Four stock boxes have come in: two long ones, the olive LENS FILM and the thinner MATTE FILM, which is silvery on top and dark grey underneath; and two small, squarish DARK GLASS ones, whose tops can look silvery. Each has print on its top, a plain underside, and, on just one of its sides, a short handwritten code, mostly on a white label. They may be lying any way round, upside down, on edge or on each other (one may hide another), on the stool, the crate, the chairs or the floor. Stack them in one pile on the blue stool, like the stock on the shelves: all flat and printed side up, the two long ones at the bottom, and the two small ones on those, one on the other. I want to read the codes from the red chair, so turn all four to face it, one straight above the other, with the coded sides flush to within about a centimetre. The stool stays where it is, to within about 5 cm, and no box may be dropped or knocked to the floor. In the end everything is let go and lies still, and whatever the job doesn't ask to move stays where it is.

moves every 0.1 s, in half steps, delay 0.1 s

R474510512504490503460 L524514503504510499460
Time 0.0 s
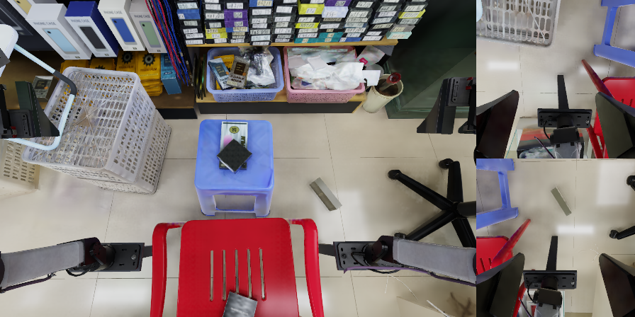C570 R612605304498589546600502499087 L389605303502589547600496505087

R448522525507482507460 L549526509507518495460
R426530536511474510460 L569536512511526493460
R441514528513480510460 L557514512517520494460
R439500532521480511460 L556506516523520493460
R430498537524478514477 L562506521523522491477
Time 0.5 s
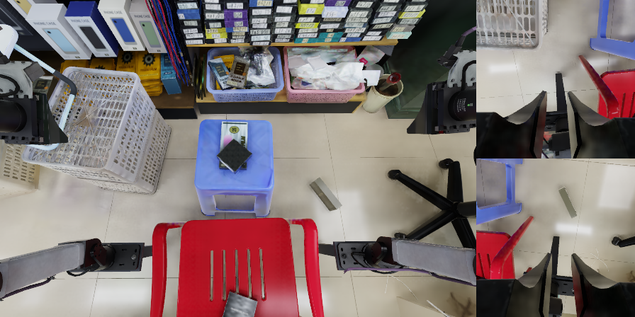C570 R603612309491589545599504511002 L397613303508589546600494493002

R414506538524474516500 L576518519522528489500
R429500532520478515500 L562510519520522489500
R428498534520478517500 L562510519522520489500
R424500538522476517500 L566510521524522489500
R410508538522470519500 L580516519524528487500
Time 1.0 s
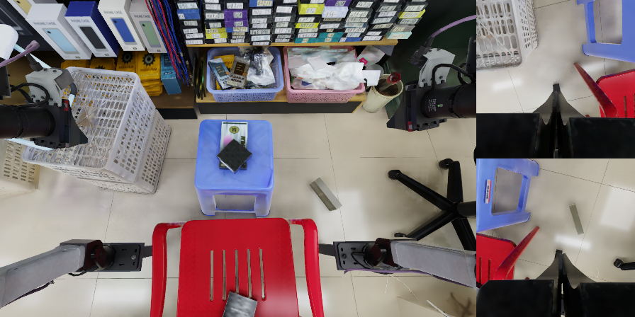C570 R591617315480584550596508527000 L409619305519585549597492477000

R425502530518476517500 L562506519520520489500
R427500530518476517500 L563506523522522487500
R423506531516474516500 L569508524522524487500
R409520531514468516500 L582518520522528485500
R402526533512464516500 L588520521524532485500
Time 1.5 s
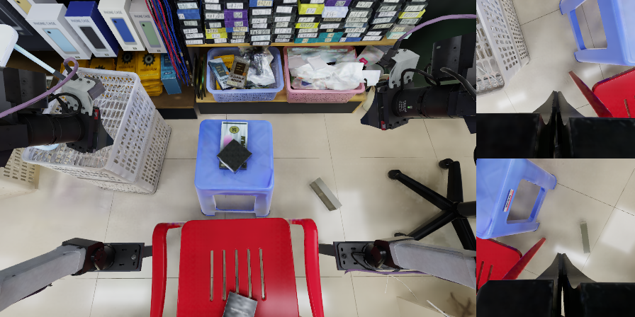C570 R577621320466579551590511542000 L421627307530582549592489461000

R402532537512464516500 L587516525527532484500
R404532537512462516500 L589512527527532484500
R404532535512462516500 L591510529529532482500
R404530533514462516500 L593512529527534484500
R405530531514462516500 L591518527525534483500
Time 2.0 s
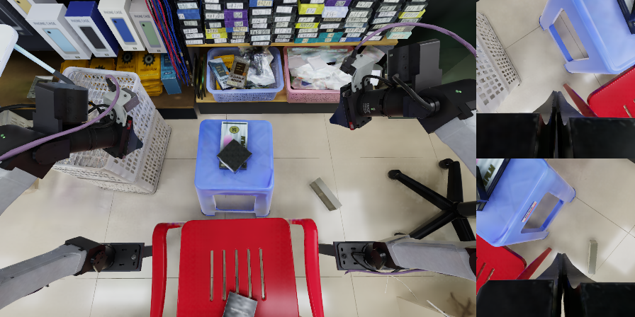C570 R561629325452575545579515559000 L436635309545575549582488444000

R403532529512460516500 L593522529524536485500
R403530531512460516500 L593526527524536485500
R405532529512460516500 L593526527522536485500
R403528527512460516500 L595524528524536485500
R403524529514460518500 L595522528525538483500
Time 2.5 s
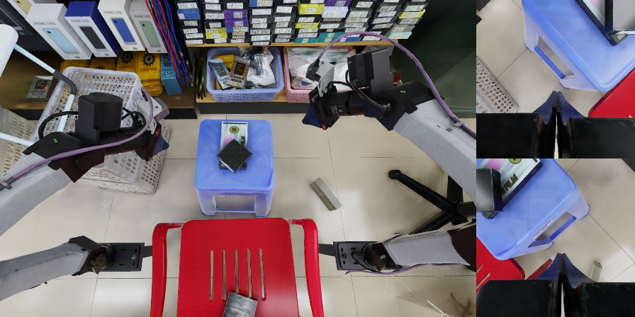C570 R546639330440571536565517574000 L451643312558568545569489428000

R403520529514460518500 L594522523525538483500
R402512533516460518500 L596522524525538483500
R400506534517460521500 L598520524527538482500
R400506532515460520500 L600522524527538482500
R405512531514464518500 L582536518522530485500
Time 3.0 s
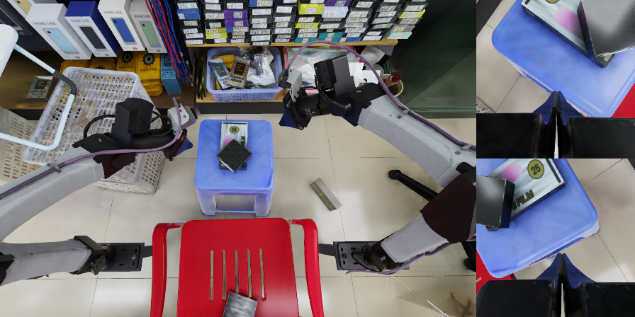C570 R531649335430567524548519586000 L467652316570561537552492415000

R409516531512468516500 L569550510516522488500
R417518531512472516500 L556556504512516490500
R432508525510476514500 L544542504511512492500
R447514515508482513500 L532516505512510490500
R458516508507486511500 L523492507512508490500
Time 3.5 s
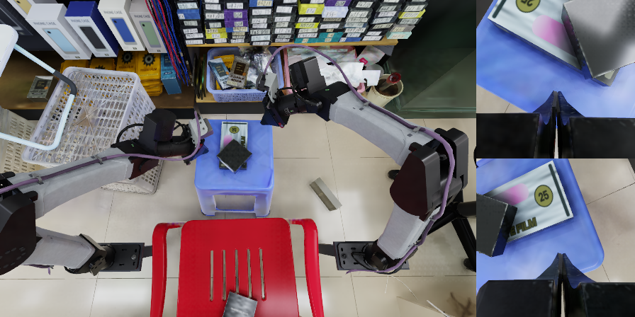C570 R519656340425564517536518591000 L474664316574559533545494411000

R463518505505488511500 L520486505509506491500
R465524501503488508500 L516490500507506493500
R470528500501488506500 L514492498505506495500
R474524498499490506500 L512494498505506495500
R476520497499490506500 L510496497503506496500
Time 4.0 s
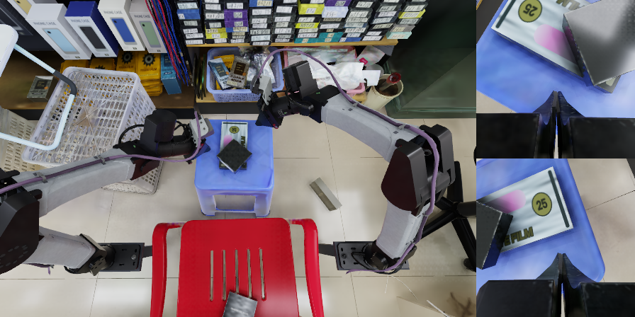C570 R516661341424564516534517592000 L476663317576555535544496410000

R476518497501490506500 L507500497
R476516497501490506500 L503502496
R476518497501490506500 L500504498
R479518495499492506500 L500504498
R482514495499492506500
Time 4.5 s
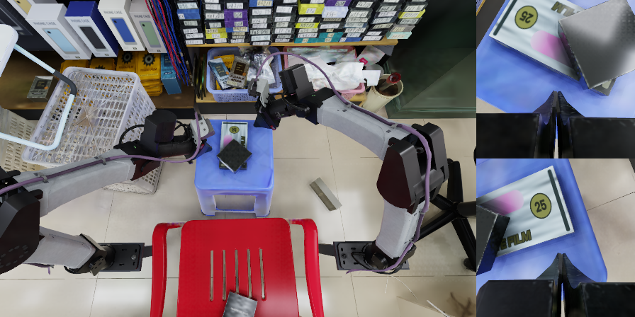C570 R514663341424563516533517593000 L477662317577554533542496409000

R484510496499492506500
R485508494499492506500
R485510494497492506500
R485510494497492506500
R487508494497494504500
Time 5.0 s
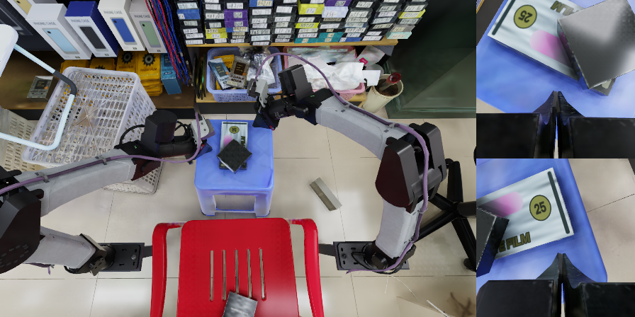C570 R514664341423563515532518593000 L477662317577554533542496409000

R490500497499494504500
R492492499
R495490503
R497492504
R499492506
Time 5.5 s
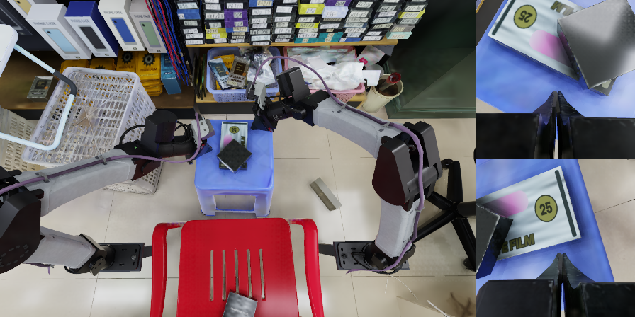C570 R512665340422562512529519594000 L477662317577554533542496409000

R499494506
R499494504
hold
hold
hold
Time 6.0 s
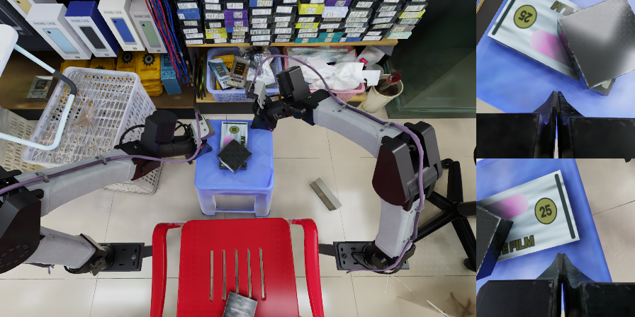C570 R512664341422561512529518594000 L477663317577554533542496409000

R499512506502502500500 L507506505502498498500
R496522514 L519512509
R492532511 L523518509
R493540505 L523518509
R496528501 L518510513505494497500
R498516498498502498500 L516508514505494497500
R495514493 L514504512505494497500
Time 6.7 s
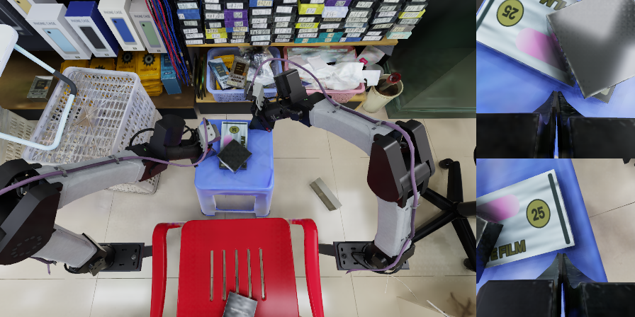C570 R511668342421560513529517594000 L481668316577555531540495409000

R491516491494502497500 L515502510502494498500
R489516492492500499500 L513496506504496499500
R486514496492500501500 L514492504
R483510504490498503500 L514488502505498497500
R479506503487496504500 L516490498
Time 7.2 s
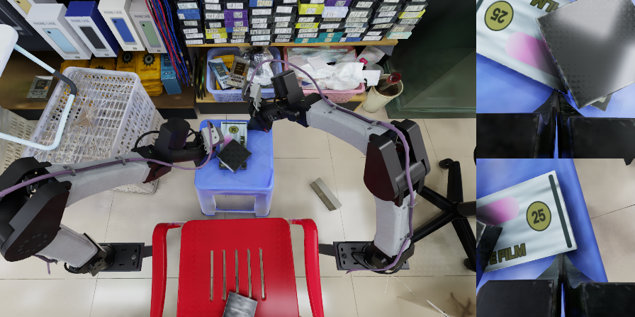C570 R508669343421560512527518595000 L483670315577556531540496408000

R474504500483496506500 L519490493503500496500
R475506494481496505500 L526490490503502494500
R471508490479496505500 L526490488503504494500
R469510488477494503500 L526490490503504494500
R468510483475494503500 L526490490503504494500
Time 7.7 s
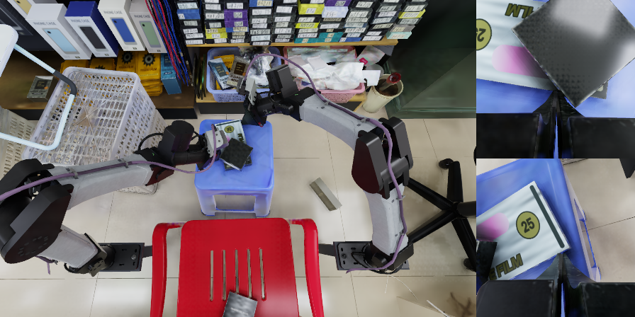C570 R502669348417556509524520595000 L485670312578556529537496407000

R467512477475494503500 L526490490505504495500
R466512469475494503500 L527488492505504495500
R464514467473492502500 L527490492505504495500
R460514466473492502500 L527490496503502494500
R461514462473492502500 L527490496503502494500
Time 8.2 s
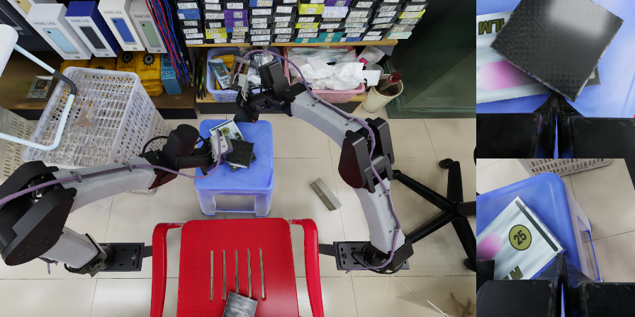C570 R495668350415552503519525595000 L489670308579556525533496406000

R462514456473492502500 L527488496503502496500
R460516452474492500500 L529490496503502496500
R461518450474492500500 L529488498503504496500
R461518448472492500500 L528490500
R463518444472492500500 L530488500503502496500
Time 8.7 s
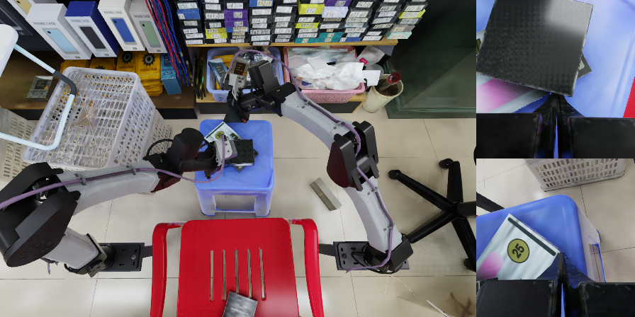C570 R487668347412548497513529595000 L492670305580555523529497405000

R468518443474492500500 L530490500503502496500
R477518448476494499500 L526490504
R480516453478494499500 L523490507503500496500
R484518457480494499500 L521490509
R484518459480496497500 L521490511502500498500
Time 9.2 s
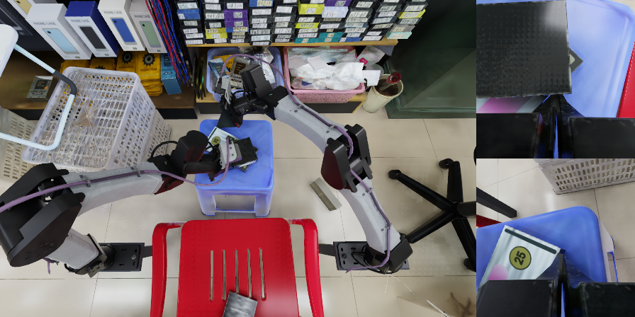C570 R482668342412546492510535593000 L495670303581554521527497404000

R483520461482496497500 L521490511
R485520462482496497500 L519490511
R485518462484494498500 L517490508
R487518462484494498500 L517490510502498498500
R491520466486496498500 L514490512
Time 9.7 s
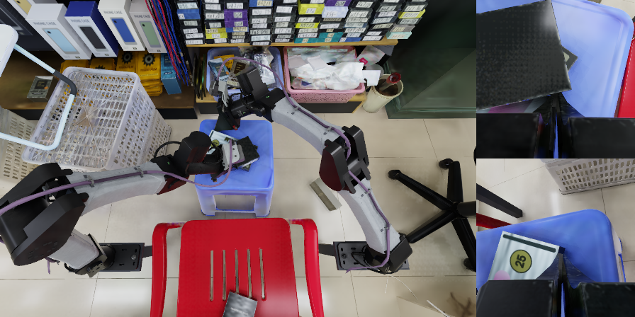C570 R480668339412546489508537593000 L497670302582554519525497403000

R494518471486496498500 L512490514
R495518475486498498500 L510490514
R497520475486498498500 L510490514
R497520475486498498500 L508490513
R499520478486498496500 L505490511
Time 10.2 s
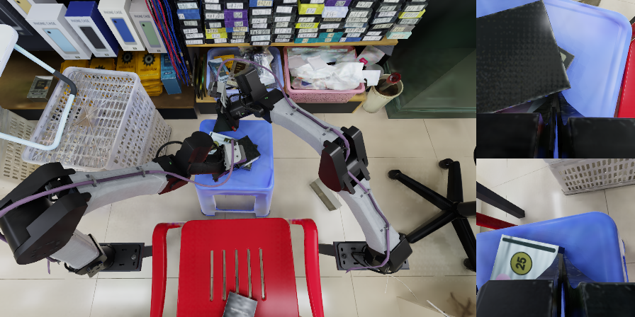C570 R479668338411545488507538592000 L499670303582554519525497403000

R499520478488498496500 L503490508
R501520482490498497500 L501490508
R502518484490498497500 L499492508
R503512490494500497500 L499494508
R503508492 L497494506
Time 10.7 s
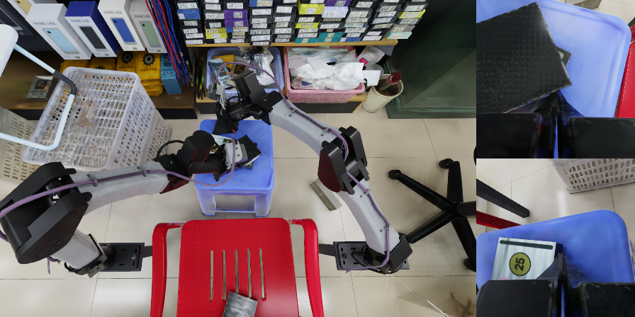C570 R478670336412545486507542591000 L499670303582554519525497403000

R503506494 L499494504
L499496504
R500496500 L500496502
R500496500 L500496500
R500496500 L500496500
R500496500
R500496500
R500496500
R500496500
R500496500
R500496500
hold
R518480499497498495500 L498500498498502500500
R537466497493496493500 L495504495498502502500
R546440506495502491500 L484494482495506505500
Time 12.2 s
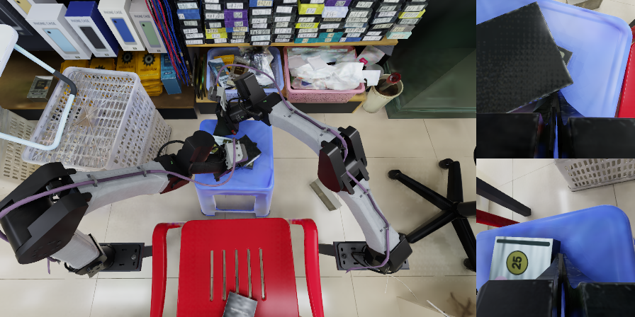C570 R479671335413546484507543590000 L500670303582554520525497403000

R554414518501506492500 L472484468493508507500
R547402525507508495500 L469478463493510507500
R544372516521516491500 L447458458493522503500
R541346510534524487500 L424456451491534505500
R535364513534522491500 L430480452487532506500
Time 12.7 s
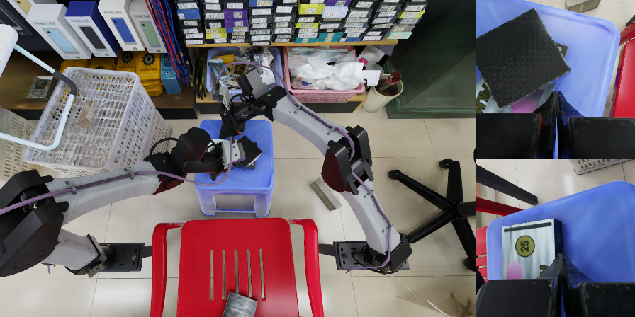C570 R487664331418555485515546587000 L495660302582554518522500402000

R525382510536524491500 L424496453485534506500
R522422503532526488500 L420514452483536506500
R527450498529530482500 L409514457483536504500
R521442507534532487500 L403506460484534502500
R516422516539534493500 L404504454484536500500
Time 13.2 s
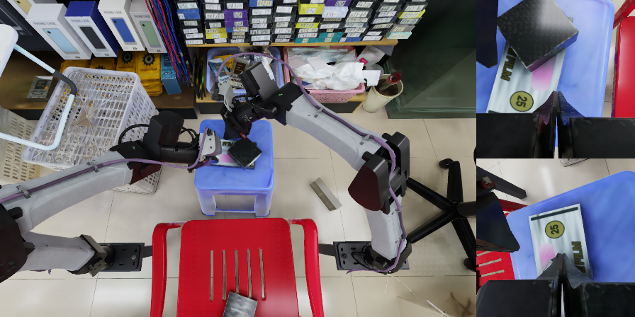C570 R491653322425566498527533590000 L480655304583555510511500401000

R518412519543536498500 L404506450482538499500
R511418534540530504500 L433508448482532499500
R512422528542536504500 L446496466482540495500
R513430520546542503500 L451480489483546492500
R513436522540538504500 L465482493481540489500
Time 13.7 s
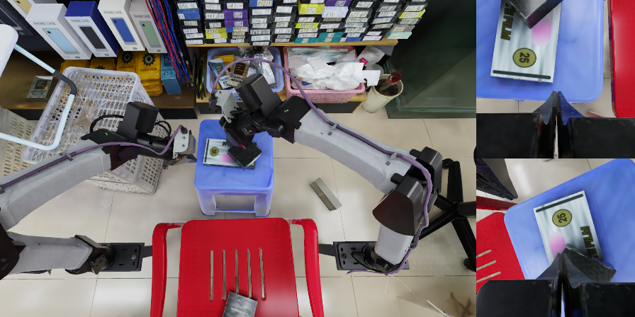C570 R494649315432572516541518589000 L465653307582557497496501400000

R507428519547540511500 L471506492475542494500
R509426523551546513500 L487518480466548497500
R518442513552552516500 L505516505466550497500
R512440514554554520500 L512512516466546495500
R502434529549546523500 L505510491464534495500
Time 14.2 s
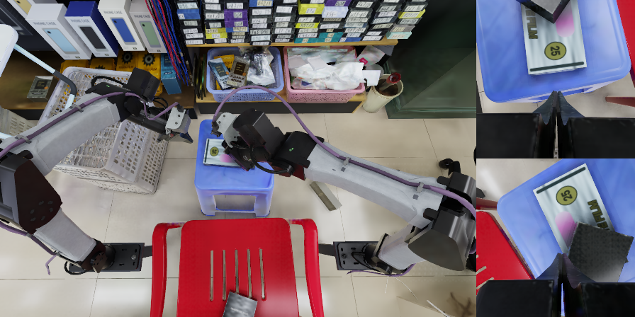C570 R498650303441571537554500584000 L463653322577560479473502404000

R502434541545546527500 L517518482465526493500
R502434543544546529500 L529524482465518493500
R509442534542548530500 L546530503469514494500
R501436533538540530500 L538530489469510494500
R497446524541542536500 L543532482469508494500
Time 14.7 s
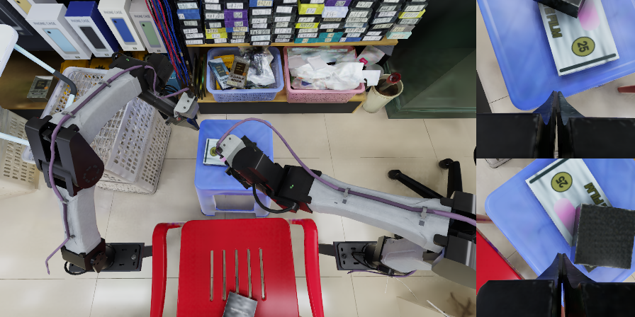C570 R500655298447564556566488575000 L468656333574560471462502407000

R497454522544548543500 L545532480471506494500
R499452524538542542500 L539526481473504494500
R491452537531534539500 L532530474471502494500
R486448555525528538500 L523528467468502495500
R490462557520524531500 L521526469468500495500
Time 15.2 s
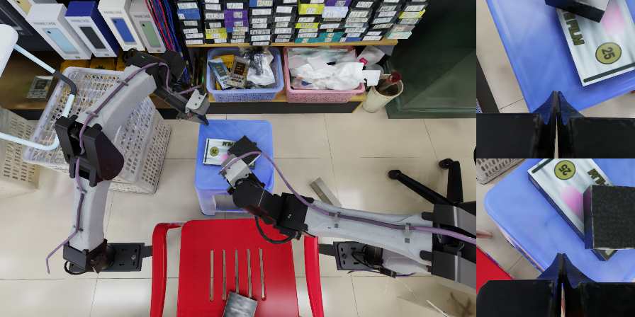C570 R499659293449551569574486565000 L474658337574560470459505409000

R495482550517520525500 L521528467468500495500
R495490548513518520500 L519530462466500497500
R497492546512516518500 L518528462466500497500
R497488546512516518500 L518526462466500497500
R498484544512516518500 L514526458466500497500
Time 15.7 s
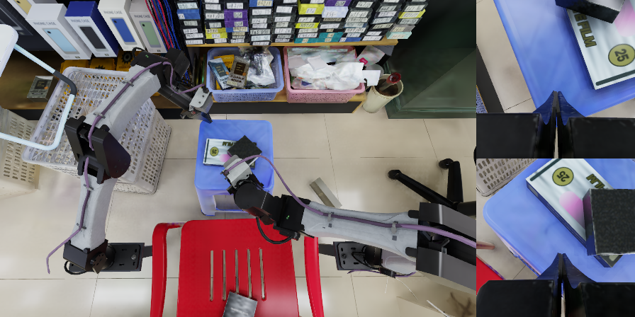C570 R499662294448548570575488564000 L476659340574560471459507409000

R500486544512516516500 L514528458466500497500
R500488544510516516500 L514528458466500497500
R500484544510516516500 L514528460466500497500
R500480544510516516500 L512528457466500497500
R502476545510514516500 L508526455466502497500
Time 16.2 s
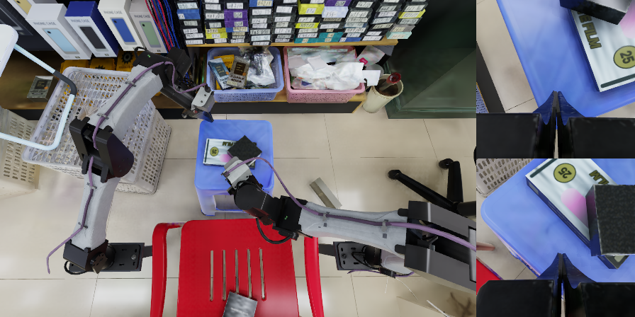C570 R498665294447547571576488564000 L477659341574560472459507409000

R502474543510514514500 L509526453466502497500
R502474543510514514500 L509526453466502497500
R500474542510514514500 L509526453466502497500
R501476536510514512500 L508522459470500496500
R498478526509510509500 L506508469478500497500
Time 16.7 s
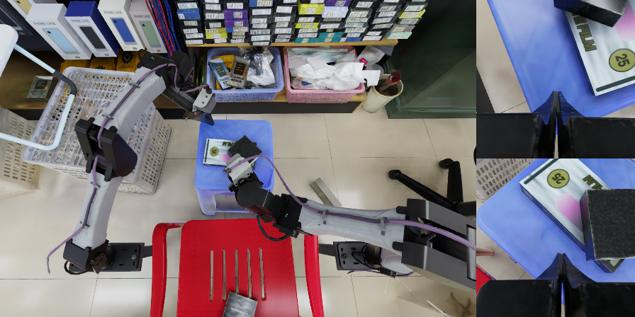C570 R499664297449544574578490561000 L478663337574558466459499409000

R496482514507506507500 L503496478486500496500
R497486508503502505500 L500496486490500499500
R497492504 L499500494
hold
hold
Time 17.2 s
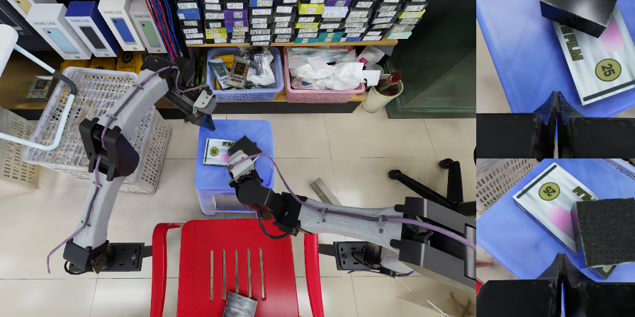C570 R499662299449540576580491559000 L478662334575554462459493409000

L499498504
L499498506
L499498504
L499498504
hold
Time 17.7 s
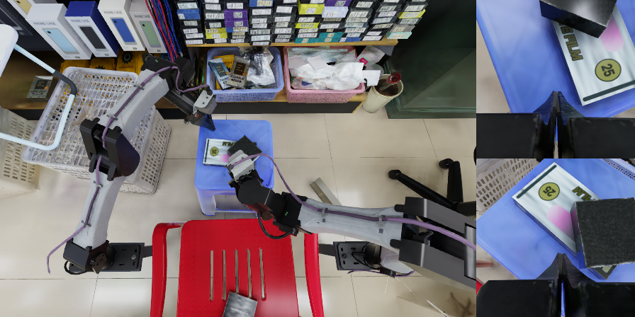C570 R499662299449540576580491559000 L478662334575554462459493409000

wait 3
R499502508511502495500 L500512500504502501500
R498506514524506489500 L501524496506506503500
R496518514522504489500 L501532494506506503500
R495528509518502490500 L503530496508506501500
R493524505511498495500 L503528494508504499500
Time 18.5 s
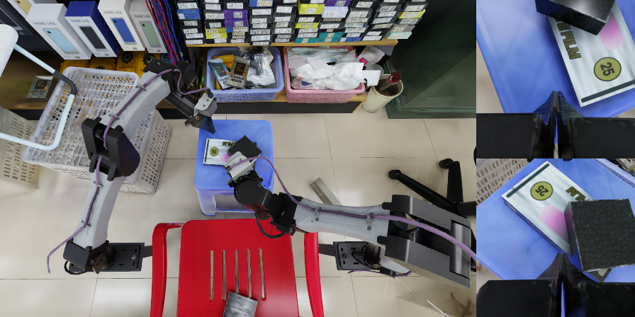C570 R499665302453538580581482556000 L478667332574554459458490410000

R492522503506498499500 L502518498510502499500
R495518503 L503500496512502498500
R499514506 L499494494514504500500
R503508505 L494494487512506502500
R507506505502500502500 L488494482510508501500
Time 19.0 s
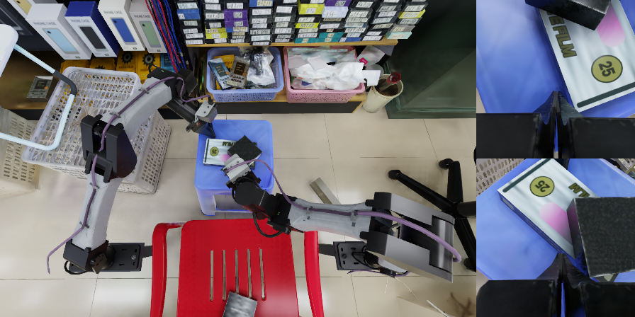C570 R499668303453537580580480556000 L478670330574552459457490410000

R515508508 L485494480510510499500
R521510509498502502500 L479492477512510500500
R525512512 L476492472510510499500
R532512515498504502500 L471492464506508501500
R537510521498506502500 L472492458502508502500
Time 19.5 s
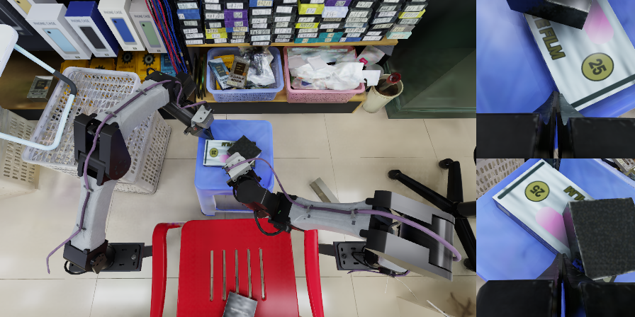C570 R499668304452536580581482556000 L476670327574552458453495412000

R539508526498508502500 L474492454500508502500
R535502527499508504500 L478492452502508502500
R527498524499506506500 L481492451502508502500
R522498519499504506500 L487492452502508500500
R520496517499504508500 L492492454504510501500
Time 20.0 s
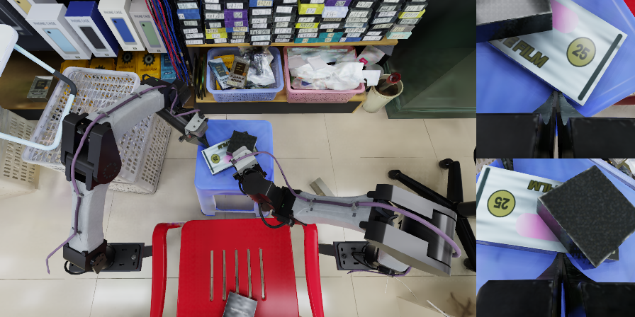C570 R505670309457538582583481552000 L473670319573551454450493414000

R518496517499504508500 L499492451504510501500
R516496518499504510500 L503492448504510501500
R512494518499504510500 L508490447504510499500
R509494520499502510500 L509490449506512499500
R503494519498502512500 L510490455507510497500
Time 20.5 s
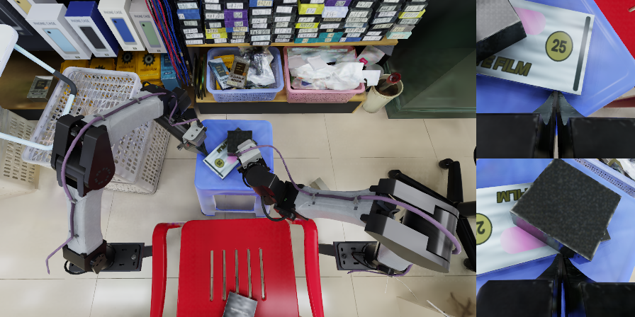C570 R508670314461538584586482548000 L473670311571550450447492416000

R499496520498502512500 L512490459507510497500
R495494520498502512500 L514490462507510497500
R491494523498502512500 L516490462507510497500
R486494524498502512500 L519490462507510497500
R482496524498502512500 L519490464507510495500
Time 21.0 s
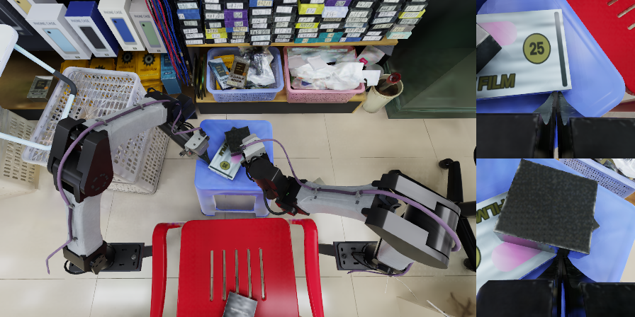C570 R511670318464538585588483545000 L476670304569549447443492419000

R482498516498500512500 L516490474507508497500
R480498511499498510500 L513490478507506497500
R479498509499498510500 L511490479507506497500
R476498511499498510500 L511490477507506497500
R479498509499498510500 L511490479507504497500
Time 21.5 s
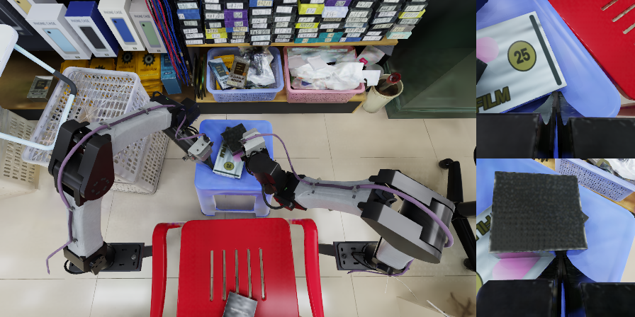C570 R510669322465537586589485543000 L478670301568548444440493421000

R479498507499498510500 L513490480507504497500
R479500507499498510500 L513490482507504497500
R479500507499498510500 L510490485506504499500
R481500503497496508500 L508490489506504499500
R482500499497496508500 L505490493506502499500
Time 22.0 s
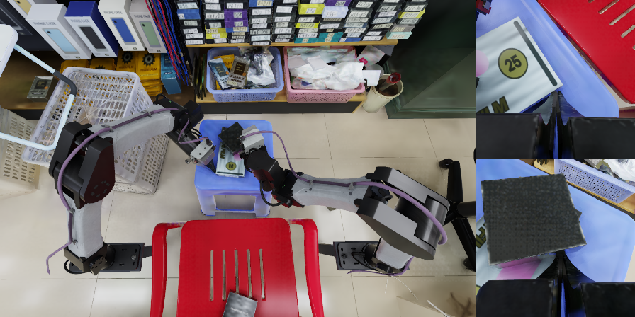C570 R509669323466536587590486541000 L480670298567548443438493422000

R482500497497496508500 L503490494506502499500
R482500497497496508500 L501490496506502499500
R482500497497496506500 L501490496506502499500
R484500496497496506500 L501490496506502499500
R489502494497496504500 L500490498
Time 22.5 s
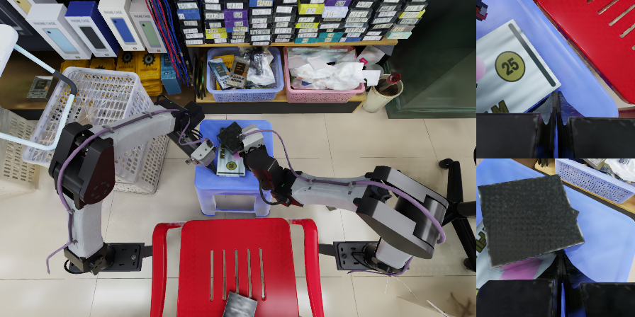C570 R508669324465536587590488542000 L480670297566548443437494422000

R493504495 L502490502
R495504495 L501492504
R497504495 L500496502
R497504495 L500496502
R498504498
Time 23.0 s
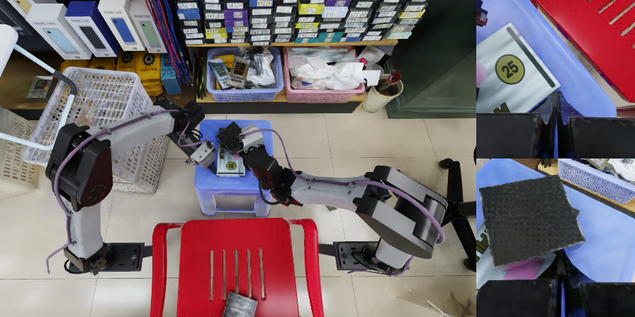C570 R507669324464536586590489542000 L480669297566549443437495423000

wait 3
R519498482498498498500 L476486497496500501500
R537494469499498496500 L453472491492502503500
R561488454493496491514 L447452501493496503514
R578470446490496488505 L445438514495486505507
R582468449488496486500 L456436522497482506505
R593472457482498483504 L472446514497478508506
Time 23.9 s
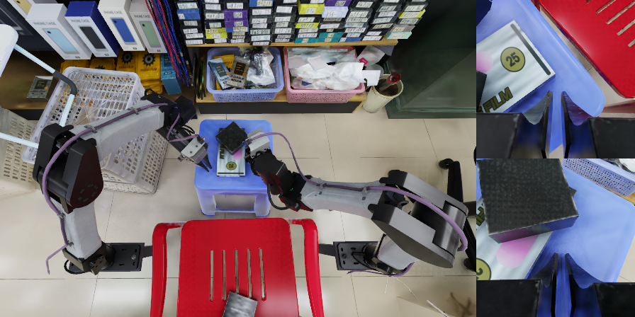C570 R514667317460541582587489548000 L475660300570549448440499420005

R605488460475500478511 L485462506495474509511
R622504463469502473508 L492474503493470509507
R605512469473504476500 L497488510495474507500
R606524465471500476514 L503492519499470506512
R611534461467498475513 L509492521501466506512
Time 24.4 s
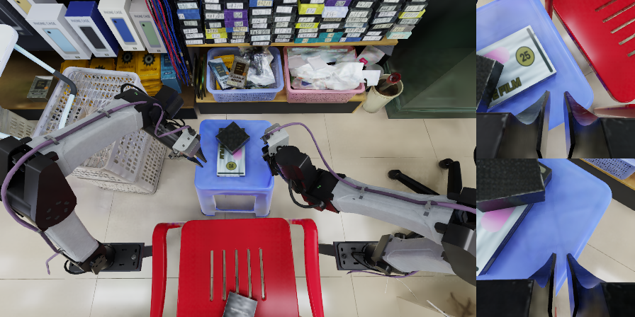C570 R526663313461553575586491551017 L473652300575550458453497412019

R619534460467498475508 L509492521501464506508
R620534465469498475513 L514484530505462505513
R616538466473494476513 L518486533507460505513
R612542467475494476508 L520492529505462505508
R609550469477494477512 L520492533507460505513
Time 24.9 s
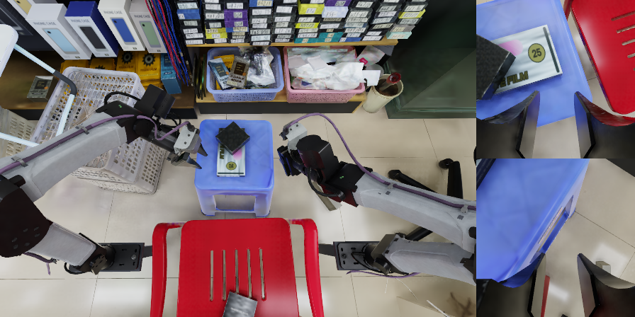C570 R544668311466569564586495552037 L474649300581553475473496404038

R605552473479492477512 L519492537508460503513
R600552476481492477507 L519492537510460503508
R598558476481492477511 L519492539510458503513
R594564475481492477511 L519490539512458502512
R595576471479492475507 L518490541512458502508
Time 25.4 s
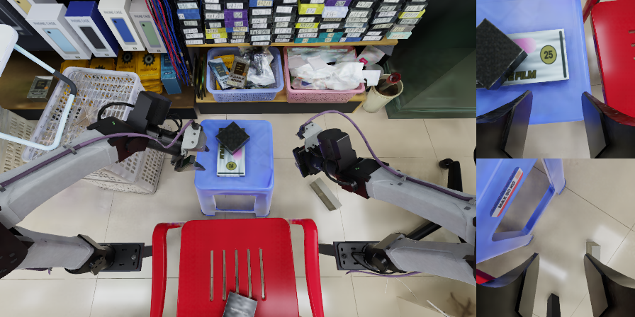C570 R559675312470577556585495552058 L476647301583555493493497400063

R573566470481494477500 L514492540510466501500
R569566469483494477508 L514492542512466500524
R570566474485494480508 L514494540512464500524
R584578476483496477505 L515494536512462502515
R572564478487496480500 L515490536512468500500
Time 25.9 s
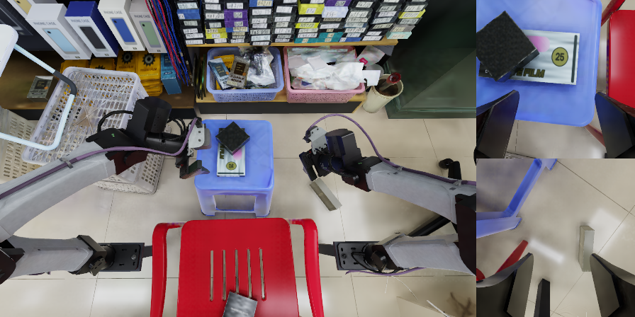C570 R572688310477586545585494553066 L478646303581558509512499401086

R563560481488494482500 L512490540514466498500
R563560485490492482500 L510492540514464498500
R573574482486494482500 L512492540514462500500
R566562479488494482500 L514488540514466498500
R562562478488494484506 L512488542514464498500
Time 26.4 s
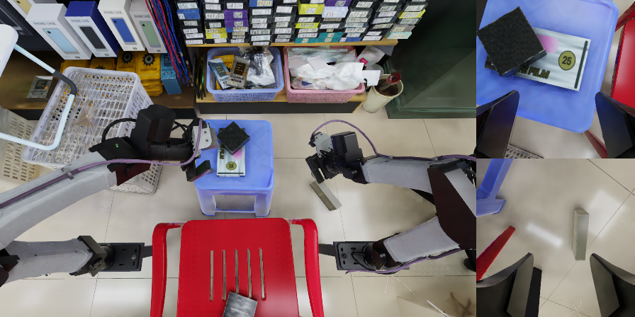C570 R581699309483591538585494553066 L480646304578559522526502403086

R559562480488492484506 L510490542514462498500
R566574477484492484500 L512490542516460498500
R555560480486492484500 L510488540517466496500
R552554489490492486500 L510488542517464496500
R553554499492492487500 L510490544517462496500
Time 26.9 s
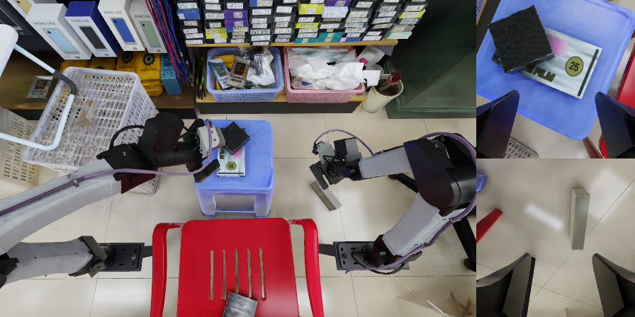C570 R590712306487595528584495555072 L482648305572560534540504408086

R561566497490494484500 L512490542517458496500
R552556489490494484500 L510492540515464496500
R551556485488492484500 L504500543516462500500
R554558488488492484500 L500506544518460505500
R563570487486494484500 L500514544517458506500
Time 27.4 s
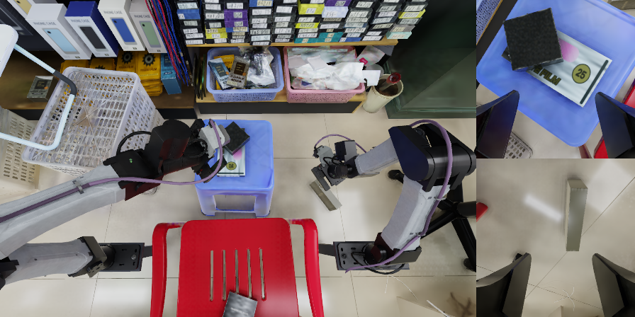C570 R597725307490597522583496555072 L483647307564559549554509417086

R557558480486494484500 L500516542515464506500
R556556474484494484500 L511526550513468508500
R556558474484494482500 L522532558513474510500
R561566472482496481500 L536530560513478508500
R557558466480496481500 L540512560514482504500
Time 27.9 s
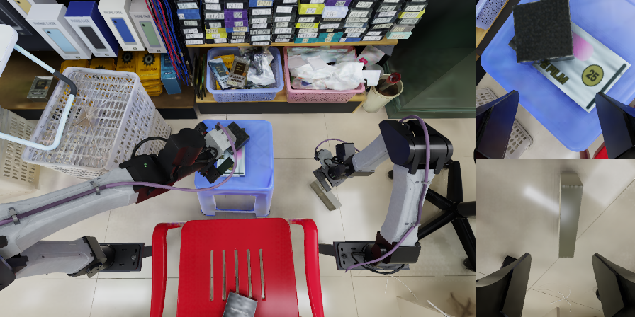C570 R604739307492598516583498555072 L483654309552564556562516424086

R547548464480496483500 L531492551514484498500
R537538465482496483500 L524484544515486496500
R532534462482498485500 L519484537515488496500
R531528456480498485500 L517488535513490496500
R531522456482500487500 L520488533513490496500
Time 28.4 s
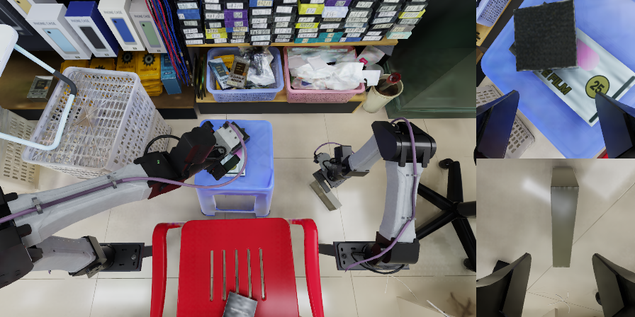C570 R607748307495599512584498555072 L485655312550564559564518426086

R530516458482500487500 L519488535513490496500
R529514454482500487500 L516490529511492495500
R527516451480500487500 L509492520507494495500
R525516449480500487500 L505494511505496497500
R525512449480500487500 L503496507
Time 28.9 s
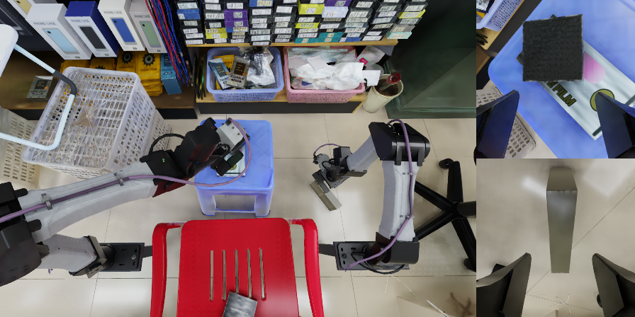C570 R608752307495599511584498554072 L487654316548560564568521429086

R525506449480500487500
R525500449479498489500
R525498451481498489500
R524496447479498489500
R522496447479498489500
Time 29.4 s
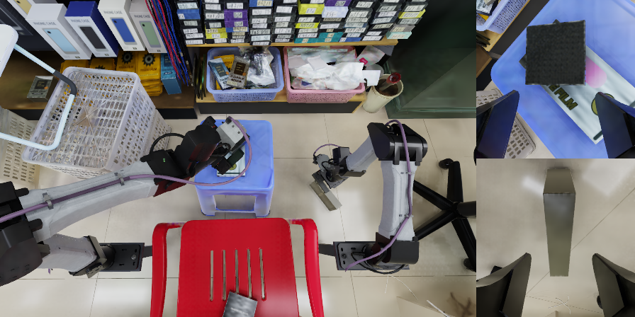C570 R609753307496599511585497553072 L487653316548559565568521430086

R522496447479498489500
R518498448481498491500
R513498453483498494500
R507498463486498496500
R502498472490498499500
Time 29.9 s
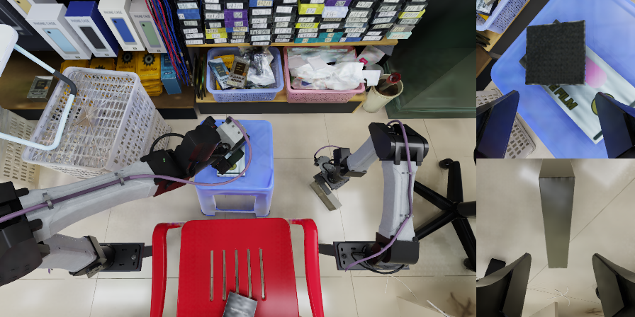C570 R611752303500600505584497554072 L487653316548559565568521430086

R500500484
R499500494
hold
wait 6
R504520501 L517510510
R510540499500502500500 L531516523498504502500
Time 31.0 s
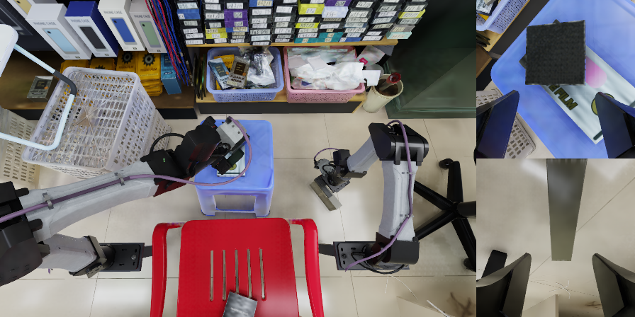C570 R612753299501600501584499554072 L489654317548559564568521430086

R510560501 L544524534
R508570515502502498500 L545526541498500502500
R504566531506500499500 L539522540
R503562537508498499500 L533520537
R501548533508498499500 L517512521
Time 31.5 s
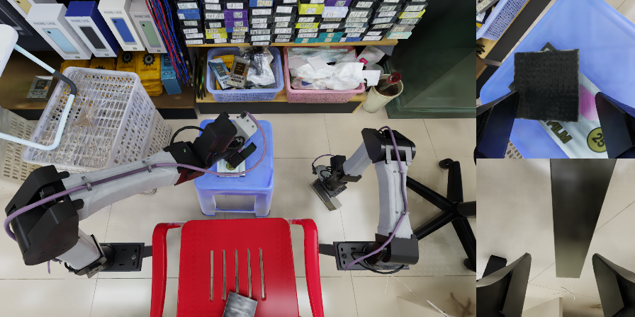C570 R613766297500600496585502553072 L498659324548560564568521429086

R500540526508498499500 L505506511
R500524526508500499500 L497502506
R500514528508500499500 L495500505
R501506533508500499500 L491500509
R501502533508500499500 L486500514500496502500
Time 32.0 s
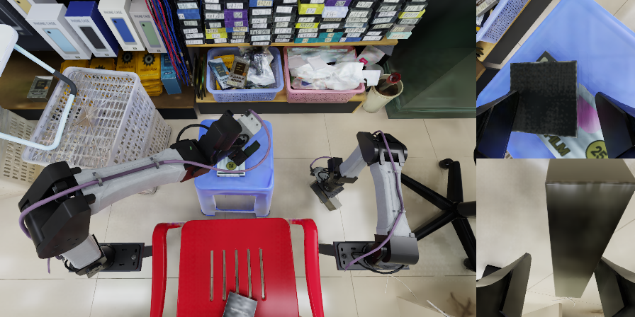C570 R613770297500600496585502553072 L499660325548560564568521429086

R500502526508500499500 L481502518
R501502520506500499500 L479502521500494502500
R501502520506500499500 L480504515498496500500
R499502518506500499500 L484506512496498497500
R500502514 L489506507487502490500
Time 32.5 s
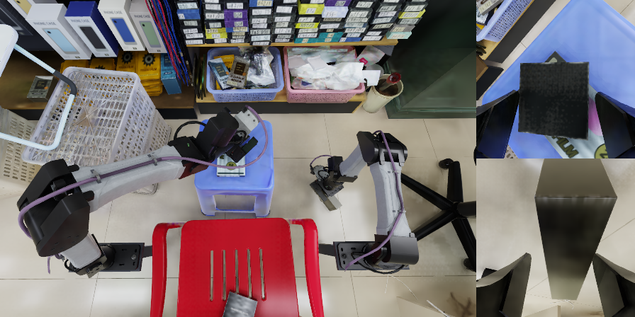C570 R613770299500600498585501553072 L497659328547560565569520431086

R499502508 L494506501480504483500
R499502504 L494506501478502481500
L494504499478502481500
L496504497480500481500
L496506499482500481500
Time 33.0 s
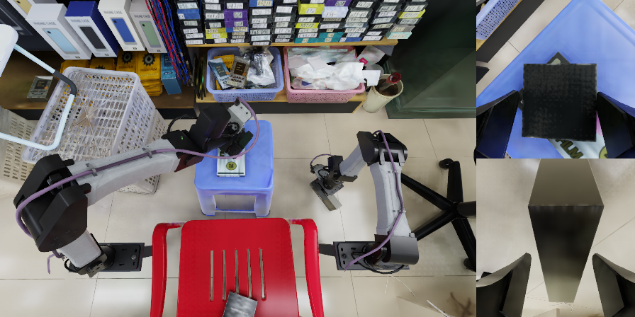C570 R613771300501600500585500553072 L496660329554561558570506429086

L494510501486498486500
L492514501489498490500
L492516501493498493500
L492520501494498497500
L490526499
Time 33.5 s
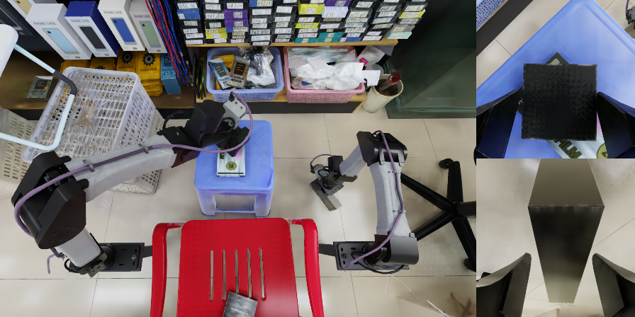C570 R613771300501600500585500553072 L495660329557561555571497429086

L490532499
L490532499
L490528499
L490526499
L490522499
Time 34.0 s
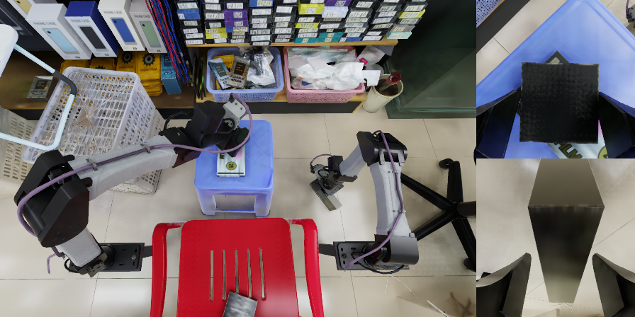C570 R613771300501600500585500553072 L496662329557562554571497429086

L490520499
L488522498
L488520498
L490518499
L494510499
L496506501
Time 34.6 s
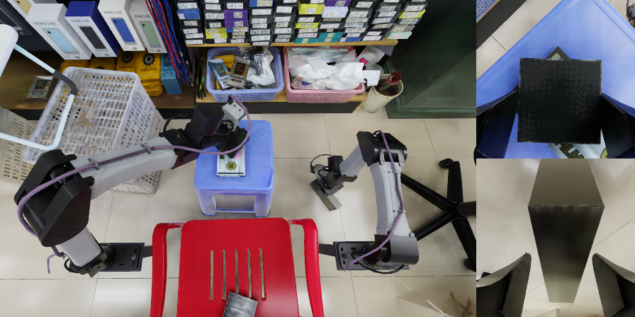C570 R613771300501600500585500553072 L495664329557562554571496429086

L496504501
hold
R500500500500500500460 L498502500500500502460
R500500500500500500460 L498502500500500502460
R500500500500500500460 L498502500500500502460
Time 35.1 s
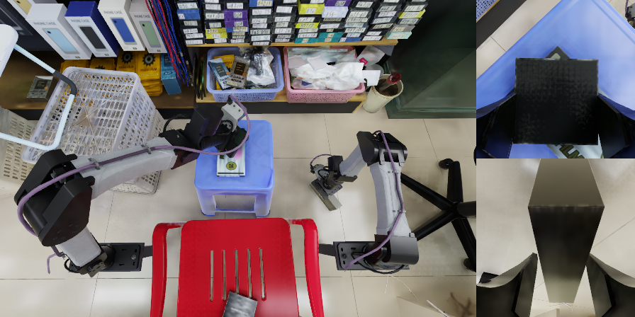C570 R613771300501600500585499553036 L495664329558562554571496429079

R498500500500500500464 L498502500500500502460
R498500500500500502465 L498500500500500502460
R498498500500500502465
R500498500
R498498500
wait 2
R499470496 L498476500504500499490
R499440496 L498450500509500493490
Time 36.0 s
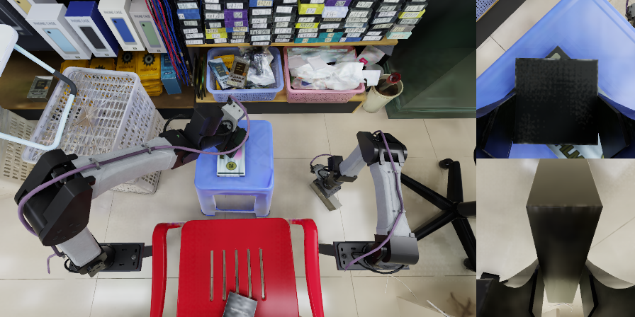C570 R613771300501600500585499553035 L495664329558562554571496429079

R491402491497502504490 L498418500514500490490
R485370504497504506490 L498386500518500484490
R473350531498510512490 L480360487523500479490
R461340535495514518490 L465340475530500476490
R453356518491514519490 L454356467527500478490
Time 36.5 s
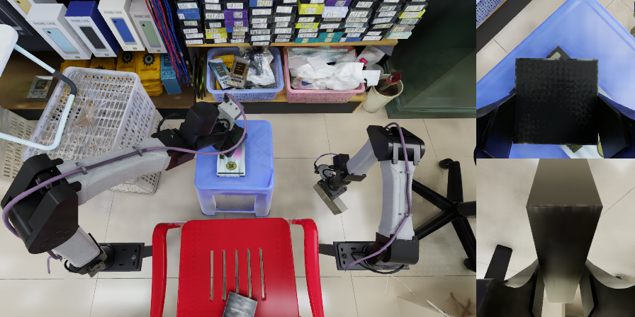C570 R611750297498600497586503551035 L491656326559558556571496430079

R450374497485512520490 L456374467527502480490
R453390477479512519490 L458394470525502483490
R460414468477510517490 L469414477522502487490
R463410475480510515490 L471412476522504485490
R462400486486510516490 L466408471520504485490
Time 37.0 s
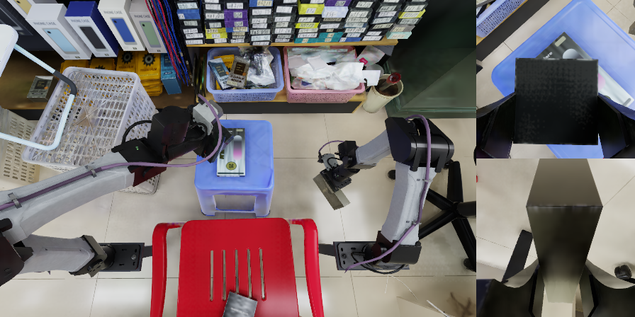C570 R605734298490599492588513546035 L481645320561552560571497430079

R459386492488510516490 L455408463520504485490
R464402495490510515490 L468412471520504485490
R462404495488510514490 L468416467520504487490
R459402488486510516490 L465424463518504486490
R457390490486510516490 L454424455516504486490
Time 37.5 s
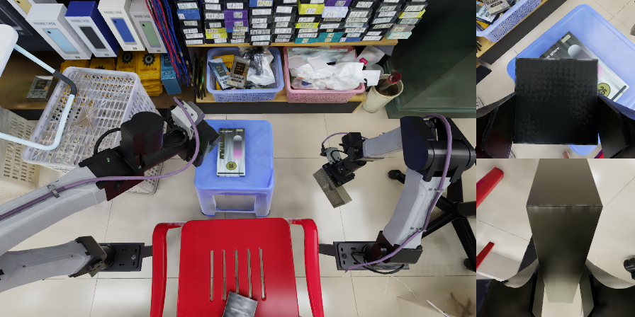C570 R601720298484598489589519541035 L473636314562546564572499431079

R462402501490510515490 L464426467516504486490
R454382512492512517490 L457410460520504485490
R443364514491514521490 L447402450523504483490
R437354513491516521490 L454420455520506487490
R436356513493516521490 L476436470516506488490
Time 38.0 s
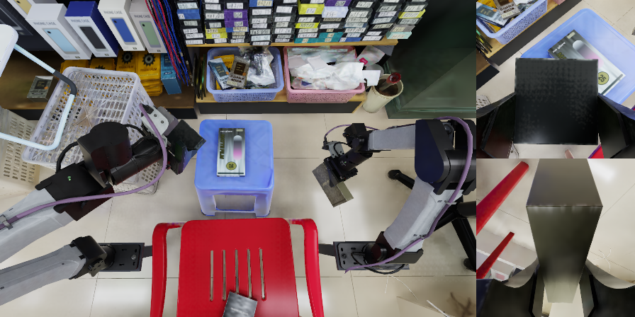C570 R594703301477596487589526536035 L461625307563537569574500433079

R439370503489516521490 L500464484511508492490
R453400491487512518490 L506482487507508495490
R452400493487512518490 L506478489507508495490
R448394499491514519490 L507472491509508495490
R440378508493514519490 L507472493509506493490
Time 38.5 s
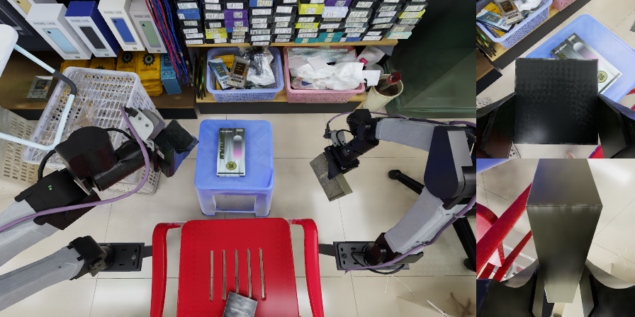C570 R588690302469594485589534529035 L461624306564536568573500431079

R447392507497512518490 L505472495507504493490
R445390504495512520490 L503476496507502495490
R443390500493514519490 L504484499505502497490
R437380501493514521490 L504490501
R445392502497512520490 L504492503
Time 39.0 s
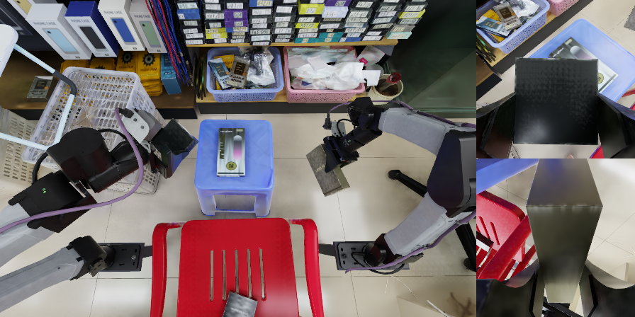C570 R580677306463592486589539524035 L461621305566533567571501430079

R443388502497512520490 L504492503
R441386502495514521490 L504492503
R433378505495516523490 L504492503
R443392502497514522490 L501492504
R437392501499514522490 L501492504
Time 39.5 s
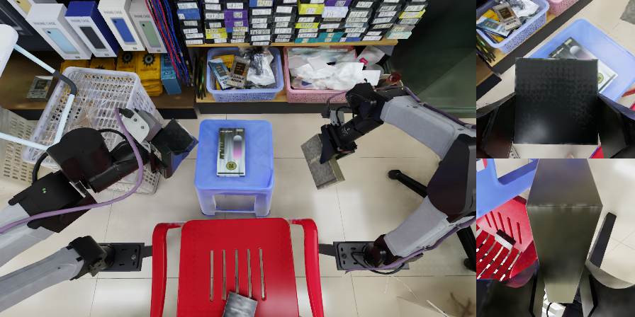C570 R571665309456589488587546519035 L461621305566533567571501430079

R431392502499514522490 L501494504
R418384509501516524490 L502494502
R428394508501514524490 L502494502
R426398506500514526490 L502496502
R420400507500514526490 L502496502
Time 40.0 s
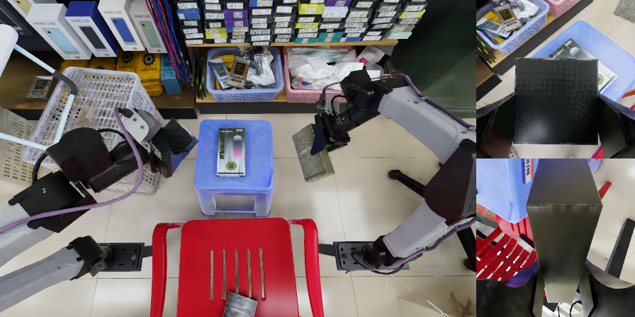C570 R561657312450586490585551513035 L461621305566532568571501430079

R408398511502514529490
R416406508502512527490
R413414512504514527490
R411420518506514529490
R397418526510514532490
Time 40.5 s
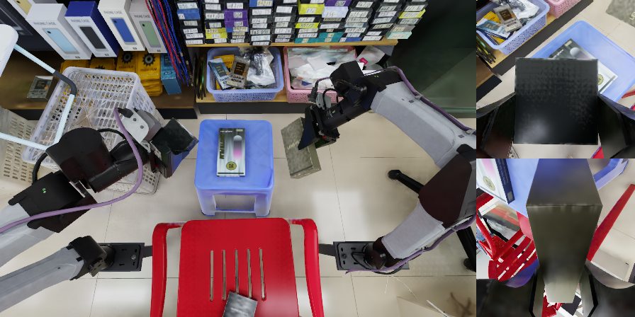C570 R548650312444582491582556505035 L461621305566532568571501430079

R405420529512510530490
R403424531512510532490
R399432530510512532490
R389440527507512533490
R404444525508508531490
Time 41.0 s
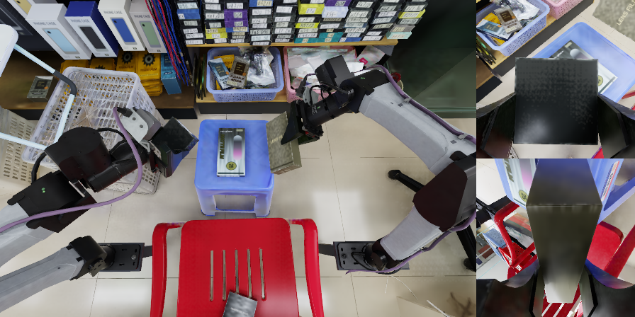C570 R533645314437578497578563501035 L461620305566532568571501430079

R401446526506508531490
R397446528506508531490
R385442528505508533490
R402440522508506531490
R400442518508502531490
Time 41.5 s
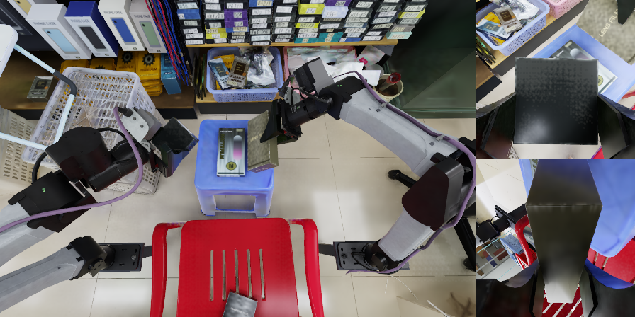C570 R517645314432573499573568496035 L461620306566532568571501430079

R401444516510502532490
R395446515510500530490
R413446514510498528490
R425454516510498526490
R439462518511498524490
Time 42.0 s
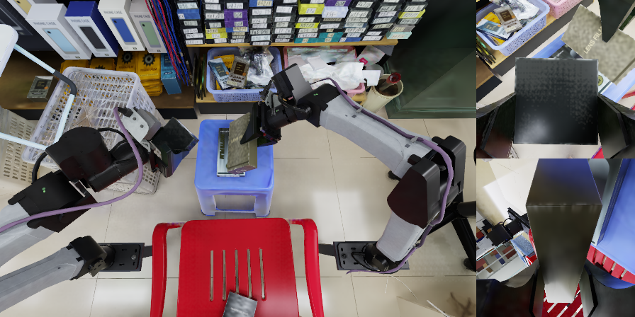C570 R504646313428570498570572494035 L461620306566532568571501430079

R443466518511498522490
R447468517511498520490
R448464513511496520490
R449460515513498520490
R453458520513498520490
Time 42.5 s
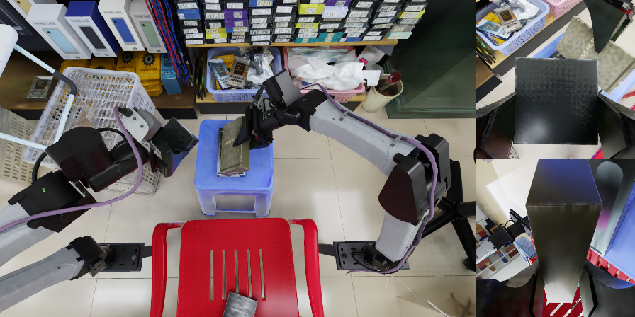C570 R500650312428569497569572493035 L461620306566532568571501430079

R455458520513498520490
R457460520513498520490
R457460518513498520490
R461454519516498518490
R465452519514498518490
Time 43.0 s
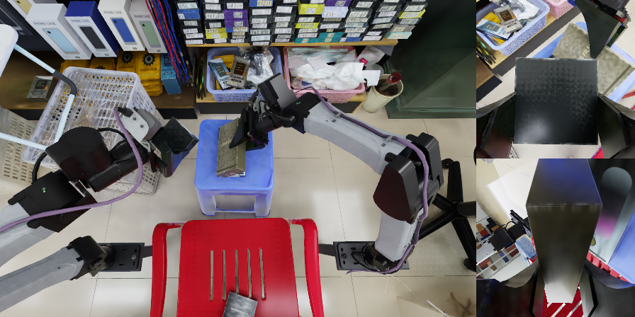C570 R497652312427568496568573492035 L461620306566532568571501430079

R469452520514498518490
R469450520514498518490
R471450520514498518490
R471450520514498518490
R473454516514498516490
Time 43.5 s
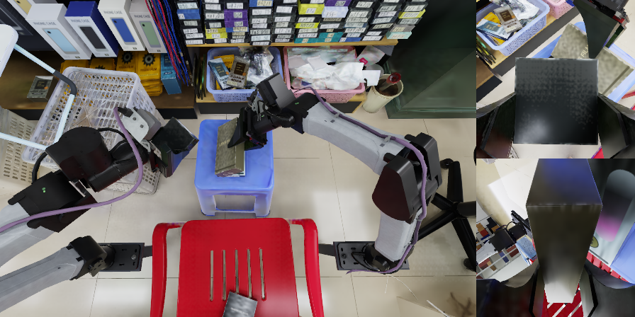C570 R496650314426567498567574494035 L461620306566532568571501430079

R480466509508498513490
R488480500505498509490
R494486497501498506490
R498490498
R501492496
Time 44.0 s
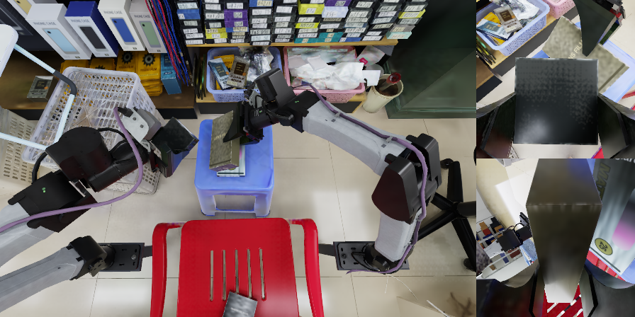C570 R493647315422563500563578497035 L461620306566532568571501430079

R503496496
R502496498
R502496498
R504498499
R504498499
R504498499
R504498499
R502498498
R502498498
R504498499
hold
R497508504503500505490
R493516509508500511490
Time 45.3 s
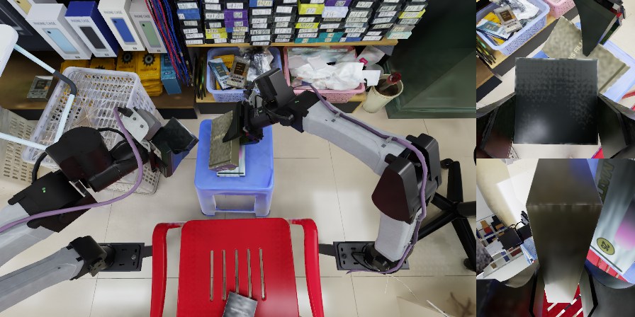C570 R493647315422562500562578498035 L461620306566532568571501430079

R495522505507500509490
R495518503505502507490
R495510503503502507490
R497508504
R500504502502500502490
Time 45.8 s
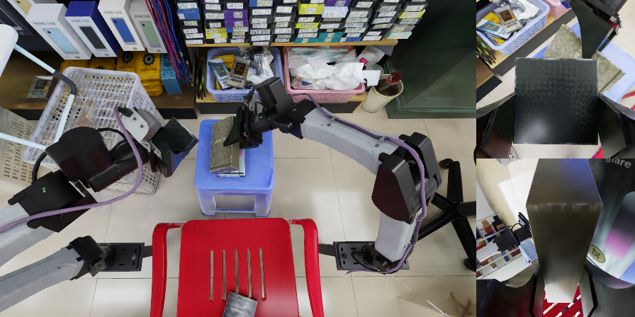C570 R493653314420560501560580498035 L461620306566532568571501430079

R498504502
R498506502
R500512500500500500490
R500512500
R500510500
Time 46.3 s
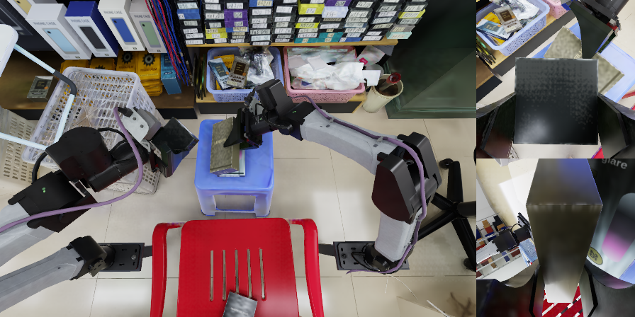C570 R493654314420560501560580498035 L461620306566532568571501430079

R500508500
R500508502
R500508502
R500506502
R500508500
R500508500
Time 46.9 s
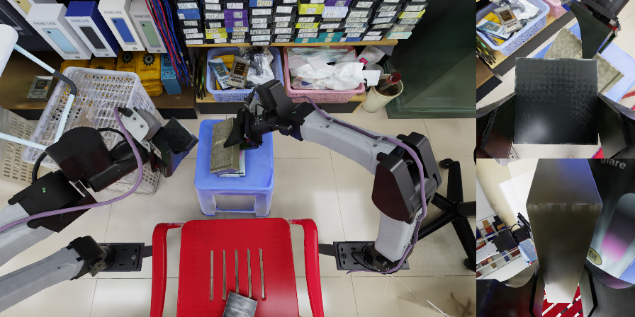C570 R493654314420560501560580498035 L461620306566532568571501430079

R500506500
R500506500
R500506500
R500504500
R500506500
R500506500
R500504500
R500506500500500500540
R500506500500500500540
R502508500500500500540
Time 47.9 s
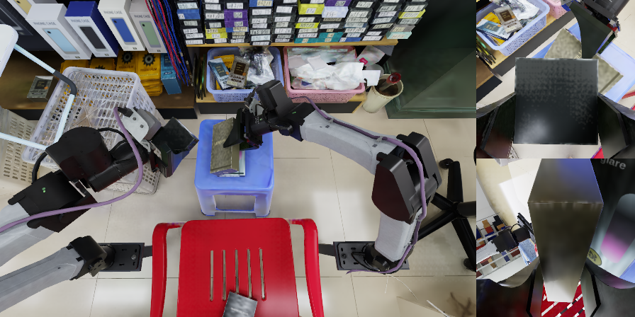C570 R493654314419559501559581499072 L461620306566532568571501430079

R506514499498500498515
R510518499498500498511
R512520500498500498505
R512520500
R514518500
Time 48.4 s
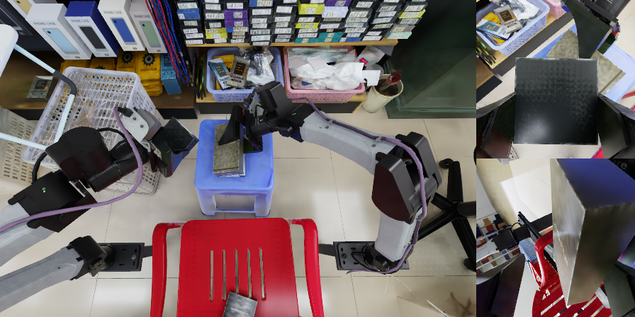C570 R493655314419559500559581499086 L461620306566532568571501430079

R522514501
R528512502
R532508505
R523498505
R521490505
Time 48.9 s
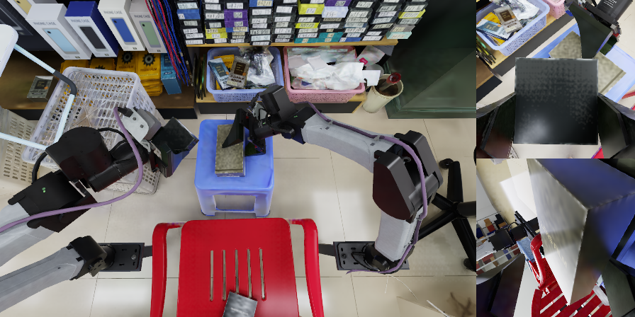C570 R496659313420559499559580496086 L461620306566532568571501430079

R524490503
R530490504
R534490505505502497500
R531490506505502495500
R525490506505502495500
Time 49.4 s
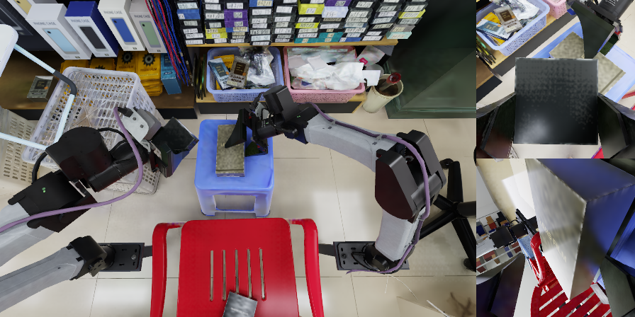C570 R498659314419558498558581497086 L461620306566532568571501430079

R522490503505502495500
R520490501505502495500
R520490501503502494500
R520490503503502494500
R516492502503502494500
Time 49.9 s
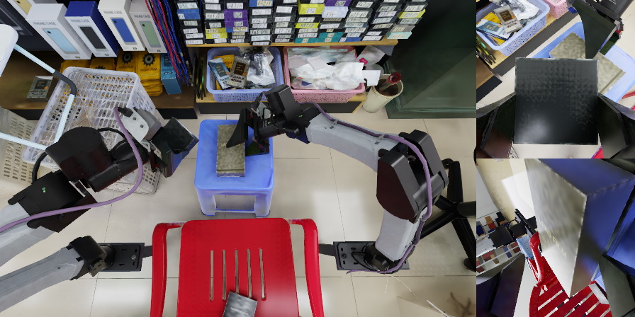C570 R499658314419558499558581498086 L461620306566532568571501430079

R510494499501502494500
R504496499
hold
R500506498
R500506500
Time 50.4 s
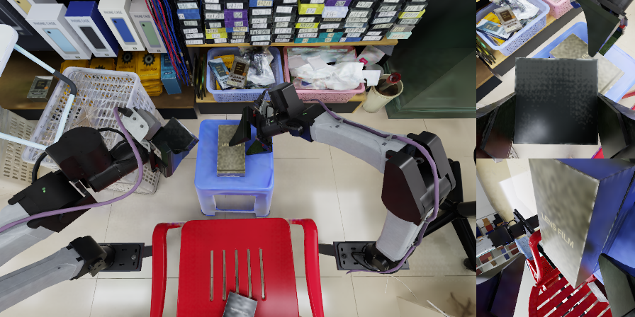C570 R501657314420560500560580498086 L461620306566532568571501430079

R498504502
R498502502
R496502501
R496502501
R496502501
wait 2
R523492493500498500500 L521490481512504498490
R551482483498494498500 L544482462525510495490
R560478478496492497500 L547480456529510494490
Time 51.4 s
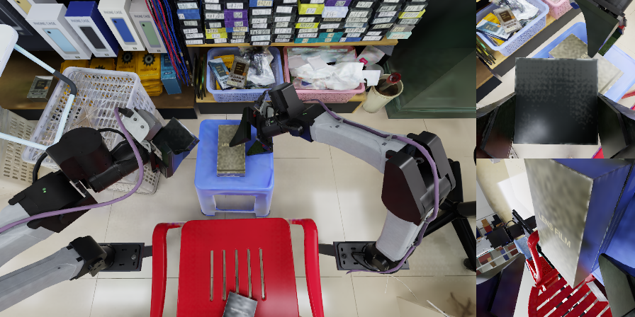C570 R503657314421561500561579498086 L465619303569530566569502428079

R553450467498490498500 L540476457533508495490
R537430455502486500500 L531470466537502493490
R524418443504482503500 L533464466540502491490
R516408442507480505491 L536470459538504491490
R510404443509478507491 L536476457535506493490
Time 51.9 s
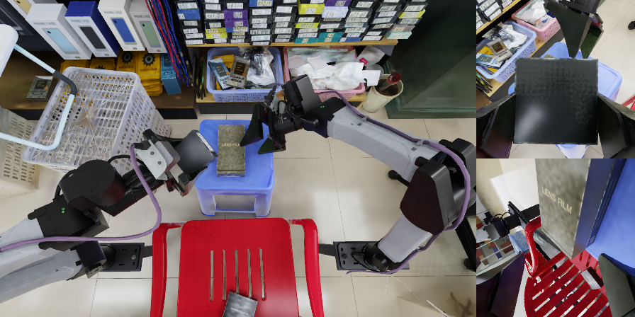C570 R511647310422563499563578504083 L476616293576516563561514422079

R502398444511478508494 L539482453533508493490
R499422451507482507500 L522490471523504495490
R501424450509480507494 L523502469520504499490
R504422446511480506494 L529514464518508503490
R502410442513476508500 L544524448520512505490
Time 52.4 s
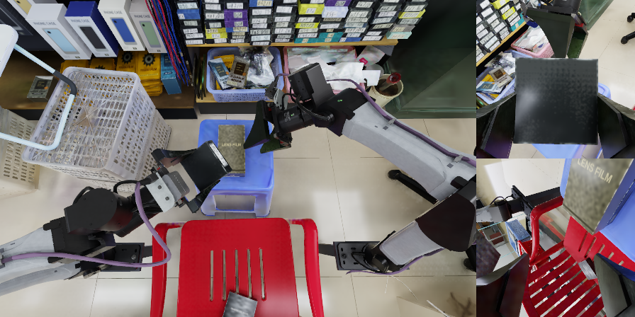C570 R511634304421562496561578516072 L485612283582504557555524420079

R501422450511480508500 L529526464514508504490
R503420448513480510494 L508520485510502501490
R504424442515478508494 L493512503508496501490
R503414436517474508500 L491512505506494501490
R501426448515478508500 L489516505504494503490
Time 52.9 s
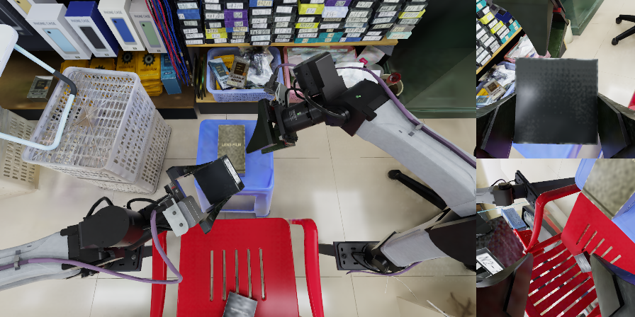C570 R511621298420560494556577530067 L490613278585502552549529418079

R501424448517478510500 L489518507
R501434448515480510500 L491516505
R497434447514480512500 L493510503
R497434451514482512500 L498502500
R499448462510486512500
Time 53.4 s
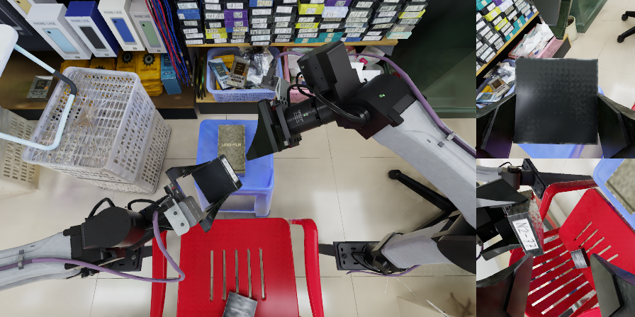C570 R510610291418557493549575544067 L488615279584503554551530420079

R493464467507486509500
R487478466503486507500
R482484467501484504500
R482486469501486504500
R483490475499488504500
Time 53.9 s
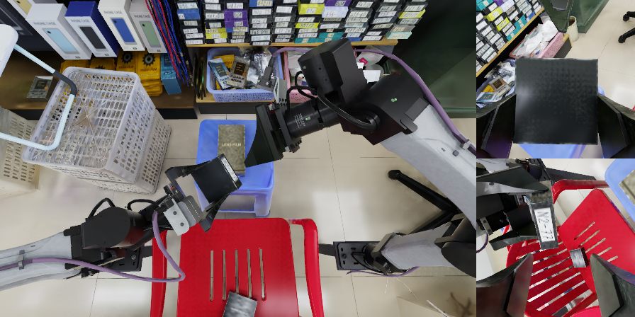C570 R508606287417556491544574551067 L488615279584502555551530420079

R481500479498488502500
R481502479498488502500
R480504483498488502500
R484510488496490501500
R487510492494492499500
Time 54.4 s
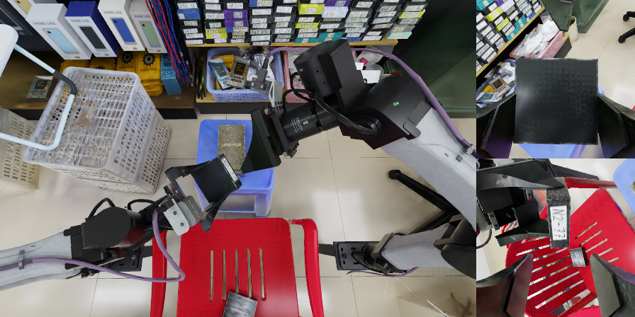C570 R506605285417555488541573554067 L488615279584502555551530420079

R489510494494494499500
R489508494494494501500
R489510494494494501500
R491510495494494501500
R491510495494496499500
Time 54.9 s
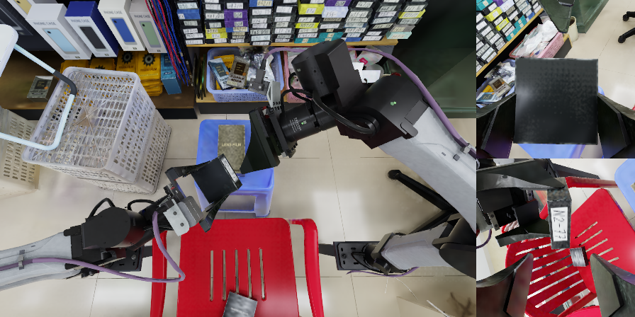C570 R506605284418555487541574554067 L488615279584502555551530420079

R494506497
R496500497
R498496498
R500496500
hold
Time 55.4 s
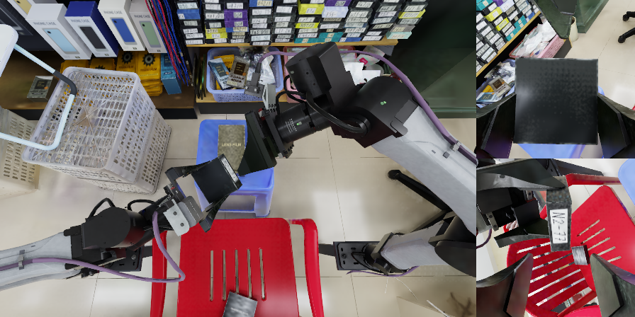C570 R505606284418555485540575553066 L488615279584502554551530420079

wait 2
R484508498500496502500
R466518495498490502500
R453528491496488499500
R451530491498488500500
R463524493500490500500
R470512496502494502500
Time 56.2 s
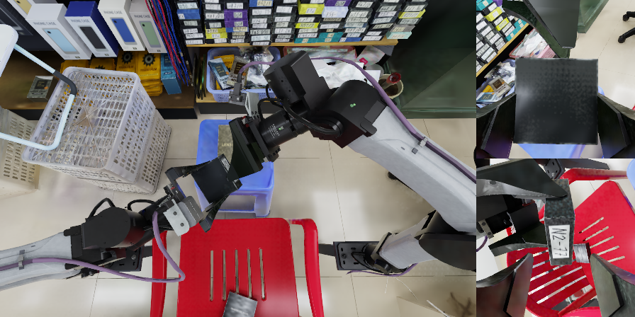C570 R498612281421557477539576552066 L488615279584502554551530420079

R474506500504494503500
R476506499504494503500
R476508501
R484510500
R484510500502496502500
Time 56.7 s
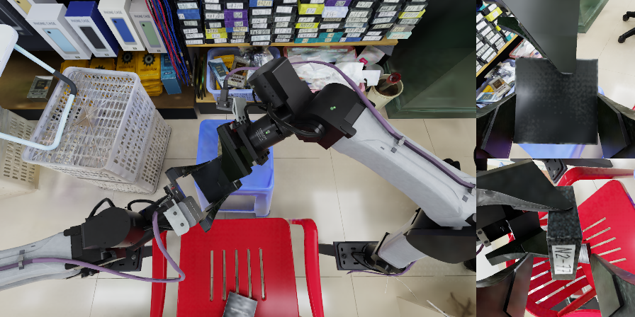C570 R494613280422557474537576554066 L488615279584502554551530420079

R484508502
R480510501502496502500
R484508502
R487502504
R491500505
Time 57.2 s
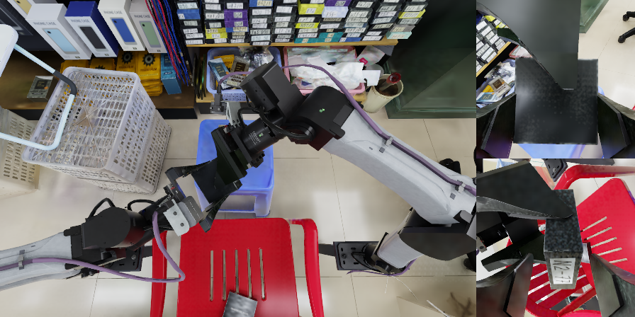C570 R493615279423557472537576553066 L488615279584502554551530420079

R493498505
R493500505
R493500505
R493500505
R493500505504500503460
R495498505504500503460
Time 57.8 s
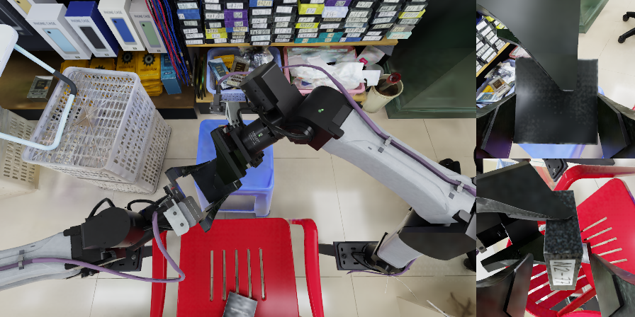C570 R492615280423557472537576554051 L488615279584502554551530420079

R495498503502500502460
R498496502502500502471
R498498502502500502473
R497498504502500502473
R497498504502500502474
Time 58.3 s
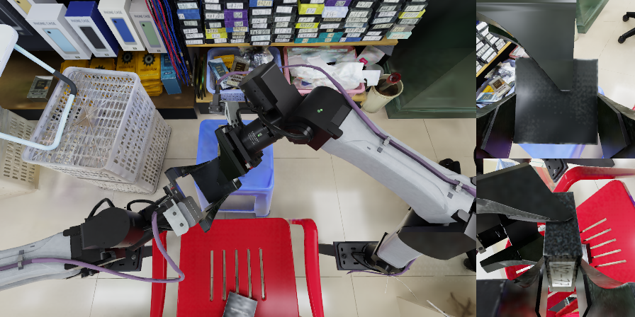C570 R492615280422557472536576555027 L488615279584502555552530420079

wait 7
L500500500500500500514
L500500500500500500509
L500500500500500500508
R503500496
R505500497
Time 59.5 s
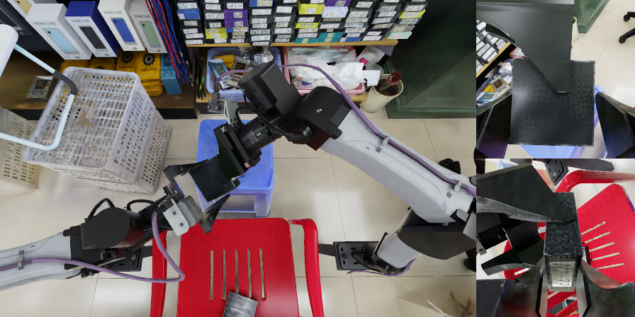C570 R491615281422556473535576556027 L488615279584502555552530420086

R505500497
R505500497
R505500497
R505500497 L482500487501502496500
R505500497 L461500474503506492500
R510508497499502492490 L439508461501506490500
R516516500502502488490 L432512456501508490500
R516516500502502488490 L456512469501506494500
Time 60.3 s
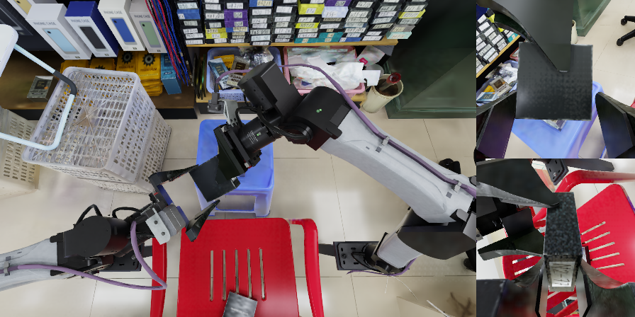C570 R491615281422556473535575556027 L480614274585496553551529419086

R528512500513502482490 L468538467495506505500
R538504501523502477490 L478564458490510517500
R542500502528502476490 L476578454487510522500
R544496500532500474490 L485584451482510528500
R551500499534500471490 L497592449479510535500
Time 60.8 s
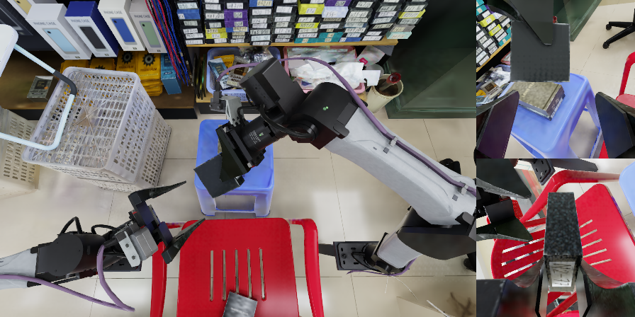C570 R495615282427566482541564565027 L475619263590499544542527413086

R549498499530500472490 L502594456479508537500
R550500503533500470490 L504594454478510539500
R552502505537498469490 L507588452479510537500
R548504505533498470490 L506572456481508532500
R545510508533498468490 L509564453481510532500
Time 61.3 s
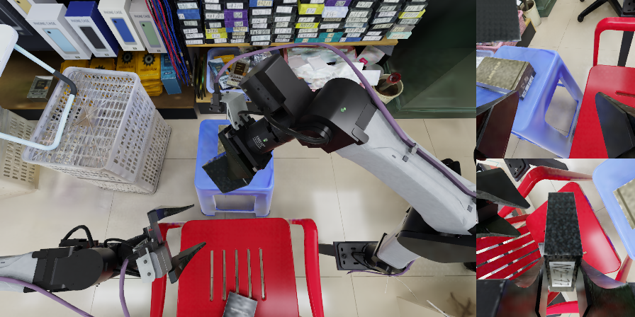C570 R499612283434575494546547575027 L477633252592520532527524407086

R547514513535498467490 L511558451482510530500
R542516514531498468490 L512544455482510524500
R540522516531498464490 L513548451482512526500
R540524520534498462490 L514552443480514529500
R538524519531498464490 L516544446482514526500
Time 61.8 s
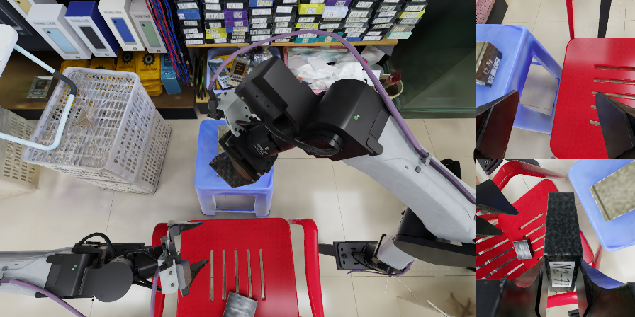C570 R502611285443582508548526583027 L479644243590538522516519403086

R540522520534496462490 L515550439480516527500
R539520524536496463490 L515554437480518529500
R537518523533496464490 L514550441480516527500
R537522525534496462490 L513552439480518529500
R536522529536496461490 L513554435479518531500
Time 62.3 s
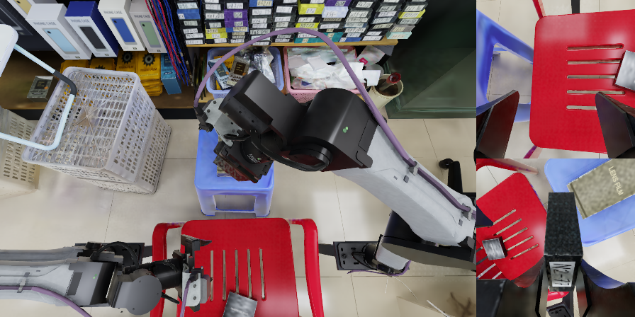C570 R503612287453586520547505588027 L482654232584553508503511401086

R534520529534496462490 L512550441482516530500
R532518531536496461490 L511556437481518532500
R531516537540496461490 L507560434479518533500
R531514537538496463490 L506554440481516532500
R527514540540496461490 L505558438481518534500
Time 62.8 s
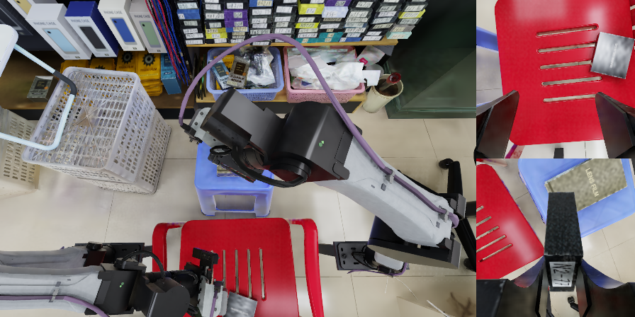C570 R503614291464587534542483589027 L485665221574567493490500400086

R522516546542498462490 L503560436481518536500
R520514543540498463490 L502556442481516534500
R516512545542498463490 L497562439481518538500
R509510550546496464490 L495566437480518540500
R505508547541498467490 L494560441483518536500
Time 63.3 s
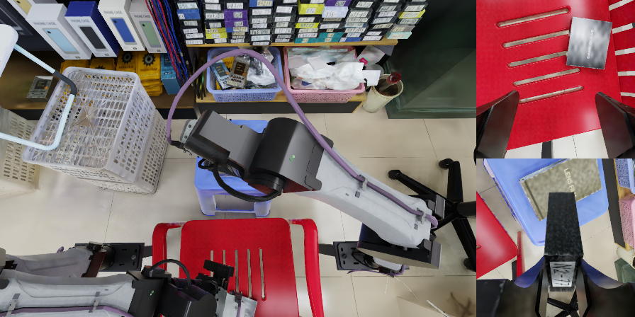C570 R503617296475584548534461586027 L488674211560577479480488403086

R501512549543496466490 L496566441484516538500
R499516550544496464490 L500570443486516538500
R502508545541498467490 L503562454489512535500
R502514545539498465490 L503568462491510533500
R502520545540498461490 L505574468495506532500
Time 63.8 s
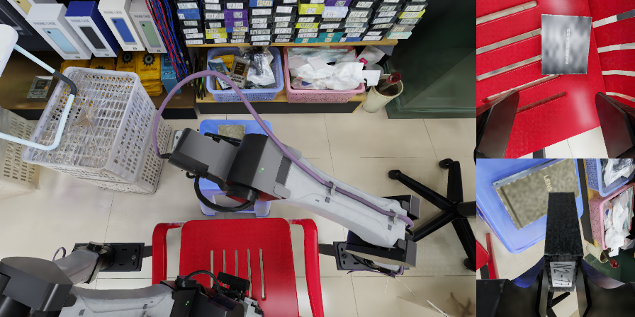C570 R499620301483577561524443579027 L492685201546583468474479406086

R502520545540498463490 L510578471495506532500
R494534544540498461490 L495560481498504526500
R488540541538498461490 L481538491499502522500
R489532537533500468490 L476520497497502518500
R500534528527500469490 L478518497498500516500
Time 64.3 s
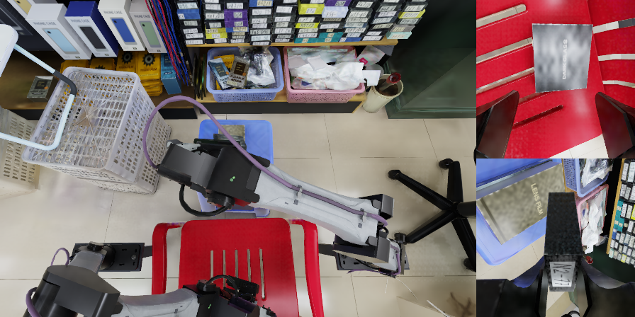C570 R494628305491570571511430571028 L496693198540585467473476407086

R511524524524502475490 L478518497498500516500
R515518520521502477490 L478518499500500516500
R516516516521502479490 L480518499500500516500
R516508516521502481490 L482514501500500512500
R516508514519502480490 L486510502501500508500
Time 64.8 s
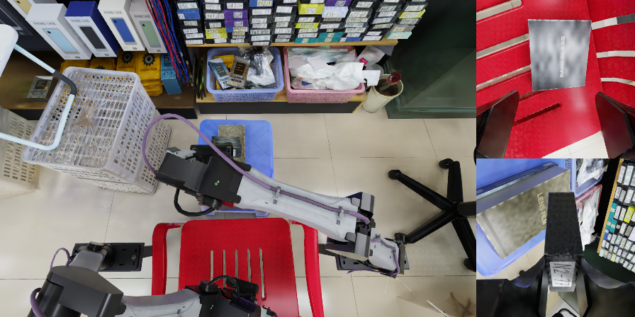C570 R493635307495568573505427568028 L494694198535587466474474407086

R518502513519502482490 L492504501
R518502513519504482490
R521506511517504480490
R521500511517504482490
R521500511517504482490
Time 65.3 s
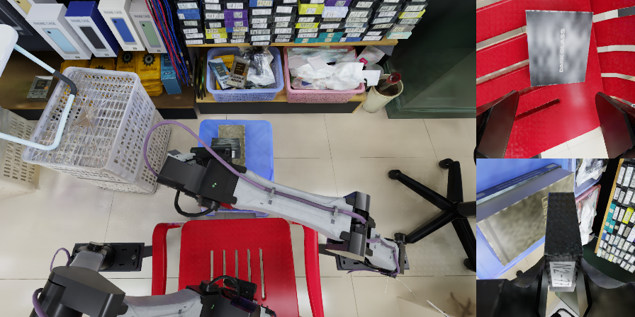C570 R492637308495567574504426567028 L493695198534588466475474407086

R521500509515504482490
R521498509515504482490
R521496509515504482490
R521496509515504482490
R521496509515504482490
R521498509514502484490
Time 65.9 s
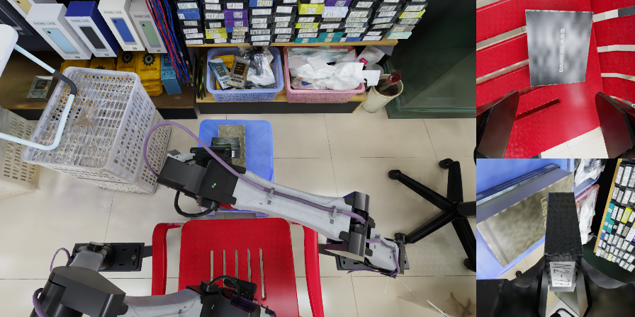C570 R492637308496565576503424565028 L493695198533588466475474407086

R519498507510502485490
R515496506508502489490
R507486505507502497490
R506488503
R504492501
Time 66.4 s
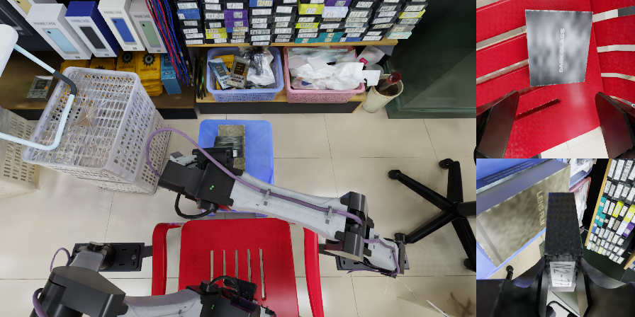C570 R494637309501562579499421562028 L493695198533588466475474407086

R502494498
R502494498
R500496498
R500496498
R500496498
R500496498
R500496500
R500494500
R500496500
R500496500
R500496500
R496508499501502508490
R496518499500504512490
R496522497501504510490
R498520498501504510490
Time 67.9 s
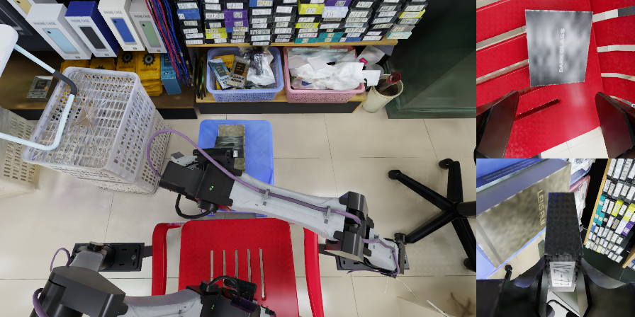C570 R495640309503562579497421562028 L493695198533588466475474407086

R496512497502504512490
R498512498503504510490
R501508496501502510490
R498504498503502510490
R498504498503502510490
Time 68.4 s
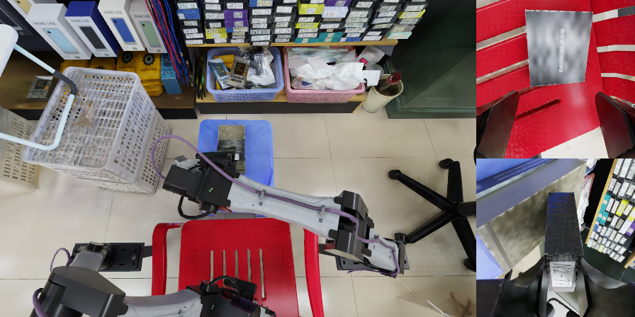C570 R496645308504562578496422562028 L493695198534588466475474407086

R498500498503502510490
R498498498503502510490
R498498498501502510490
R498496498501502510490
R498496498501502510490
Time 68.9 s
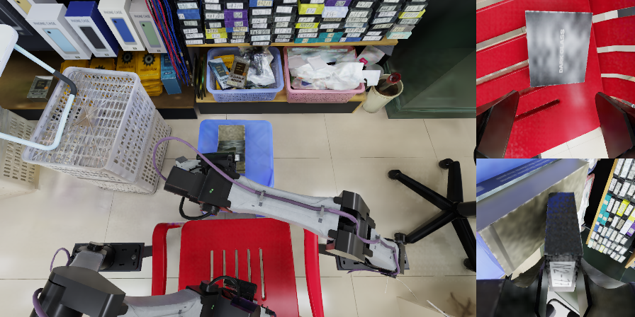C570 R496645308504562578497422562028 L493695198534588466475474407086

R498496498501502510490
R498496498501502510490
R498496498501502508490
R498496498501502506490
R496496499
R496496499
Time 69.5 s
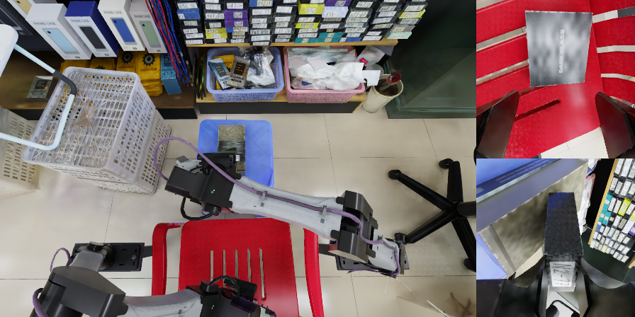C570 R496645308503562579500421562028 L493695198534588466475474407086

R498496500
hold
hold
hold
hold
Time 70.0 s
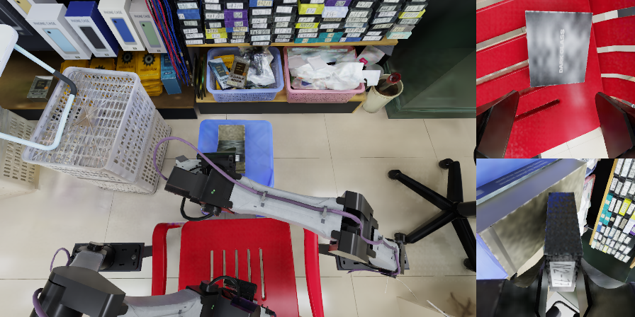C570 R496645308502561579501421561028 L493695198534588466475474407086

hold
R500500500500500500540
R500500500500500500540
R500502500498500500540
R500504498498500500522
R500506498498500498518
R500508498498500498509
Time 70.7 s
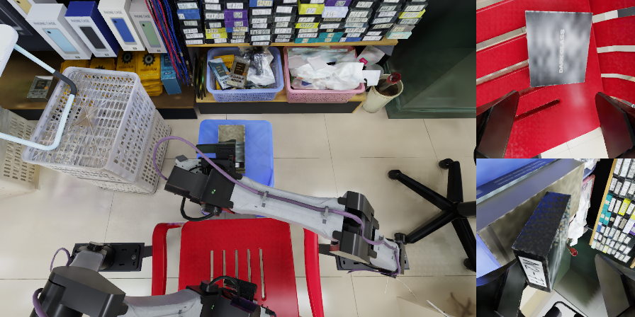C570 R496644308502561579501421561086 L493695198534588466475474407086

R503508496
R503508496
R504508486
R503508478
R504508474
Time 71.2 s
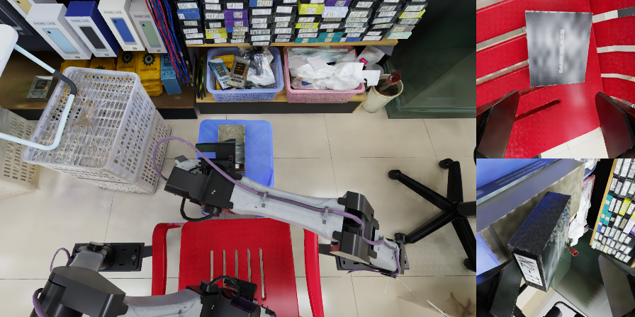C570 R496645307501561579502421561086 L493695198534588466475474407086

R507504481
R510502483
R512500486
R512498484
R511498479
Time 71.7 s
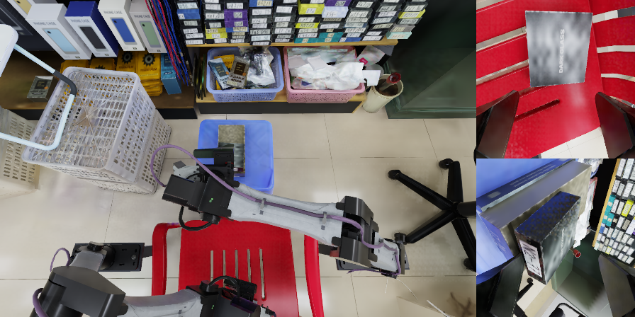C570 R494645304499562579503421562086 L493695198534588466475474407086

R514498486501500494500
R515498492501502492500
R516498498501502492500
R516500500501502492500
R516500500501502492500
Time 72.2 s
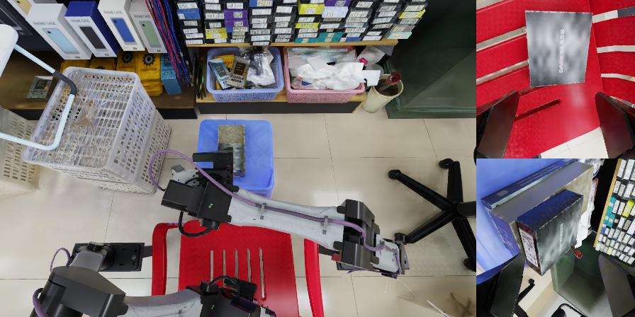C570 R494645302499562579503421562086 L493695198534588466475474407086

R516500500501502492500
R516500500501502492500
R512500500501502494500
R510500501
R506500501
hold
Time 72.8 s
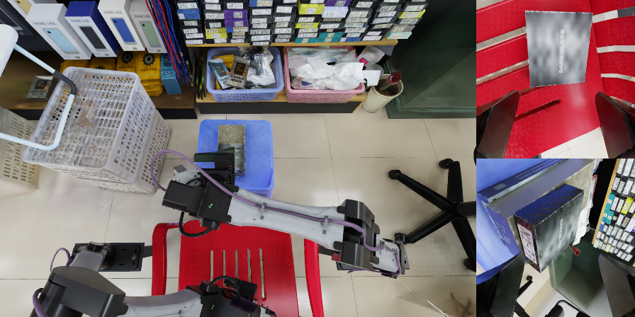C570 R495645301501561579501421561086 L493695198534588466475474407086

hold
hold
hold
R506490473494502501500 L511512495500498502500
R514480445490504503500 L521526493501498504500
R512478441488504502500 L525526491
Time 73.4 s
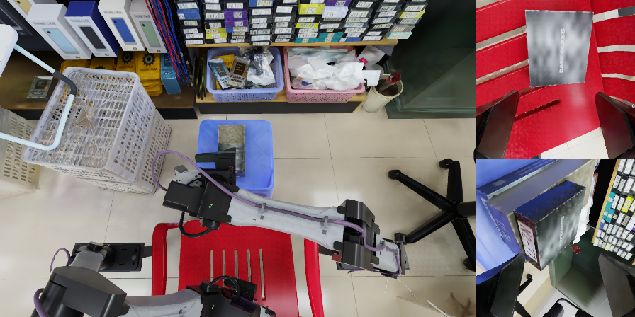C570 R497645300503562578501422562086 L493697198532589466475474407086

R523460465482506516500 L536526487500498502500
R537448495474508529500 L540526486500498502500
R537452509474508529500 L538522487
R545456523471510532500 L530524490
R543470522467510534500 L525522491500500502500
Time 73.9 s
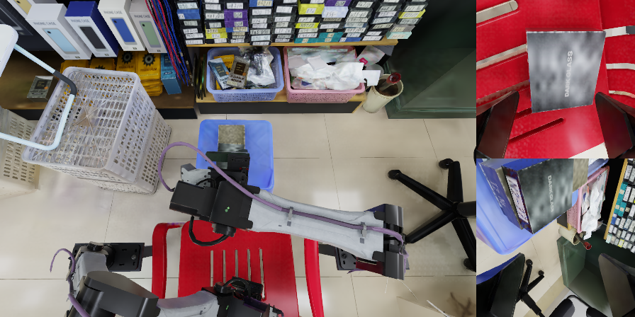C570 R505633297498568573514428568086 L498705196529590467476473407086

R529496510470504526500 L525516491
R527488510469504534500 L521506493
R527478508468502542500 L513496496
R511484506475500537500 L513492496
R511472508477500547500 L513492496
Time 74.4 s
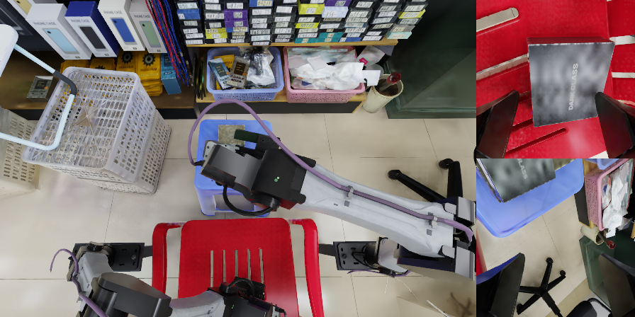C570 R519627301493579561529443577086 L500708196528590467476473407086

R510470503478498553500 L511492495
R522470499476496557500 L506494489
R528458502479498564500 L496498483500504500500
R500466502484494552500 L492500485
R493470493486492553500 L493502489502502502500
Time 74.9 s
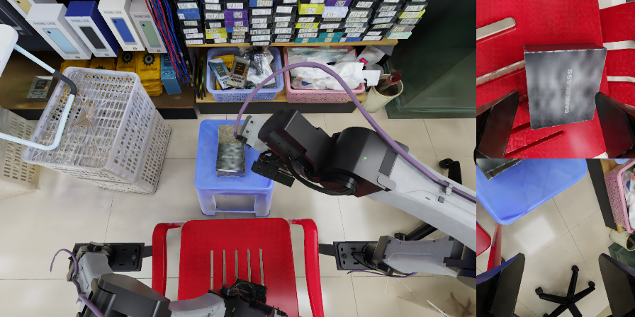C570 R534620300475581554546461580086 L501707193530590467474474407086

R495474491488490557500 L495502493506500501500
R514478484487490561500 L498504500516498498500
R521462481492490570500 L497504504527496496500
R510456473499486575500 L495504503527496494500
R503462468503482575500 L493504505527496496500
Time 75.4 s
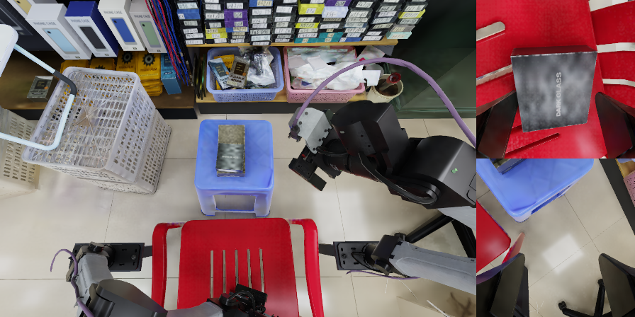C570 R548619295455574549557481580086 L501707191532591474472483405086

R497472463508476572500 L495506507523496495500
R491472460512474570500 L495506507523496497500
R491484462517476563500 L493510503518496499500
R491490466520478555500 L494512501514498500500
R487492476520480547500 L492512499510498501500
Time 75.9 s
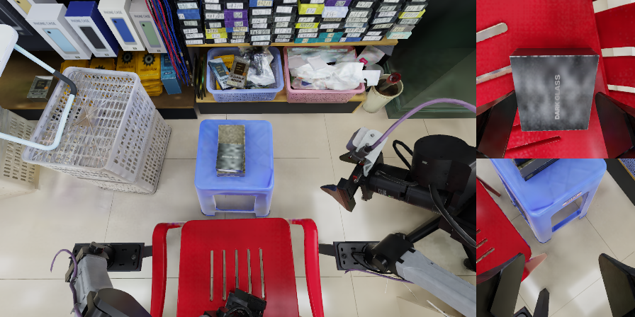C570 R558625284433555550559498581086 L501708190536592485472496404086

R482490485519480539500 L490514501506498503500
R479484493520482533500 L490514501
R476484497518482527500 L490514501
R476482499519484525500 L492512501
R478476501517484523500 L494510499
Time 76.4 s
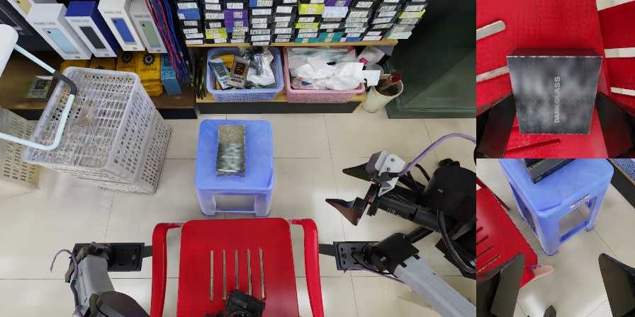C570 R561631280426544552558502581086 L500710190536593487472498404086

R479474503517486521500 L494508499
R479472505518486519500 L496508499
R479474503518486519500 L496508497
R482476501516486516500 L496510497
R481472503516486516500 L496508497
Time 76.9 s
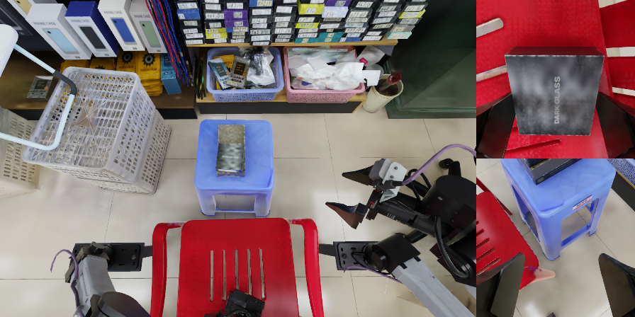C570 R562634278425539553558502581086 L500711191535593488472498404086

R479468505514486514500 L498506498
R477466507514486512500 L498504498
R477464509514486512500 L500504498
R477464509514486512500 L498504498
R477464509514486512500 L498504498
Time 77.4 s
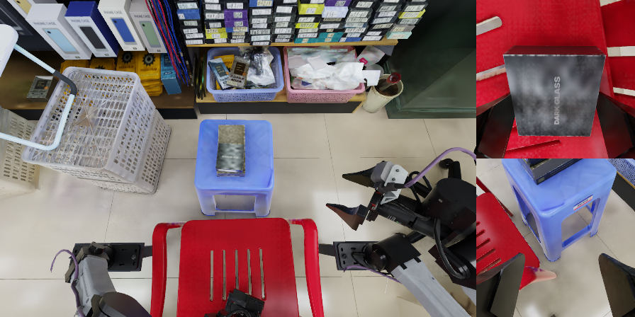C570 R562634278423538552557503582086 L500711191535593488473498404086

R479468509513488510500
R483476508511492508500
R489482508507494505500
R493490507506498503500
R497496504 L496502499
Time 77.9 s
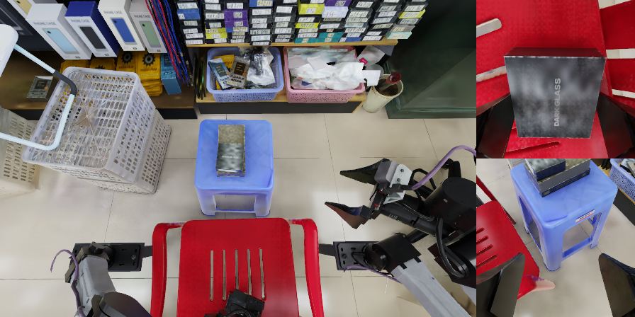C570 R559630279419531550553501585086 L500711190536593488473498404086

L496502501
L496502501
L496502501
L496502501
L496502501
L496502501
L496502501
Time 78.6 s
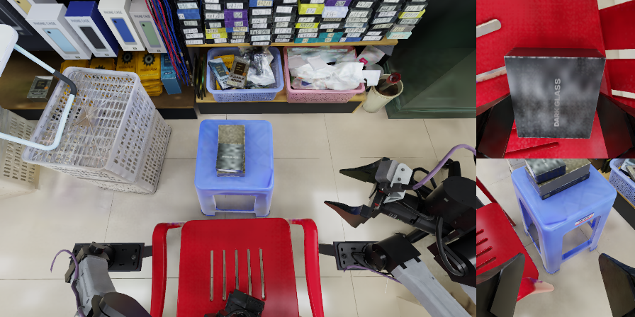C570 R559629280419530550553500585086 L500711190536593488473498404086

L496502501
L496502501
hold
L498500502500502502460
L498500502500502502460
L498500502500502502460
L499500504500500502460
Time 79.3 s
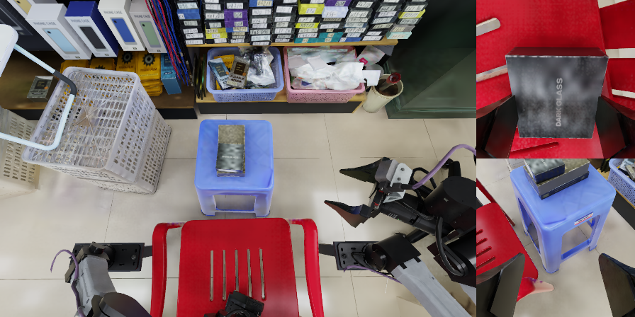C570 R559630280419531551553500585086 L500711190536593488473498404077

L500500502500500502460
L500500502500500502460
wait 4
L496472501498502498490
L492444501497502493490
L483412518497504493490
L483380532497504493490
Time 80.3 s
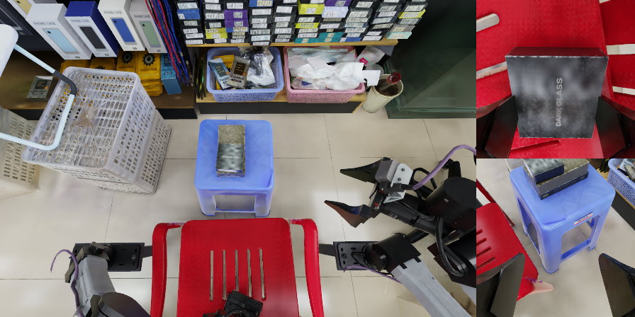C570 R559630280420531551553500584086 L496711192533594488472498404078

L499354550495502491490
L510348572495500489490
L505358594497498493490
L492372602500498498490
L486382601500500500490
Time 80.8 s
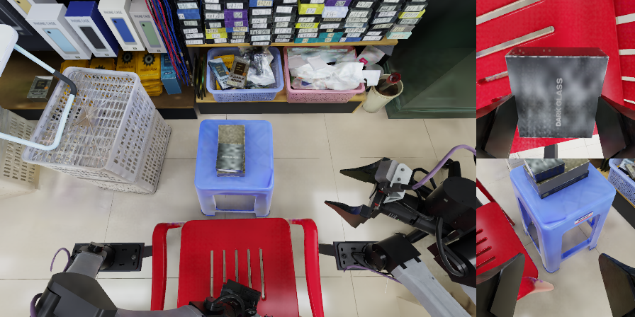C570 R560630280420531551553500584086 L496687207535593487475496403078

L482382598500500500490
L486380599500500500490
L492374600499500496490
L502370599499500494490
L506366602497500490490
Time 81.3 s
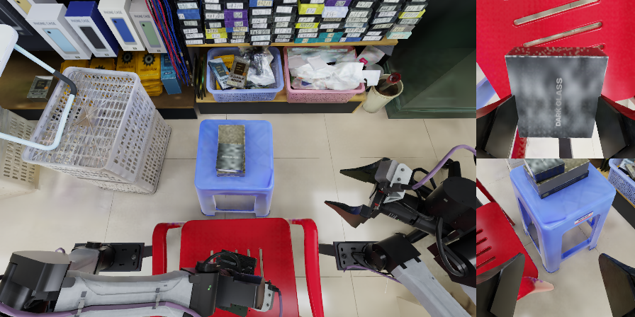C570 R560630280420531551553500584086 L492673226530595488480494402078

L503370604499502490490
L499374605499502490490
L495386594499502490490
L494394584499502490490
L494404574499502490490
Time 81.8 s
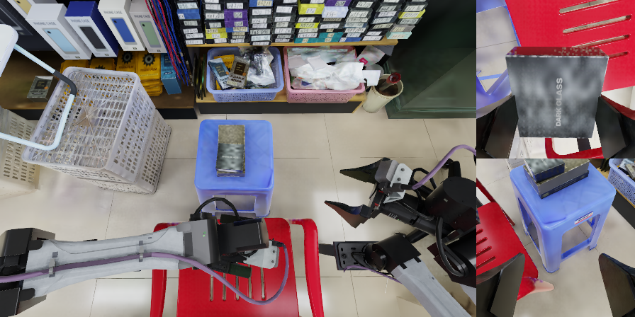C570 R560630280420531551553500584086 L493658247531594489485493401078

L494408572501502490490
L495416576501502492490
L495424576501500492490
L495434580
L491446579500500498490
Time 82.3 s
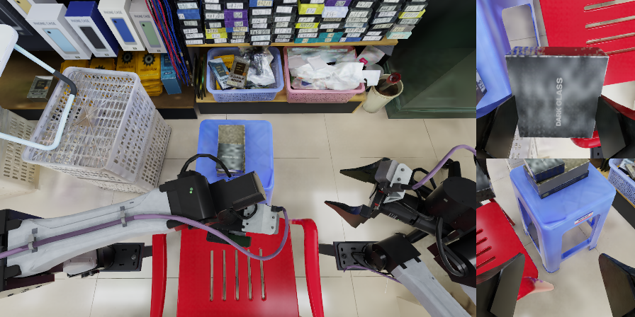C570 R560630280420531551553500584086 L493646263535593490488494401078

L491450578498500500490
L491452579498500500490
L489452579498498500490
L487454577
L489458577500498498490
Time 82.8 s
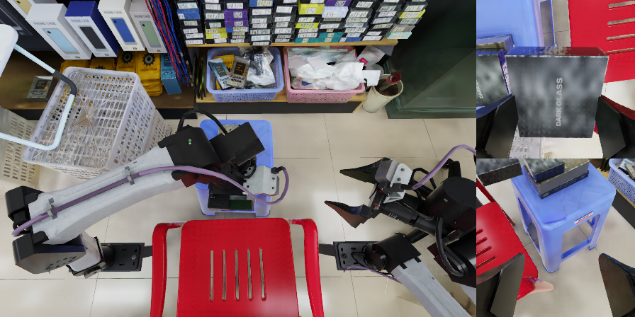C570 R560630280420531551553500584086 L493641281533594491493493400078

L495462578503498496490
L497466576503498494490
L497470560503498494490
L497480548503498494490
L499488538503500494490
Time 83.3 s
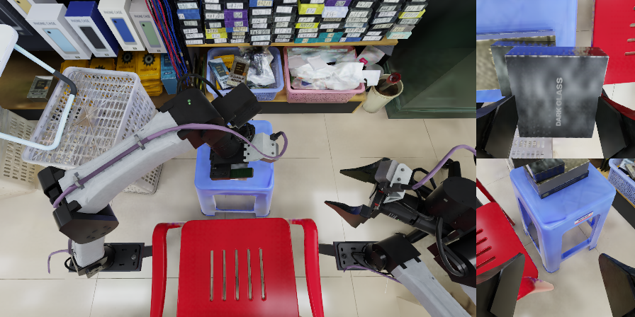C570 R560630280420531551553500584086 L493639296534594494497495400078

L501492535503500492490
L503492535503498492490
L505488533503498490490
L508484529505500491490
L509482525505500491490
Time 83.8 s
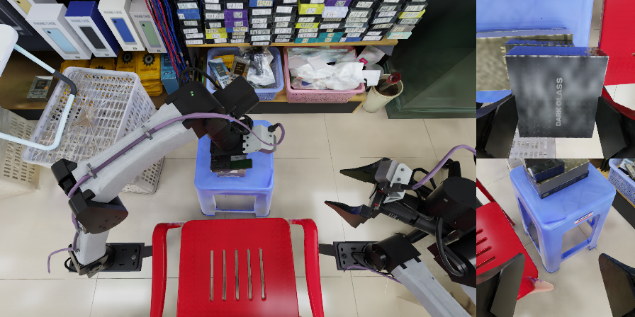C570 R560630280420531551553500584086 L492642301534594494499494400078

L509480525505500491490
L507480525505500491490
L504482527505498491490
L503480521505500491490
L506478515505500491490
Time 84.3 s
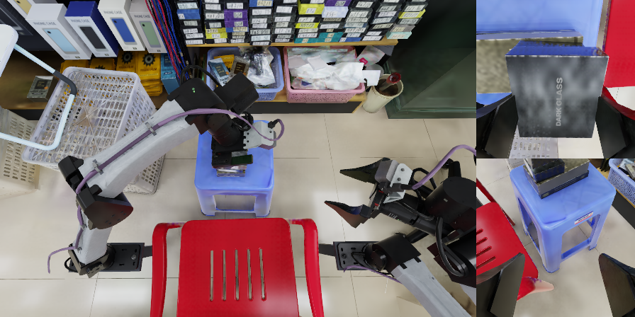C570 R560630280420531551553500584086 L493643304534594494500494400078

L506476513505502491490
L508476511505500491490
L508476511505500491490
L508476511505500491490
L507478511505500491490
L505484509503500492490
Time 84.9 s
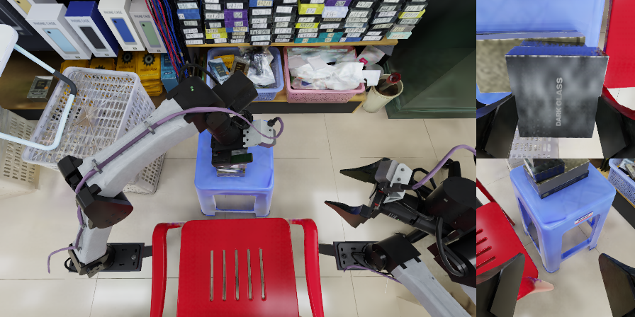C570 R560630280420531551553500584086 L493642305536593495500495400078

L503486507503500494490
L505488505505502495490
L506488503505502497490
L506490503
L504490501
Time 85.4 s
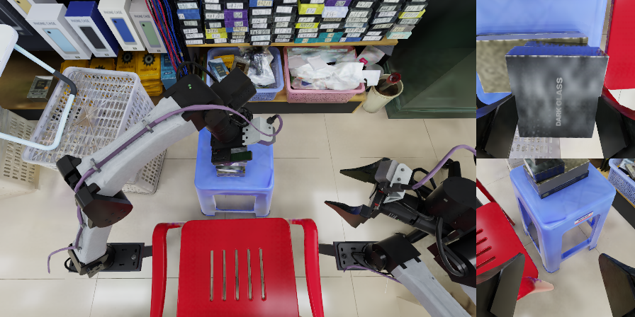C570 R560630280420531551553500584086 L493641306537593496499496400078

L502492498
hold
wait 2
L507510505505500495490
L514520512510500489490
L514520512510500489490
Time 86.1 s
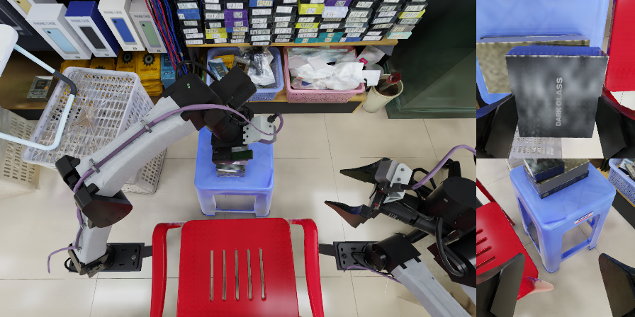C570 R560630280420531551553500584086 L494643307538592497499497400078

L509512507509500491490
L507502505507500493490
L498500498505500497490
L494500497
L491504495
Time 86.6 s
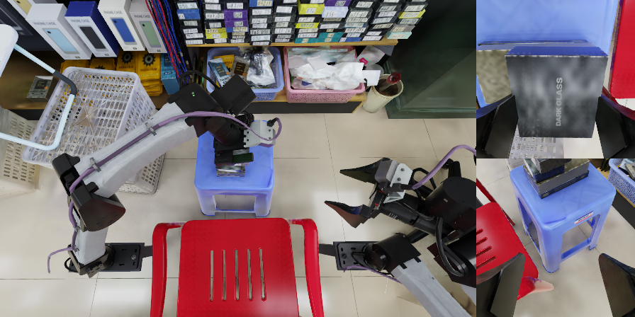C570 R560630280420531551553500584086 L495647307540592498499498400078

L489504492502498500490
L491504493
L493500495502498500490
L491496495
L489496494500498502490
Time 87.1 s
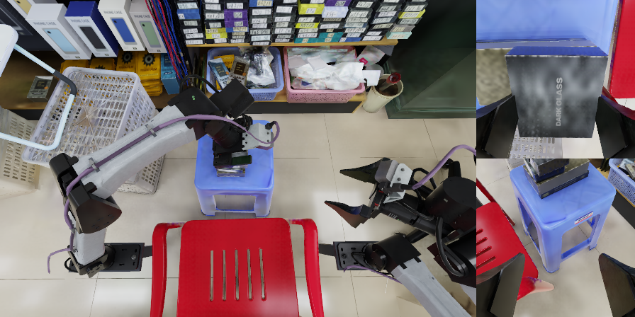C570 R560630280420531551553500584086 L494649307540592498499498400078

L491496495
L491496495
L491496493
L491496493
L491496495500498502514
L491496495500498502509
L491496495500500502508
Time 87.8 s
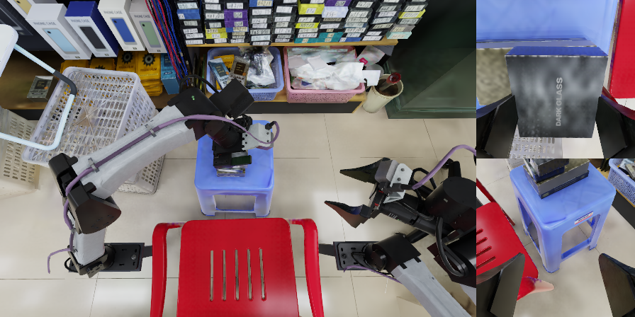C570 R560630280420531551553500584086 L494648306540592498499498400086

L493500495
L492510497
L492516497
L494514497
L496512499
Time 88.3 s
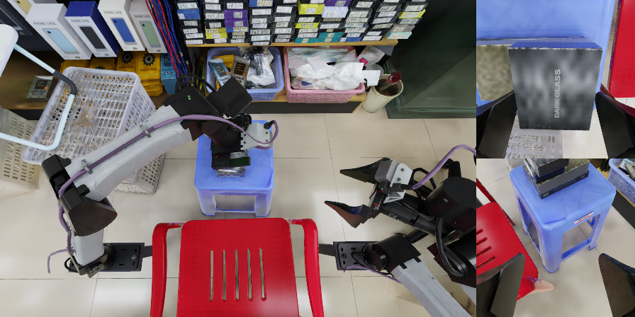C570 R560630280420531551553500584086 L493647306540592498499499400086

L496510499
L496510499
L498510498
L498510498
L498508498
L498508500
L498508500
L498508500
L500508500
L500508500
L500506500
L500506500
L500506500
L500506500
L500504500
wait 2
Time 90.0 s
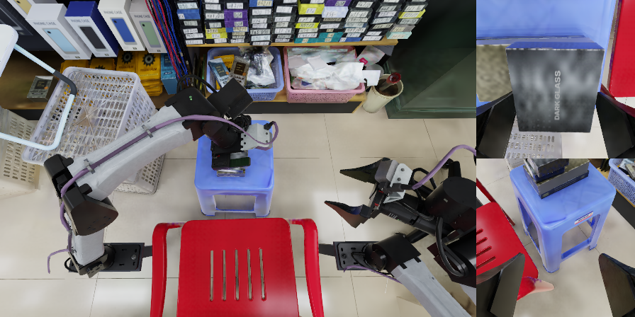C570 R560630280420531551553500584086 L493648306540592498499498400086

hold
L500500498
L501500494
L499500492
L501498490
L503494490
L505488491
L507488491
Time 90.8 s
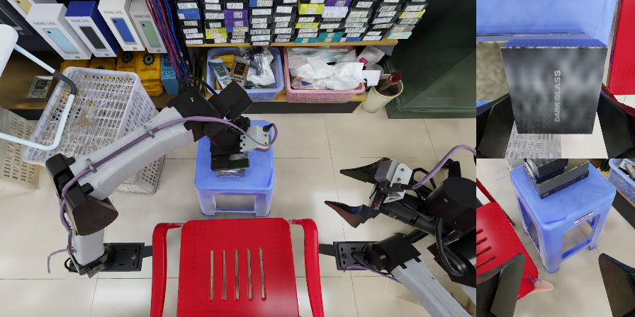C570 R560630280420531551553500584086 L492650305537593497499497400086

L507486493
L507484493
L509484493
L507484493
L507484493
L507484497
L504484499
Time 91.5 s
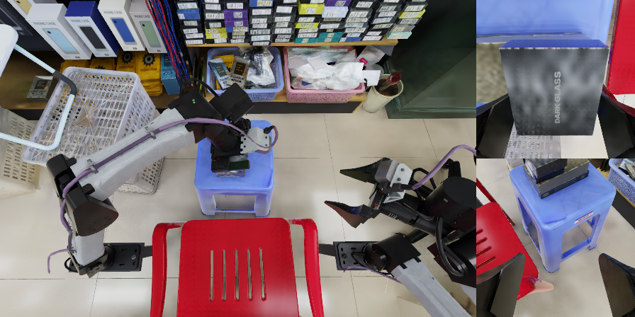C570 R560630280420531551553500584086 L492650304537593497499497400086

L504484501
L504484501
L504486503
L504490503
L504496503
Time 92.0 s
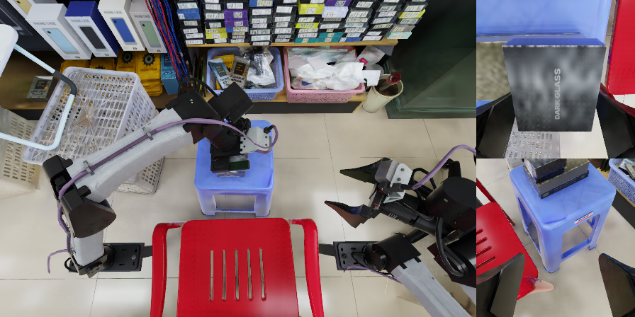C570 R560630280420531551553500584086 L492648304538592498499498400086

L504500503
L504500503
L504500503
L504500503
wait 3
L501488504502500498500
L501474506505500495500
L501458506507500491500
L499440506510500487500
L499422506514500484500
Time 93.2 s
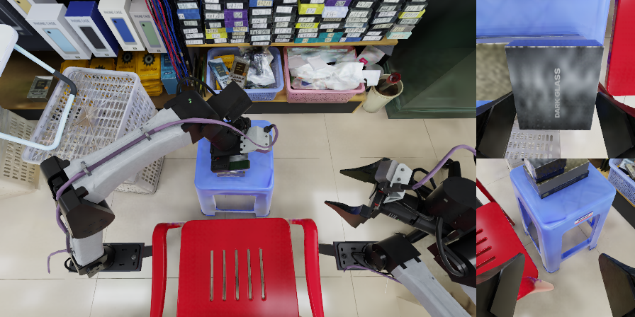C570 R560630280420531551553500584086 L493646304540592498499499400086

L501414506515500482500
L501408506517502482500
L503406507519502480500
L474418498514504486500
L445430492512506490500
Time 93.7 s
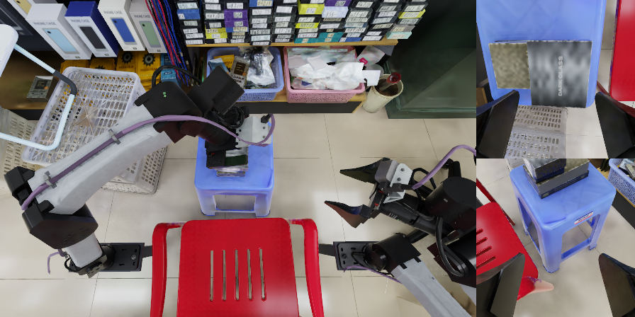C570 R560630280420531551553500584086 L493631304551586506499508400086

L439450489507506495500
L422472491
L418490492
L413502488497500510500
L431502488497500508500
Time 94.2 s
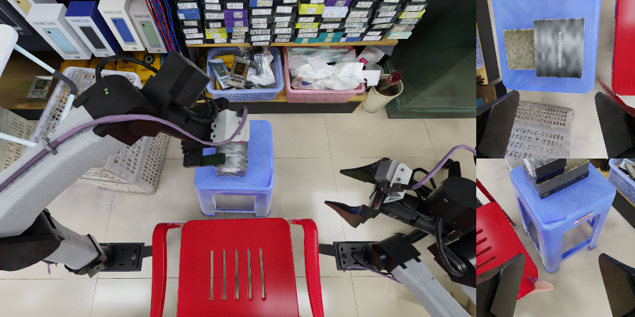C570 R560630280420531551553500584086 L481621302555583509498512401086

L441498490497502506500
L447502490497502506500
L447506492497500508500
L451506491497500510500
L457506492497500508500
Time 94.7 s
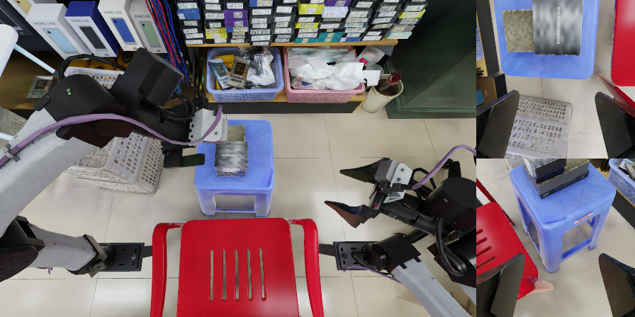C570 R560630280420531551553500584086 L473618301556582510499513401086

L461506492495500507500
L461510492495500507500
L463508493495500507500
L463508491495500507500
L467508491495500507500
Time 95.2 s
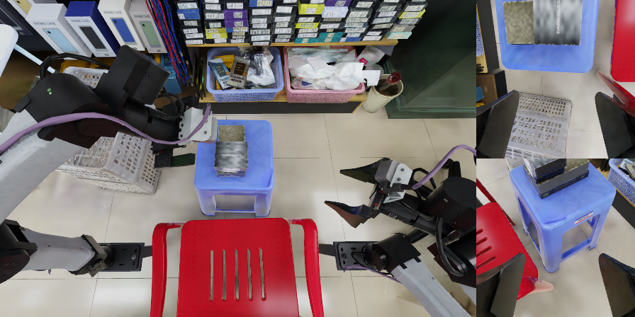C570 R560630280420531551553500584086 L469617300556582511500513401086

L473512492497502508500
L477514493495502507500
L480516495495502509500
L482514495495500507500
L482514495495500507500
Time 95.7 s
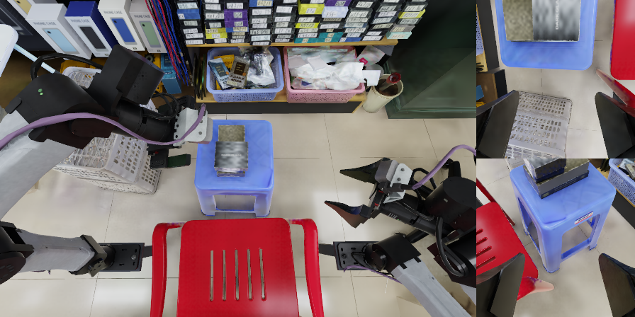C570 R560630280420531551553500584086 L468617299556583510500513401086

L484512498497500508500
L488510498497500506500
L494508499
L496506501
L498504502
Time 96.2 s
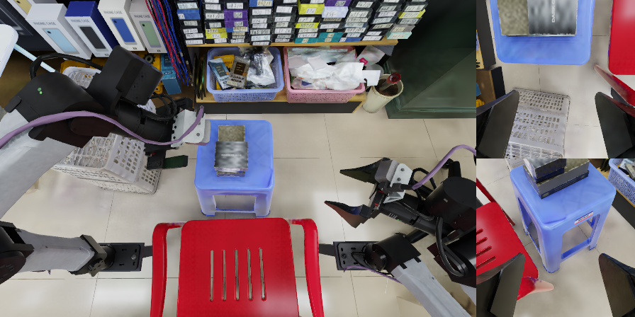C570 R560630280420531551553500584086 L466618299554584509499511401086

hold
hold
hold
hold
hold
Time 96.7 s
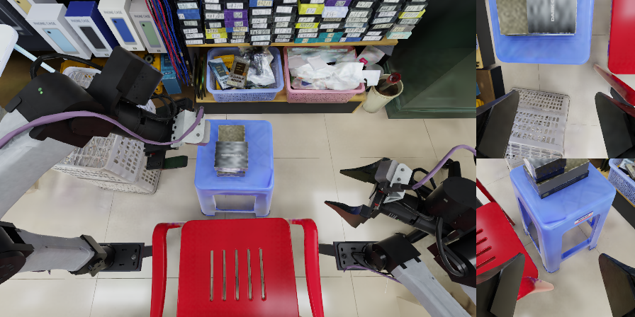C570 R560630280420531551553500584086 L466618299554584509499511401086

hold
hold
hold
hold
hold
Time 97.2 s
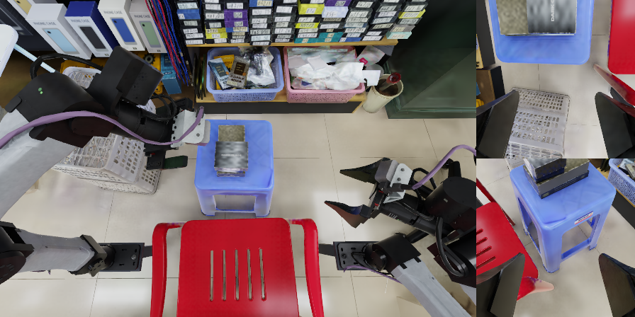C570 R560630280420531551553500584086 L466618299554584509499511401086

hold
hold
hold
hold
hold
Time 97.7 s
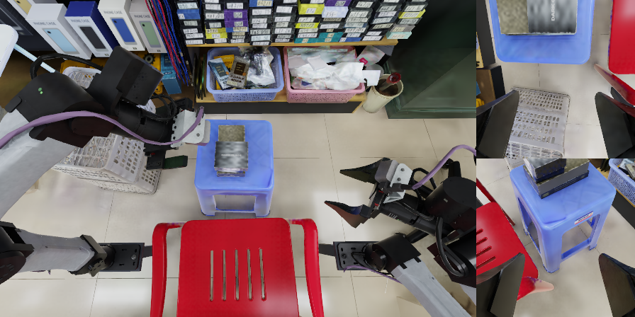C570 R560630280420531551553500584086 L466618299553584509499511401086

done
